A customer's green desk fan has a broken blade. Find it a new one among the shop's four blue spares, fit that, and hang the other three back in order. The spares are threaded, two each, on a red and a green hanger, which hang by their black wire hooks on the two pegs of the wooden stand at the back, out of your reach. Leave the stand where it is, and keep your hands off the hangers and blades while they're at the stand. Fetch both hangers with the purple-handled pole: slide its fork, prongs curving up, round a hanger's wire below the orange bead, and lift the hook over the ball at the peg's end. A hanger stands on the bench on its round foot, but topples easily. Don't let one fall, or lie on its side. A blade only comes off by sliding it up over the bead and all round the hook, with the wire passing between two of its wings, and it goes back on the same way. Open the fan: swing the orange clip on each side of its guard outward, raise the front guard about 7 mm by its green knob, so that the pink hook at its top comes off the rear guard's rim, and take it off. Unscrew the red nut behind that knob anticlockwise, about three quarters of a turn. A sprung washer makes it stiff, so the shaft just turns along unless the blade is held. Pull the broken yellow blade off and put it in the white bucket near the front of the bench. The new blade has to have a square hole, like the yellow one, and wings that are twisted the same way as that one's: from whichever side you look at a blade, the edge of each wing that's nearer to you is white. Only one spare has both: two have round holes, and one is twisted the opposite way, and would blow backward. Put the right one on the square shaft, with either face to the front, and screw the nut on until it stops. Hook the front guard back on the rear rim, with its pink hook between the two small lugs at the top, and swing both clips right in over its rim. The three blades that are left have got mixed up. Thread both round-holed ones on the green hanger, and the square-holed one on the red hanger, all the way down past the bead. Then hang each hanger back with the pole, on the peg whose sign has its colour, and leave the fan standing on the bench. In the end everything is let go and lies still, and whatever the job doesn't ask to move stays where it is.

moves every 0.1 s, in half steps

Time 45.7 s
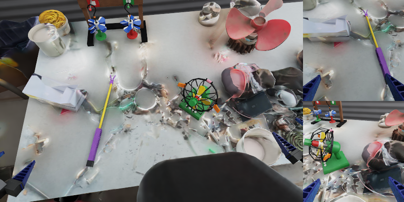C564 R604635293456527585589502546104e611586177 L395634269521556580597500475104e411596156

L509510509502500500460
L516520516502498500460
L541542533504496496460
L557560548508496497472
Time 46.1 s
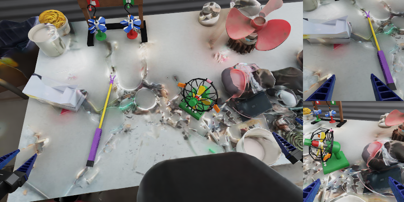C564 R604635293456527585589502546104e611586177 L399641275518554583598501478053e411597157

L569566552508498497484
L569562552509498495495
L558552540507498495500e465492530
L545544527
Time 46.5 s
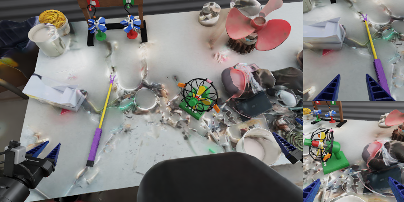C564 R604635293456527585589502546104e611586177 L410652284516549586598501481042e405598162

L537536526504500498500
L537534526504500498500
L548542539506498497500
L557552550509496495500
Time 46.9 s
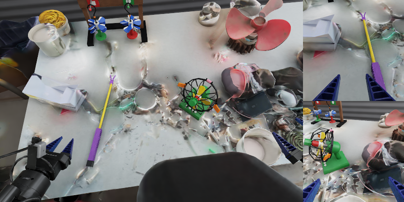C564 R604635293456527585589502546104e611586177 L418661291514546588599502483042e406613166

L572560560511496493500
L572570564511494495500
L564560555509496495500
L554550544507498495500
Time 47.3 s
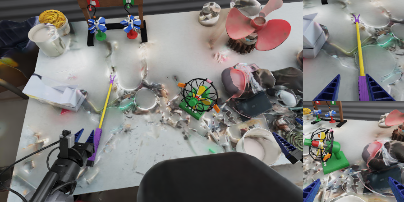C564 R604635293456527585589502546104e611586177 L431674302512539591599500487042e419640173

L531534527
L520522516502498498500
L509510509e522516504
L506504503
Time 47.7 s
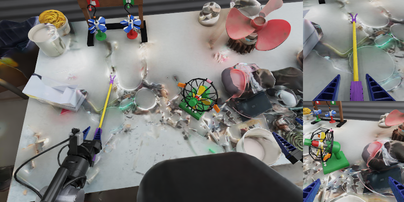C564 R604635293456527585589502546104e611586177 L434678306511537592599500488042e425646176

hold
hold
hold
Le472486501
Le447472504
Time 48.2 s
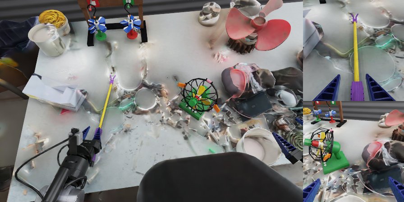C564 R604635293456527585589502546104e611586177 L434678306511538592599499489042e422644176

L504502500e439466510
L506500501e440464514
L504500500e442462518
L506500499e446462520
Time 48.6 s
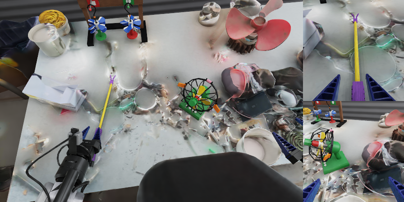C564 R604635293456527585589502546104e611586177 L433678306510538592599499489042e409636179

L506500499e447462525
L506500499e449460529
L506502501e450460533
L506502501e458462536
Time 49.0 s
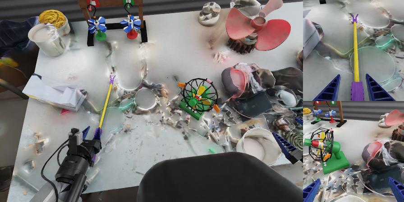C564 R604635293456527585589502546104e611586177 L434678306511537592599499488042e399629185

L504502498
hold
hold
hold
L503516494
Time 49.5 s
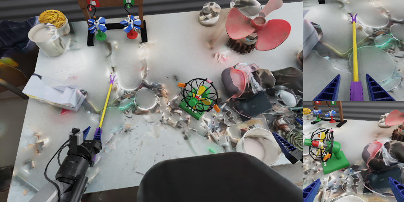C564 R604635293456527585589502546104e611586177 L434678306511537592599500488042e398627186

L505530488
L504546484
L503550486
L501542490
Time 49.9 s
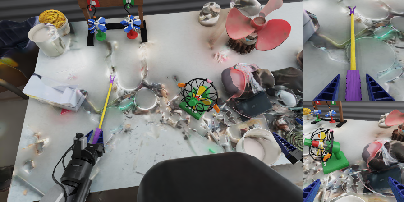C564 R604635293456527585589502546104e611586177 L435686303512537592599500488042e402632183

L498530496
L498516498
L500506500
hold
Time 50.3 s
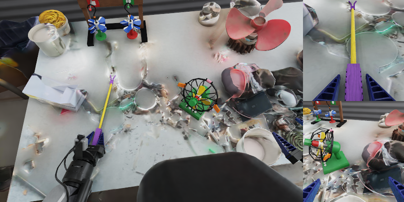C564 R604635293456527585589502546104e611586177 L435689303511538592599500488042e404634183

hold
L500500500500500500460
L500500500500500500460
L502500500500500500473
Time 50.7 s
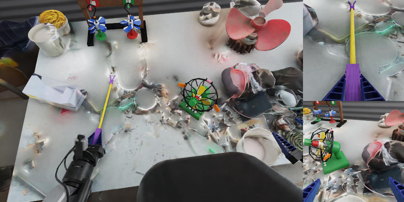C564 R604635293456527585589502546104e611586177 L435689303511538592599500488023e404633183

L500500500500500500478
L500500500500500500478
L500500500500500500478
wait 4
L500488500
L500474500
L504440504
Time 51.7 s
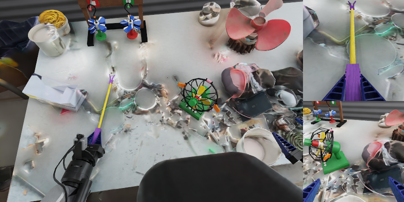C564 R604635293456527585589502546104e611586177 L435686303511538592599499488023e401631184

L503412508
L517414546504504500490
L528430579
L534440600504506500490
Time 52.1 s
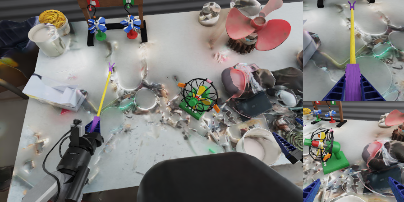C564 R604635293456527585589502546104e611586177 L438671314512538592599499487023e393625198

L537448607502506500490
L530452610
L530452610504504500490
L531454608504504500490
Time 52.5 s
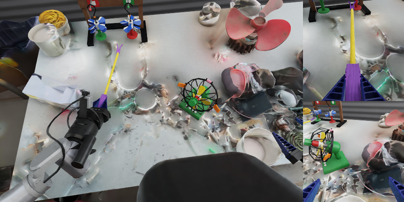C564 R604635293456527585589502546104e611586177 L445663335515538591599499484023e392626222

L529456608502504502490
L529456606
L525458601502502500490
L519474585
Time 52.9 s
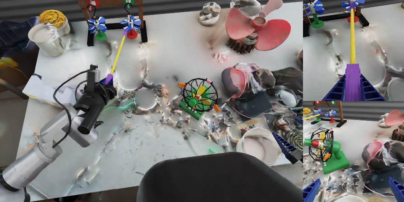C564 R604635293456527585589502546104e611586177 L450656356517538591598499482023e398625240

L513484570
L507494545
L505494531
L502496514
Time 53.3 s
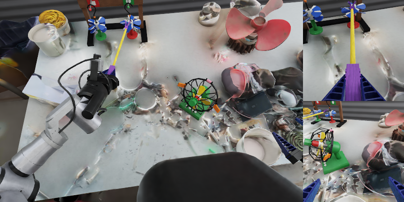C564 R604635293456527585589502546104e611586177 L452655364517538591598499482023e402625248

L502496504
hold
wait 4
L503498512
L508498523
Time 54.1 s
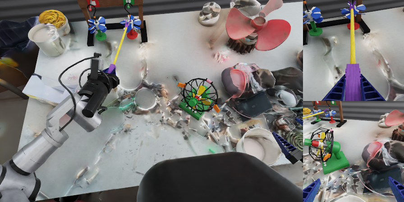C564 R604635293456527585589502546104e611586177 L452654366517538591598499482023e403625249

L509500533502502500490
L508500539
L504502537
L507500533
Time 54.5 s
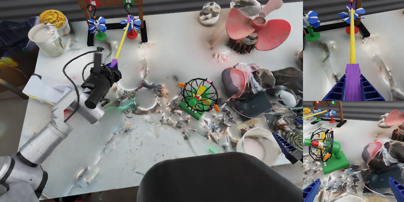C564 R604635293456527585589502546104e611586177 L454654373518537591598500481023e406624254

L505500527
L504500523
L502500518
L502502514
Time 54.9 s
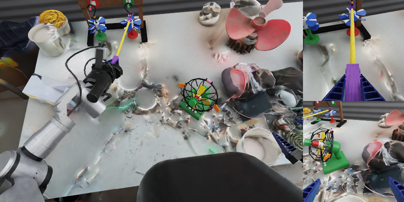C564 R604635293456527585589502546104e611586177 L454654378517537591598500481023e409624257

L501500508
hold
hold
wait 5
L502496500
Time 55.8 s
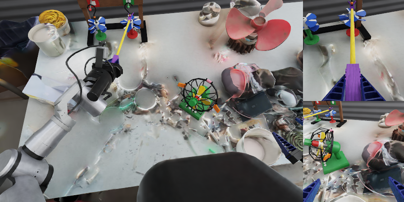C564 R604635293456527585589502546104e611586177 L455654378517537591598500481023e410623258

L502492500
L500488500
L498486500
L500482500
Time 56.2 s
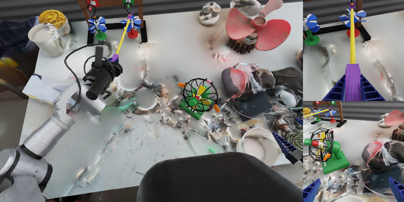C564 R604635293456527585589502546104e611586177 L454652378517537591598500481023e409622258

L502476500
L502478500
L500482500
L500488496
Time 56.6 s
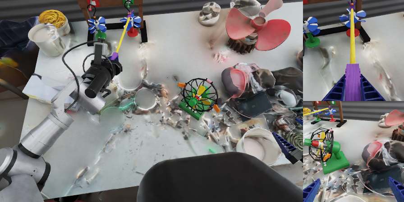C564 R604635293456527585589502546104e611586177 L455650378518537591598500481023e408621258

L501490494
L499494488
L498498480
L500498466
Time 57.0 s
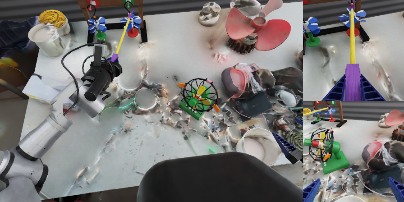C564 R604635293456527585589502546104e611586177 L455649375517537591598500481023e407621256

L503496456
L502498442500502498490
L503498430
L501500418500506500490
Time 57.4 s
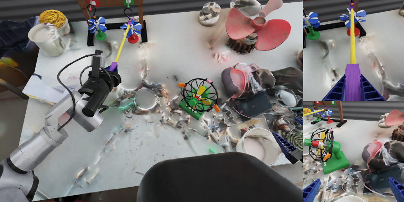C564 R604635293456527585589502546104e611586177 L455649362519537591598499480023e400622248

L504500408502512500490
L500502403502514498490
L503504400500516498490
L500504401500518500490
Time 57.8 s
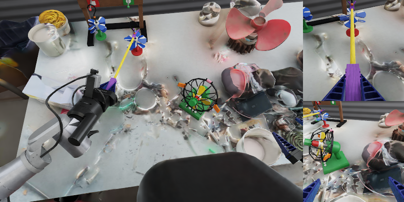C564 R604635293456527585589502546104e611586177 L455650342529537588595499469023e391618232

L500504401500520500490
L500506403500520500490
L500508403500520500490
L502510408498522500490
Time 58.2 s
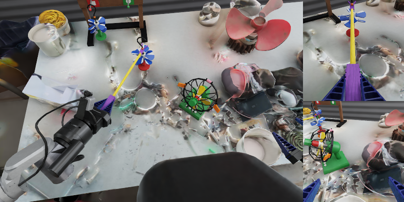C564 R604635293456527585589502546104e611586177 L456651322542536583589500455023e385607216

L502510410498522500490
L501508416500518500490
L503510418498518500490
L504512426498516500490
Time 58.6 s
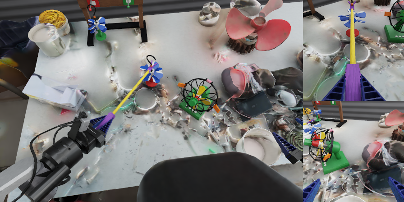C564 R604635293456527585589502546104e611586177 L456653305554537576582500442023e384598203

L503512434498514500490
L504514448498512500490
L502518458500510500490
L501522470500508500490
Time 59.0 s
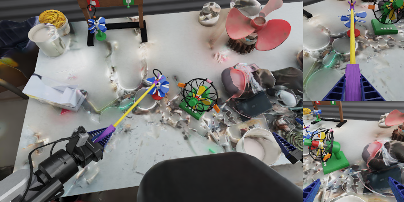C564 R604635293456527585589502546104e611586177 L457656295560537571576499435023e385596196

L498524480
L499522488
L501518494498502500490
L500512498
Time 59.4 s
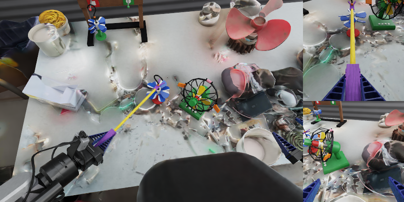C564 R604635293456527585589502546104e611586177 L457660293561537570575499434023e385597195

L500508500
hold
hold
hold
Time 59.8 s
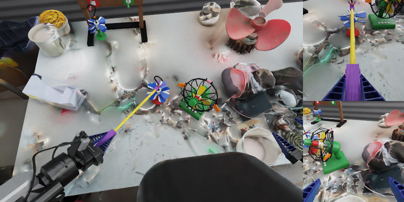C564 R604635293456527585589502546104e611586177 L457661293562538569575499434023e385598195

hold
L500506500
L500510500
L500514500
L500514500
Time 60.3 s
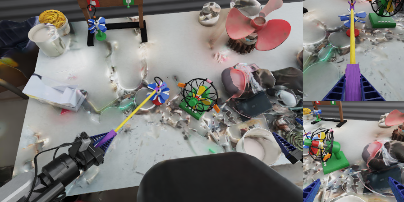C564 R604635293456527585589502546104e611586177 L457663293562537569575499434023e385600195

L498516498
L498516498500500498490
L491510491
L486502484
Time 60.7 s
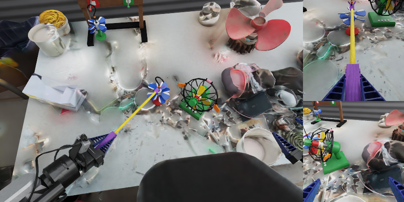C564 R604635293456527585589502546104e611586177 L456665292562536569575498434023e386601194

L478500478
L475500471
L462500462
L451500454500496502490
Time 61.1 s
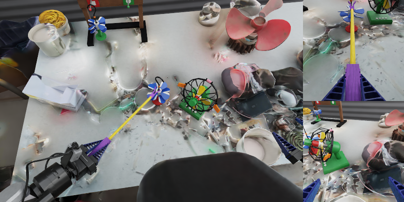C564 R604635293456527585589502546104e611586177 L450664285562536569575499434023e388598187

L449498492500488502490
L455494529498482500490
L462488554500480500490
L465488563500478500490
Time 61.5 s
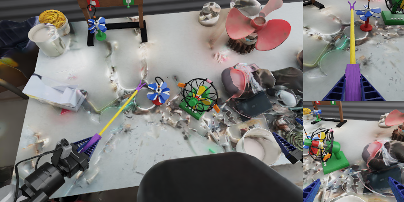C564 R604635293456527585589502546104e611586177 L441663291553537577583499444023e389598185

L469488565500478500490
L471488565500480500490
L474488570500480500490
L472490571500478500490
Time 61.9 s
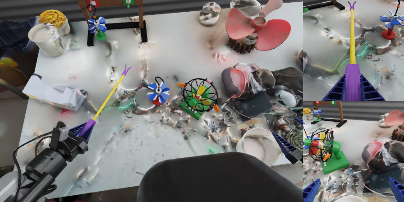C564 R604635293456527585589502546104e611586177 L435661306540537584591499458023e387602192

L474488572500480498490
L474488574500480498490
L474488578500478500490
L477488580500478500490
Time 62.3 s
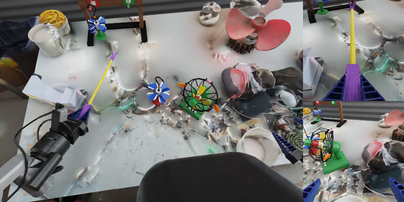C564 R604635293456527585589502546104e611586177 L429659321526537589596499472023e385608203

L479488582500480500490
L477488582500480500490
L475488586500478500490
L476488588502478500490
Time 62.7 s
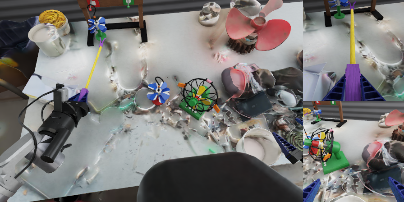C564 R604635293456527585589502546104e611586177 L424657339512537592599498488023e387614217

L479486586502480500490
L479488584500482500490
L486492577500488500490
L493496570
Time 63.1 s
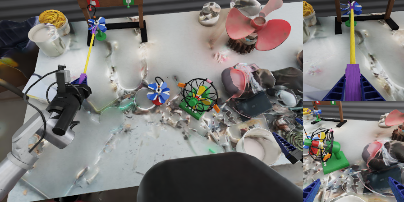C564 R604635293456527585589502546104e611586177 L422655355503537593600498498023e391619231

L495500548
L497498530
L499500512
L498500504
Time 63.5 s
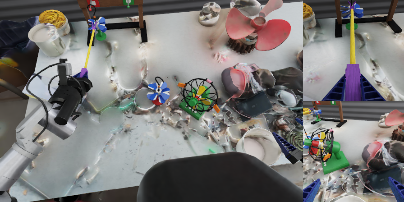C564 R604635293456527585589502546104e611586177 L421655361502537593600498498023e393620236

hold
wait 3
L499500512
L497500524
L500498534
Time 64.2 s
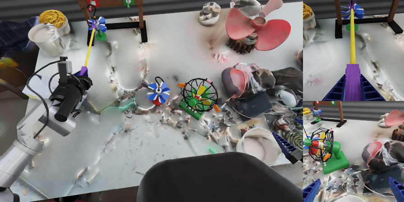C564 R604635293456527585589502546104e611586177 L421655364502537593600498498023e394620239

L500500540
L500498538
L496498534
L499500526
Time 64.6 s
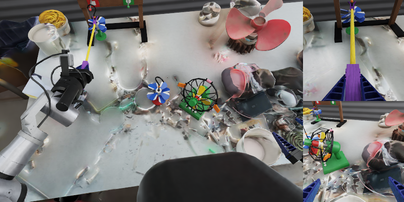C564 R604635293456527585589502546104e611586177 L421655371502537593600498498023e397620244

L500500522
L500500518
L498498516
L499500508
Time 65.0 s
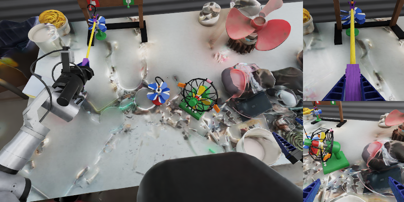C564 R604635293456527585589502546104e611586177 L421655374502537593600498498023e399620247

hold
hold
hold
hold
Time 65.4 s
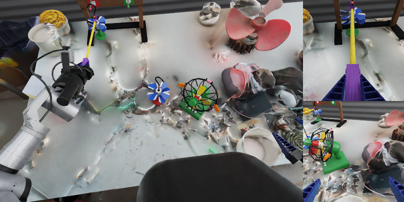C564 R604635293456527585589502546104e611586177 L421655375502537593600498498023e399620248

hold
L502496500
L502492500
L500488500
L498484500
L500482500
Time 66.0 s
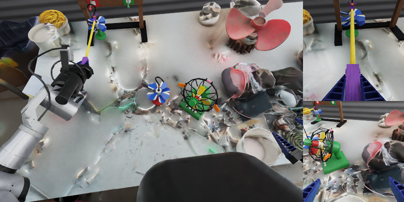C564 R604635293456527585589502546104e611586177 L421653375502537593600498499023e398618248

L502478500
L502478500
L500482500
L500490496
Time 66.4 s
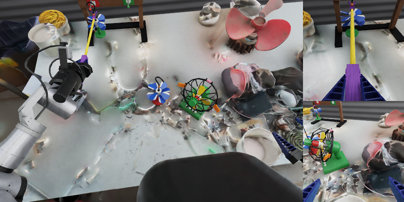C564 R604635293456527585589502546104e611586177 L421650374502537593600498498023e398617248

L501494494
L500496484
L499496476
L502496462
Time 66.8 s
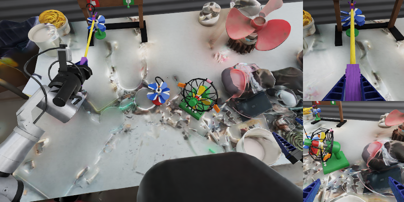C564 R604635293456527585589502546104e611586177 L421649371502537593600498498023e396617244

L503496452
L505498434500502502490
L508498422
L512500409500506500490
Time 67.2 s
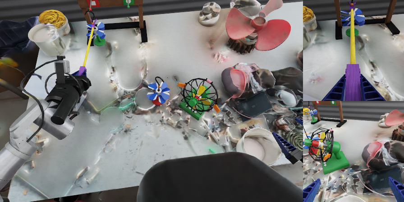C564 R604635293456527585589502546104e611586177 L422650356503537593600499497023e390615233

L513502401500510500490
L513504395500514500490
L518506391500516500490
L518508389500516500490
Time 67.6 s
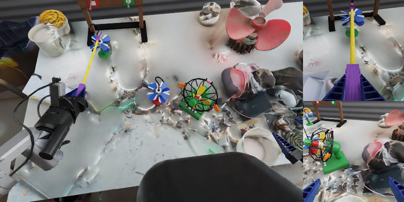C564 R604635293456527585589502546104e611586177 L425650335512537592599499487023e385607215

L518510389500516500490
L516510391498516500490
L515508393498516500490
L515508399500516500490
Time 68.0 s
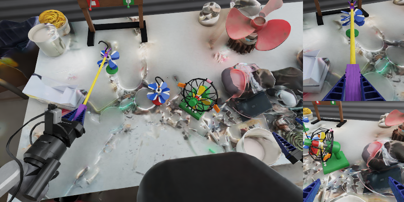C564 R604635293456527585589502546104e611586177 L429652313524537590597499475023e386599195

L514510403500516500490
L512510411498514502490
L511510417498512502490
L511514431500510500490
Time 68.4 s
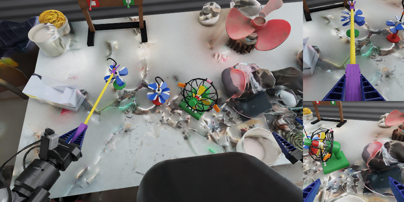C564 R604635293456527585589502546104e611586177 L432654295533537587594499465023e392595178

L510518445500508500490
L506520462500506500490
L503524472498504500490
L502522482
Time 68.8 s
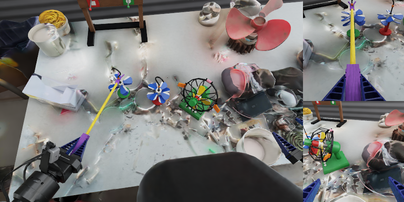C564 R604635293456527585589502546104e611586177 L433658288536537585592499461023e396596172

L501520490
L500514496
L500508500
hold
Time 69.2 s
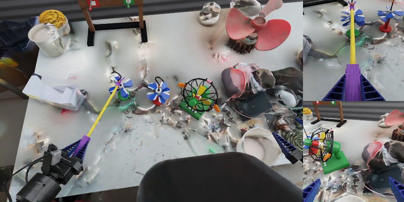C564 R604635293456527585589502546104e611586177 L433661287536537585592499461023e396598172

hold
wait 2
L502506500
L502510500
L500514500
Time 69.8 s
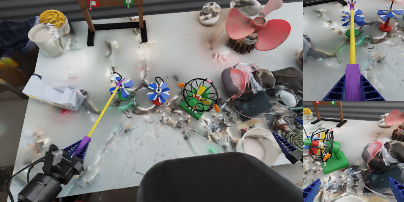C564 R604635293456527585589502546104e611586177 L433662287537537585592499461023e396599172

L498516500
L498516498
L498516498
L495510489
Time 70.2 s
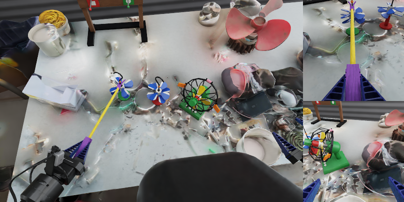C564 R604635293456527585589502546104e611586177 L433665287537537585592499461023e397601171

L492504481
L485502470
L482500464
L475498453
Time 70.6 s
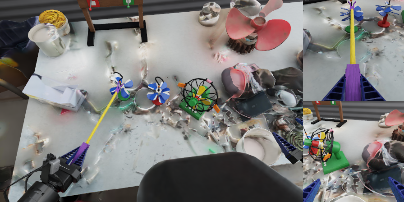C564 R604635293456527585589502546104e611586177 L431664280537537585592499460023e401600166

L470498444500496500490
L490500499498480500490
L514500558498468502490
L541498589502472498490
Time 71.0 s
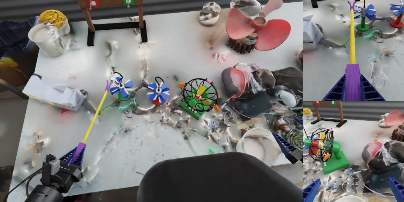C564 R604635293456527585589502546104e611586177 L429665284522538590597500476023e404605165

L540510595502476498490
L533540590502484498490
L527566583502492498490
L510582553
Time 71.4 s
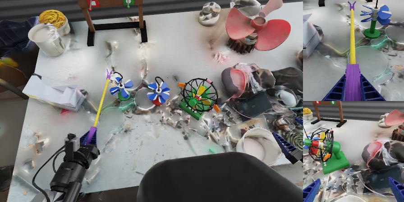C564 R604635293456527585589502546104e611586177 L435675301513536592599499487023e402626178

L505578525
L499566506
L498552502
L498534500
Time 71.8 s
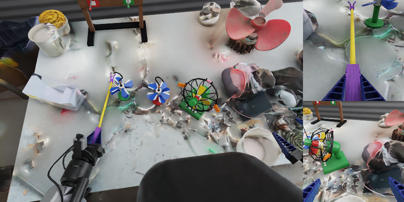C564 R604635293456527585589502546104e611586177 L435687303513537592599499487023e407635180

L500522498
L500510500
L498504500
L498504498
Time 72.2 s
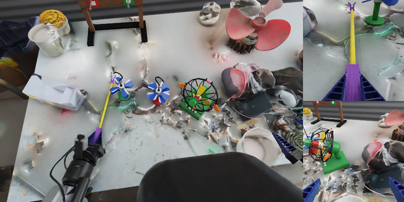C564 R604635293456527585589502546104e611586177 L435688304513536592599499487023e408636180

L498504498
L498504498
L498504498
L498504498
L498504498
L498504498
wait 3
R486500500500496500460 L500502498498498500518
R474500503502490500460 L500502498498498500518
R439498508502480502460 L500500500500500500514
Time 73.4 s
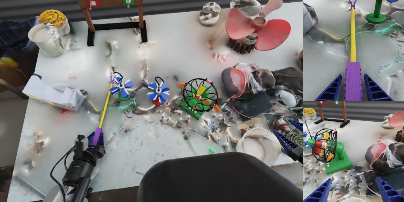C564 R600635294451527583587502550064e612586178 L435689303512538592599499488039e408636180

R413498509504472502463 L502494502
R390496510504464502476 L500480502
R382496512504460502490 L500466502
R378496511506460503500 L519442512502504498500
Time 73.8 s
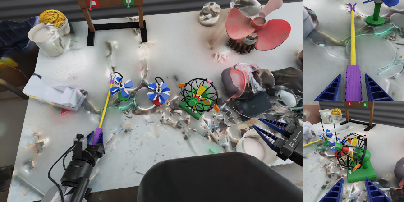C564 R578634296431524569571501570034e619588187 L435686303512538592599499487040e406635181

R378498511504464502500 L538428520504508498500
R380502513502468502500 L578448539508516499500
R380504513502472500500 L605480551508524497500
R382508513502478498500 L615494557506526497500
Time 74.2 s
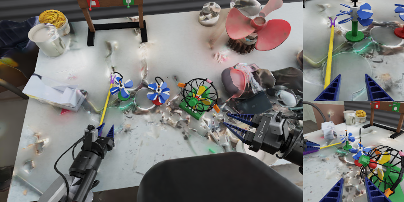C564 R553635300418523553555500584034e627589203 L451679311524535591597498475040e402637192

R380510511500482498500 L613494556506526499500
R384512510498486498500 L615494555508526499500
R390514510498490498500 L613494554508524499500
R409512508498492498500 L609496552506524497500
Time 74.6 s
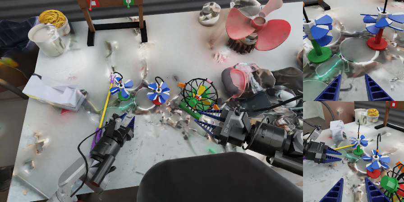C564 R531638303415525546548500588034e631590224 L474679322540531586591499458040e405644210

R423510506498492498500 L603494551506524499500
R437508505 L584494543506520499500
R445506504 L571492536506516499500
R447506504498496498500 L546496523504510500500
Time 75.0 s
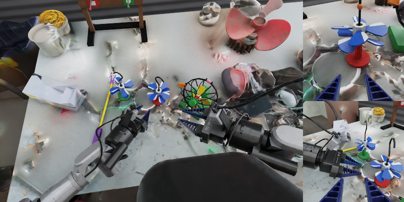C564 R518640305414526544546500589034e630593239 L490679329551528581585499447040e409646225

R447508504498494498500 L531494515502506500500
R445506506 L513496507
R445508508500496498500 L506494503
R441508508500494498500 L502494500
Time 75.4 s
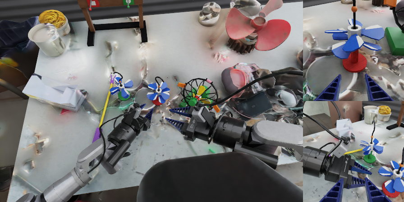C564 R507642306413528541543500590034e625595252 L493679331552528581584499446040e410646228

R441508510500496498500 L504494500
R457508505498496498500 L504494500
R472504503 L504494500
R487502505 L504494502
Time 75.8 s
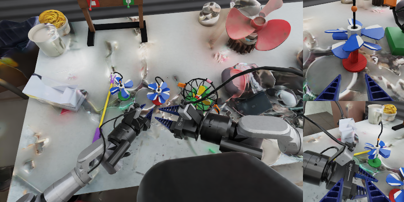C564 R499643307412529539541501591034e621598261 L493679331552528580584499446040e411647228

L502494502
L502494500
L502496500
L502496500
L502496500
L502496500
L502496500
L500496500
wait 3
L507500513502500500492
L516504522500500500492
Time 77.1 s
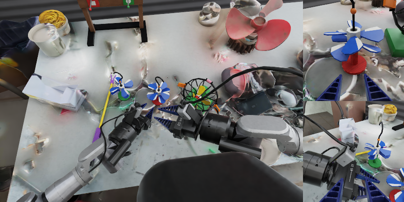C564 R499643307413529539541501591034e620598262 L494679332553527581584500445035e412647229

L532512544
L542518559
L540518559
L533518552
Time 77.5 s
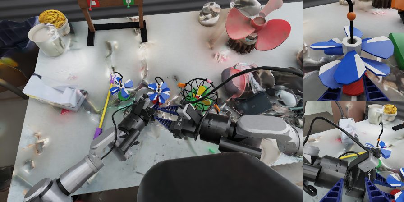C564 R499643307413529539541501591034e620598262 L502682343553527581584499445032e420649238

L520516536
L514510524
L505506511
L504502502
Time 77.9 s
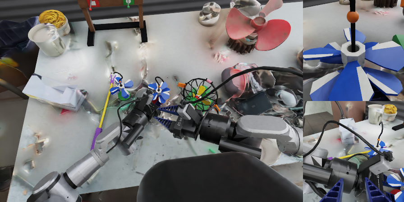C564 R499643307413529539541501591034e620598262 L504683347552527581584500445032e424649242

hold
hold
L502502500500502500468
L502502500500502500468
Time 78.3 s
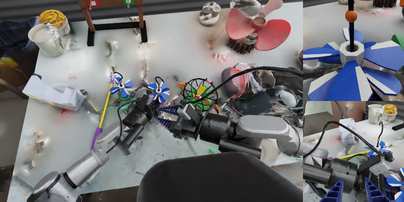C564 R499643307413529539541501591034e620598262 L505684347553527580583499445017e424649243

L500500500500500502483
L498500500500500502484
L498500500500500500484
L500500500500500500484
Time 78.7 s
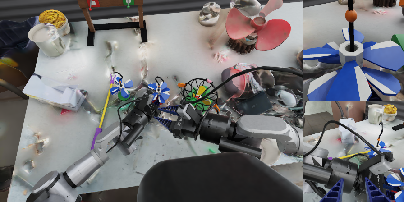C564 R499643307413529539541501591034e620598262 L504684347553528580583500445017e423648243

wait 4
L500488500
L500474500
L494438495
L489412489502504498490
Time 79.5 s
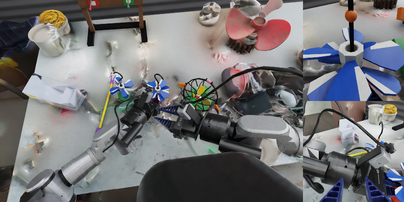C564 R499643307413529539541501591034e620598262 L503676346553528580584500445017e418644243

L460432458502514498490
L433466428502520500490
L417492415500520500490
L421492413498522498490
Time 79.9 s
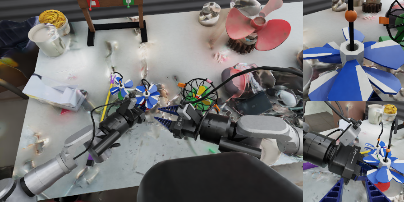C564 R499643307413529539541501591034e620599262 L489669332564527572575500434017e400631236

R487498495502498500500 L416494417498522500490
R473494489502494500500 L414494416500522500490
R440488477502486504500 L418496419498520500490
R417482471501482506500 L422494425498518500490
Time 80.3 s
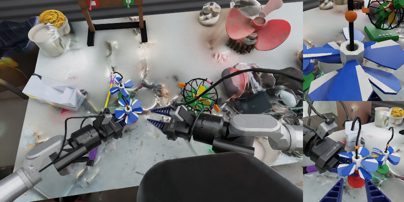C564 R490641304410527533535500594034e616601267 L472667315575527561563500423017e388614224

R419484471502484504500 L434496439498514500490
R430486476504486504500 L443500452498512500490
R451490485502490502500 L463498470500508500490
R471494493500494502500 L474500483
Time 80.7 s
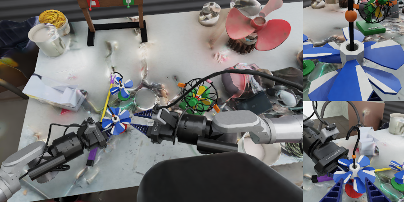C564 R477639300406524525526500597034e608605276 L463667306579527555557499418017e385606219

R488498497 L491498491
L496498498
hold
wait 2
R490506503
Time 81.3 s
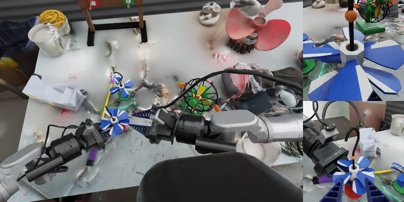C564 R476639300406524525525500597034e606606277 L462667305579528555557499418017e384605218

R479512506
R461524510500498500500
R444534516500496500500
R444536516
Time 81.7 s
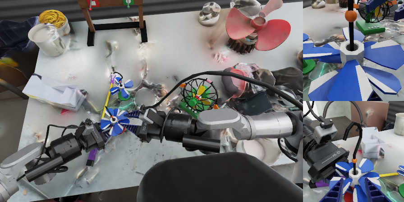C564 R467644302406524523524500597034e599611281 L462667305579527555557499418017e384605218

R452534515
R467530511
R477526510
R483520506
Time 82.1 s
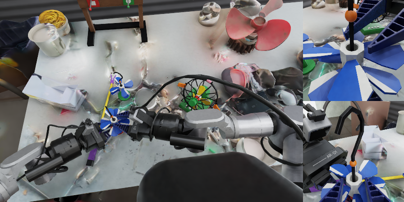C564 R460650304406524523524500597034e592617283 L462667305579527555557499418017e384605218

R486516502
R492510501
R498504500
hold
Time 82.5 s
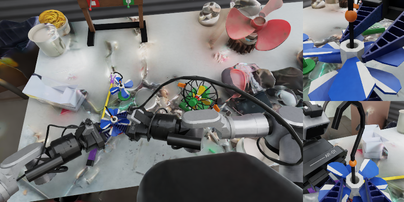C564 R459651304406524523524500597034e590618283 L462667305579527555557499418017e384605218

hold
R500500500500498500466
R500500500500498500466
R500502502500500498475
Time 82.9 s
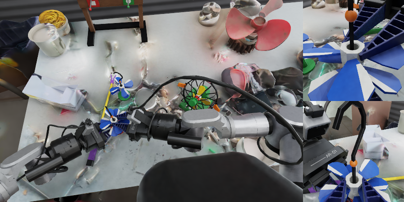C564 R458651304405524522523500597025e590618283 L462667305579527555557499418017e384605218

R500500500500500498475
R500500500500500500475
hold
hold
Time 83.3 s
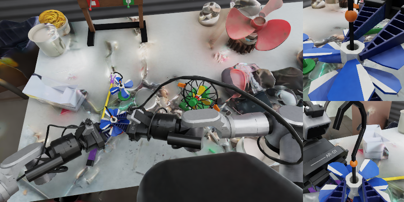C564 R458651304405524522523500597025e590616284 L462667305579527555557499418017e384605218

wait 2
R503494494498494498490 L505500490496510498490
R503488486497488494490 L510500481492520495490
R504484478493478491490 L507500469488530495490
R504482466489470493490 L505504456485538494490
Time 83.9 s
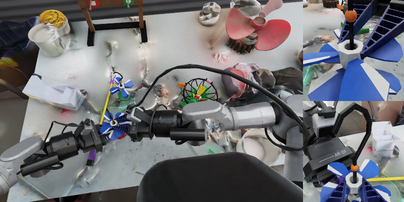C564 R459649299404528508510505599025e589605287 L464666299589527538541491409017e385604223

R505482468486468497490 L503504452485542494490
R505486470486466499490 L501502454482542496490
R504486482490474499490 L498502466486532499490
R503486490494484499490 L496502479492522499490
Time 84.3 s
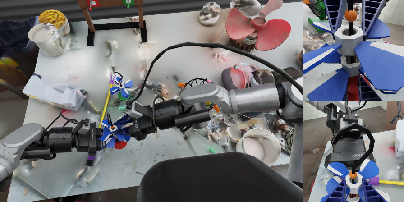C564 R460646293405528486490515598025e584590291 L465666289596526509515480403017e387606231

R502482496496492500490 L497504490494510499490
R500480504 L498504500
R499474508486500499490 L498504502
R499472508470500497490
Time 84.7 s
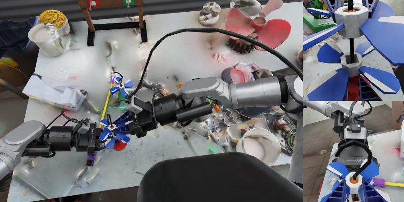C564 R460641294406527481488525596025e581585291 L465666289596526506512478403017e387607232

R499478514456500493490
R498482516445500492490
R498480522460500494490
R497480524476500497490e490508503
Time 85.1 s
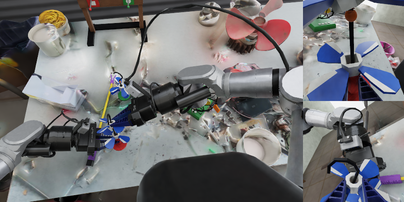C564 R460637297407524472489555583025e576581292 L465666289596526506512478403017e387607232

R497478524502500500490e506508501
R496474522524500505490
R496472516546500507490
R497476506563500509490
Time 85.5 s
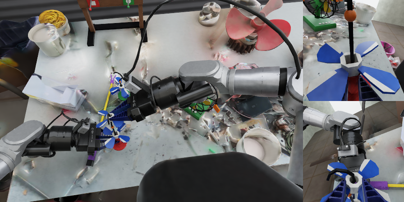C564 R459633301406527478488533594025e579581292 L465666289596526507513478403017e388607232

R498476498569500509490
R499478494569500509490
R499482490569498509490
R500484486569498509490
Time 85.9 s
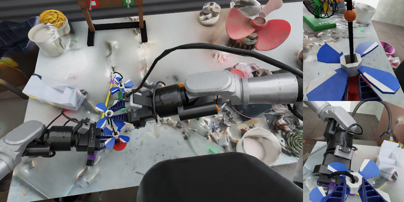C564 R459630301404529494488479597025e587582289 L465666289596526507513478403017e388607232

R500484484569498509490
R500484484569500509490
R500486484569500509490
R500490482567498509490
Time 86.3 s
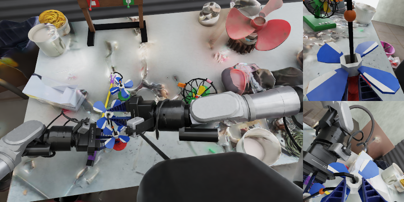C564 R459627299403522508490431572025e591590288 L465666289596526507513478403017e388607232

R500492482567498511490
R500494482569498511490
R502498484567500509490e500548496
R501498486567500509490e499548494
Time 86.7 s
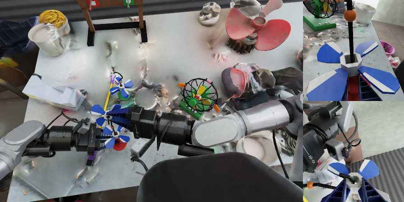C564 R459626296402508515496404526025e593602287 L465666289596526507513478403017e388607233

R502504484570498507490
R501508488567500509490
R501510488567502509490
R503512488566502507490
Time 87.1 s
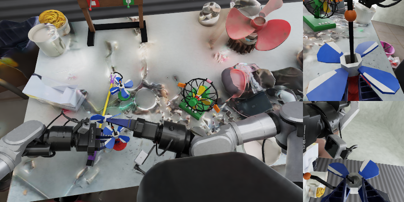C564 R460626293401493515503404473025e592614284 L465666289596526506512478403017e388607233

R503514488556500506490e503558474
R501516486548500505490e501552476
R503516486526502505490
R504516482508500503490
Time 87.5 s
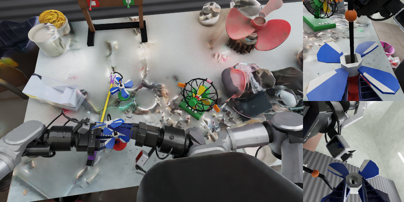C564 R460629290402486512506415448025e593623280 L465666289596526506512478403017e388607233

R503518472498500500490
R503516468
R502510466
R503510474
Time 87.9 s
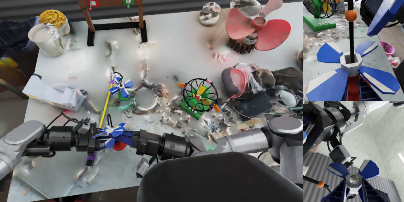C564 R461633284402486513505415448025e593626278 L465666289596526506512478403017e388607233

R501504486
R501500494
hold
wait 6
R512500497496498500490
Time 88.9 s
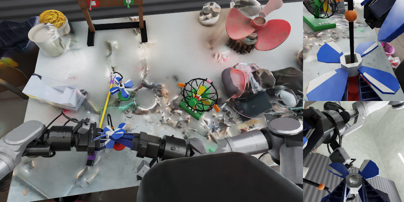C564 R462633283402486513506414449025e594626277 L465666289596526506512478403017e388607233

R525502497492500499490
R553508492484500498490
R578512486474500497490
R576534486448504494490 L507500509502496502490
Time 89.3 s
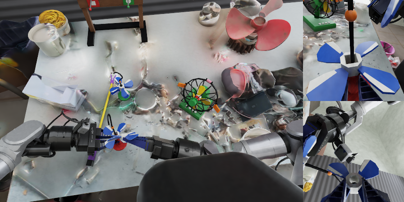C564 R474635281402490515504406465025e603621272 L465666289596527507513478403017e388607233

R562550483424506494490e560492444 L516502520502494502490
R538562482412508493490e542508450 L534500544504486500490
R517564490410510492490 L547500567508476503490
R509562487410510494490 L560500581510472503490
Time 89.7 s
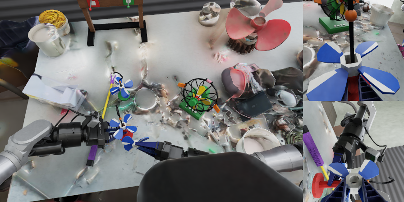C564 R481649279403508523499404529025e611620265 L472668301593529522528482406017e389609234

R509566487408510494490 L567500588510470503490
R509566487408508492490 L571498590510468503490
R509564489410508492490e501486508 L569498590510468503490
R509564489412508493490e499488510 L569500590510470503490
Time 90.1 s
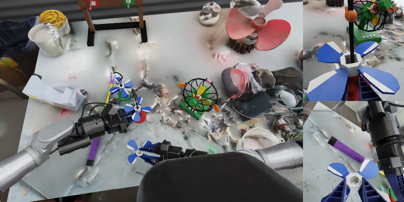C564 R483664275405528516498447585025e611618267 L485669321584529546551489414017e393616240

R509564495410510494490 L569502590510470505490
R508570501428510494490 L569502588510468505490
R508576501444506494490 L569502588512468503490
R504572498468502497490 L562512577510474503490
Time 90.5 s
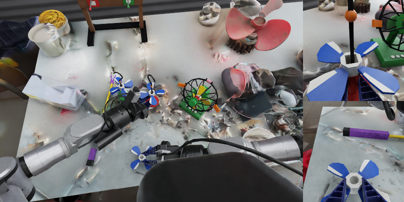C564 R484678274407537504502494600025e609619269 L499670339570528566570496428017e404624250

R503564506492502497490 L551524570508476505490
R502544502 L526544543504486504490
R502526504 L508558515
R500510504 L491554507
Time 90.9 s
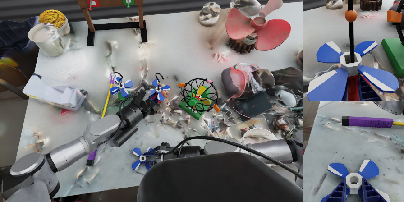C564 R484686274407538504503496600025e607624267 L505679347564527572575500434017e414634254

R500504504 L496538502
L498522502
L496518502
L498508504
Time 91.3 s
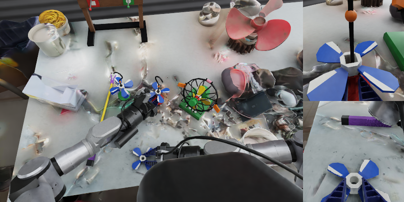C564 R484687274407538504503496600025e607624267 L504684347564527572575499434017e416638252

L498502502
hold
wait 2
R500500500500500500514 L498500500502498500516
R500500500500500500509 L498500500500498500516
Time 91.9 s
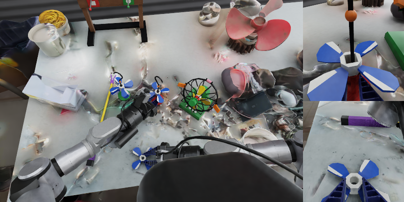C564 R484686274407537504503496600030e607624267 L504684347563527573576500435025e417638251

R500500500500500500507 L502500500500500500513
hold
hold
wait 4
R506488501500500502500 L491496491
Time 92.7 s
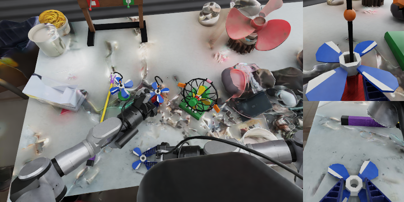C564 R484686274407537504503496600034e608623267 L504684347563527573576500435032e416638251

R514478500498500504500 L484492482
R524448505495502506500 L462486458
R527424511493504507500 L448478438
R507406533497506510500 L429478430498496500500
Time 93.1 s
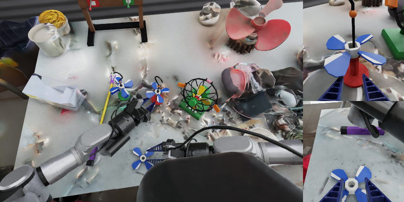C564 R489675277406533505505500600034e613616265 L495680338562527573576500435032e407635243

R488398551499508508500 L421474427498494498500
R480394558503510508500 L403484451500486498500
R480396556503510508500 L392492474500478498500
R482402552501510506500 L385496486498474500500
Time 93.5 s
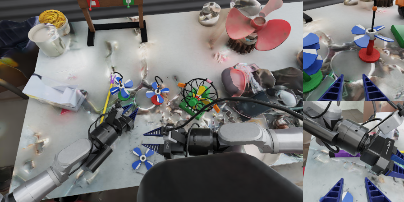C564 R485654288405528512513501599034e613606270 L474677330554527580583500444032e397632226

R482406552503508506500 L385496486498474500500
R486422541503506506500 L390496490498474500500
R490436535504506504500 L394500493498476500500
R493458523 L444506520500482500500
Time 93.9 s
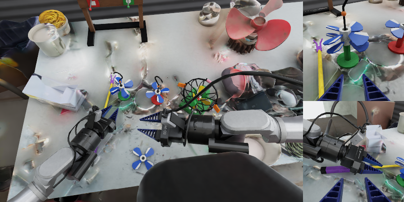C564 R483639296405525517518500598034e612597273 L453676329539527588591500460032e394630215

R495472513502502502500 L487516543500488498500
R497490506 L510512537
R500496504 L506510523
L503506510
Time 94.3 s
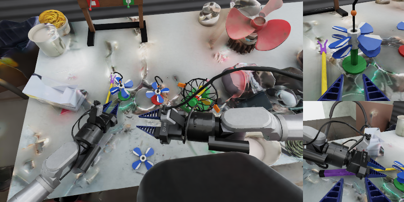C564 R482637298405524518518500598034e612596273 L453678335536527589593500463032e396633219

L502504502
hold
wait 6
L505504513
L512506523
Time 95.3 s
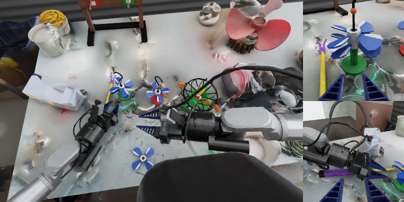C564 R482637298405524518518500598034e612596273 L454679337536527589593499463032e397634222

L521512547500498502500
L527518563
L527516563
L520516558
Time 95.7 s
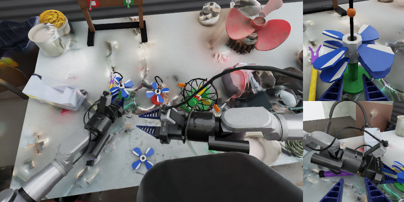C564 R482637298405524518518500598034e612596273 L459683348535528590593500464032e403637232

L514512540
L509506525
L503504512
L502500504
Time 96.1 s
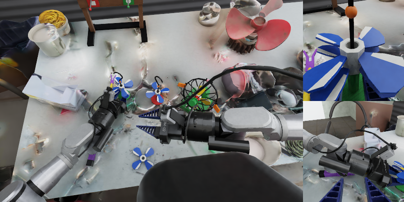C564 R482637298405524518518500598034e612596273 L461684353535528590593500464032e406639236

hold
hold
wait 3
L500498502500500500468
L502498502500500500468
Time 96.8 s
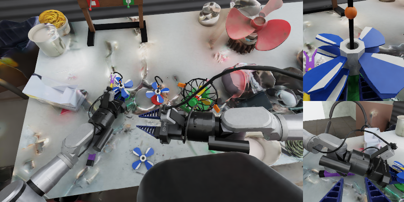C564 R482637298405524518518500598034e612596273 L461684353535528590593500464017e406639236

L500500500500500500482
L498500500500500500484
L498500500500500500484
L498500500500500500484
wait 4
L498484500
L500470500
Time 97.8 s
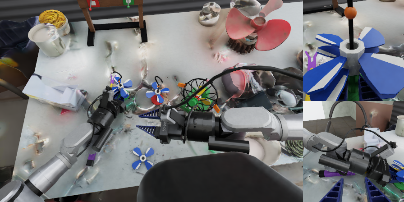C564 R482637298405524518518500598034e612596273 L460682353534528590593500464017e404636236

L503436490500506500490
L503412476500512500490
L491432433502528500490
L489466392500544500490
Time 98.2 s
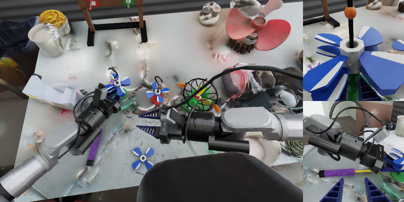C564 R482637298405524518518500598034e612596273 L459669343548527583586500450017e394624232

L475492377498546500490
L475486379500544500490
R491498493500496500500 L469490378500544500490
R482496484500492500500 L471486380500544500490
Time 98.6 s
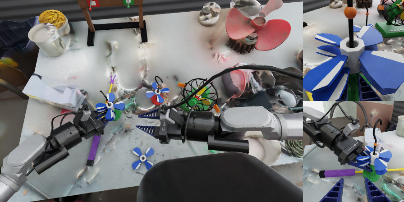C564 R481637297404524516517500599034e610595275 L455666317574527561564500423017e387616217

R459494465500480500500 L466488384498544500490
R441492451500472500500 L468488382498544500490
R431488446500468500500 L468490388500542500490
R430488444500466498500 L472490390500542500490
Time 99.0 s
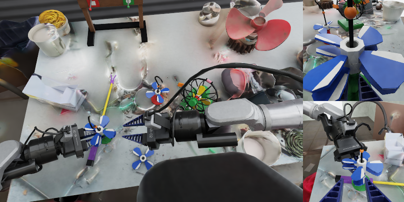C564 R469634287403524496497501600034e601592283 L450663291590527533534500406017e385609211

R440490455500472498500 L475492411500534500490
R454494463502478500500 L478494427500526500490
R470498477500486500500 L485496452498518500490
R482498484500490500500 L491498473498510502490
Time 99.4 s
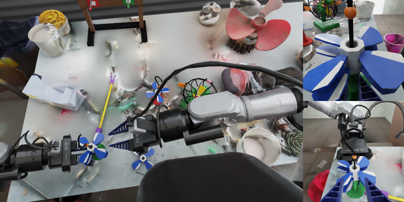C564 R460633280404524483482500598034e591590288 L446662278595527516517499401017e384606211

R491500493 L497498490
R498502496 L500500496
hold
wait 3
R490508497
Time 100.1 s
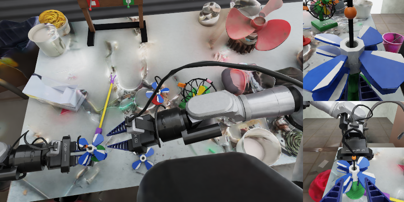C564 R459633279405524481481500598034e589590289 L446662277595528515516499401017e384605211

R480512496500498500500
R458526494500494500500
R443538492500492500500
R445538492
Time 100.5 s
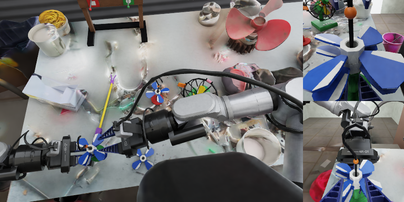C564 R450638277405524477477500597034e580595292 L446662277595528515516499401017e384605211

R454534495500496500500
R466530496
R474528497
R482522496
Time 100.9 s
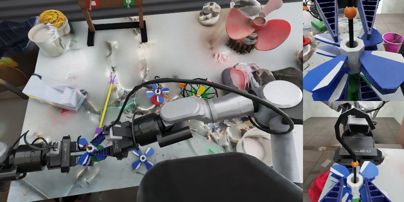C564 R444644276406523476475500597034e573600293 L446662277595528515516499401017e384605211

R486516497
R492508501
R498504502
hold
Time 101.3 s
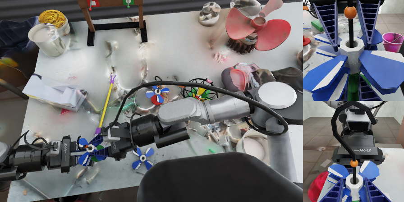C564 R442646276406524476475500597034e571601293 L446662277595528515516499401017e384605211

hold
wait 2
R500500500500500500466
R500500500500500500466
R500500500500500500476
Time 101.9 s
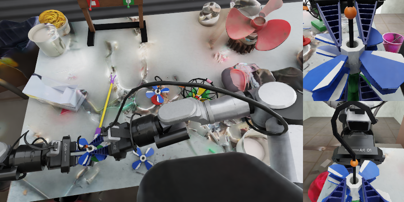C564 R442646276406524476475500597025e571601293 L446662277595528515516499401017e384605211

R500500500500500500476
R500500500500500500476
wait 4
R500492500506502501490 L500500502506500501490
R500482500512504501490 L501500506514498501490
R498476498520506504490 L498498516520498502490
R496474496526508505490 L498496520524498503490
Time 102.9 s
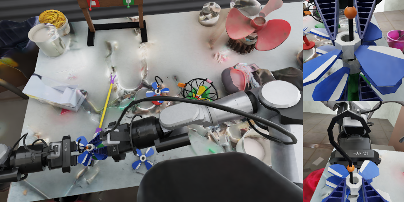C564 R442643277405525483480489597025e572600294 L446662279594527519516511402017e384606209

R499474492522506504490 L496498520522496504490
R499472490518504504490 L497496514516496504490
R499472494508502503490 L497496508508498501490
R499470492 L500498504
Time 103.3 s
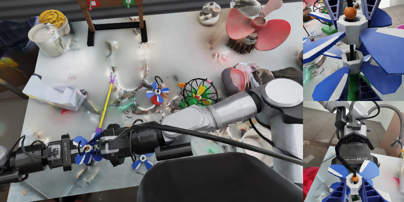C564 R442639275404524487482480596025e573597294 L445662281594527523518520404017e384606208

R500470496516500504490
R501468492531500507490
R502472484547500509490
R502476484557500510490
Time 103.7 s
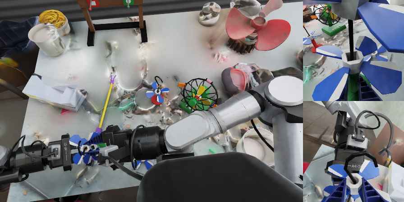C564 R443633274403522495485453587025e572594294 L445662281594527523518520404017e384606208

R502478478541498508490
R503480474524498505490
R503478476500500500490
R503476476480500496490
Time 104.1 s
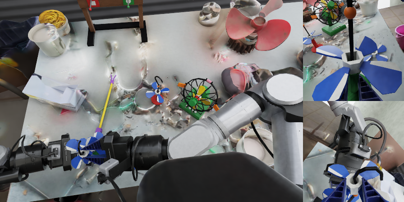C564 R443630269402521497485445582025e571592294 L445662281594527523518520404017e384606208

R501472486456500493490
R501472492439498491490
R500474502433500489490
R497476506433502489490
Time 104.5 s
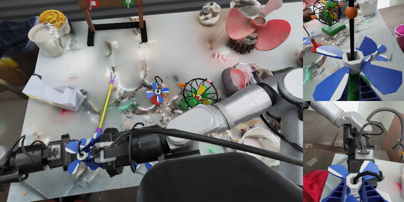C564 R444626268404525486482488598025e573585293 L445662281594527523518520404017e384606208

R495478508433500489490
R497482512431500489490
R498486516431502489490
R498490516433502489490
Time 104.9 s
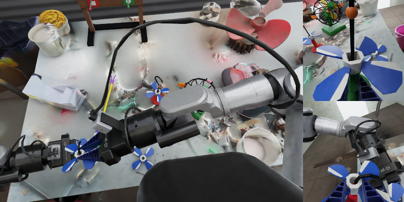C564 R443622269406522473484541590025e572581293 L445661281594527523518520404017e384606208

R496492516433502487490
R496494516431502487490
R496496518431500489490
R496500518431500489490
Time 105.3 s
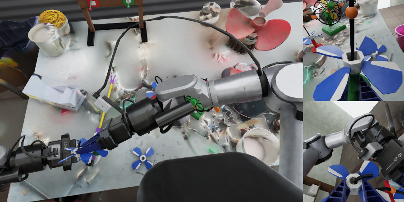C564 R443621271408513463490582556025e567581294 L445661281594527523518520404017e384606208

R496500518431500487490
R498502516431502487490
R498506516431502487490
R497508514429500486490
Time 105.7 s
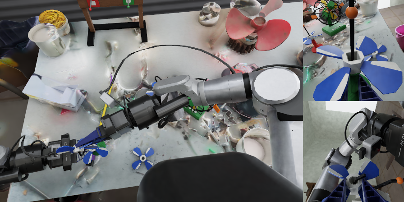C564 R443621274409502459499600506025e562587294 L445661281594527523518520404017e384606208

R497508514431500489490e492560503
R499510514431502489490e500566500
R496508516439502491490
R496510518450500493490
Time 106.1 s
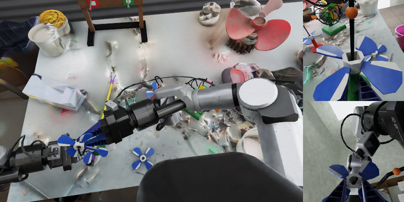C564 R442623276408490461507591459025e560597295 L445661281594527523518520404017e384606208

R496516522474500495490
R495518526492502497490
R495516530500502500490e492526497
R495518532e490530495
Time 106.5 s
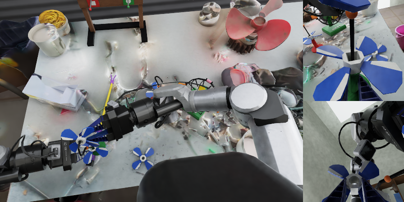C564 R441627281408489462509588453025e558602294 L445661281594527523518520404017e384606208

R493510531
R495506526
R497504514
R499502506
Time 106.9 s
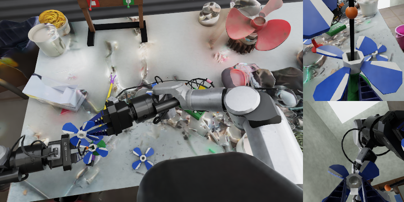C564 R440628285408488463508588453025e556604294 L445661281594527523518520404017e384606208

hold
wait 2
R512494503506500501490
R523490509510500501490
R552478518520500502490
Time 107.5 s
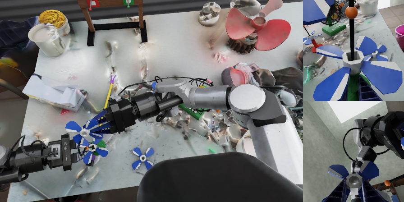C564 R445627287408490462507591458025e561601294 L445661281594527523518520404017e384606208

R578470522530500503490
R598482508547506495490
R608500485560510488490e641430475
R610512466564512485490e650436452
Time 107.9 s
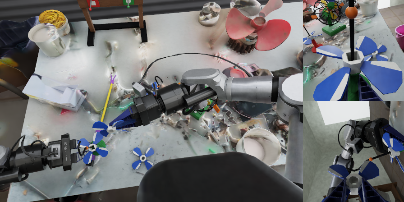C564 R466627289406510468512599495025e583588290 L445661281594527523518520404017e384606208

R605516457564516485490
R605528457564516483490
R607538461564514483490
R602552471562514483490
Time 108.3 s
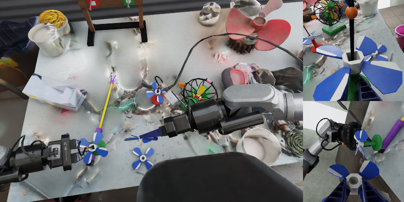C564 R488634283406533491526588540025e609578274 L445661281594527523518520404017e384606208

R595562480560514482490
R584566489550514485490
R575564498543512489490
R559550508533510489490
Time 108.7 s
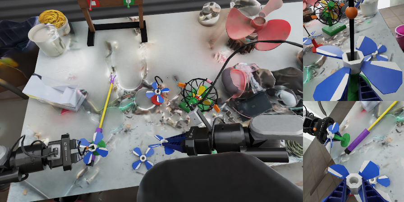C564 R506647283410542514539563567025e622579257 L445661281594527523518520404017e384606208

R548536517525508493490
R538526516521506494490
R535526514515506496490
R529520509512504497490
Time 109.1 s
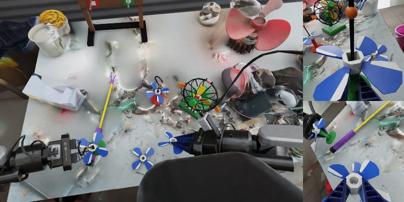C564 R514653285413543523544551574025e626582249 L445661281594527523518520404017e384606208

R529520511512506497490
R529520507515506496490
R530520505513506495490
R528520501512504497490
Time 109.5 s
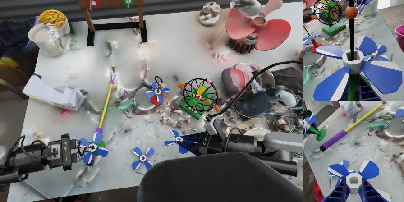C564 R520657287415542530548541577025e629586241 L445661281594527523518520404017e384606208

R528522499514504498490
R535526496519508496490
R539530492521508494490
R541546476531510491490
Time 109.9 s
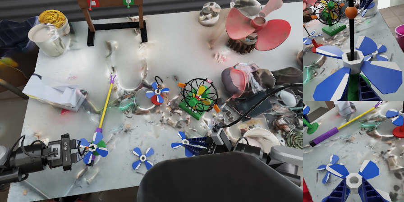C564 R527663285417540540552526581025e630594227 L445661281594527523518520404017e384606208

R542558464541512488490
R549572475535516490490
R555578494531514491490
R536578500517508494490
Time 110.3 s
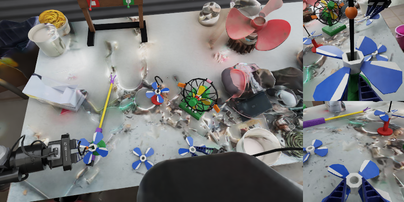C564 R536677281424533556559500581025e624610202 L445661281594527523518520404017e384606208

R516572500e469558471
R502546502e479542486
R504530502
R500512502
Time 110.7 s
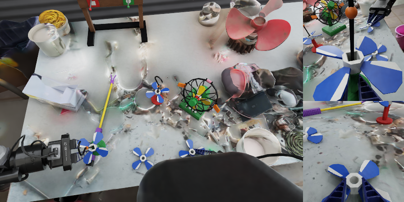C564 R537686281424533557560500580025e621617198 L445661281594527523518520404017e384606208

R500504502
hold
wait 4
R500500500500500500514 L501500494494504499490
R500500500500500500510 L501500490486508499490
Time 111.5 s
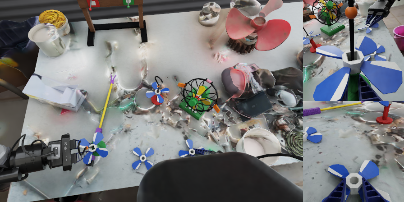C564 R537686281424533557560500580030e620618198 L445661280594527520516517403017e384607209

R500500500500500500507 L502500484478514498490
L502502478472518497490
R507488495 L504502484478514498490
R511478491 L501500492488508499490
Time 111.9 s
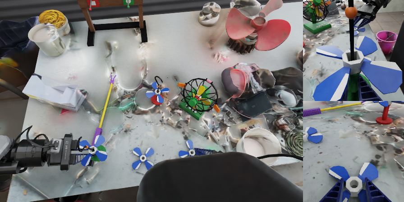C564 R537685280424533557560500580034e621616199 L446662277596528506506500400017e385608215

R503452486498496500500 L500500496494504499490
R492430481498490500500
R447430490500478502500
R409444500500470502500 Le497486508
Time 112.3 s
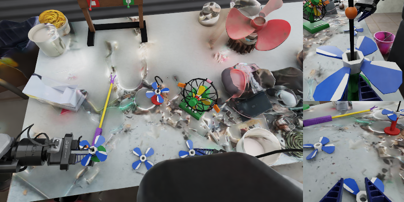C564 R531673278419534548551501586034e626607206 L446662276596527505505498400017e385608216

R399448503502468504500 Le497486510
R407452500502470504500
R419458501502474504500
R428462500502476504500
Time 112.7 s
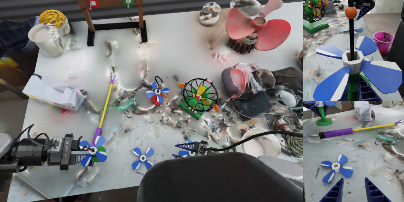C564 R513664279410531531533502594034e629607232 L446662276596528504505498400017e385607217

R432466501502478502500
R434466501502478502500
R432464499502476502500
R433466503502478502500
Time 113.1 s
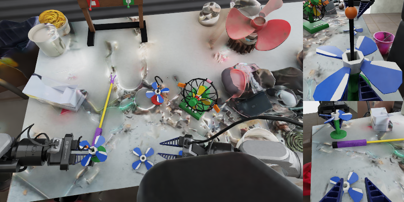C564 R499657279406529516518502598034e624605253 L446662276596528504505498400017e384606217

R427464502502476502500 Le499488508
R423462504502474502500 Le499488508
R413456505504470502500
R405454506504468504500
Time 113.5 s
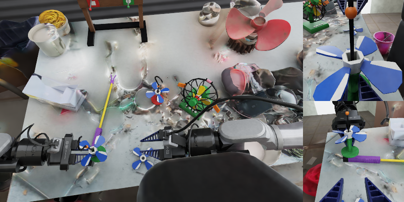C564 R481649279404526497498502600034e610600273 L446662276596528504505498400017e384605218

R403452506504470504500
R407454508502472502500
R423462508502474502500
R439470510504480502500
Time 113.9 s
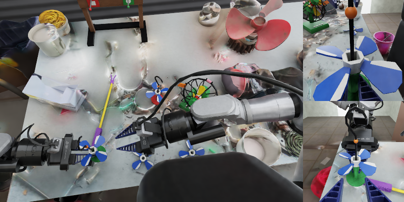C564 R464640280406524478477500597034e593594287 L446662276596528504505498400017e384605218

R459480508502488500500
R473486505500492500500
R490496503
Le499492506
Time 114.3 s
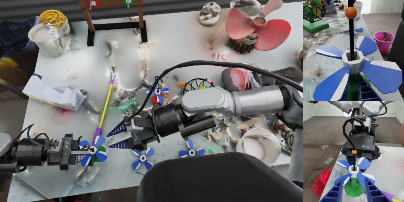C564 R459638280407524473472500596034e586592290 L446662276596527505505498400017e384605218

Le499492506
hold
hold
hold
R492506497
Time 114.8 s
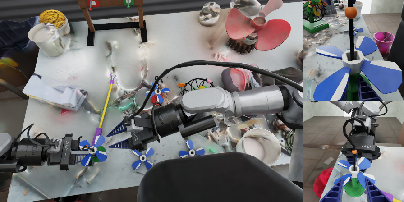C564 R459638280407524473472500596034e585593290 L446662276596528505505498400017e384604218

R482512496
R461524488
R445536486
R449536485498500500500
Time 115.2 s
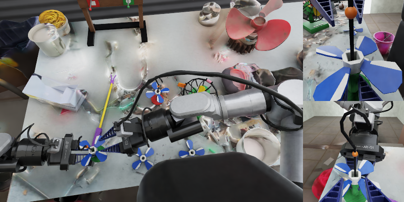C564 R450643278407524473472500596034e578598292 L446662276596528505505498400017e384604218

R457534489
R469530493
R477524493
R482518496
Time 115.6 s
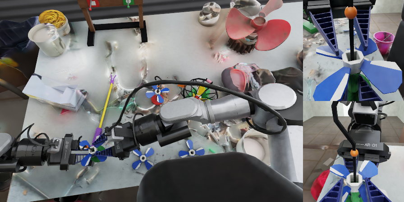C564 R444649276407524473473501596034e572603293 L446662276596528505505498400017e384604218

R486514497
R492510499
R498504500
hold
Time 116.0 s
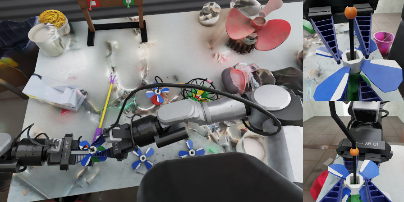C564 R443650276407524473473501596034e571604293 L446662276596528505505498400017e384604218

hold
hold
R500500500500500500466
R500500500500500500466
R500500500500500500476
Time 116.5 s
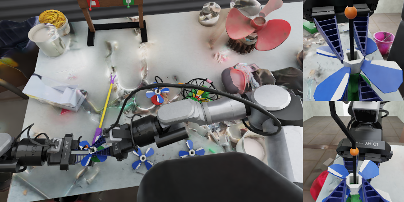C564 R443650276407524473473501596024e571604293 L446662276596528505505498400017e384604218

R500500500500500500476
R500500500500500500476
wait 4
R500486502506504501490 L499500506508496501490
R498470504514506501490 L499500512514492500490
R496460498522508502490 L499498514520488500490
R494458497528512505490 L498498518524484503490
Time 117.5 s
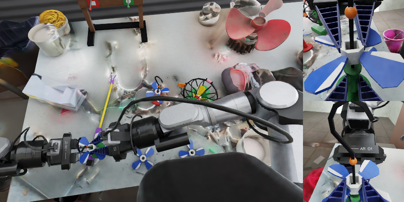C564 R443645277405526483479489597024e572600294 L445662280595527515512511401017e384602215

R497458492524510505490 L497498512520488502490
R497458490517506506490 L499498508514492501490
R499464492510502503490 L499498506506494501490
R499470492
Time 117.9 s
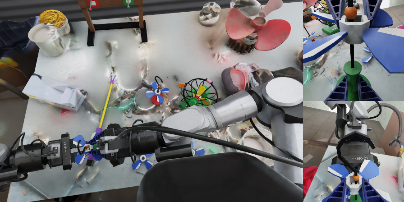C564 R442638276404525489484479596024e572596294 L445661281594527523518520404017e383601212

R501472494516500504490
R501472490529500507490
R502474484545498509490
R502476482557498510490
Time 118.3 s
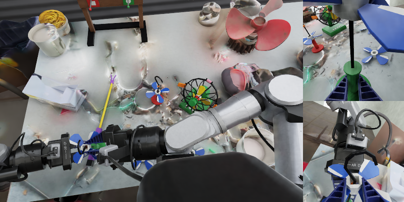C564 R443633274403522496486453587025e572593294 L445661281594526523518520404017e383600212

R503480476544498507490
R503480472526500505490
R503476474500500500490
R503476474478498496490
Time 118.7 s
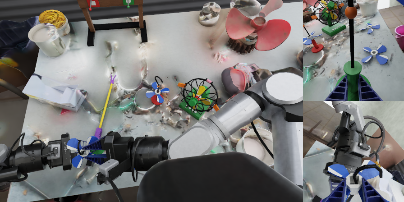C564 R444630270402522499487444582025e570591294 L445661281594527523518520404017e383600212

R500472484456498493490
R499474490439498491490
R498474496433498491490
R498476502431500489490
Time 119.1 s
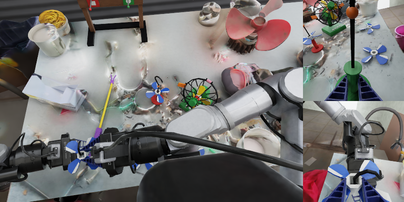C564 R444626268404526487483488598025e573585293 L445661281594527523518520404017e383600212

R495480506431500489490
R495482510433500489490
R497488514431502489490
R497488514431500489490
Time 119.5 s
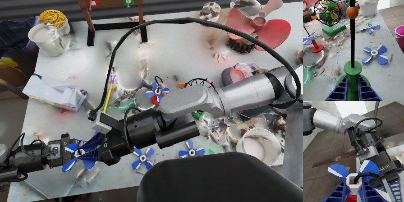C564 R443622269406523473485542590025e571580293 L445661281594526523518520404017e383600212

R496492516433500489490
R496492516433500487490
R496496516431500487490
R496498518433502487490
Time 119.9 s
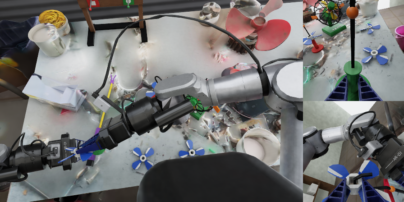C564 R443621271408515463491582556025e566579293 L445661281594526523518520404017e383600212

R496500516431502487490
R496502516431500489490
R496506516431500489490
R498506516429502488490e489560505
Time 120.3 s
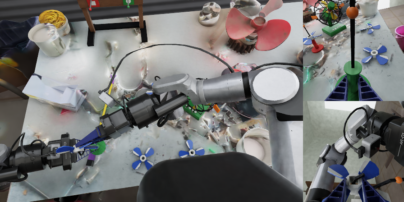C564 R443621274409503458500600506024e561586294 L445661281594526523518520404017e383600212

R499508514429502488490e496564504
R497506512431500489490
R495506513443500492490
R496514518452500493490e496550498
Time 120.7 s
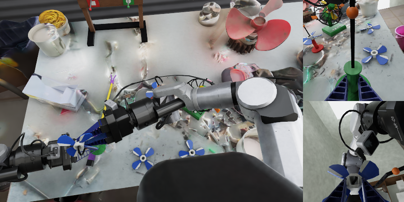C564 R442623276409491460508591460024e559596295 L445661281594526523518520404017e383600212

R496516522472500495490e496542496
R495514528492502499490
R493514529
R493516531502500500490
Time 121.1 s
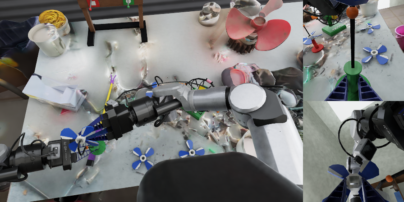C564 R441627281409489461509588453024e557602294 L445661281594527523518520404017e383600212

R495514530
R495510526
R497506512e498518498
R500502504e504514498
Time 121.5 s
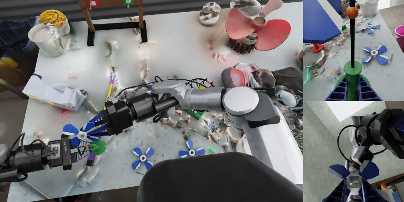C564 R441629285409490460510588454024e555605293 L445661281594527523518520404017e383600212

R500494504
R498496502
R498496502
R498496502
R498496500
R498496500
R498496500
R512490505504500502490
R525484511510500503490
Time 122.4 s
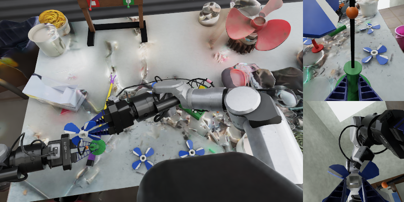C564 R442628286409490461509589456024e558604293 L445661281594526523518520404017e383600212

R558474520526502505490
R584466525538502504490
R588488520567508497490
R584514507591512492490e619422481
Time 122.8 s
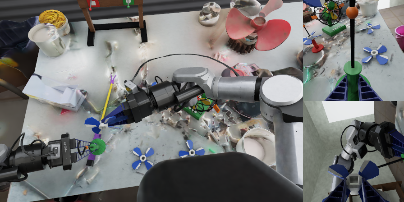C564 R459627292407506465509599495024e574592293 L445661281594526523518520404017e383600212

R579536498598510488490e614438468
R570546501598512490490
R561570511590512489490
R554588520583510491490
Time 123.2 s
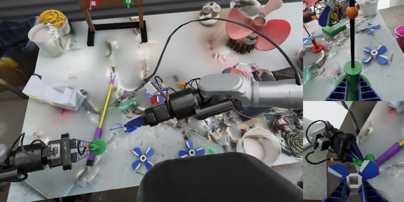C564 R474640296406533489520577560024e595585286 L445661281594526523518520404017e383600212

R551600528579510490490
R551602530575510490490
R549602529573510492490
R549602531571512494490
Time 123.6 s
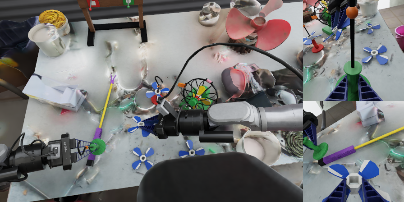C564 R485662303409538517529528592025e605600278 L445661281594526523518520404017e383600212

R541596527559512494490
R534594522547510495490
R521582514526506499490
R511574509506506501490
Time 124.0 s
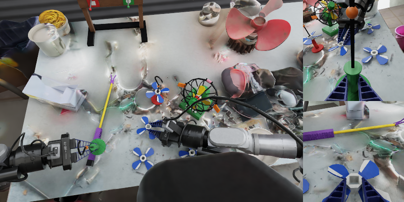C564 R490681306411533532534500594025e609622267 L445661281594526523518520404017e383600212

R503548506
R502530504
R500512504
R500502504
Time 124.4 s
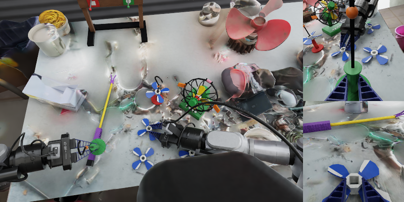C564 R491687307412533533535500594025e608628263 L445661281594526523518520404017e383600212

R500496504
R500496504
R500496504
R500498504
R500498502
hold
R498498502
R498496502
R498496502
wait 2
R498498502500500500514
R500498502500500500510
R500500500500500500507
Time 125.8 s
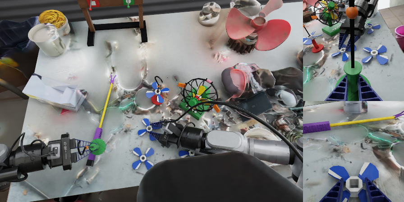C564 R491686307412533533535500594034e608628263 L445661281594526523518520404017e383600212

hold
hold
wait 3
R506486497
R515474496
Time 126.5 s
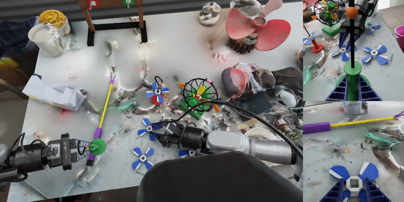C564 R492685307412533533535500594034e610626262 L445661281594526523518520404017e383600212

R540458482500502498500
R564448469500504498500
R580468448498510500500
R589490443500516502500
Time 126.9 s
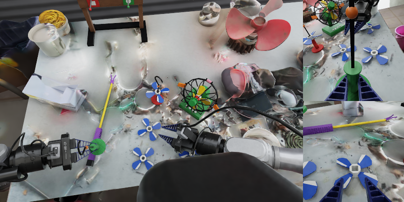C564 R506677299414533538540499592034e620618252 L445661281594526523518520404017e383600212

R586502445498516500500
R579500454498516500500
R571498457498514500500
R573502458498514500500
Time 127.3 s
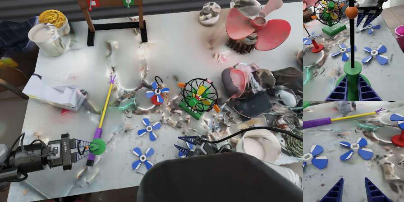C564 R521677289418534546548500587034e626616224 L445661281594526523518520404017e383600212

R579502456500516500500e480496331
R587502453498518500500
R581502456498516500500
R572502463500514500500
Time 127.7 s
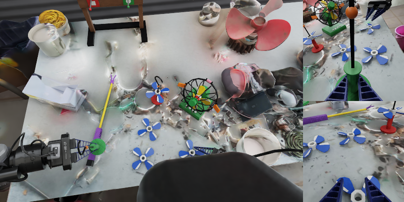C564 R536677279422533554557500582034e619614194 L445661281594526523518520404017e383600212

R553504475500510500500
R536504486498508498500
R517502496
R504500498
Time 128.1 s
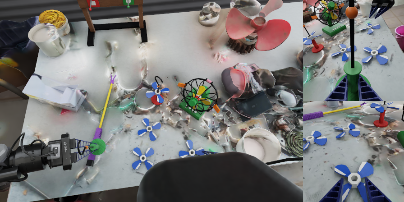C564 R543678277425534557560500580034e615612185 L445661281594526523518520404017e383600212

hold
hold
R496506504
R493516507
R487530511
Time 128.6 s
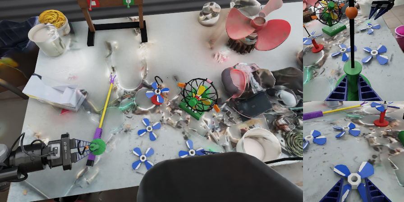C564 R541680277425534557560500580034e615614186 L445661281594526523518520404017e383600212

R482540514
R480536514
R482528514
R487520511
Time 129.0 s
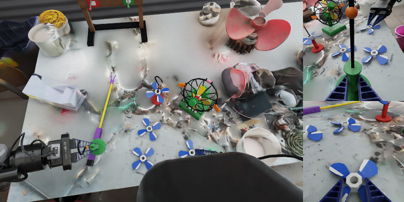C564 R538686280425534557560500580034e614621190 L445661281594526523518520404017e383600212

R491514507
R496508504
R498504502
hold
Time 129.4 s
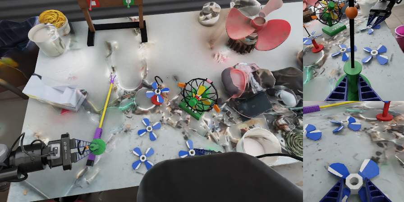C564 R537687281425534557560500580034e614622191 L445661281594526523518520404017e383600212

hold
hold
R500500502500500500466
R500500502500500500466
R500500500500500500476
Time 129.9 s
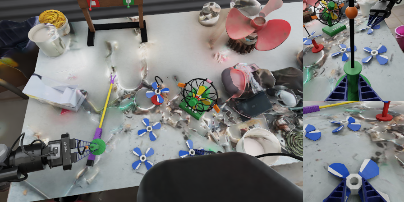C564 R537687281425534557561500580025e615622191 L445661281594526523518520404017e383600212

R500500500500500500476
R500500500500500500476
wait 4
R500488498
R500474498
R496440500498500500490
R490414501496498502490
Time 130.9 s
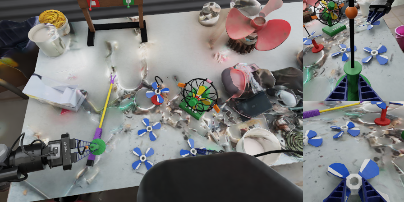C564 R537679281425535557561502579025e619615196 L445661281594526523518520404017e383600212

R469414505481492506490
R459428510467488509490
R452434519463484510490
R455442529463486508490
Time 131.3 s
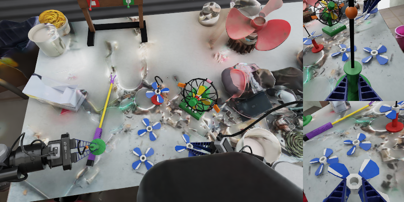C564 R529665284419542542555527579025e631596222 L445661281594526523518520404017e383600212

R457454524473488505490
R459464510479490506490
R462472500481492506490
R466476498484494502490
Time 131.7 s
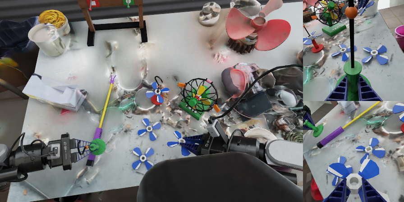C564 R521658286415544529549542576025e629587240 L445661281594526523518520404017e383600212

R468478495486494502490
R469476493487494505490
R467476488483494504490
R465476486483494504490
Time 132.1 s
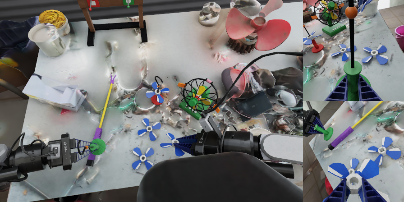C564 R514654284413545521545553572025e626584249 L445661281594526523518520404017e383600212

R452464481475490505490
R440454475467488509490
R427436490459484512490
R416424499446484514490
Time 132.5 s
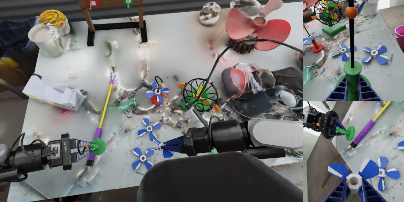C564 R501643279409541499534576555025e620587260 L445661281594526523518520404017e383600212

R408420514442482516490
R404428518440482516490
R398440529438482517490
R396450535434482517490
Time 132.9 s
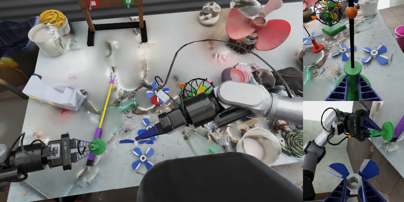C564 R480630282408522469518597516025e603600280 L445661281594526523518520404017e383600212

R397464541434484515490
R401472544438484515490
R401482540438488513490
R402488536438490512490
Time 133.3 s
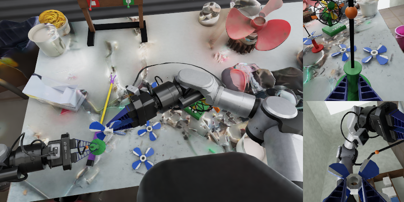C564 R459624288411494454509595470025e574616289 L445661281594526523518520404017e383600212

R408514512443494504490
R412536495448500496490
R434538481458500496490
R452528479470500495490
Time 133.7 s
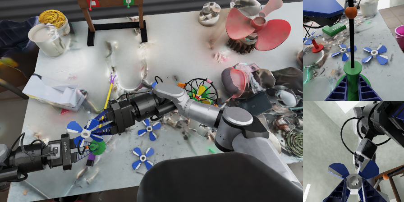C564 R442629285412479457510580440025e555626286 L445661281594526523518520404017e383600212

R478508484484502496490
R498494482
R505492488
R502496496
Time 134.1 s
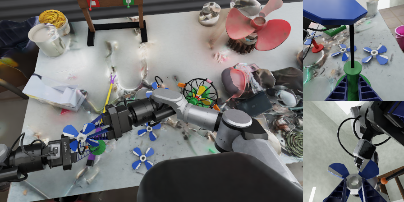C564 R441629283412478458511577437025e556628285 L445661281594526523518520404017e383600212

hold
hold
R500494498
R501490494
R501486488
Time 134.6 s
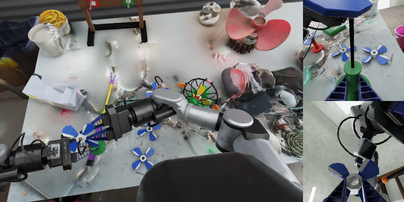C564 R441628282412479459511577437025e557628285 L445661281594526523518520404017e383600212

R503486488
R503486488
R503486488
R503486488502500500490
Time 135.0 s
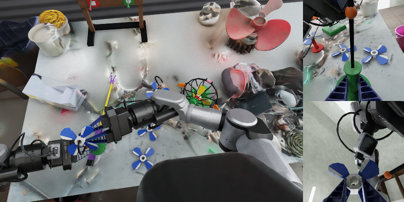C564 R441626279412479459511577437025e560627285 L445661281594526523518520404017e383600212

R503486488
R503486486512500501490
R503484486524500505490
R503484488545500509490
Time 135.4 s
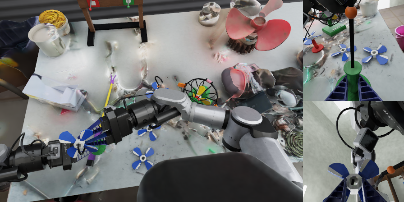C564 R442624277412483456509585448025e562625287 L445661281594527523518520404017e383600212

R501486488561498513490
R501486488567498513490
R501488490567500511490
R501488490567500511490
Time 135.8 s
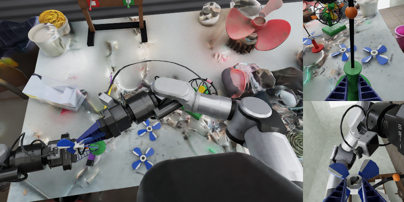C564 R442622275412498452501600494025e563616290 L445661281594527523518520404017e383600212

R504490484567498513490
R504492484567498513490
R501494486567498511490
R501498486567498511490
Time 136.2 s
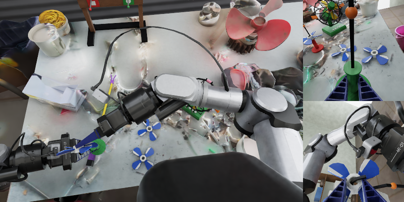C564 R442621274412515455493590543025e567606293 L445661281594526523518520404017e383600212

R504500484567498511490
R504502482567498511490
R504502482567498511490
R504506482567498511490
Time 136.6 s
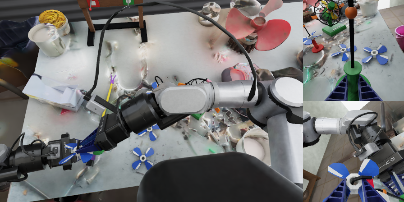C564 R443622272410527466486557581025e570593294 L445661281594526523518520404017e383600212

R504508484567498511490
R504510484565498511490
R506510485563498509490
R505514487559498508490
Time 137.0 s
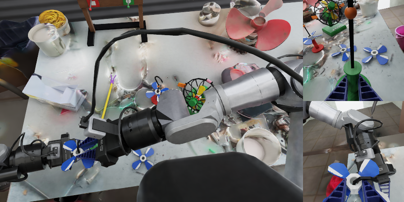C564 R442623269407531480483513598025e568570290 L445661281594526523518520404017e383600212

R507516493560498506490
R508516497550500503490
R506514497540500504490
R503512494538498506490
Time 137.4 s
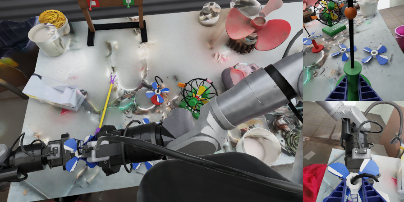C564 R443625269406532492483476596025e558554283 L445661281594526523518520404017e383600212

R502512496542498506490
R502514498546500507490
R502518500550500507490
R499522506536500506490
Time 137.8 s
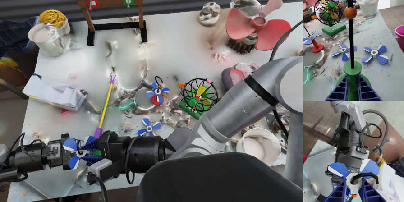C564 R443627270404528501485445582025e553557284 L445661281594527523518520404017e383600212

R501524512522500502490e492540521
R498522518498500500490e529552533
R496518520474502497490
R496516522456502493490
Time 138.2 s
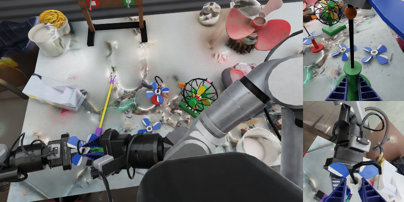C564 R443632273404530499484451586025e556565289 L445661281594527523518520404017e383600212

R496516518443500490490e565566529
R496518516454500493490e552570526
R497518512468502497490
R497528510486502499490
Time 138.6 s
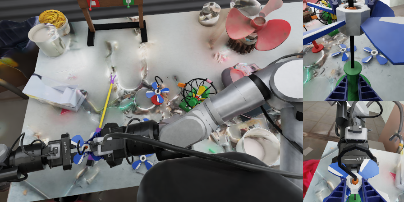C564 R442637276406533491483478596025e564576293 L445661281594527523518520404017e383600212

R497536510
R497548508
R499556514
R501546510e508554505
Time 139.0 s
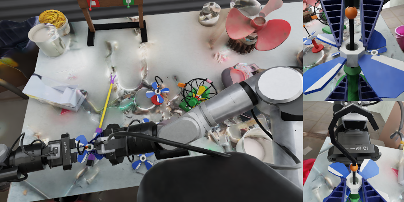C564 R442646278406533491483478596025e564585294 L445661281594527523518520404017e383600212

R501530508e508540503
R498510502
hold
hold
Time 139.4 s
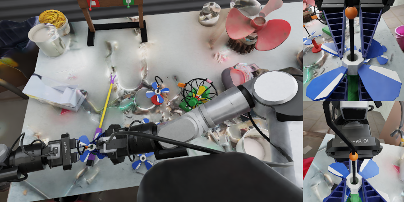C564 R442649278406533491483479596025e565589295 L445661281594527523518520404017e383600212

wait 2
R498498500500498500514
R500498500500500500510
R500500502500500500507
hold
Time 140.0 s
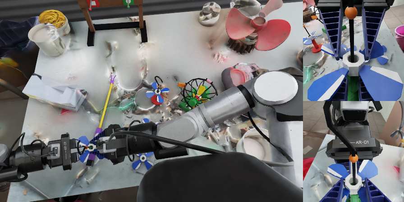C564 R442649278406533490483479596034e565589295 L445661281594527523518520404017e383600212

hold
hold
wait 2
R510492499
R520484500
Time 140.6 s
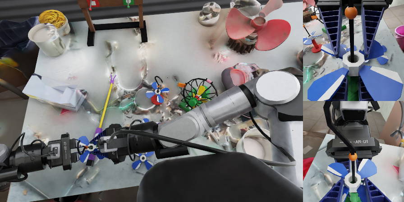C564 R443648278406533490483479596034e568589294 L445661281594527523518520404017e383600212

R548470501
R572462504
R594478504498502500500
R606496501496504502500
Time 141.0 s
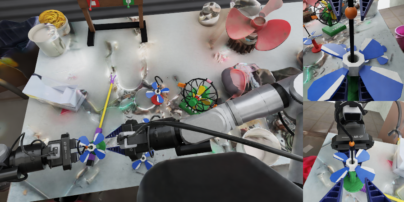C564 R459643280406533491484479596034e583586291 L445661281594527523518520404017e383600212

R595542492490508499500
R578576484486512499500
R573592480482514498500
R572592482482516498500
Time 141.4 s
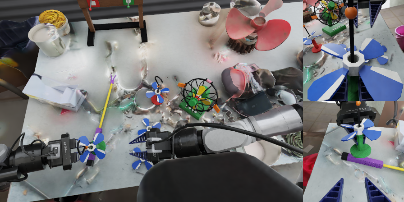C564 R476658278406533497492488599034e601599282 L445661281594527523518520404017e383600212

R568586483484516498500
R564582485484514498500
R553570490486512499500
R543556495490512499500
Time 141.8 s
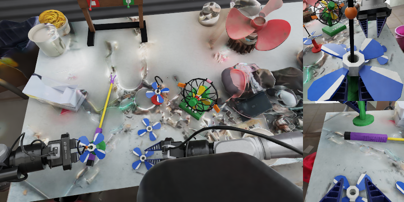C564 R488673275406534502501497600034e612613269 L445661281594527523518520404017e383600212

R528536497494508499500
R518522498496504500500
R508508501
R504504500
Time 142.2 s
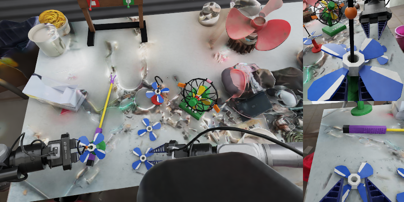C564 R491677274406534503503500600034e615617262 L445661281594527523518520404017e383600212

hold
hold
hold
hold
R496508502
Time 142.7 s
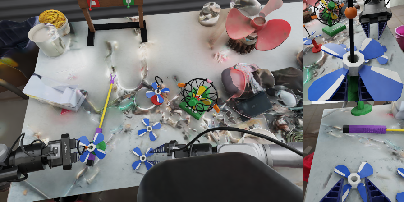C564 R491678274406534503504500600034e615618262 L445661281594526523518520404017e383600212

R490518501
R482532498
R478542498
R478538500
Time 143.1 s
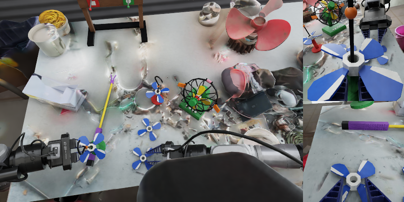C564 R487684275406534503503499600034e611623263 L445661281594526523518520404017e383600212

R480530500
R484520498
R488516499
R494508499
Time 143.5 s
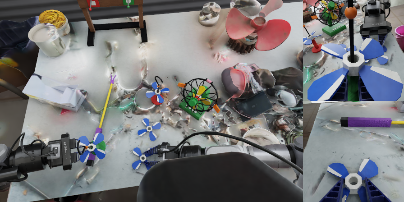C564 R485688275406534504504500600034e608627264 L445661281594526523518520404017e383600212

hold
hold
hold
R500500498498498500466
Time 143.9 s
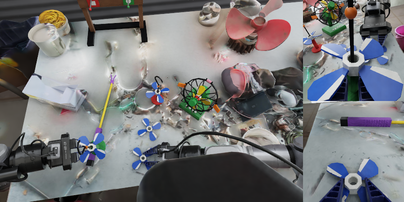C564 R485688274406534503503500600029e608627264 L445661281594526523518520404017e383600212

R500500498498498500466
R500500502500502500476
R500500502500502500476
R498500498500500500476
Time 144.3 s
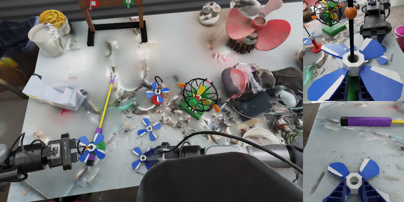C564 R485688275406534503504500600025e608627264 L445661281594526523518520404017e383600212

hold
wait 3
R500486498
R500472500
R498438502496498502490
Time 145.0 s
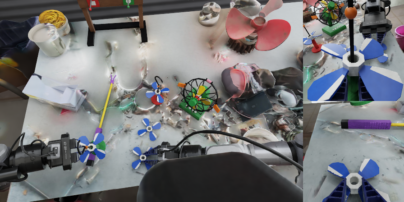C564 R485684275406534503503501600025e608622267 L445661281594526523518520404017e383600212

R496412500490498501490
R480394502464496498490
R466388502438494495490
R456384513428492494490
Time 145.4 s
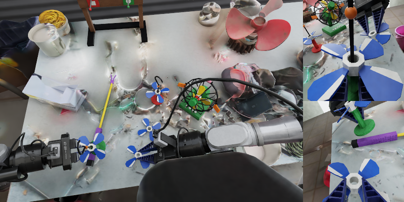C564 R480663274407535488502537593025e604604279 L445661281594526523518520404017e383600212

R456388517424492494490
R453386521424494496490
R453386521422496496490
R451394529418496495490
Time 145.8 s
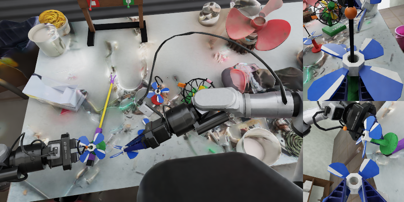C564 R471640276410524465501584554025e592596287 L445661281594526523518520404017e383600212

R448404535414494495490
R447428549410494494490
R443446560408496494490
R441472558412498493490
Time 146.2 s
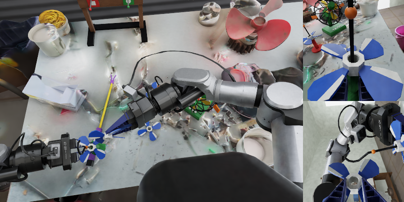C564 R459625284412498452504599488025e573603293 L445661281594526523518520404017e383600212

R438490550418498491490
R432516519433498491490e413578485
R426534496447502492490e426578474
R439526483460502496490
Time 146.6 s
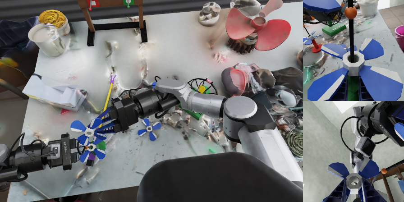C564 R445628286413482455511583445025e556616290 L445661281594526523518520404017e383600212

R456520481472502497490
R480506484486502499490
R496494483
R503490492
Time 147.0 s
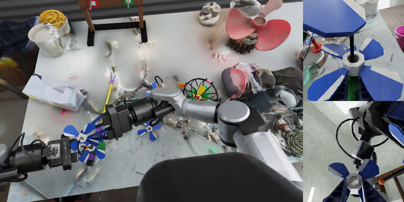C564 R441630282412479457512577438025e554620289 L445661281594526523518520404017e383600212

R502492498
R500496504
R500496504
R500496502
R500496502
R500496502
R500496502
R500490500
R500486498
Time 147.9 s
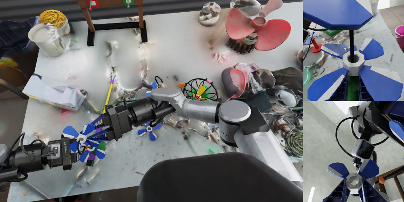C564 R441629282412479458512577437025e555619289 L445661281594526523518520404017e383600212

R503482494
R501482490
R501482488
R503484488
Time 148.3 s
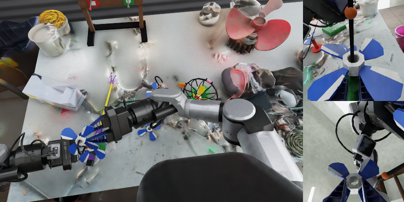C564 R441627280412479458512577437025e557618290 L445661281594526523518520404017e383600212

R503482490
R501482490
R501482488510500503490
R503482488520500504490
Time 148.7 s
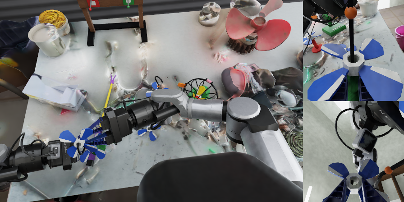C564 R442625277412481457511580441025e559616291 L445661281594527523518520404017e383600212

R503482490541500508490
R503484488561500513490
R501486488567500513490
R501486488567500513490
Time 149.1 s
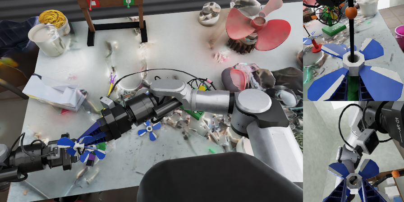C564 R442623275413494452504598481025e561608293 L445661281594527523518520404017e383600212

R501488490567498513490
R503488486567498511490
R503492488567500511490
R504494484567498513490e522462502
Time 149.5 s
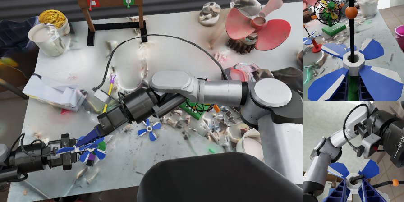C564 R443622274413511453495595531025e565597294 L445661281594527523518520404017e383600212

R501496486567498513490e522464500
R501496486567498513490
R503498486567498511490
R504502484567498511490
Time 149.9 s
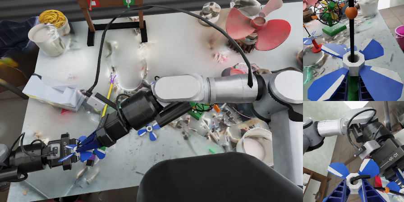C564 R443622272411525462488567573025e569588294 L445661281594526523518520404017e383600212

R504504484567498511490
R504506484567498511490
R504508484567498511490
R506510485567498511490
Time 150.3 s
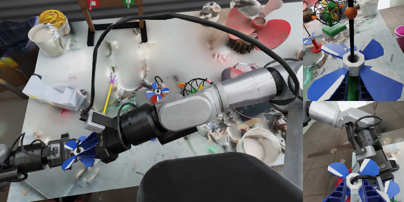C564 R443623270408533477483522596025e568573291 L445661281594526523518520404017e383600212

R505512488567498511490
R505514490567498511490
R505518492567498509490
R505520494567500509490
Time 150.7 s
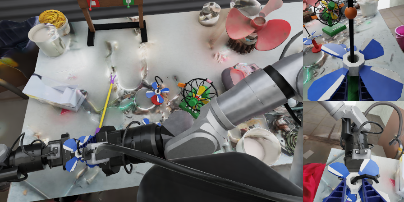C564 R443625269405532493483470594025e559557285 L445661281594526523518520404017e383600212

R504520498561500509490
R504522500553500508490
R499522510534500506490
R499526514514500501490e503544525
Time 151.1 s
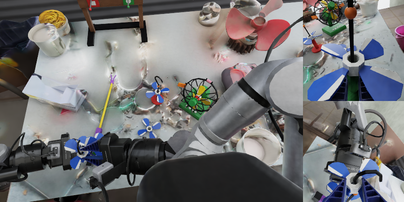C564 R443630270404528503485440579025e551558284 L445661281594526523518520404017e383600212

R497520524488502497490e542556537
R496516520462502494490
R496516518449502492490
R496518516443500492490
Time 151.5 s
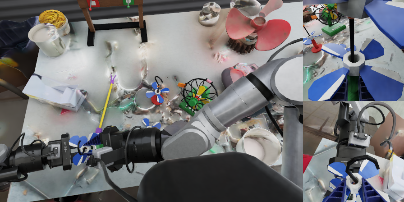C564 R443634274406533495483465592025e560568290 L445661281594527523518520404017e383600212

R497520514460500496490e538564520
R497522512480502498490e521554514
R497532510492502499490
R497540510
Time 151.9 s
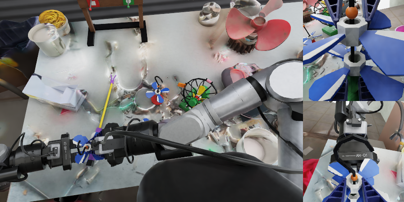C564 R442640276406533491483478596025e564579293 L445661281594526523518520404017e383600212

R497536506
R499528506
R500514504
R500504502
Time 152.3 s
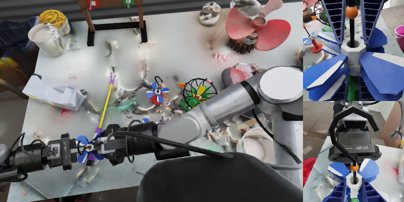C564 R442645277406534491483479596025e564584294 L445661281594526523518520404017e383600212

hold
hold
R500500500500500500514
R500500500500500500510
R500500500500500500507
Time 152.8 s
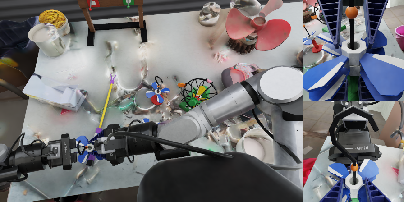C564 R442645277406534491483479596034e564584294 L445661281594526523518520404017e383600212

hold
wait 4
R510490501
R520480500
R552468504
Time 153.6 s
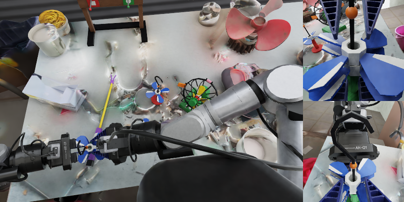C564 R446642277406534491483479596034e569582293 L445661281594526523518520404017e383600212

R580462505
R599462511496500500500
R609464512492500497500
R611458520487504495500 L503502512500496500490
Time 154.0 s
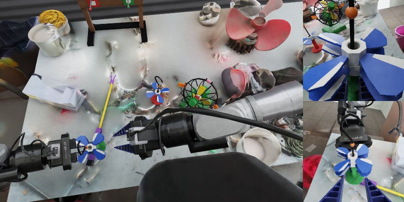C564 R467635280407535490483483597034e592577285 L445661282594527523518520404017e383601212

R606452523481506492500 L505504525498490500490
R607456530479512488500 L516506556496478496490
R609462536479518486500 L523508583495468493490
R605478537482526480500 L528510600495462493490
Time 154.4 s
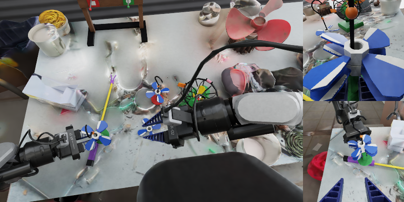C564 R490627287410543493493501600034e610570269 L448664296588526540537516409017e384605213

R602492543482534476500 L531510608493458493490
R588502538485534474500 L532510610493456491490
R579510537489534475500 L532510610493456491490
R577514536489534473500 L533510608493458493490
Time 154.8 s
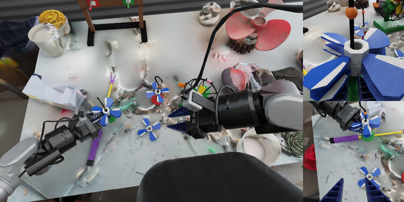C564 R509629295421560509520511597034e617563256 L453667320571525566566509426017e387615218

R578516539487536472500e519510472 L532508610493458493490
R589516548487542468500e516514482 L534510610493458491490
R597518551486546466500 L535510608493458491490
R599520551486548464500 L530520598493462493490
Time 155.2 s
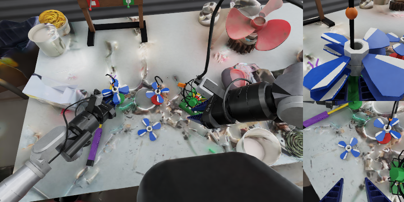C564 R529634304444579523553513584034e619564253 L458670343548526584587502450017e394627229

R601520551484548464500 L525528589494466495490
R604526543482548466500 L514546554496480498490
R606532540480548466500e488514535 L508558521498494500490
R603540531477544467500e488522541 L496556504
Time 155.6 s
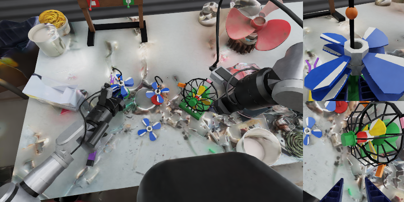C564 R551640312476594525581506558034e616564258 L461679352538528588592499461017e404637235

R598544527477544471500 L496542500
R562552523486530482500 L496526500
R526560519493514491500 L498520500
R509548507496504498500 L500508500
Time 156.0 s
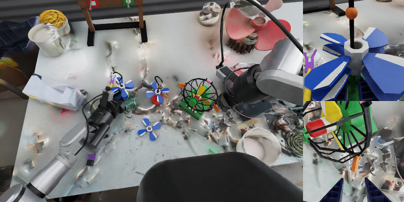C564 R562651317491598519590500543034e613566264 L461684353537528588592499461017e406640234

R504532504
R502514502
R500506500
hold
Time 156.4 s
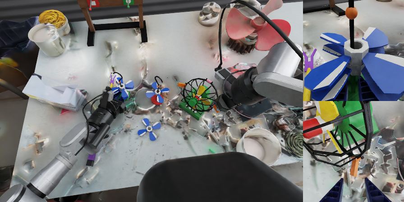C564 R562653317490598519590501543034e613567265 L461684353537528588592499461017e406640234

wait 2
L500500500500500500516
L500500500500500500516
L500500500500500500513
hold
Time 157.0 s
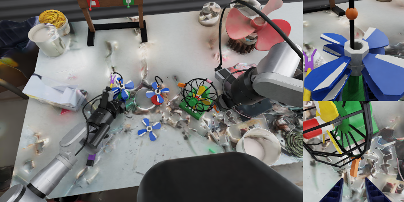C564 R562654317490598519590501543034e613567265 L461684353537528588592499461032e406640234

hold
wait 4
L495498489
L490494479
L477486451
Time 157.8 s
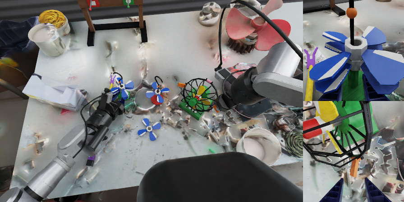C564 R562654317490598519590501543034e613567265 L459683349537528588592499461032e404639230

L469478430
L461478411500498500500
L458476403498496500500
L448486400494486499500
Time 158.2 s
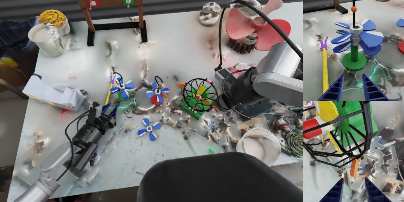C564 R562654317490598519590501543034e613567265 L451678331534529589593500464032e397635213

L444492403494476501500
L446496408492476501500
L449496414492476501500
L455498431494480501500
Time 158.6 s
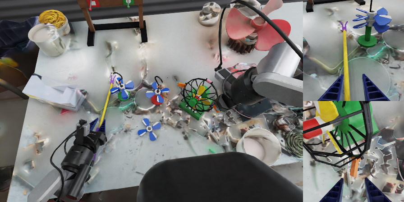C564 R562654317490598519590501543034e613567265 L439678313518534592598500480032e397631193

L468500442494484499500
L476498463496490502500
L486498476498494500500
L493500489
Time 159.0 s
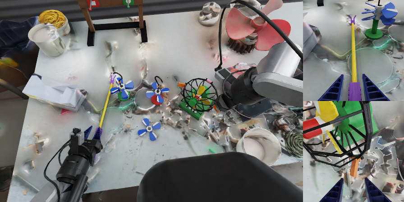C564 R562654317490598519590501543034e613567265 L435677306512536592599501487032e399629185

L498502496
hold
hold
L500516496498500500510
L501530492498500500510
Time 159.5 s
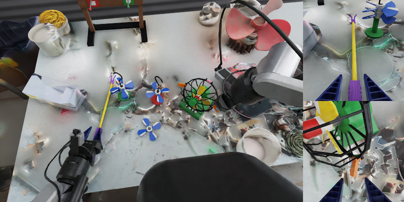C564 R562654317490598519590501543034e613567265 L435679305512536592599500487039e400630184

L501546488498500500506
L499554488
L499546492
L498534496
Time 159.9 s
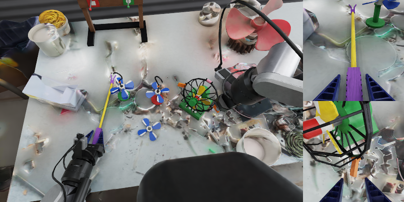C564 R562654317490598519590501543034e613567265 L435687304512537592599500487042e405634182

L500518498
L502508500
hold
hold
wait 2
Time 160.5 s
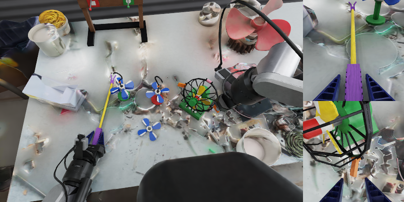C564 R562654317490598519590501543034e613567265 L435689304512537592599500487042e406635182

L500500500500500500460
L500500500500500500460
L500500500500500500473
L500500500500500500478
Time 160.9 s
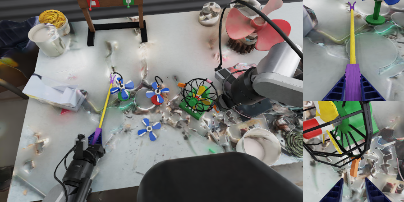C564 R562654317490598519590501543034e613567265 L435689304512537592599500487023e405635182

L500500500500500500478
L500500500500500500478
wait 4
L500488500
L500476500
L502442498
L500416496
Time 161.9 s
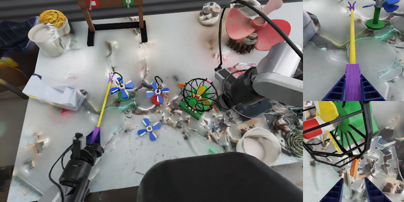C564 R562654317490598519590501543034e613567265 L435682303511538592599500488023e402629181

L497404472502502498490
L492408445502504498490
L484434422500510498490
L479452411500516500490
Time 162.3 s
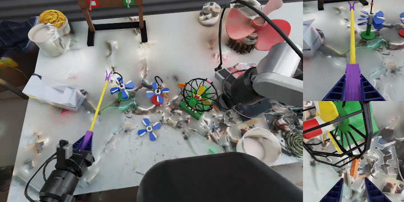C564 R562654317490598519590501543034e613567265 L433665291518536592598499481023e400612171

L469480410498518502490
L467496414498520502490
L460506419498520502490
L460506423500520502490
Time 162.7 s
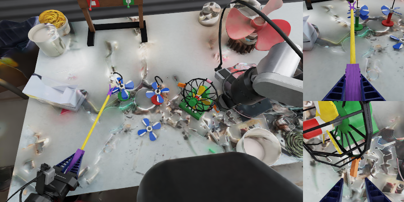C564 R562654317490598519590501543034e613567265 L428664274532536587594499466023e409600158

L479504468500514502490
L499502512498506500490
L513496528
L514496524
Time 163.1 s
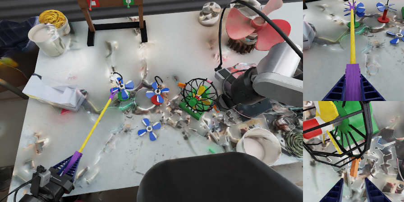C564 R562654317490598519590501543034e613567265 L427665274536537585592500461023e408599159

L509498513
L506498505
hold
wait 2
L507498511
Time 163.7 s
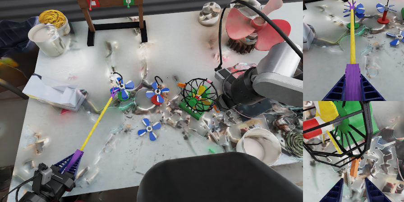C564 R562654317490598519590501543034e613567265 L427664276536537585592499461023e406600161

L510500521500502500490
L517500532
L518500540
L518498536
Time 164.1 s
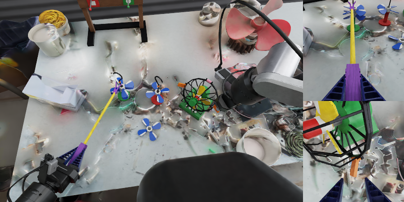C564 R562654317490598519590501543034e613567265 L430665282537537585592499461023e401601166

L517498530
L514500524
L512498519
L508498517
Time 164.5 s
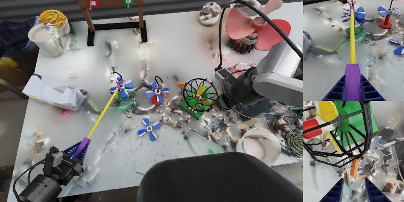C564 R562654317490598519590501543034e613567265 L432665287537537585592499461023e398602171

L508498515
L505498509
L504498502
hold
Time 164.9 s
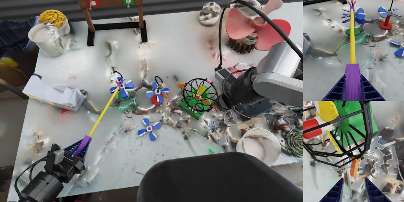C564 R562654317490598519590501543034e613567265 L433665288537537585592499460023e396603172

hold
L502494500
L502490500
L498488500
L498486500
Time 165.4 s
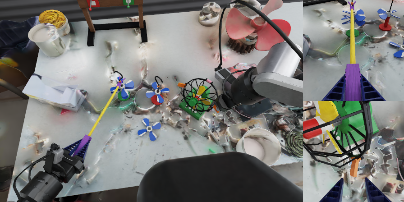C564 R562654317490598519590501543034e613567265 L433663288537537585592499460023e396601172

L500482500
L500480500
L500482500
L500486500
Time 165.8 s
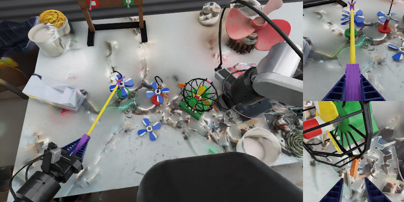C564 R562654317490598519590501543034e613567265 L433660288537537585592499460023e396598172

L500490502
L500490504
L499488510
L500486514
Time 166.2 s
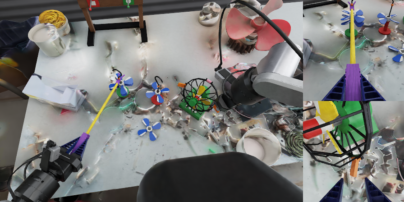C564 R562654317490598519590501543034e613567265 L433658290537537585592499461023e395597174

L503482525
L508478535502498502490
L513478548
L518480554500498500490
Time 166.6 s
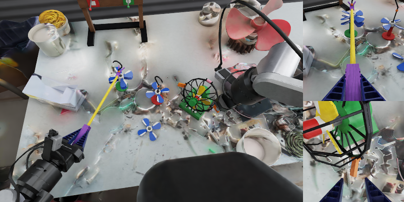C564 R562654317490598519590501543034e613567265 L434654298535538586593500463023e390595183

L521484563500496500490
L525488567502496500490
L527490569502496500490
L525492571502494500490
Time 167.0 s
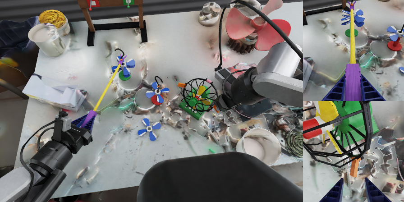C564 R562654317490598519590501543034e613567265 L439653311531538587594499467023e384595200

L525492571502494500490
L525492571502496502490
L526490577502496502490
L529490584502494500490
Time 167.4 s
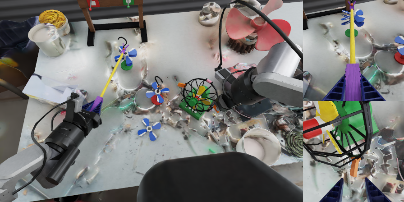C564 R562654317490598519590501543034e613567265 L444652326527538588596499471023e384602217

L531488588502494500490
L530488592502492500490
L528486592504492500490
L529488588502494500490
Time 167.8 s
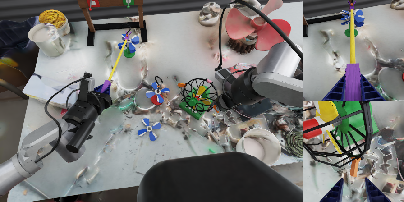C564 R562654317490598519590501543034e613567265 L450651344523538590597499476023e390612234

L524490579502494500490
L519488570502494502490
L514494556502494502490
L513492548
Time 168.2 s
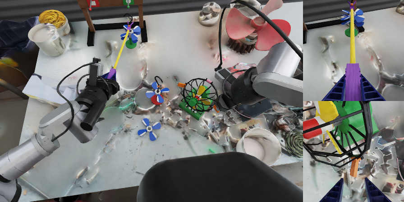C564 R562654317490598519590501543034e613567265 L455650357519537591598500480023e396616246

L509496533
L505494525502498500490
L504494517
L503494512
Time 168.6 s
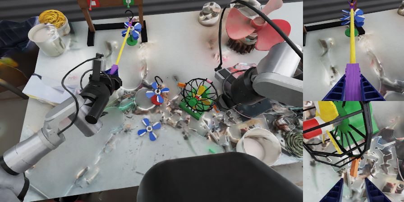C564 R562654317490598519590501543034e613567265 L456650361518537591598500481023e399618249

L499496508
L500498504
hold
L500496502
L500496502
L500496502
L500496502
L500496502
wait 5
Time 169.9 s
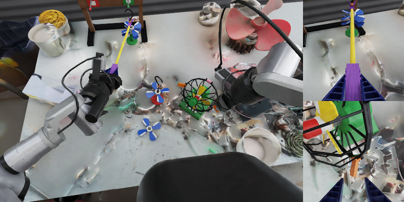C564 R562654317490598519590501543034e613567265 L456649362518537591598500481023e399618250

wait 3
L499500506
L499500512
L499502526
L500504538
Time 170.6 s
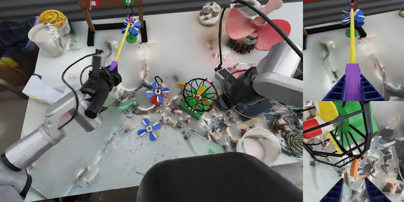C564 R562654317490598519590501543034e613567265 L455649366518536591598500481023e401617252

L498504552
L498504558
L496504552
L495506544
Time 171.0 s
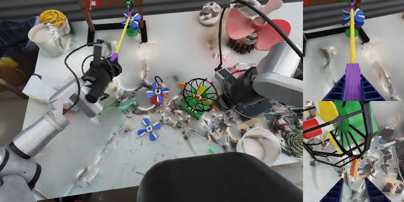C564 R562654317490598519590501543034e613567265 L455649377518536591598500481023e406616258

L497518524
L499524508
L502532498
L500534496
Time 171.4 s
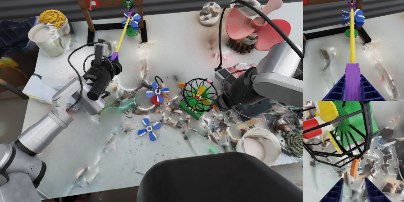C564 R562654317490598519590501543034e613567265 L454652379518536592598501481023e408618259

L499528488
L498520482
L499510474
L497508470
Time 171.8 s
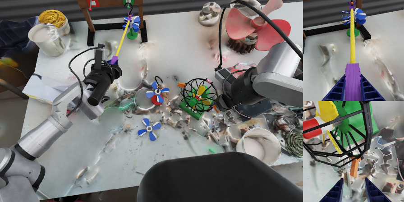C564 R562654317490598519590501543034e613567265 L454654376518536592598501481023e406619257

L494506459
L493506451
L495506451
L497506455
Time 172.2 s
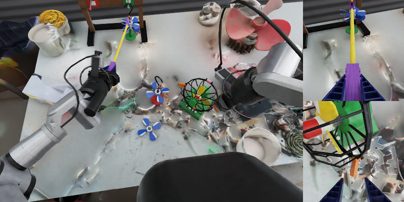C564 R562654317490598519590501543034e613567265 L452654367518536592598501481023e401620251

L497506468
L498506478
L501506488
L501506494
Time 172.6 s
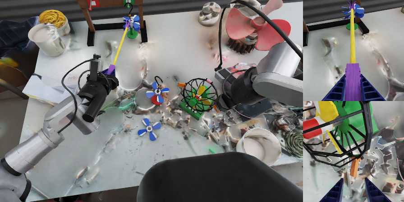C564 R562654317490598519590501543034e613567265 L452654364518536592598501481023e399620248

L500506496
L500506496
L500506498
L500504498
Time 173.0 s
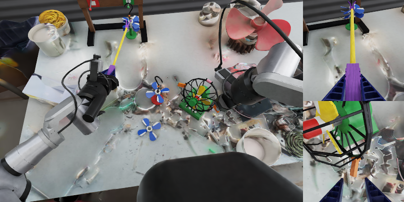C564 R562654317490598519590501543034e613567265 L452654364518536591598500481023e399620248

L500504498
L500504498
L500504498
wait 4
L498500486
L495500471498498498490
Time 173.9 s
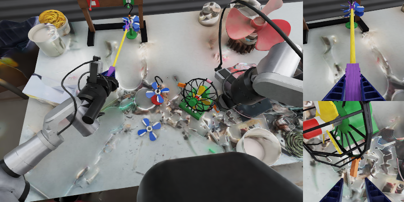C564 R562654317490598519590501543034e613567265 L451655362518537591598499481023e398619246

L490500441500502498490
L489500416502508500490
L489508400500514500490
L491510394500518500490
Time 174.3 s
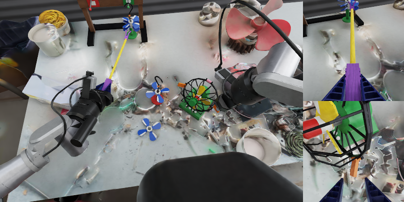C564 R562654317490598519590501543034e613567265 L448656344524537590597499475023e390615232

L489512394500520500490
L491514394498520500490
L489514398498518500490
L491514398500520500490
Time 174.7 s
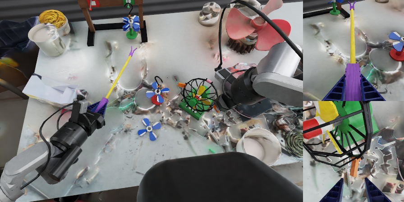C564 R562654317490598519590501543034e613567265 L447658323537536586592499461023e385606214

L489516400500520500490
L486518402498518502490
L486514404498516502490
L488514406498516500490
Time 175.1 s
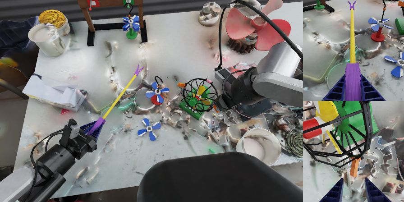C564 R562654317490598519590501543034e613567265 L445661302549537579585499448023e386601194

L490514408500518500490
L487514410500518500490
L485514416500516500490
L487514418500514502490
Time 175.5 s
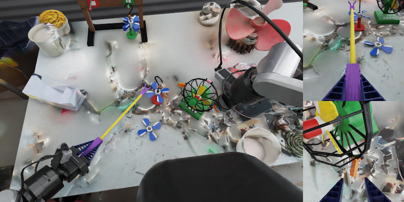C564 R562654317490598519590501543034e613567265 L444663284559536572577499437023e391600180

L506512460500510502490
L524508501500506502490
L526502517
L522498516
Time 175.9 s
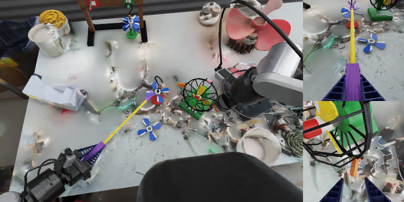C564 R562654317490598519590501543034e613567265 L447665283562537570575499434023e392600179

L511498509
L506498503
hold
hold
L507502511
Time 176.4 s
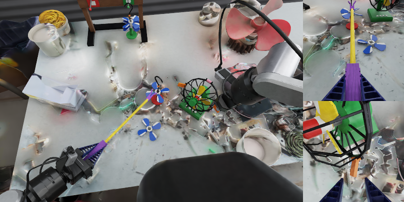C564 R562654317490598519590501543034e613567265 L449665284562537569575499434023e391600182

L514502520
L519502528
L525502533
L525500531
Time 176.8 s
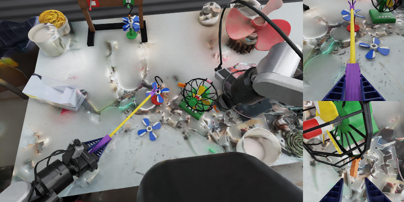C564 R562654317490598519590501543034e613567265 L452665290561537570575500434023e388602188

L524498525
L520498518
L516498516
L513498513
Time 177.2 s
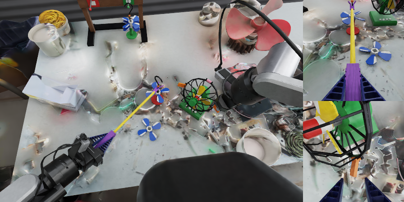C564 R562654317490598519590501543034e613567265 L456665293562537569575500434023e386603194

L511498511
L507500507
L504500502
hold
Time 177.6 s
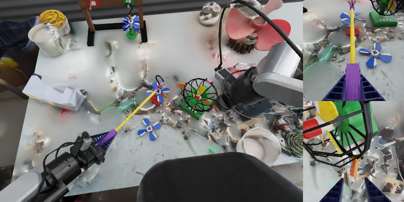C564 R562654317490598519590501543034e613567265 L457665294562537569575500434023e386603196

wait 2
L500496500
L500492502
L500486502
L498484500
L500482500
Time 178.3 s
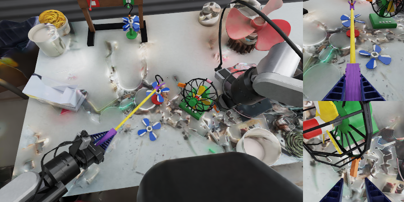C564 R562654317490598519590501543034e613567265 L457662295562537569575500434023e385601196

L500480500
L500482500
L500488500
L500490502
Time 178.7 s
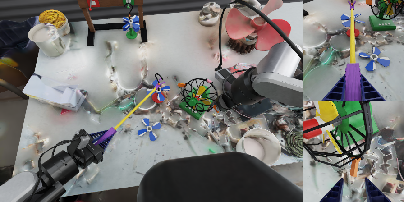C564 R562654317490598519590501543034e613567265 L457659295562537569575499434023e385599196

L500492504
L497488508
L497484512
L492482519500496500490
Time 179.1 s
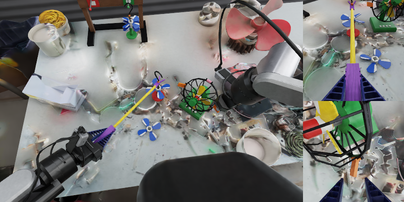C564 R562654317490598519590501543034e613567265 L456657296561537570575499434023e385597197

L487482525500494500490
L481480530502492500490
L474482537502490500490
L467486545500484500490
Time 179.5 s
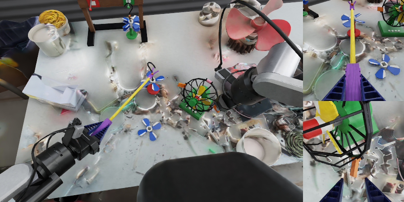C564 R562654317490598519590501543034e613567265 L452654303556537574580498440023e384595200

L463490548500482500490
L462494550500480500490
L458494556502478502490
L459494560502478502490
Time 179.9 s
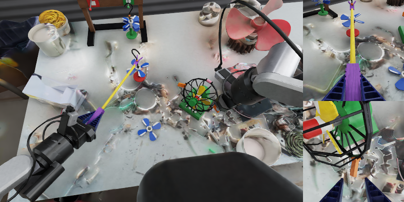C564 R562654317490598519590501543034e613567265 L444653314544537582588499453023e383595205

L459494564500478500490
L461494566500478500490
L461492568502478500490
L462492570502478502490
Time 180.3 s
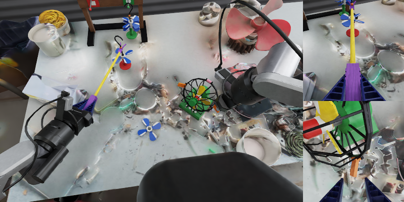C564 R562654317490598519590501543034e613567265 L436652327530537588595498468023e383596214

L464492573502478502490
L466490573502480500490
L468492573502480500490
L468492569502480502490
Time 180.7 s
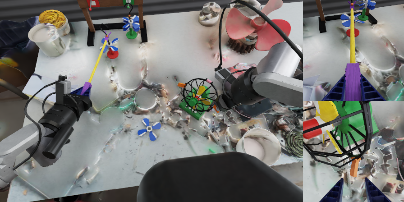C564 R562654317490598519590501543034e613567265 L429651341516537591599498483023e385602224

L473492565500482500490
L476490558500486500490
L478490554502486502490
L481494542502488502490
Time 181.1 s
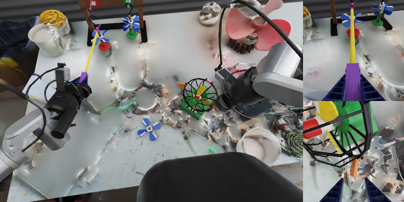C564 R562654317490598519590501543034e613567265 L424650353506538592600499494023e387606233

L486496535502492500490
L487496527
L490496519500496500490
L495496513
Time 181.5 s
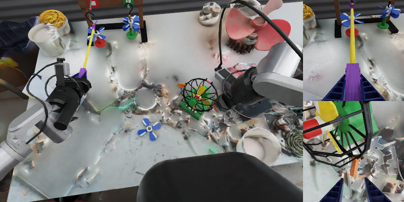C564 R562654317490598519590501543034e613567265 L423650357503538593600498498023e389608236

L497496510
L498498504
hold
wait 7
L499498508
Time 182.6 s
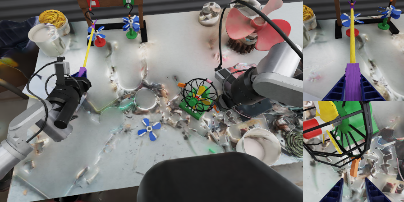C564 R562654317490598519590501543034e613567265 L422650358502537593600498498023e389608237

L499498514
L499496528500498500490
L498498540
L494498554
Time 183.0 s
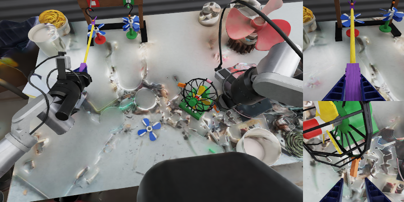C564 R562654317490598519590501543034e613567265 L422649365502538593600499499023e392609242

L493498562
L494500556
L495500546
L495510526
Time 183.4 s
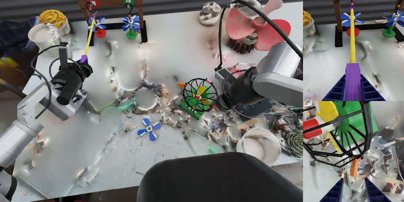C564 R562654317490598519590501543034e613567265 L421650375502537593600499499023e396611249

L499518510
L498526500
L498528498
L499520492
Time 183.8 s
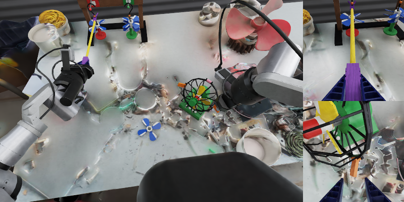C564 R562654317490598519590501543034e613567265 L421654375501537593600499499023e397613249

L500514484
L501508476
L499502472
L498498460
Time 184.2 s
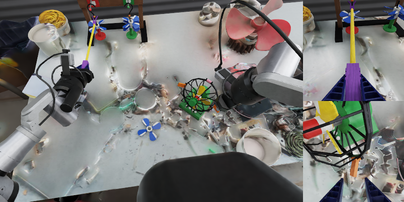C564 R562654317490598519590501543034e613567265 L421655370501537593600499499023e395614246

L499500452
L501502452
L503502456
L501500470
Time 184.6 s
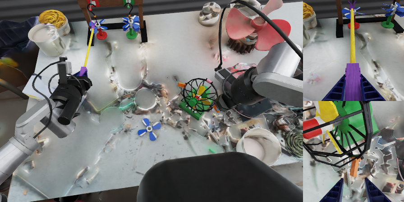C564 R562654317490598519590501543034e613567265 L421655361501537593600499499023e391613239

L502502482
L501500492
L498500496
hold
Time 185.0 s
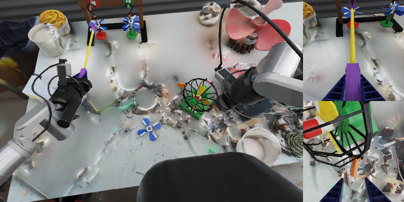C564 R562654317490598519590501543034e613567265 L421655360502537593600499499023e391612238

hold
hold
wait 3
R500512502500500500488 L502500484
R500526502500500500488 L501500470
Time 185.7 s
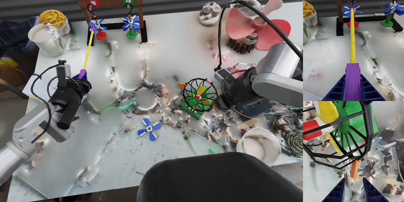C564 R562655318490598519590501543026e613568265 L421655358501537593600498499023e390612235

R502536502500502498493 L506508440
R502540504 L513516415500504500490
R510528503498484500500 L527534400500508500490
R520514502498470500500 L531544397500508500490
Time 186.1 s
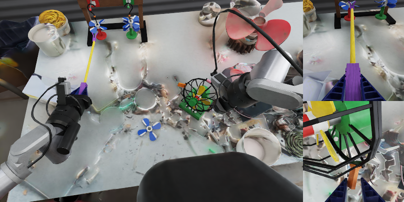C564 R563661318489598518586500551022e612570267 L424659341504536593600499496023e387611223

R523510507500460500500 L533550395498508500490
R523512509500452500500 L531548395498508500490
R517510510500466500500 L533548395498506500490
R511506509500480500500e506516499 L535550395498506500490
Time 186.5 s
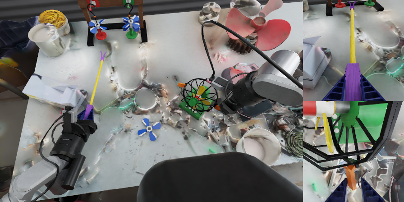C564 R566663319485598514568500573022e614571266 L430668319508536593600500491023e387614207

R503502506500490502500e506514499 L533550401498506498490
R502500504 L528552406498506498490
L517562439
L507574471
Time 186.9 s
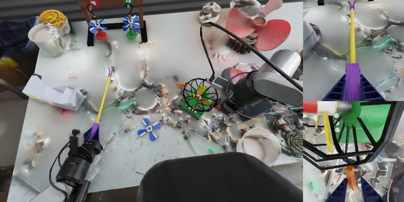C564 R567664320484598513566501575022e615573266 L435679305512536593599499487023e391620193

L499564490
L499552494
L500534498
L502524498
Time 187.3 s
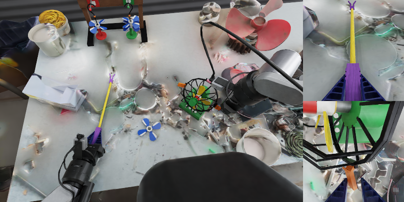C564 R567664320484598513566501575022e615573266 L435688304511537592599499488023e396627191

L502510500
L502504500
hold
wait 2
R498490496 L502502500500502500518
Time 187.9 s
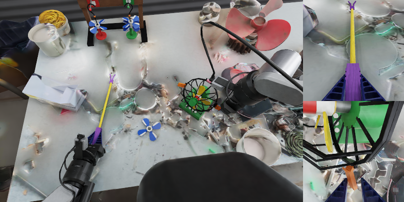C564 R567663320484598513566501575022e615572265 L435689304512537592599499488024e396628190

R499482492 L502502498500502500518
R496452496500496500500 L500502500500500500514
R494428499498492500500
R481408524500486500500 L498486500
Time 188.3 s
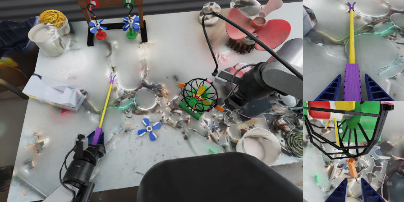C564 R566652320483598512563501578022e614570265 L435688304512537592599499487040e396627191

R471404541500480500500 L498472500
R445424559502478500500 L520442504500504502500
R430448567502478500500 L538422506498508502500
R418476568498478500500 L583428517498516500500
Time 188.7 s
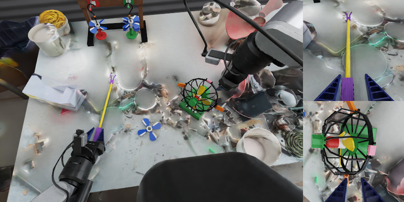C564 R554638333482598510549500587022e602568275 L440677305515538591599500484040e391621197

R414492571498482500500 L610448522498520502500
R412504569498482500500 L622454523496522502500
R412506567500482502500 L622454525496522502500
R425534542500482502500 L624452525498524500500
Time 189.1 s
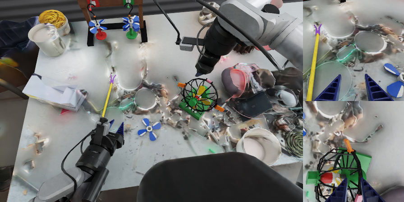C564 R536639347480598508536500593022e582571288 L464668310527542586595500470040e391625215

R436560519498482500500 L622454525498522500500
R458570500498486498500e462518514 L618454525498522502500
R473564489498490498500e485508506 L620454525498522502500
R491544487498494496500 L618456525498522504500
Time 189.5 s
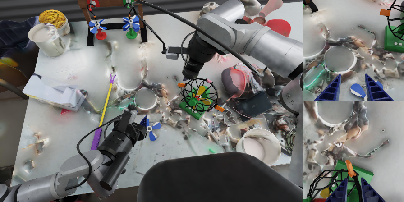C564 R528650348479598507527499596022e575575291 L489660315540545580589500455040e401632237

R491530487498496500500 L616458524496522504500
R497518492 L614456526498520502500
R501510492 L614456528498520502500
R501506494 L610462526496520504500
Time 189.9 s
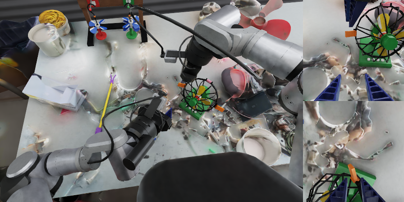C564 R527653348479597506526500597022e575575291 L513651319551548571582499442040e416631257

R503504494e490488499 L604462527498518504500
R503504494e490486499 L586484505500512504500e572496544
R504502496 L568504485500506502500e562514521
R501504494 L543516478
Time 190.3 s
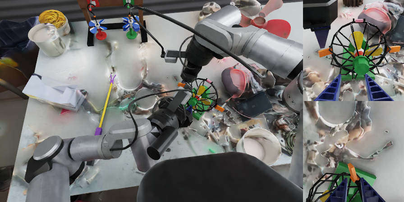C564 R527653348479598506526500596022e575574291 L530648320556549567577499436040e430630266

R499504494 L522512484
R499504494 L507510491
R500504496 L502506496
hold
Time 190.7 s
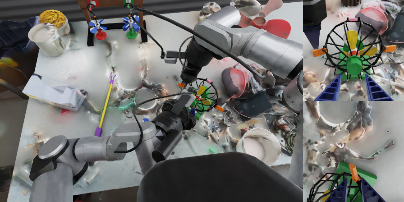C564 R527653347479598506526500597022e575574291 L532649318556549567577499436040e432631267

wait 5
R498512500 L506508503
R494526499 L513512507
R494538501 L518516516502500502500
R494542503 L522518522
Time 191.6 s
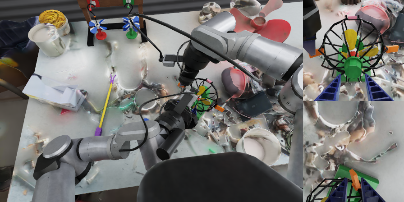C564 R525659347479598505526500597022e573576292 L534652320555550567577500436040e434632267

R499528514498514498500 L518512518
R502514520498528498500 L511506513
R505508525500542500500 L505500509
R507510525502552500500 L502498504
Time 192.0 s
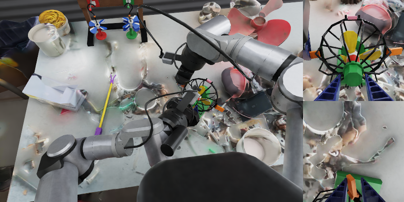C564 R526663351481598509549501587022e570578293 L536654323555550567577500436040e436632267

R508510519502540500500 L502496500
R507506513500524498500 L502496500
R505502509500512498500 L502496500
R504498504 L502496500
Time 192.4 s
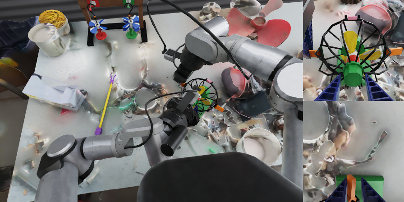C564 R526664353483598512562501579022e569579293 L536654323555550567577500436040e436632267

R502498502 L502496500
R502498502
R502498502
R502498502
R502498502
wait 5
R500490496 L500500500500500500460
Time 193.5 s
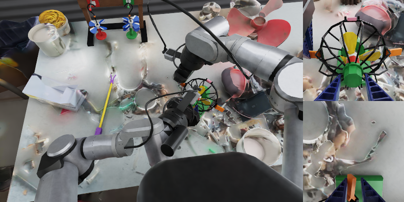C564 R527663353483598513562500578022e570578293 L536654323555550567577500436033e436632267

R499482492 L500500500500500500460
R505452490502498504500 L500500500500500500475
R513426491501498508500 L500500500500500500475
R521402496506498519500 L500500500500500500475
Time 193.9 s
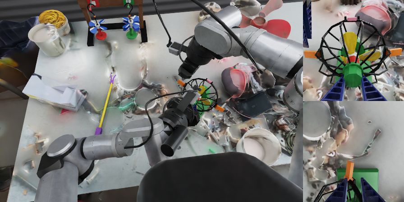C564 R530652352479597514562502578022e577573290 L536654323555550567577500436026e436632267

R526396499509496527500
R546408483511496531500e612482450 L502498500
R558422464511496533500 L502494500
R571460441509494531500 L502490504
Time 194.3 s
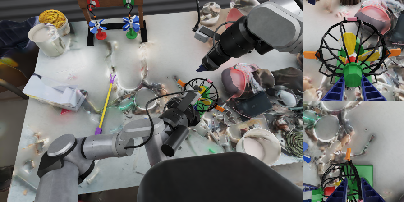C564 R541634348458588521559509580022e599568277 L537653323555550567577501436026e437632268

R576488430509494531500 L503488506
R579504420507496529500 L505486509
R581502422507496529500 L503488508
R566518425509496529500 L499492508
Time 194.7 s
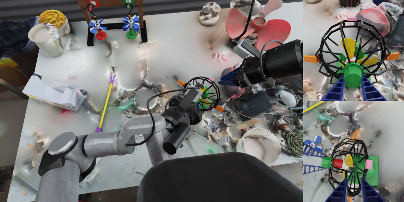C564 R558633333439575526553515583022e620570256 L538651323556550567577501436026e438631269

R558536430509498529500 L498496504
R534552441503498525500 L494496499
R518556460502500518500 L492494497
R505542472501500512500 L491492493
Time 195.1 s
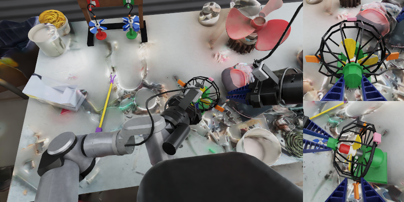C564 R564641323427562528549519585022e625571243 L537650323555550567577501436026e437630269

R504528480499502508500 L489494491
R499512490 L492498495
R501506494 L496500500
L496500502
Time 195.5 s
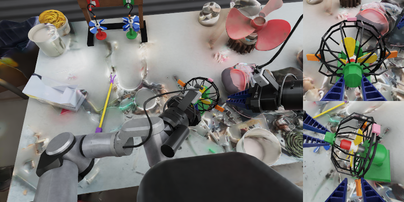C564 R565644321426560529549520585022e626571242 L536650322555550567577501436026e436630269

L496500502
L496500502
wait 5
L493498491
L484494482
L459482471
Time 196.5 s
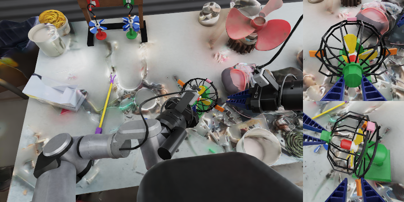C564 R565644321426560529549520585022e626571242 L533649319555550567577501436026e433630268

L435474465
L413476469494500503490
L402482471487500509490
L402498457476498520490
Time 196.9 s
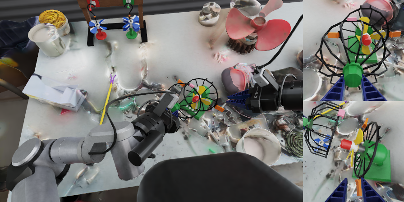C564 R565644321426560529549520585022e626571242 L514646311552559562577499437026e419624264

L410518436465496526490
L417520433465496528490
L416522435465496530490
L416522435465496530490
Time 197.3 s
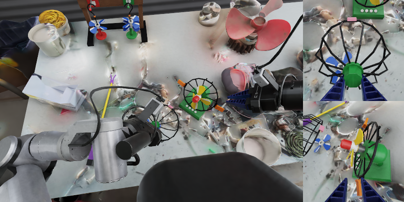C564 R565644321426560529549520585022e626571242 L496652296534584542579498439026e414615265

L414522435463496528490e472436501
L414524435463496528490e468432497
L412526436463496530490
L418534439465496528490
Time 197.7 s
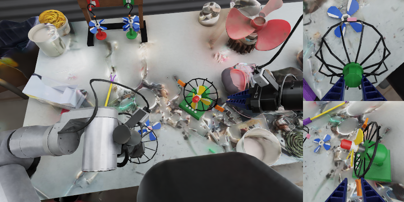C564 R565644321426560529549520585022e626571242 L477658281514598517581498442026e409605265

L426536444467496527490
L456550463478498518490e487478493
L481562488491498507490e487482493
L490550497
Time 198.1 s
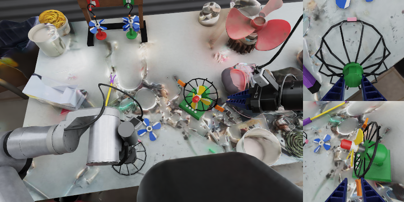C564 R565644321426560529549520585022e626571242 L469668275504600505582500443026e406603263

L496538496
L500526498
L500520498e498482502
L500510500e498476504
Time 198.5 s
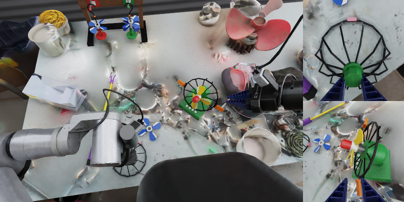C564 R565644321426560529549520585022e626571242 L469673274504600504582499443026e406603263

L498502504
hold
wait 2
R494506503500500498490 L500500500500500500514
R487510505500500498490 L500500500500500500513
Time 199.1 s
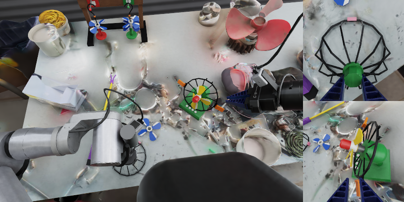C564 R564645322426561529549520585016e625572243 L469673275503600504582499443032e406602263

R477516508500498500495 L500500500500500500511
R473520511
R479518508 L500486500e500470502
R488512503 L500472500e500458504
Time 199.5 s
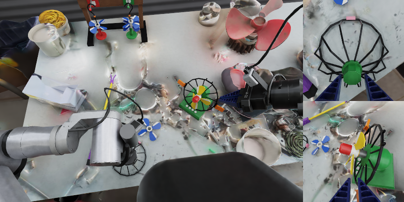C564 R559647324426561528548520585013e625573246 L469671274504600503582499443038e406599263

R496508500 L516450520512508499500
R500504498 L539436534521514494500
L568450560533524489500
L586470576543530489500
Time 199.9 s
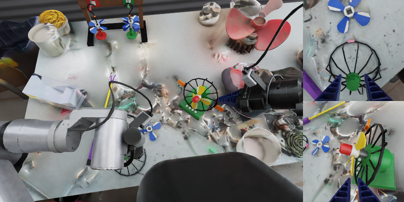C564 R559648323426561528548520585013e625573247 L479661284510597522575507435038e410594267

L597480575545534489500
L595482574543534489500
L595482574543534489500
L593482574543532489500
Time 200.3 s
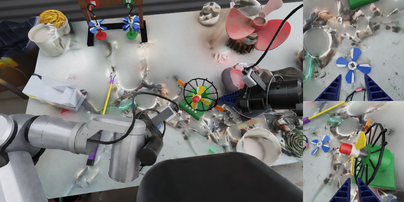C564 R559648323426561528548520585013e625573247 L500656302527583549559526423038e419597273

L593484574543532489500
L591486574543532489500
L585488569539530490500
L581490567539528490500
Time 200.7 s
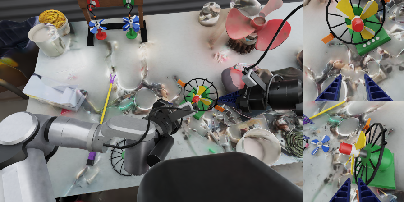C564 R559648323426561528549520585013e625573247 L520652318547561564544547423038e424602275

L569494554538530504500
L557504534536532518500
L544500517539534528500
L530508501536534540500
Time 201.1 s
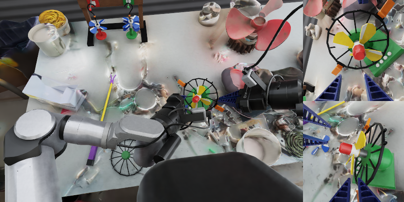C564 R559648323426561528549520585013e625573247 L531652324555551566516572432038e430603277

L527506495536532542500
L527504495536532540500e533480512
L517506496525522531500
L510502499514514518500
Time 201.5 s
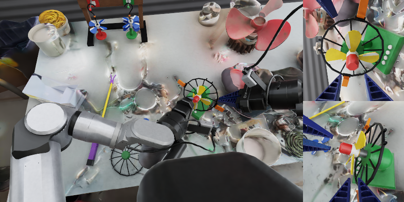C564 R559648323426561528549520585013e625573247 L535653322555551566485584448038e436599279

L504500500507506509500
hold
hold
hold
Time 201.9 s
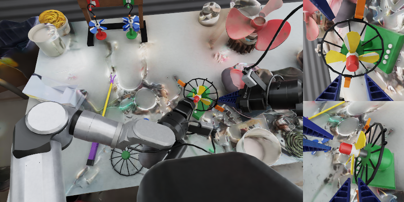C564 R559648323426561528549520585013e625573247 L536653322555551566482585450038e437598280

hold
L502500502513510513500
L502500502522520524500
R496508500505506507500 L504502502536534542500
R492514497511510513500 L503502506550544558500
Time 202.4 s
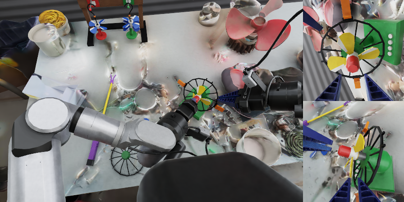C564 R558648324424557532550518585013e625573246 L536653323556550566453585475038e439592280

R491522487510512515500 L504504504553548564500
R489522489510512515500 L504504504553548564500
R489524489509512513500 L503502506553548564500e522464498
R491522491509512513500 L503504506553548564500e516474498
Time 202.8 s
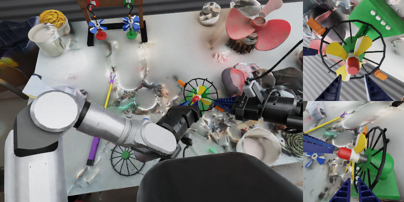C564 R556652323422545544556516582013e626574244 L537653324556550566419551529038e445583280

R487520493509510513500 L504504504546542555500
R484524496507508511500 L504502504543538549500
R475522505503504506500 L511508513527524531500e510502501
R470520513 L516518522512510515500e506526505
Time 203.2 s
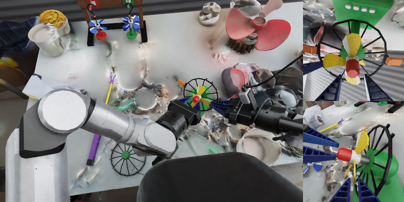C564 R552656323422538550559516579013e626577247 L539655326556550567419515556038e449579280

R474512513 L518516520
R483508512 L515510514
R491504507 L507506507
R496500504 L504504500
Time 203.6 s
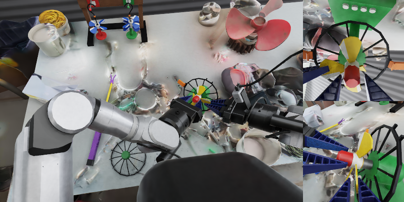C564 R549658325422538550558516580013e625578250 L541657329555550567419514557038e451582280

hold
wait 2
Le517478496
Le537458490
hold
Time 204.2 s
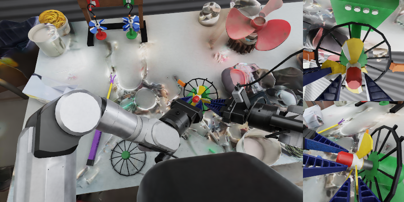C564 R549658325422538550558516580013e625578250 L541657328556550567419515557038e455578280

L498498502
hold
hold
hold
R502500502500500500486 L500500500498500500462
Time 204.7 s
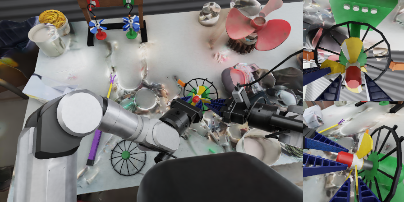C564 R549658325422538550559516579008e625578250 L541657328556550567419514557031e455578280

R504500502500500500486 L500500500498500500462
L500500500500500500476e477522506
R498500500 L500500500500500500477e469532507
L500500500498498498477
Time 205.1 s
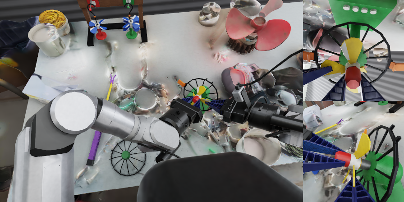C564 R550658326422538550559516579002e625579250 L541657328556550566419514557024e452581280

hold
L500498500488488485490
L500498500475478469490
R498498498 L500498500459462449490
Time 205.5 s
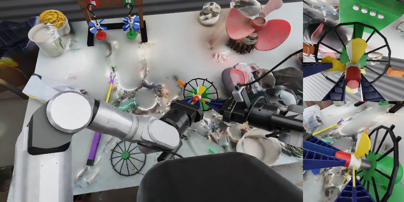C564 R550658326422538550558516580002e625579250 L541657328556550566417535544024e449585281

L500498500447452436490e453580503
L500498498443448432490e456584497
R498498498 L498498498441448429490
L498498498441448431490
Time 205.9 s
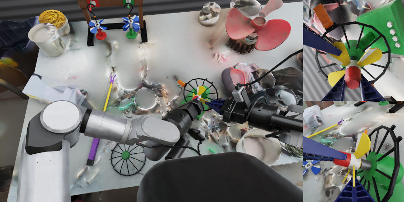C564 R549658326422538550558516580002e625579250 L541657328556550566441580490024e442601280

R498498498 L500500498441448431490
L500498500443448432490
L500500500443450432490
R498498498 L500500498443450432490
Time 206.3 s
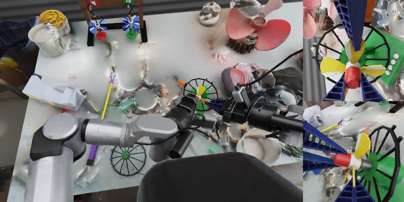C564 R549657325422538550558516579002e625578250 L541657328556550566498581441024e439615276

L498500500443448432490
L500500500441448433490
L500500498441450433490
L500500500443450432490
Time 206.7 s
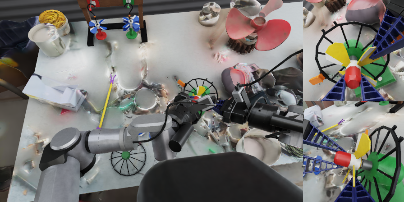C564 R549657325422538550558516579002e625578250 L540657328556550566556536425024e440629270

L500500498443448432490
L500500498441448431490
L498500500441450431490
L498498500443450432490e516544462
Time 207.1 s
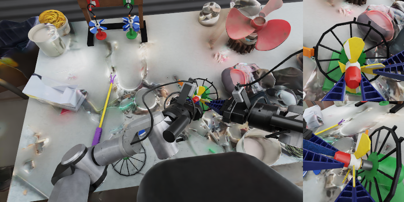C564 R549657325422538550558516580002e625578250 L540657327556550566583471452024e444642261

L498500500443448432490e518536466
L498500498443450432490
L498500498443450432490
L498500500446454438490e524528464
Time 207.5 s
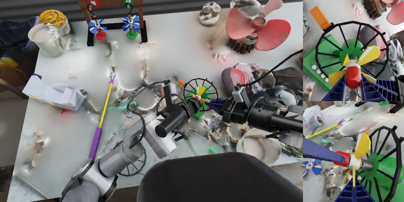C564 R549657325422538550558516580002e625578250 L540657327557550566563422505024e450650252

L498500500452458445490e515516475
L498498498473476469490
L496498496489490487490
L496496496496496496490e476490516
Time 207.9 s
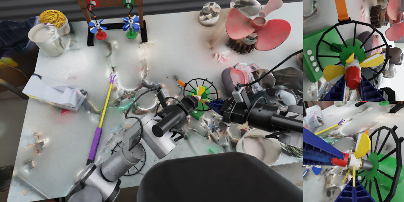C564 R549657325422538550558516580002e625578250 L540656326556550566543414528024e451652249

L494496495e465480526
L496496496
hold
hold
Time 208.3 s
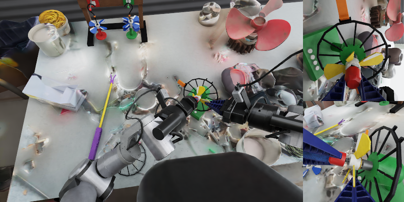C564 R549657325422538550558516580003e625578250 L540656326556550566543414528024e447650253

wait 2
L493494493
L487488487
L469486493514514518490e443470528
L449484503530528535490e415448543
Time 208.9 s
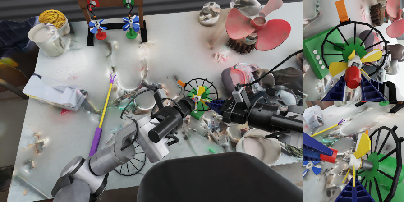C564 R549657325422538550558516580003e625578250 L535654324556551565553417519024e440646255

R496496496 L428484512541540553490
R493492491 L421492508540550561490
R488488485 L404516498514546556490
R484486480 L398536479489538549490
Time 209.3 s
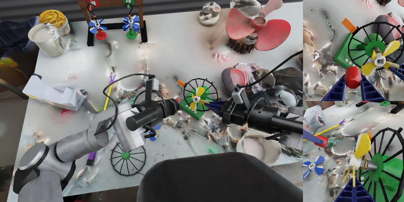C564 R547656323422538550558516580003e625577248 L517656323555563554581444483024e421629262

R478482478 L391542480481532546490
R478480476 L391544480479530546490
R497472472 L392546478477530546490
R520464468 L392548476475532546490
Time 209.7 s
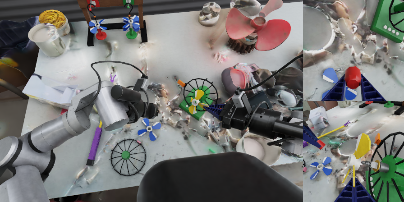C564 R546651317422538549558516580003e626573242 L494666317539587529590470467024e413615265

R556454464 L390548478477532546490
R581448458498500500498 L390548476477532548490
R597464456485506488498 L394548475475530546490
R598476452476508479498e462416442 L400548475475530544490
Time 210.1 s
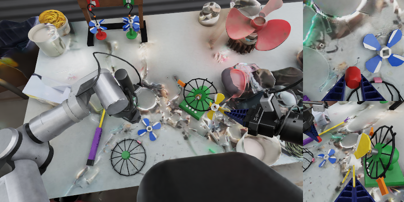C564 R563642308425545548561520577003e624563226 L471676311511599506585494448024e415609268

R596484446469508471498e446404464 L431556483485520531490
R599498438459508465498 L463564490492510515490e509500507
R601498438457510465498 L485558492495504506490e506500503
R605496439456510463498 L492542499
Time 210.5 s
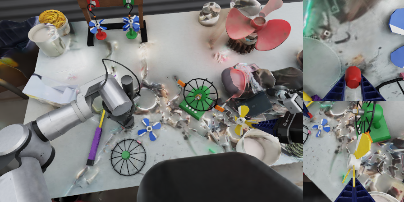C564 R583641294442574534571525566003e612545222 L464688309500600501582500443024e417610270

R601496440457510465498 L500528502
R597494444459510465498 L500522498
R582496452467508472498 L500512498
R566496463474506477498 L502504498
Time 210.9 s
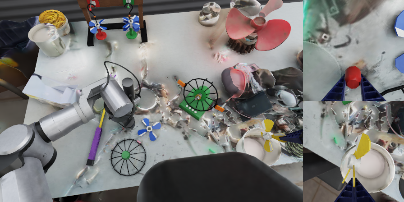C564 R601640283462591515580525554003e603537227 L464691309500600501582500443024e418611270

R543498474481504486498e475484529
R526498485489502491498e484490522
R513500493494502495498
R504500498
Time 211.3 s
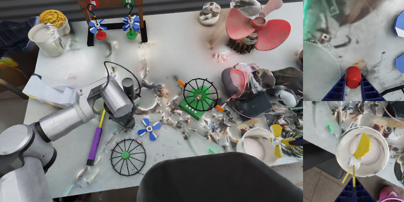C564 R606640280467594508582524551003e600535231 L464691309500600501582500443024e418611270

hold
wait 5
R498516502 L500504498498500500514
R498530502 L500504498498500500512
R498564504497500506498 L500502498500500500509
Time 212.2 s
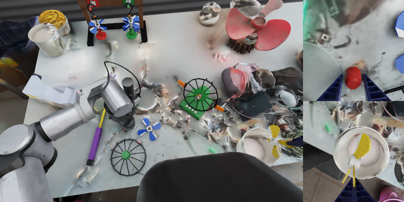C564 R606645281467594508582525551003e603537233 L464691309500600500582500443034e418611270

R501590508495498510498
R502600504493498511498 L500486498
R504596504493500511498 L500472500
R498576502493500509498 L524446501500494500500
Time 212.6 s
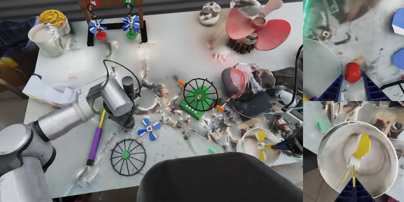C564 R606665281459591503580534550003e614550240 L464687309499600500583500444034e419609270

R494558501495500508498 L547430497500488498500
R490538503 L587452495502482498500
R490524503 L610482492502474500500e572480538
R492510503 L602496489500478500500e571482532
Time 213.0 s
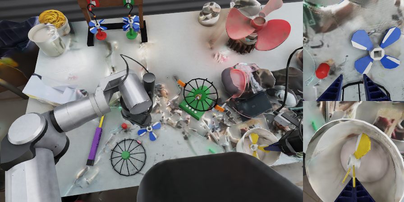C564 R605672281457590502579537549003e619557242 L482680307500600500590500457034e428606276

R496502500 L575496496500480500500
L549498497500486500500
L530498497500492500500
L512498501
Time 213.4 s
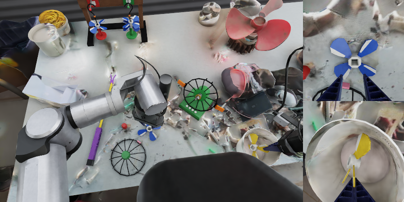C564 R605672281457590502579537549003e619557242 L492679306500600500594500466034e436605279

Le504488502
Le500488502
hold
hold
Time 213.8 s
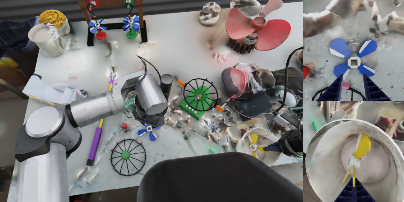C564 R605672281457590502579537549003e619557242 L492679306500600500594500466034e437604279

hold
R500500500500500502524 L502514500
R500500500500500502524 L502530498500502500500
R500502502500500500516 L502548496
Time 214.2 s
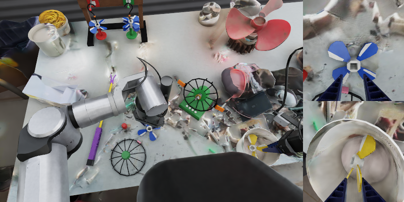C564 R605672281456590502579538549024e619557242 L492683306500600501594500466034e437605279

L500556498498504502500
R506486501 L500546496
R512472499 L500532496
R517440512503502494500 L500516498
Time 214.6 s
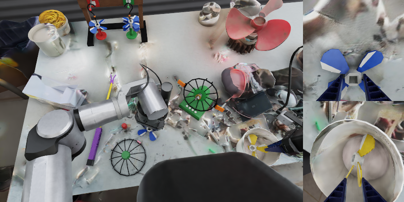C564 R606668281457590502579537549025e616554241 L492690306499600500593501464034e439609278

R514414524505502490500 L500506498
R499394508509498487500
R487388489514498485500
R448430517530496505500
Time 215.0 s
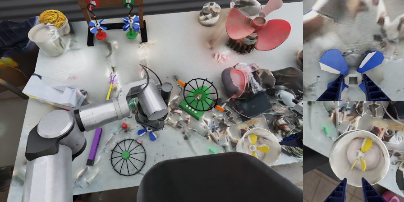C564 R604647284463592511581526553025e606540234 L492691306499600500593500464034e439610278

R412476553543492527500e516506447
R398504568546490537500
R402512574546490539500
R401514576546488539500
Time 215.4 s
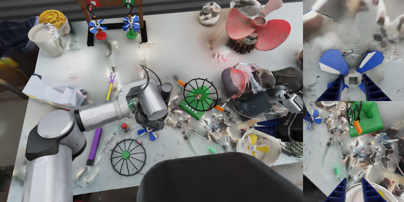C564 R584647299440571537570524568025e615549228 L492691306499600500593500464034e439610278

R405514576546488537500
R412514569541490535500
R421514564537492532500
R434518553524496521500
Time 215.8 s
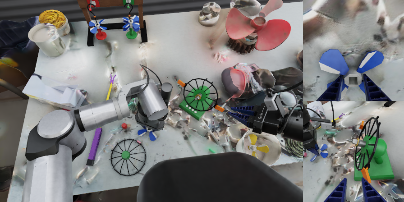C564 R566649313423542549559517579025e625566234 L492691306499600500593500464034e439610278

R443522540511498511500
R461514528506498505500
R476512516
R489506509
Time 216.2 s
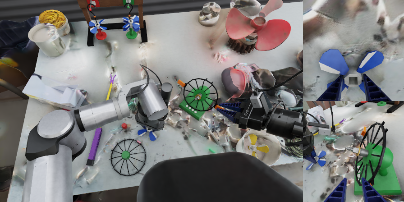C564 R559653318422538550558516580025e626573240 L492691306499600500593500464034e439610278

R496500504
hold
hold
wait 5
L500500500500500500466
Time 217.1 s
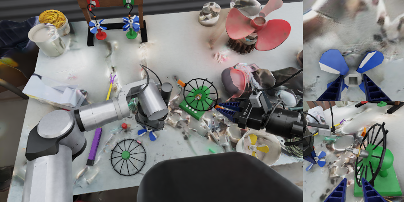C564 R559653319422537550558516580025e626573241 L492691306499600500593500464030e439610278

L498500500500500500466
L500500500500500500476
L500500500500500500476
L500500500502500500476
hold
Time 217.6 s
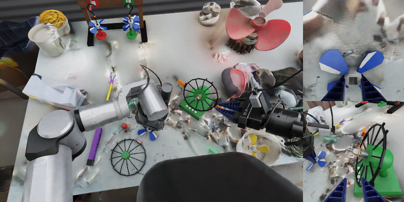C564 R559653319422537550558516580025e626573241 L493691306499600500593501464025e439610278

hold
hold
hold
L498488500
L498474500
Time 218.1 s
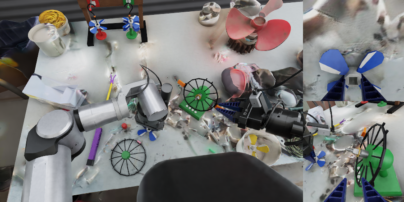C564 R559653319422537550558516580025e626573241 L492690306499600500593501464025e438609278

L506440505502502496490
L511414507507504495490
L536414522528508485490
L559426532543514474490
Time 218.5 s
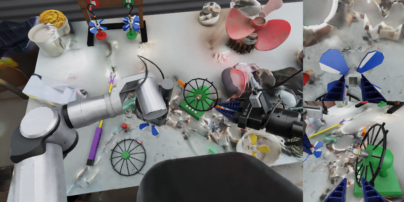C564 R559653319422537550558516580025e626573241 L497675310507599514592498461025e434603278

L569436530547520471490
L569442532549520471490
L569446528550520469490
L569448528548518469490
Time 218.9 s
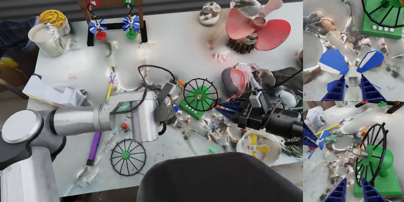C564 R559653319422537550558516580025e626573241 L511662318532583546585496448025e427602276

L568448525547518471490
L566450525547518471490
L564464519546524483490
L561476515545526497490
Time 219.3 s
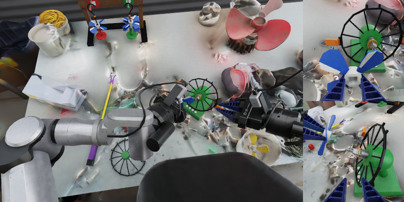C564 R559653319422537550558516580025e626573241 L525652324552555565576505435025e425608274

L556494504538530516490
L545510497535532532490
L538510500534530538490
L536512500532528538490
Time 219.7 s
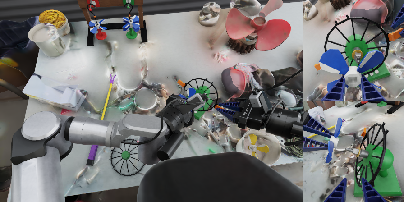C564 R559653319422537550558516580025e626573241 L535653324556550566555537425025e432607277

L526508501523520527490
L516506502514512518490
L506502503507504509490
hold
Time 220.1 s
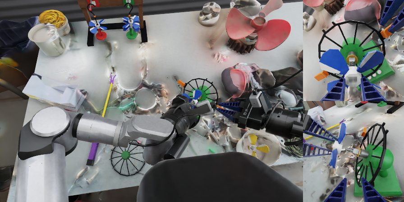C564 R559653319422537550558516580025e626573241 L538654324556550566544549425025e436605279

hold
hold
hold
L505502507502500502490
L507508513
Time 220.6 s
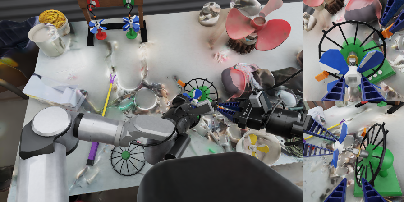C564 R559653319422537550558516580025e626573241 L538655325555550566544550425025e437605279

L510510517
L512512517
L514514516
L512514517
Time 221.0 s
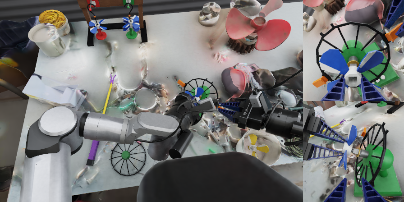C564 R559653319422537550558516580025e626573241 L541657328555550567544550426025e440606279

L508512515
L507510513
L507510509
L507508511
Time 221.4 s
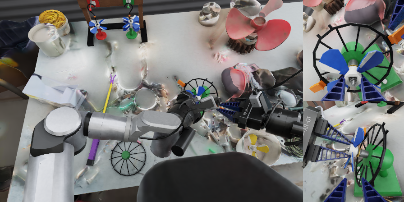C564 R559653319422537550558516580025e626573241 L543659330555550567544550426025e442607279

L503506506
hold
hold
hold
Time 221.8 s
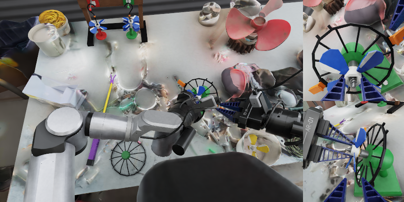C564 R559653319422537550558516580025e626573241 L543659331555550567544550426025e442607279

R500500500500500500488 L498502500500502500514
R500500500500500500488 L498502500500502500511
R500500500500500500493 L498502500500500500508
hold
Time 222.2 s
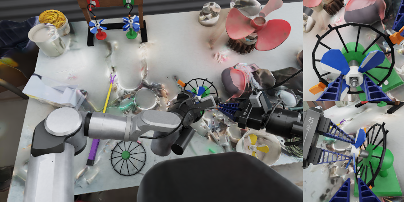C564 R559653319422537550558516580014e626573241 L543659331556550566544551425035e442607279

hold
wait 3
L493492489
L486486480
R491502505 L471476475493492489500
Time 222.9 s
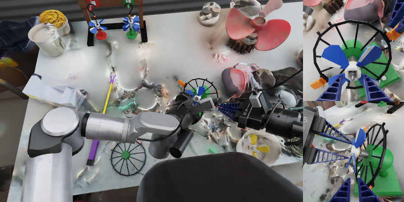C564 R559653319422538550558516580014e626573241 L540658328555550567545549426035e439607279

R485506510 L459466471484484478500
R474510517 L458472483473476467500
R468512521 L462480496468472460500
R467512523 L456490501464468462500
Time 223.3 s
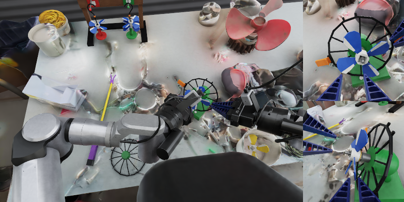C564 R553656322422538549558517580014e626577245 L531654325555551567567521429035e429610275

R469512523 L452492501462466464500
R476508518 L432508493462464480500
R485504512 L415524485458464496500
R493500507 L404534480455464505500
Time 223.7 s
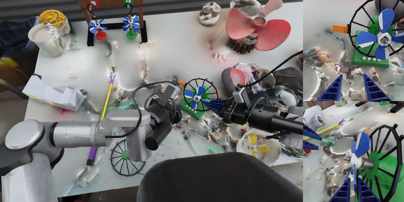C564 R549658325422538549558517580014e626580248 L516658322543566562585493448035e422610272

R498498504 L396536479455462511500
L393536481454462513500
L393536483454462513500
L393538483454462513500
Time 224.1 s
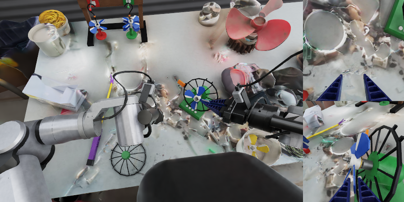C564 R549657325422538549558516580014e626580248 L493668316520588542597489477035e418606271

L393538483455462511500
L395538485455462511500
L397538483455462511500
L415532485463470510500
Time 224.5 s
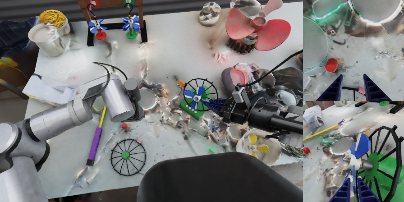C564 R549657325422538550558516580014e626580248 L473676311505599514600494506035e415605270

L431526491471474509500
L454518493481482506500
L472512495488490503500
L488504497494496501500
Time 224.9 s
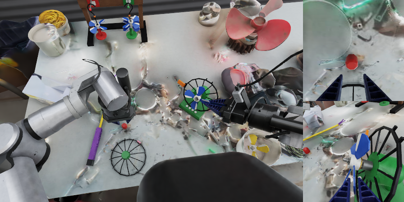C564 R549657325422537550558516580014e626580248 L464679310500600501599500517035e415605270

L496502500e498488502
Le498488502
L498496504
L500498502
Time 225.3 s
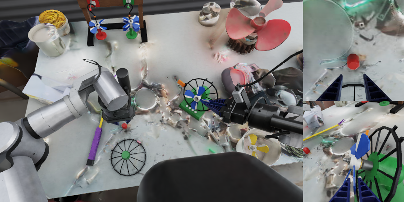C564 R549657325422537550558516580014e626580248 L464680309500600501598500517035e415604270

hold
hold
L502498502
L502498502
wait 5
R500500500500500500486 L500512500
R500500500500500500486 L500526500
L498544498
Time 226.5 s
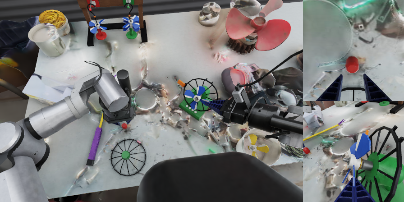C564 R549657325422537550558516580003e626580248 L464683310500600501598500518035e416605270

L498554498
L498544498
L498530498
L498516500
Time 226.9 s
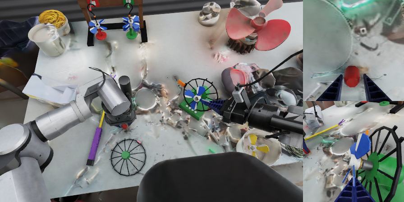C564 R549657325422537550558516580003e626580248 L464690310500600501598500518035e417609269

L498508498
hold
hold
L498502500500502500465
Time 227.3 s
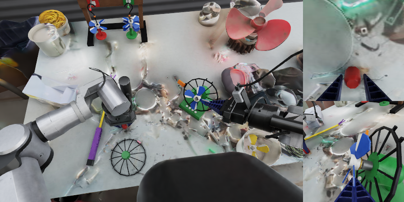C564 R549657325422537550558516580003e626580248 L464691310500600501598500517029e417609269

L498502500500500500465
L500500500500500500477
L500500500500500500477
L500500500500500500477
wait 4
L498486500
L498472500
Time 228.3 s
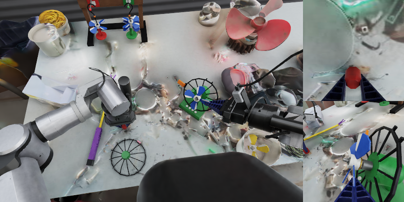C564 R549657325422537550558516580003e626580248 L464689309500600501599500517024e416608269

L512436505504498496490
L523408507507498493490
L562414519522498480490
L596434526534494467490
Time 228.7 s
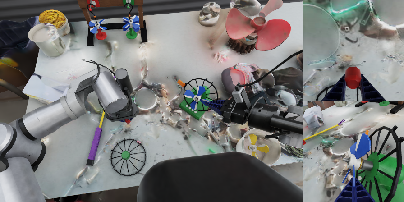C564 R549657325422537550558516580003e626580248 L473674312510599512597488520024e414603269

L612446522536496462490
L612450522536494464490
L615452518536494462490
L617452519536496462490
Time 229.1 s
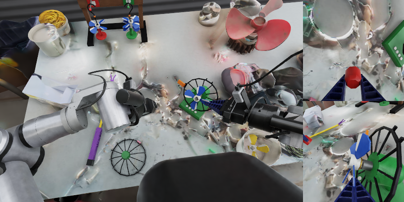C564 R549657325422537550558516580003e626580248 L496664318534585540588457517024e412607267

L615454516536494464490e514532501
L615452516536494462490e526544505
L611458512532494463490
L607462512528492461490
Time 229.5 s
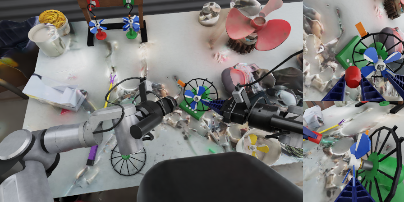C564 R549657325422537550558516580003e626580248 L520653324551559563571430507024e419618267

L588480503497474449490
L565502497464458438490
L544508503453452435490
L534514500447450434490
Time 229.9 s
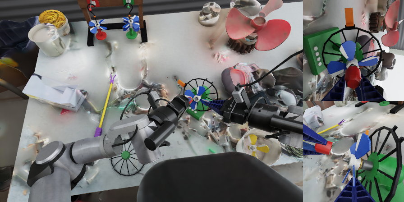C564 R549657325422537550558516580003e626580248 L533652324556550567527413542024e431636262

L526516501452456443490
L524512501459464451490
L514510501473476469490
L508506501484486482490
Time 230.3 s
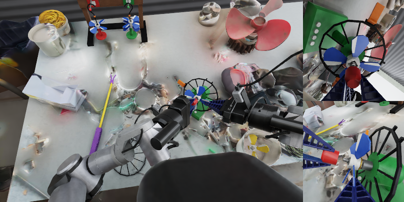C564 R549657325422537550558516580003e626580248 L538654324556549567490424565024e440646255

L502502502493492491490
hold
Le495494506
Le495494506
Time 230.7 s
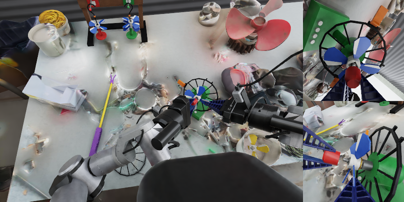C564 R549657325422537550558516580003e626580248 L538654324555549567486426566024e441647255

hold
hold
hold
L504502502500502502490
L507504507501504506490
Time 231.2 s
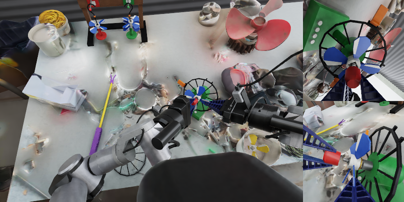C564 R549657325422537550558516580003e626580248 L538654324555550567488426566024e440646255

L507506509
L507506507
L507506507e494486515
L507504507e492482517
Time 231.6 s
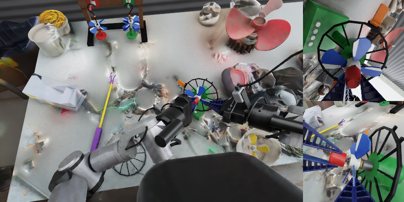C564 R549657325422537550558516580003e626580248 L540656326555550566489425566024e441644258

L505504507
L504504502
L504502502525524531490
L504502502550548562490
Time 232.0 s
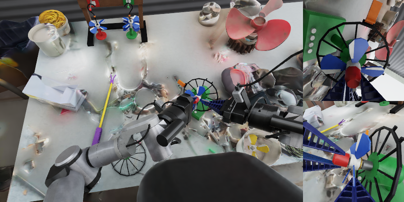C564 R549657325422537550558516580003e626580248 L540656327555551566510417555024e439639262

L502500502559554571490
L502502500559554571490
L502502500559554571490
L502502500559554571490
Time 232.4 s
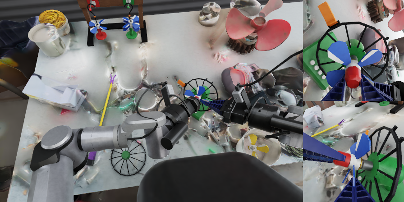C564 R549657325422537550558516580003e626580248 L540657327555550566566425502024e435622273

L502502500559556571490
L502502500559556571490
L502502500559554571490
L502502500559554573490
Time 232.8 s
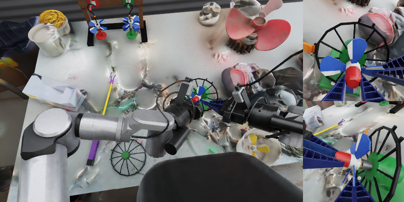C564 R549657325422538550558516580003e626580248 L540657327556551566582479447024e438605279

L502502500559554573490
L502502500559554571490
L502502500534530540490
L500502500507508511490
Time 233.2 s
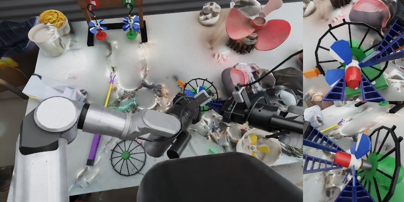C564 R549657325422538550558516580003e626580248 L541657327555551566562528427024e443593281

hold
Le496510500
Le496512500
hold
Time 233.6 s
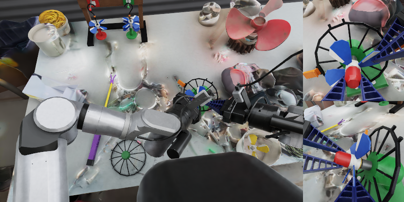C564 R549657325422538550558516580003e626580248 L541657327555551566562528426024e442595281

hold
hold
Le490532497
Le483562494
Le483572490
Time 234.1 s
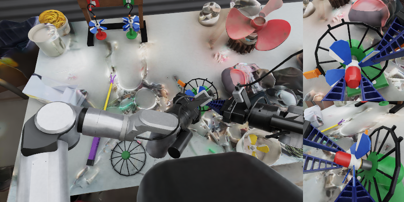C564 R549657325422538550558516580003e626580248 L541657327555551566561529426024e440602280

Le487572487
Le492572483
Le496570479
Le501570476
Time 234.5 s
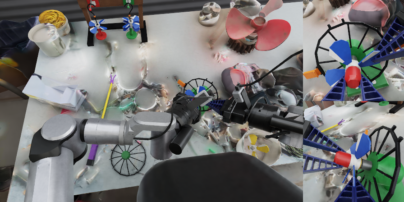C564 R549657325422538550558516580003e626580248 L541657327555551566561529426024e438616276

Le503570474
Le507556477
hold
hold
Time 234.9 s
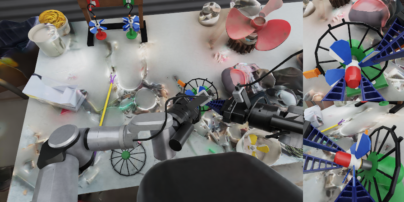C564 R549657325422538550558516580003e626580248 L541657327555551566562528426024e439624273

hold
hold
R500500500 L500502500525522529490
R502502500 L500502500548544557490
L502502500555550566490
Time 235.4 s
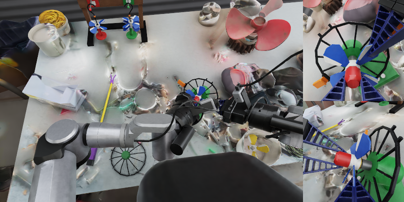C564 R549657325422538550558516580002e626580248 L541657328555551566534558426024e439618276

R502502502 L500502502557552566490
L500502502557552568490
L500502502557550568490
L500502502557552568490
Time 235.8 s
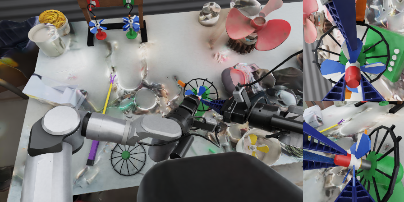C564 R550658325422538550558516580002e626580248 L541657328555551566472586457024e442604280

R500500502 L500502502557552568490
R500500502 L500500502550546560490
L500500502543538551490
R500500502 L500500502532528540490
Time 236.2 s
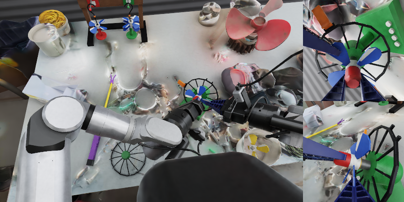C564 R550658326422538550558516580002e626580249 L541657328555551566431572502024e446592281

L500500502523522529490
L500500502520518522490
R500500502 L500500502518516520490
L500500502516514520490e498502500
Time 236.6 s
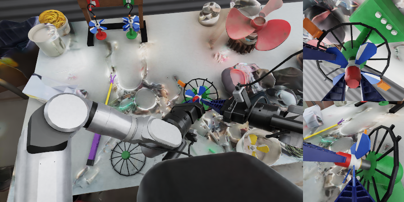C564 R550658326422538550558516580002e626580249 L541657328555551566421558521024e448588281

R500502502 L500500502516514520490e496506500
R500502502 L500500502514512516490
R502500502 L500500502514514518490
R502500500 L500500502516514520490
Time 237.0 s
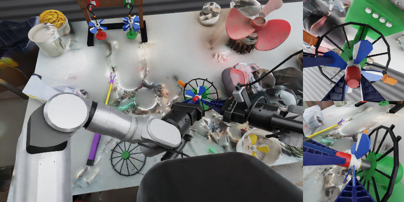C564 R550658326422538550558516580002e626580249 L541657328555551566417544535024e448587281

R500500500 L500500500500500500490
L500500500500500500490
L498500500
L498500500
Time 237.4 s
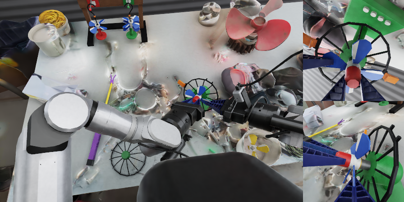C564 R550658326422537550558516580002e626580249 L541657328555551566417543536024e448586281

L498500500
L498500500
R500500500500500500514 L500500500500500500515
R500500500500500500511 L500500500500500500515
R502500502500500500507 L500500500500500500512
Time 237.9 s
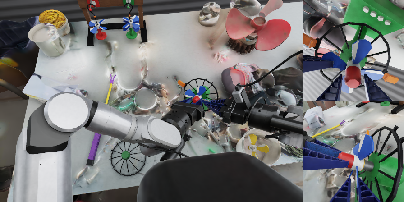C564 R549657325421537549557517580013e626580249 L541657328555551566417542536037e448586281

R508504505
R508504505
R507504507
R507504507
R508504505
R508502505
R518498498 L493492491495496493500
R531492491 L484484482489490487500
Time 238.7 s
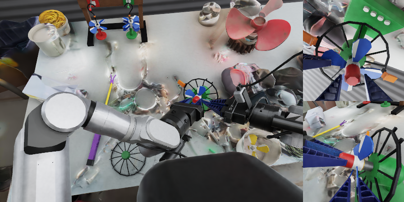C564 R550656324421536549557517581013e626579247 L540656327555551566418546534037e446587281

R555484476 L478480476473474467500
R574476464 L477480473459464451500e448542496
R574478464 L480486482450456440500e447560492
R566482469 L483490492445448432500
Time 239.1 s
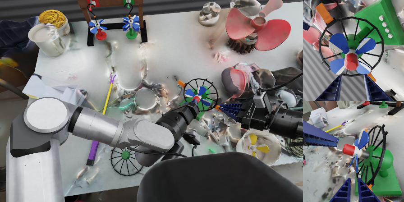C564 R561650316420536548557517581013e626572240 L535652323555551567437578492037e437595280

R550490479 L485492494443448432500
R537496490 L482492496443448432500
R520500498 L484492500443448432500
R514504503 L486496500443448432500
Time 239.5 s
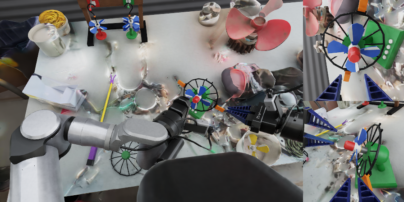C564 R566648314420536549557517581013e626569236 L531651323555551566494582442037e431608276

R512506503 L485494504445448432500
R512506503 L486496502443448432500
R512506505 L486496502443448430500
R512506505 L485496504445448430500
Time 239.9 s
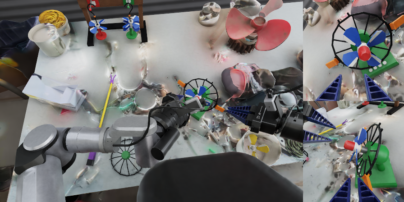C564 R566648314420536549557517581013e626569236 L528650324555550567554540426037e427620271

R512504505 L475502493444450444500
R510504505 L464502482445454454500
R510506505 L440504455455472485500
R510504505 L419514433462490514500
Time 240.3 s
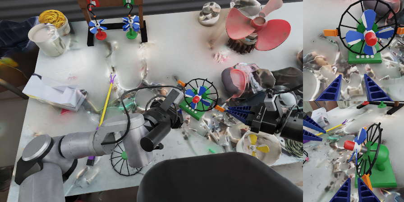C564 R566648314420536549557517581013e626569236 L518653316549564559577500437037e424625267

R510504505 L413508428467494523500
R512504505 L413508426467496525500
R512504505 L411510426467496525500
R510504505 L411510430467496525500
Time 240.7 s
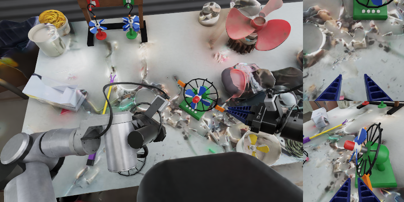C564 R566648314420536548557517581013e626569236 L499657299533585541579499439037e417617267

R510506505 L411510428467496527500e464434500
R512506505 L411510428467494527500e460426498
R512504505 L413512430469496525500
R510504505 L417514433469496525500
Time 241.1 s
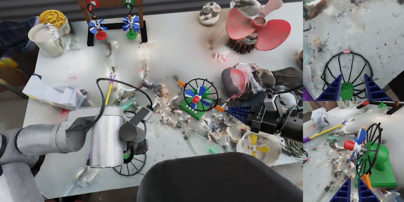C564 R566649314421536549557517581013e626569236 L480659284514597518581499442037e411606266

R510504505 L432512444476496520500e475456489
R510504505 L446508456480496516500e477450489
R510504505 L463506472487498513500
R510504505 L480504484491498507500
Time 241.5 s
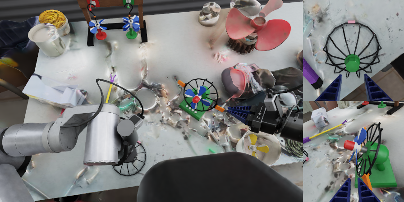C564 R566649314421537549557517580013e626569236 L470661275504600505582500443037e407599264

R510504505 L489502493e492478495
R508504503 L496500500e494478497
R506502503
R504502502
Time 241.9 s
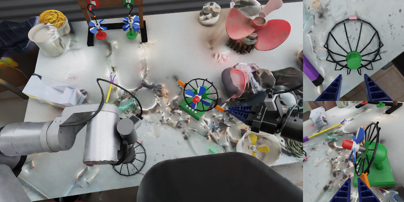C564 R567649314421537549558516580013e626569236 L469661275503600504582500443037e406597264

hold
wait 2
L500514498
L502530498
L500546496
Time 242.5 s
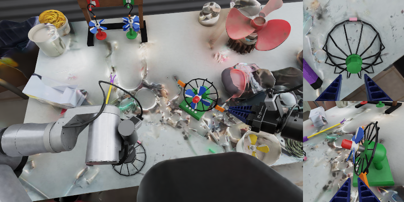C564 R567649314421537549558516580013e626569236 L469665275503600505583500444037e406598264

L500552496e493504493
L499542494e492494495
L496528500
L498514500
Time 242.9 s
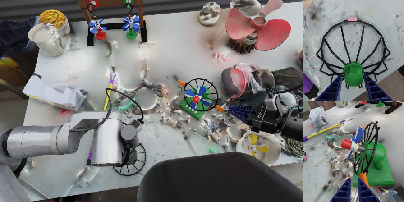C564 R567649314421537549558516580013e626569236 L469672275503600504582500443037e406599263

L500506498
hold
hold
L500502500500500498463
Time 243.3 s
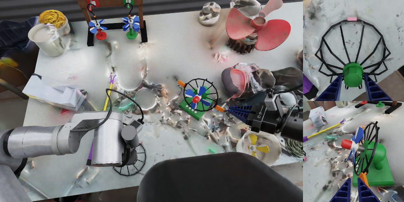C564 R567649314421537549558516580013e626569236 L469673275503600504582500443032e406600263

L500502500500500498463
L498500500500500500475
L498500500500500500475
L498500500500500500475
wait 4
L500488498
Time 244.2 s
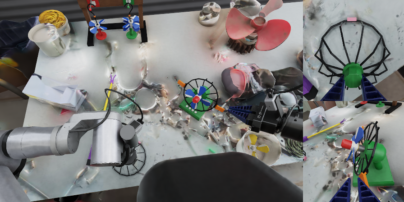C564 R567649314421537549558516580013e626569236 L469673274503600504582499443026e406599263

L500474498
L507442509504500498490
L513418513506500497490
L544426541524502484490e502448502
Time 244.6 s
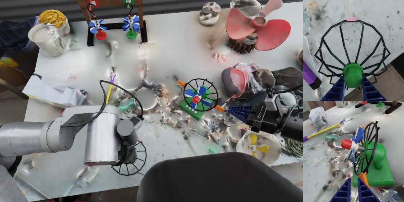C564 R567649314421537549558516580013e626569236 L472661276506600508582499443026e406594264

L573446566537504474490e504468502
L585460569539506470490
L589464570539506470490
L589468568539504470490
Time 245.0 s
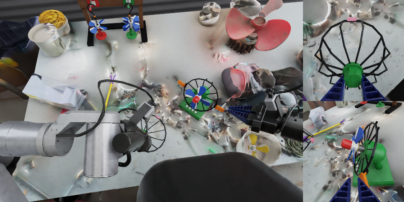C564 R567649314421537549558516580013e626569236 L489652292527589536580499440026e407592265

L589470566540504468490
L590474562537506470490
L588474562537506470490
L588474562535506470490
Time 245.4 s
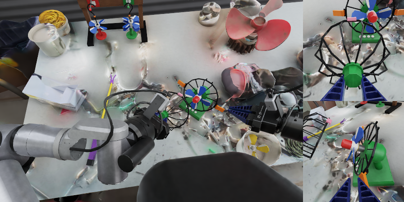C564 R567649314421537549558516580013e626569236 L508645307548566559578500437026e412601268

L586478562535504472490
L586498539522502482490
L587518513507502493490
L575520512500500498490
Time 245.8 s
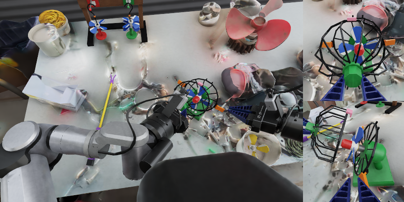C564 R567649314421537549558516580013e626569236 L526645314555551565576500435026e423611272

L561518517498500502490
L538512524
L523508527498500502490
L516508522
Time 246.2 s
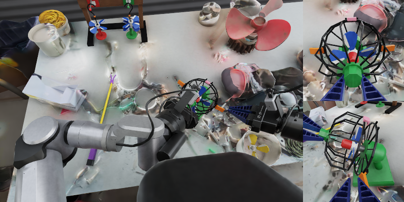C564 R567649314421537549558516580013e626569236 L533648319555553564576500435026e431613275

L516504516
L509500509
L504498504
hold
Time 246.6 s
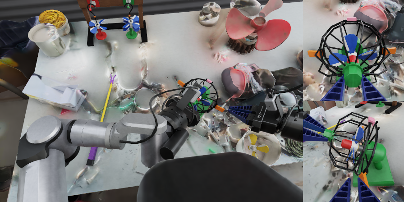C564 R567649314421537549558516580013e626569236 L535649320555553564576500436026e432613276

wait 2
L507498507500498502490
L511500513
L513502513
L509504511
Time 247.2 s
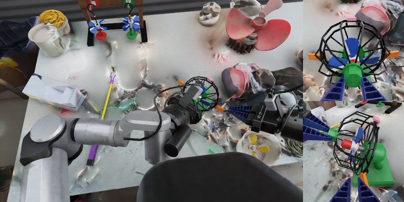C564 R567649314421537549558516580013e626569236 L536649322554554565577500436026e435612276

L509504507
L507504507
L506504503
L502504500
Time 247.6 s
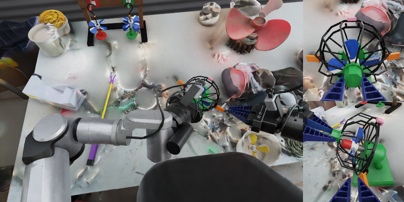C564 R567649314421537549558516580013e626569236 L537650323554554565577500436026e436613277

L500506498
L498508496
L499510494
L501508494
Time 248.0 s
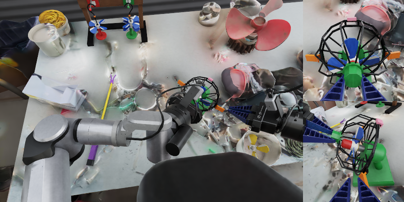C564 R567649314421537549558516580013e626569236 L537651323554553565577501436026e435613276

L496510496
L494510497
L494512495
L497510494
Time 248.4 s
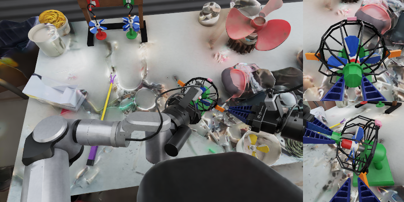C564 R567649314421537549558516580013e626569236 L537652323554554565577501436026e435614276

L499510494
L499510494
L498506496
L498506496
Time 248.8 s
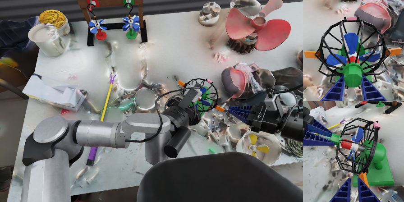C564 R567649314421537549558516580013e626568236 L536653322554554565577501436026e435615276

L498504498
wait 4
R500502500497500494509 L500502498498500500515
R500504502493498487509 L500502498498500500515
R497500506490498479505 L500500500500500500512
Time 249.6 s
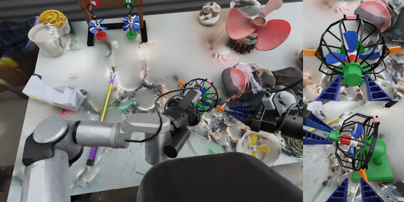C564 R568651314424545547559516579021e625567236 L536653322554554564577500436039e434615276

R497500508485500470500
R495498508487498470500 L493492491502500498500
R493498509489498475500 L486484482504500496500
R495502508488498477500 L484484478504500496500
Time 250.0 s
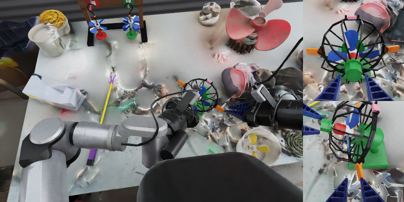C564 R568652315436565541562513577021e624563236 L534652320554552566577500436040e432615275

R495500506490498477500 L486486480504498496500
R495502506489498475500 L493490489
R495502506489496475500 L500496496
R493500505488496477500
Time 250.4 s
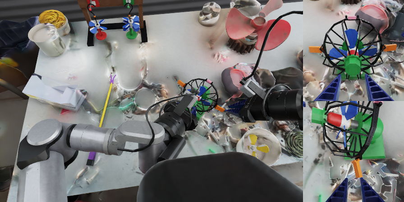C564 R568654316449580533563509577021e623564240 L533650318554551567577500437040e431616274

R495502506486498476500
R495500510487498474500
R497500512489498473500
R493496513489498473500
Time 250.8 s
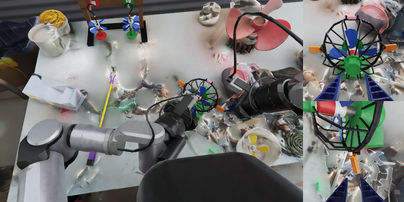C564 R569656317467592523565504576021e625580249 L533650318554551567577500437040e431616274

R493496513485498470500e473590588
R493498511487498474500e463550579
R493498509488498479500
R498498504493500487500
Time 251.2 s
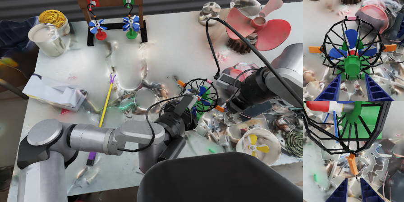C564 R568656318483598513564500577021e620592263 L533650318554551567578500437040e431616274

R498498504
hold
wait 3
R498512502
R496526502502502500500
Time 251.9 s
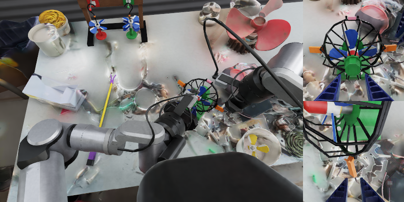C564 R568657319484598514565499576021e619592265 L533650318554551567578500437040e431616274

R492536497
R490538495e498492502
R483518490498522502500e495478506
R481496488498542500500
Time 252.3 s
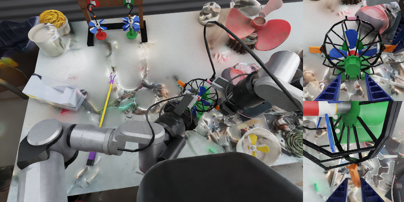C564 R565662318486598515574500567021e618591265 L533650318554551567578500437040e431616274

R475488491500546500500
R472488495500550500500
R476492499500538500500e486484519
R482494500500524500500e489476513
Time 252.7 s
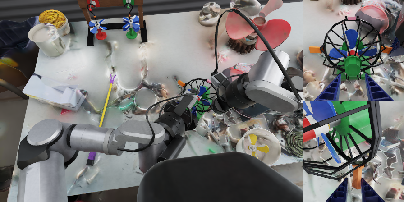C564 R561660318492598519592500540021e616590268 L533650318554551567578500437040e431616274

R494496499500512500500
R496498500
hold
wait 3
R504498500500494500500
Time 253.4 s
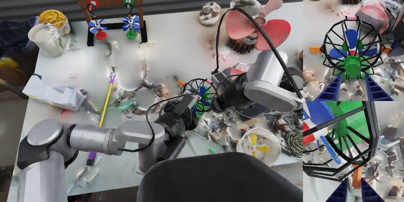C564 R561660318492598519592500538021e615588269 L533650318554551567578500437040e431616274

R512496499500486500500
R512468497500490500500
R510440497e503456486
R503414528502492500500e487454505
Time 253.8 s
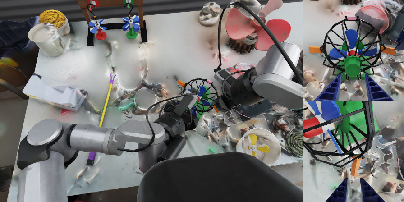C564 R562652317491598518589500545021e615583268 L533650318554551567578500437040e431616274

R502404555502484500500
R474422574502480500500
R449444583502478500500
R427474581500478500500
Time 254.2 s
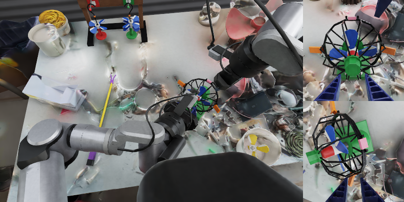C564 R554638332487598517580500559021e604576277 L533650318554551567578500437040e431616274

R419492580500480498500
R413506575500478498500
R415508575500478500500
R430540555500480500500
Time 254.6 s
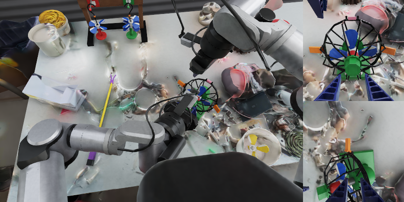C564 R535640347485598515568500573021e584576289 L533650318554551567578500437040e431616274

R446568538500482500500
R466576518498486500500e460520514
R481568508498492500500e477510508
R495544506500494496500
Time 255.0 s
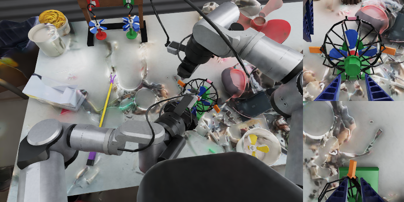C564 R528653351483598513561500579021e575580292 L533650318554551567578500437040e431616274

R496530502
R500516502
R504508500
R504502500
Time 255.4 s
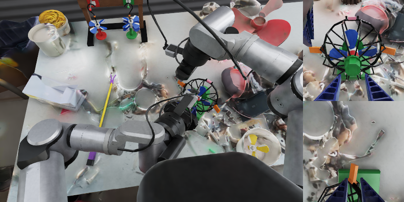C564 R527655351483598513560500580021e574582293 L533650318554551567578500437040e431616274

R504502500
R504502500
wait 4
R498516502
R496530504
R490538499
R490538499
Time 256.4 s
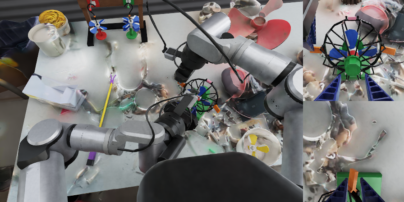C564 R526661352484598513560500580021e574584293 L533650318554551567578500437040e431616274

R489518489500480500500
R490498479500462500500
R493488475500454502500e513480495
R497488472498450502500e513480495
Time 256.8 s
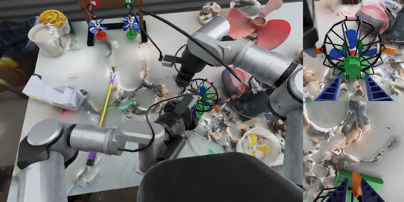C564 R525662347480598507535500594021e575583293 L533650318554551567578500437040e431616274

R504490480500460500500
R501494486500474500500
R499496492500488500500
R496498496
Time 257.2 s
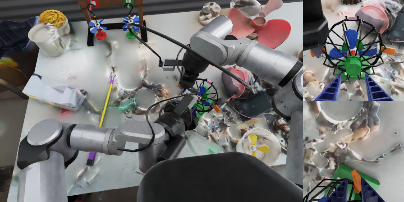C564 R526661346480598505520499598021e577582292 L533650318554551567578500437040e430615274

R496498496
R496498496
R496498498
R496500498
R496498498
R496498498
R496500498
R496500498
R496498498
R496498498
R496500498
R496500498
R496498498
R496498498
R496500498
R496500498
R496498498
R496498498
R496500498
R496500498
R496498498
R496498498
R496500498
R494496503500506502500 L486496500
R493494509500512502500 L474492501
R499470506500508502500 L445482504
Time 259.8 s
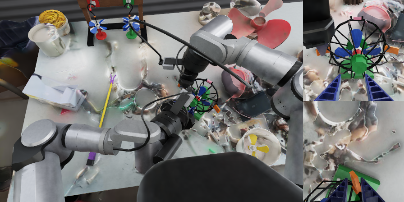C564 R526660346480598505525500597022e577581292 L529649318554551567578500437040e426614273

R506444499 L425476506
R525420489502498502500 L425474508
R537410478500494500500e537440474 L437478503
R541412476500492500500e535438472 L458486501
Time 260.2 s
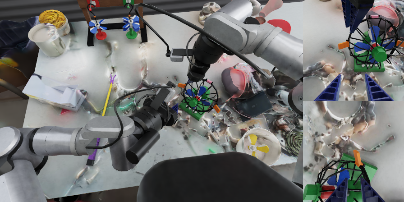C564 R532644343479598504523501597022e582573289 L515644320554551567578500437040e413608267

R543420476502494498500 L472492501
R536436480 L488498497
R524446482502496500500 L496500498
R513464489 L502500496
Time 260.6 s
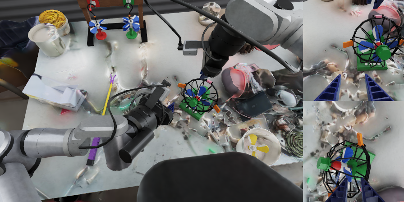C564 R540632339480598504521500598022e587566284 L512643320554551567578500437040e410606266

R507476493
R498488496e497482492
R496492500e494484495
hold
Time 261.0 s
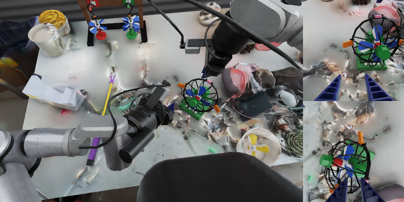C564 R540630339480598504520500598022e588564283 L512643320554551567578500437040e410606266

hold
hold
hold
hold
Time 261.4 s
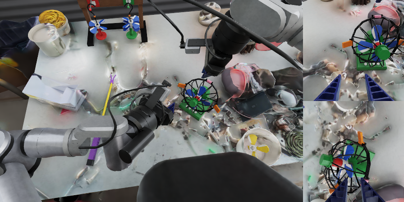C564 R540630339480598504520500598022e588564283 L512643320554551567578500437040e410606266

hold
hold
hold
hold
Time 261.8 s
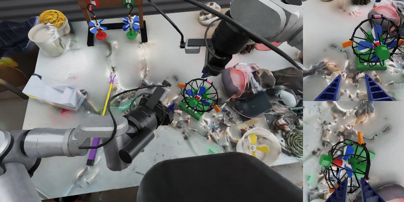C564 R540630339480598504520500598022e588564283 L512643320554551567578500437040e410606266

hold
hold
hold
hold
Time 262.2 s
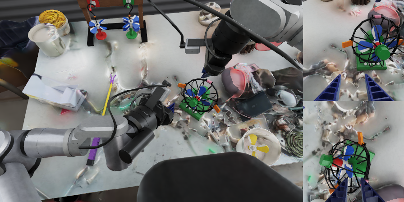C564 R540630339480598504520500598022e588564283 L512643320554551567578500437040e410607266

done
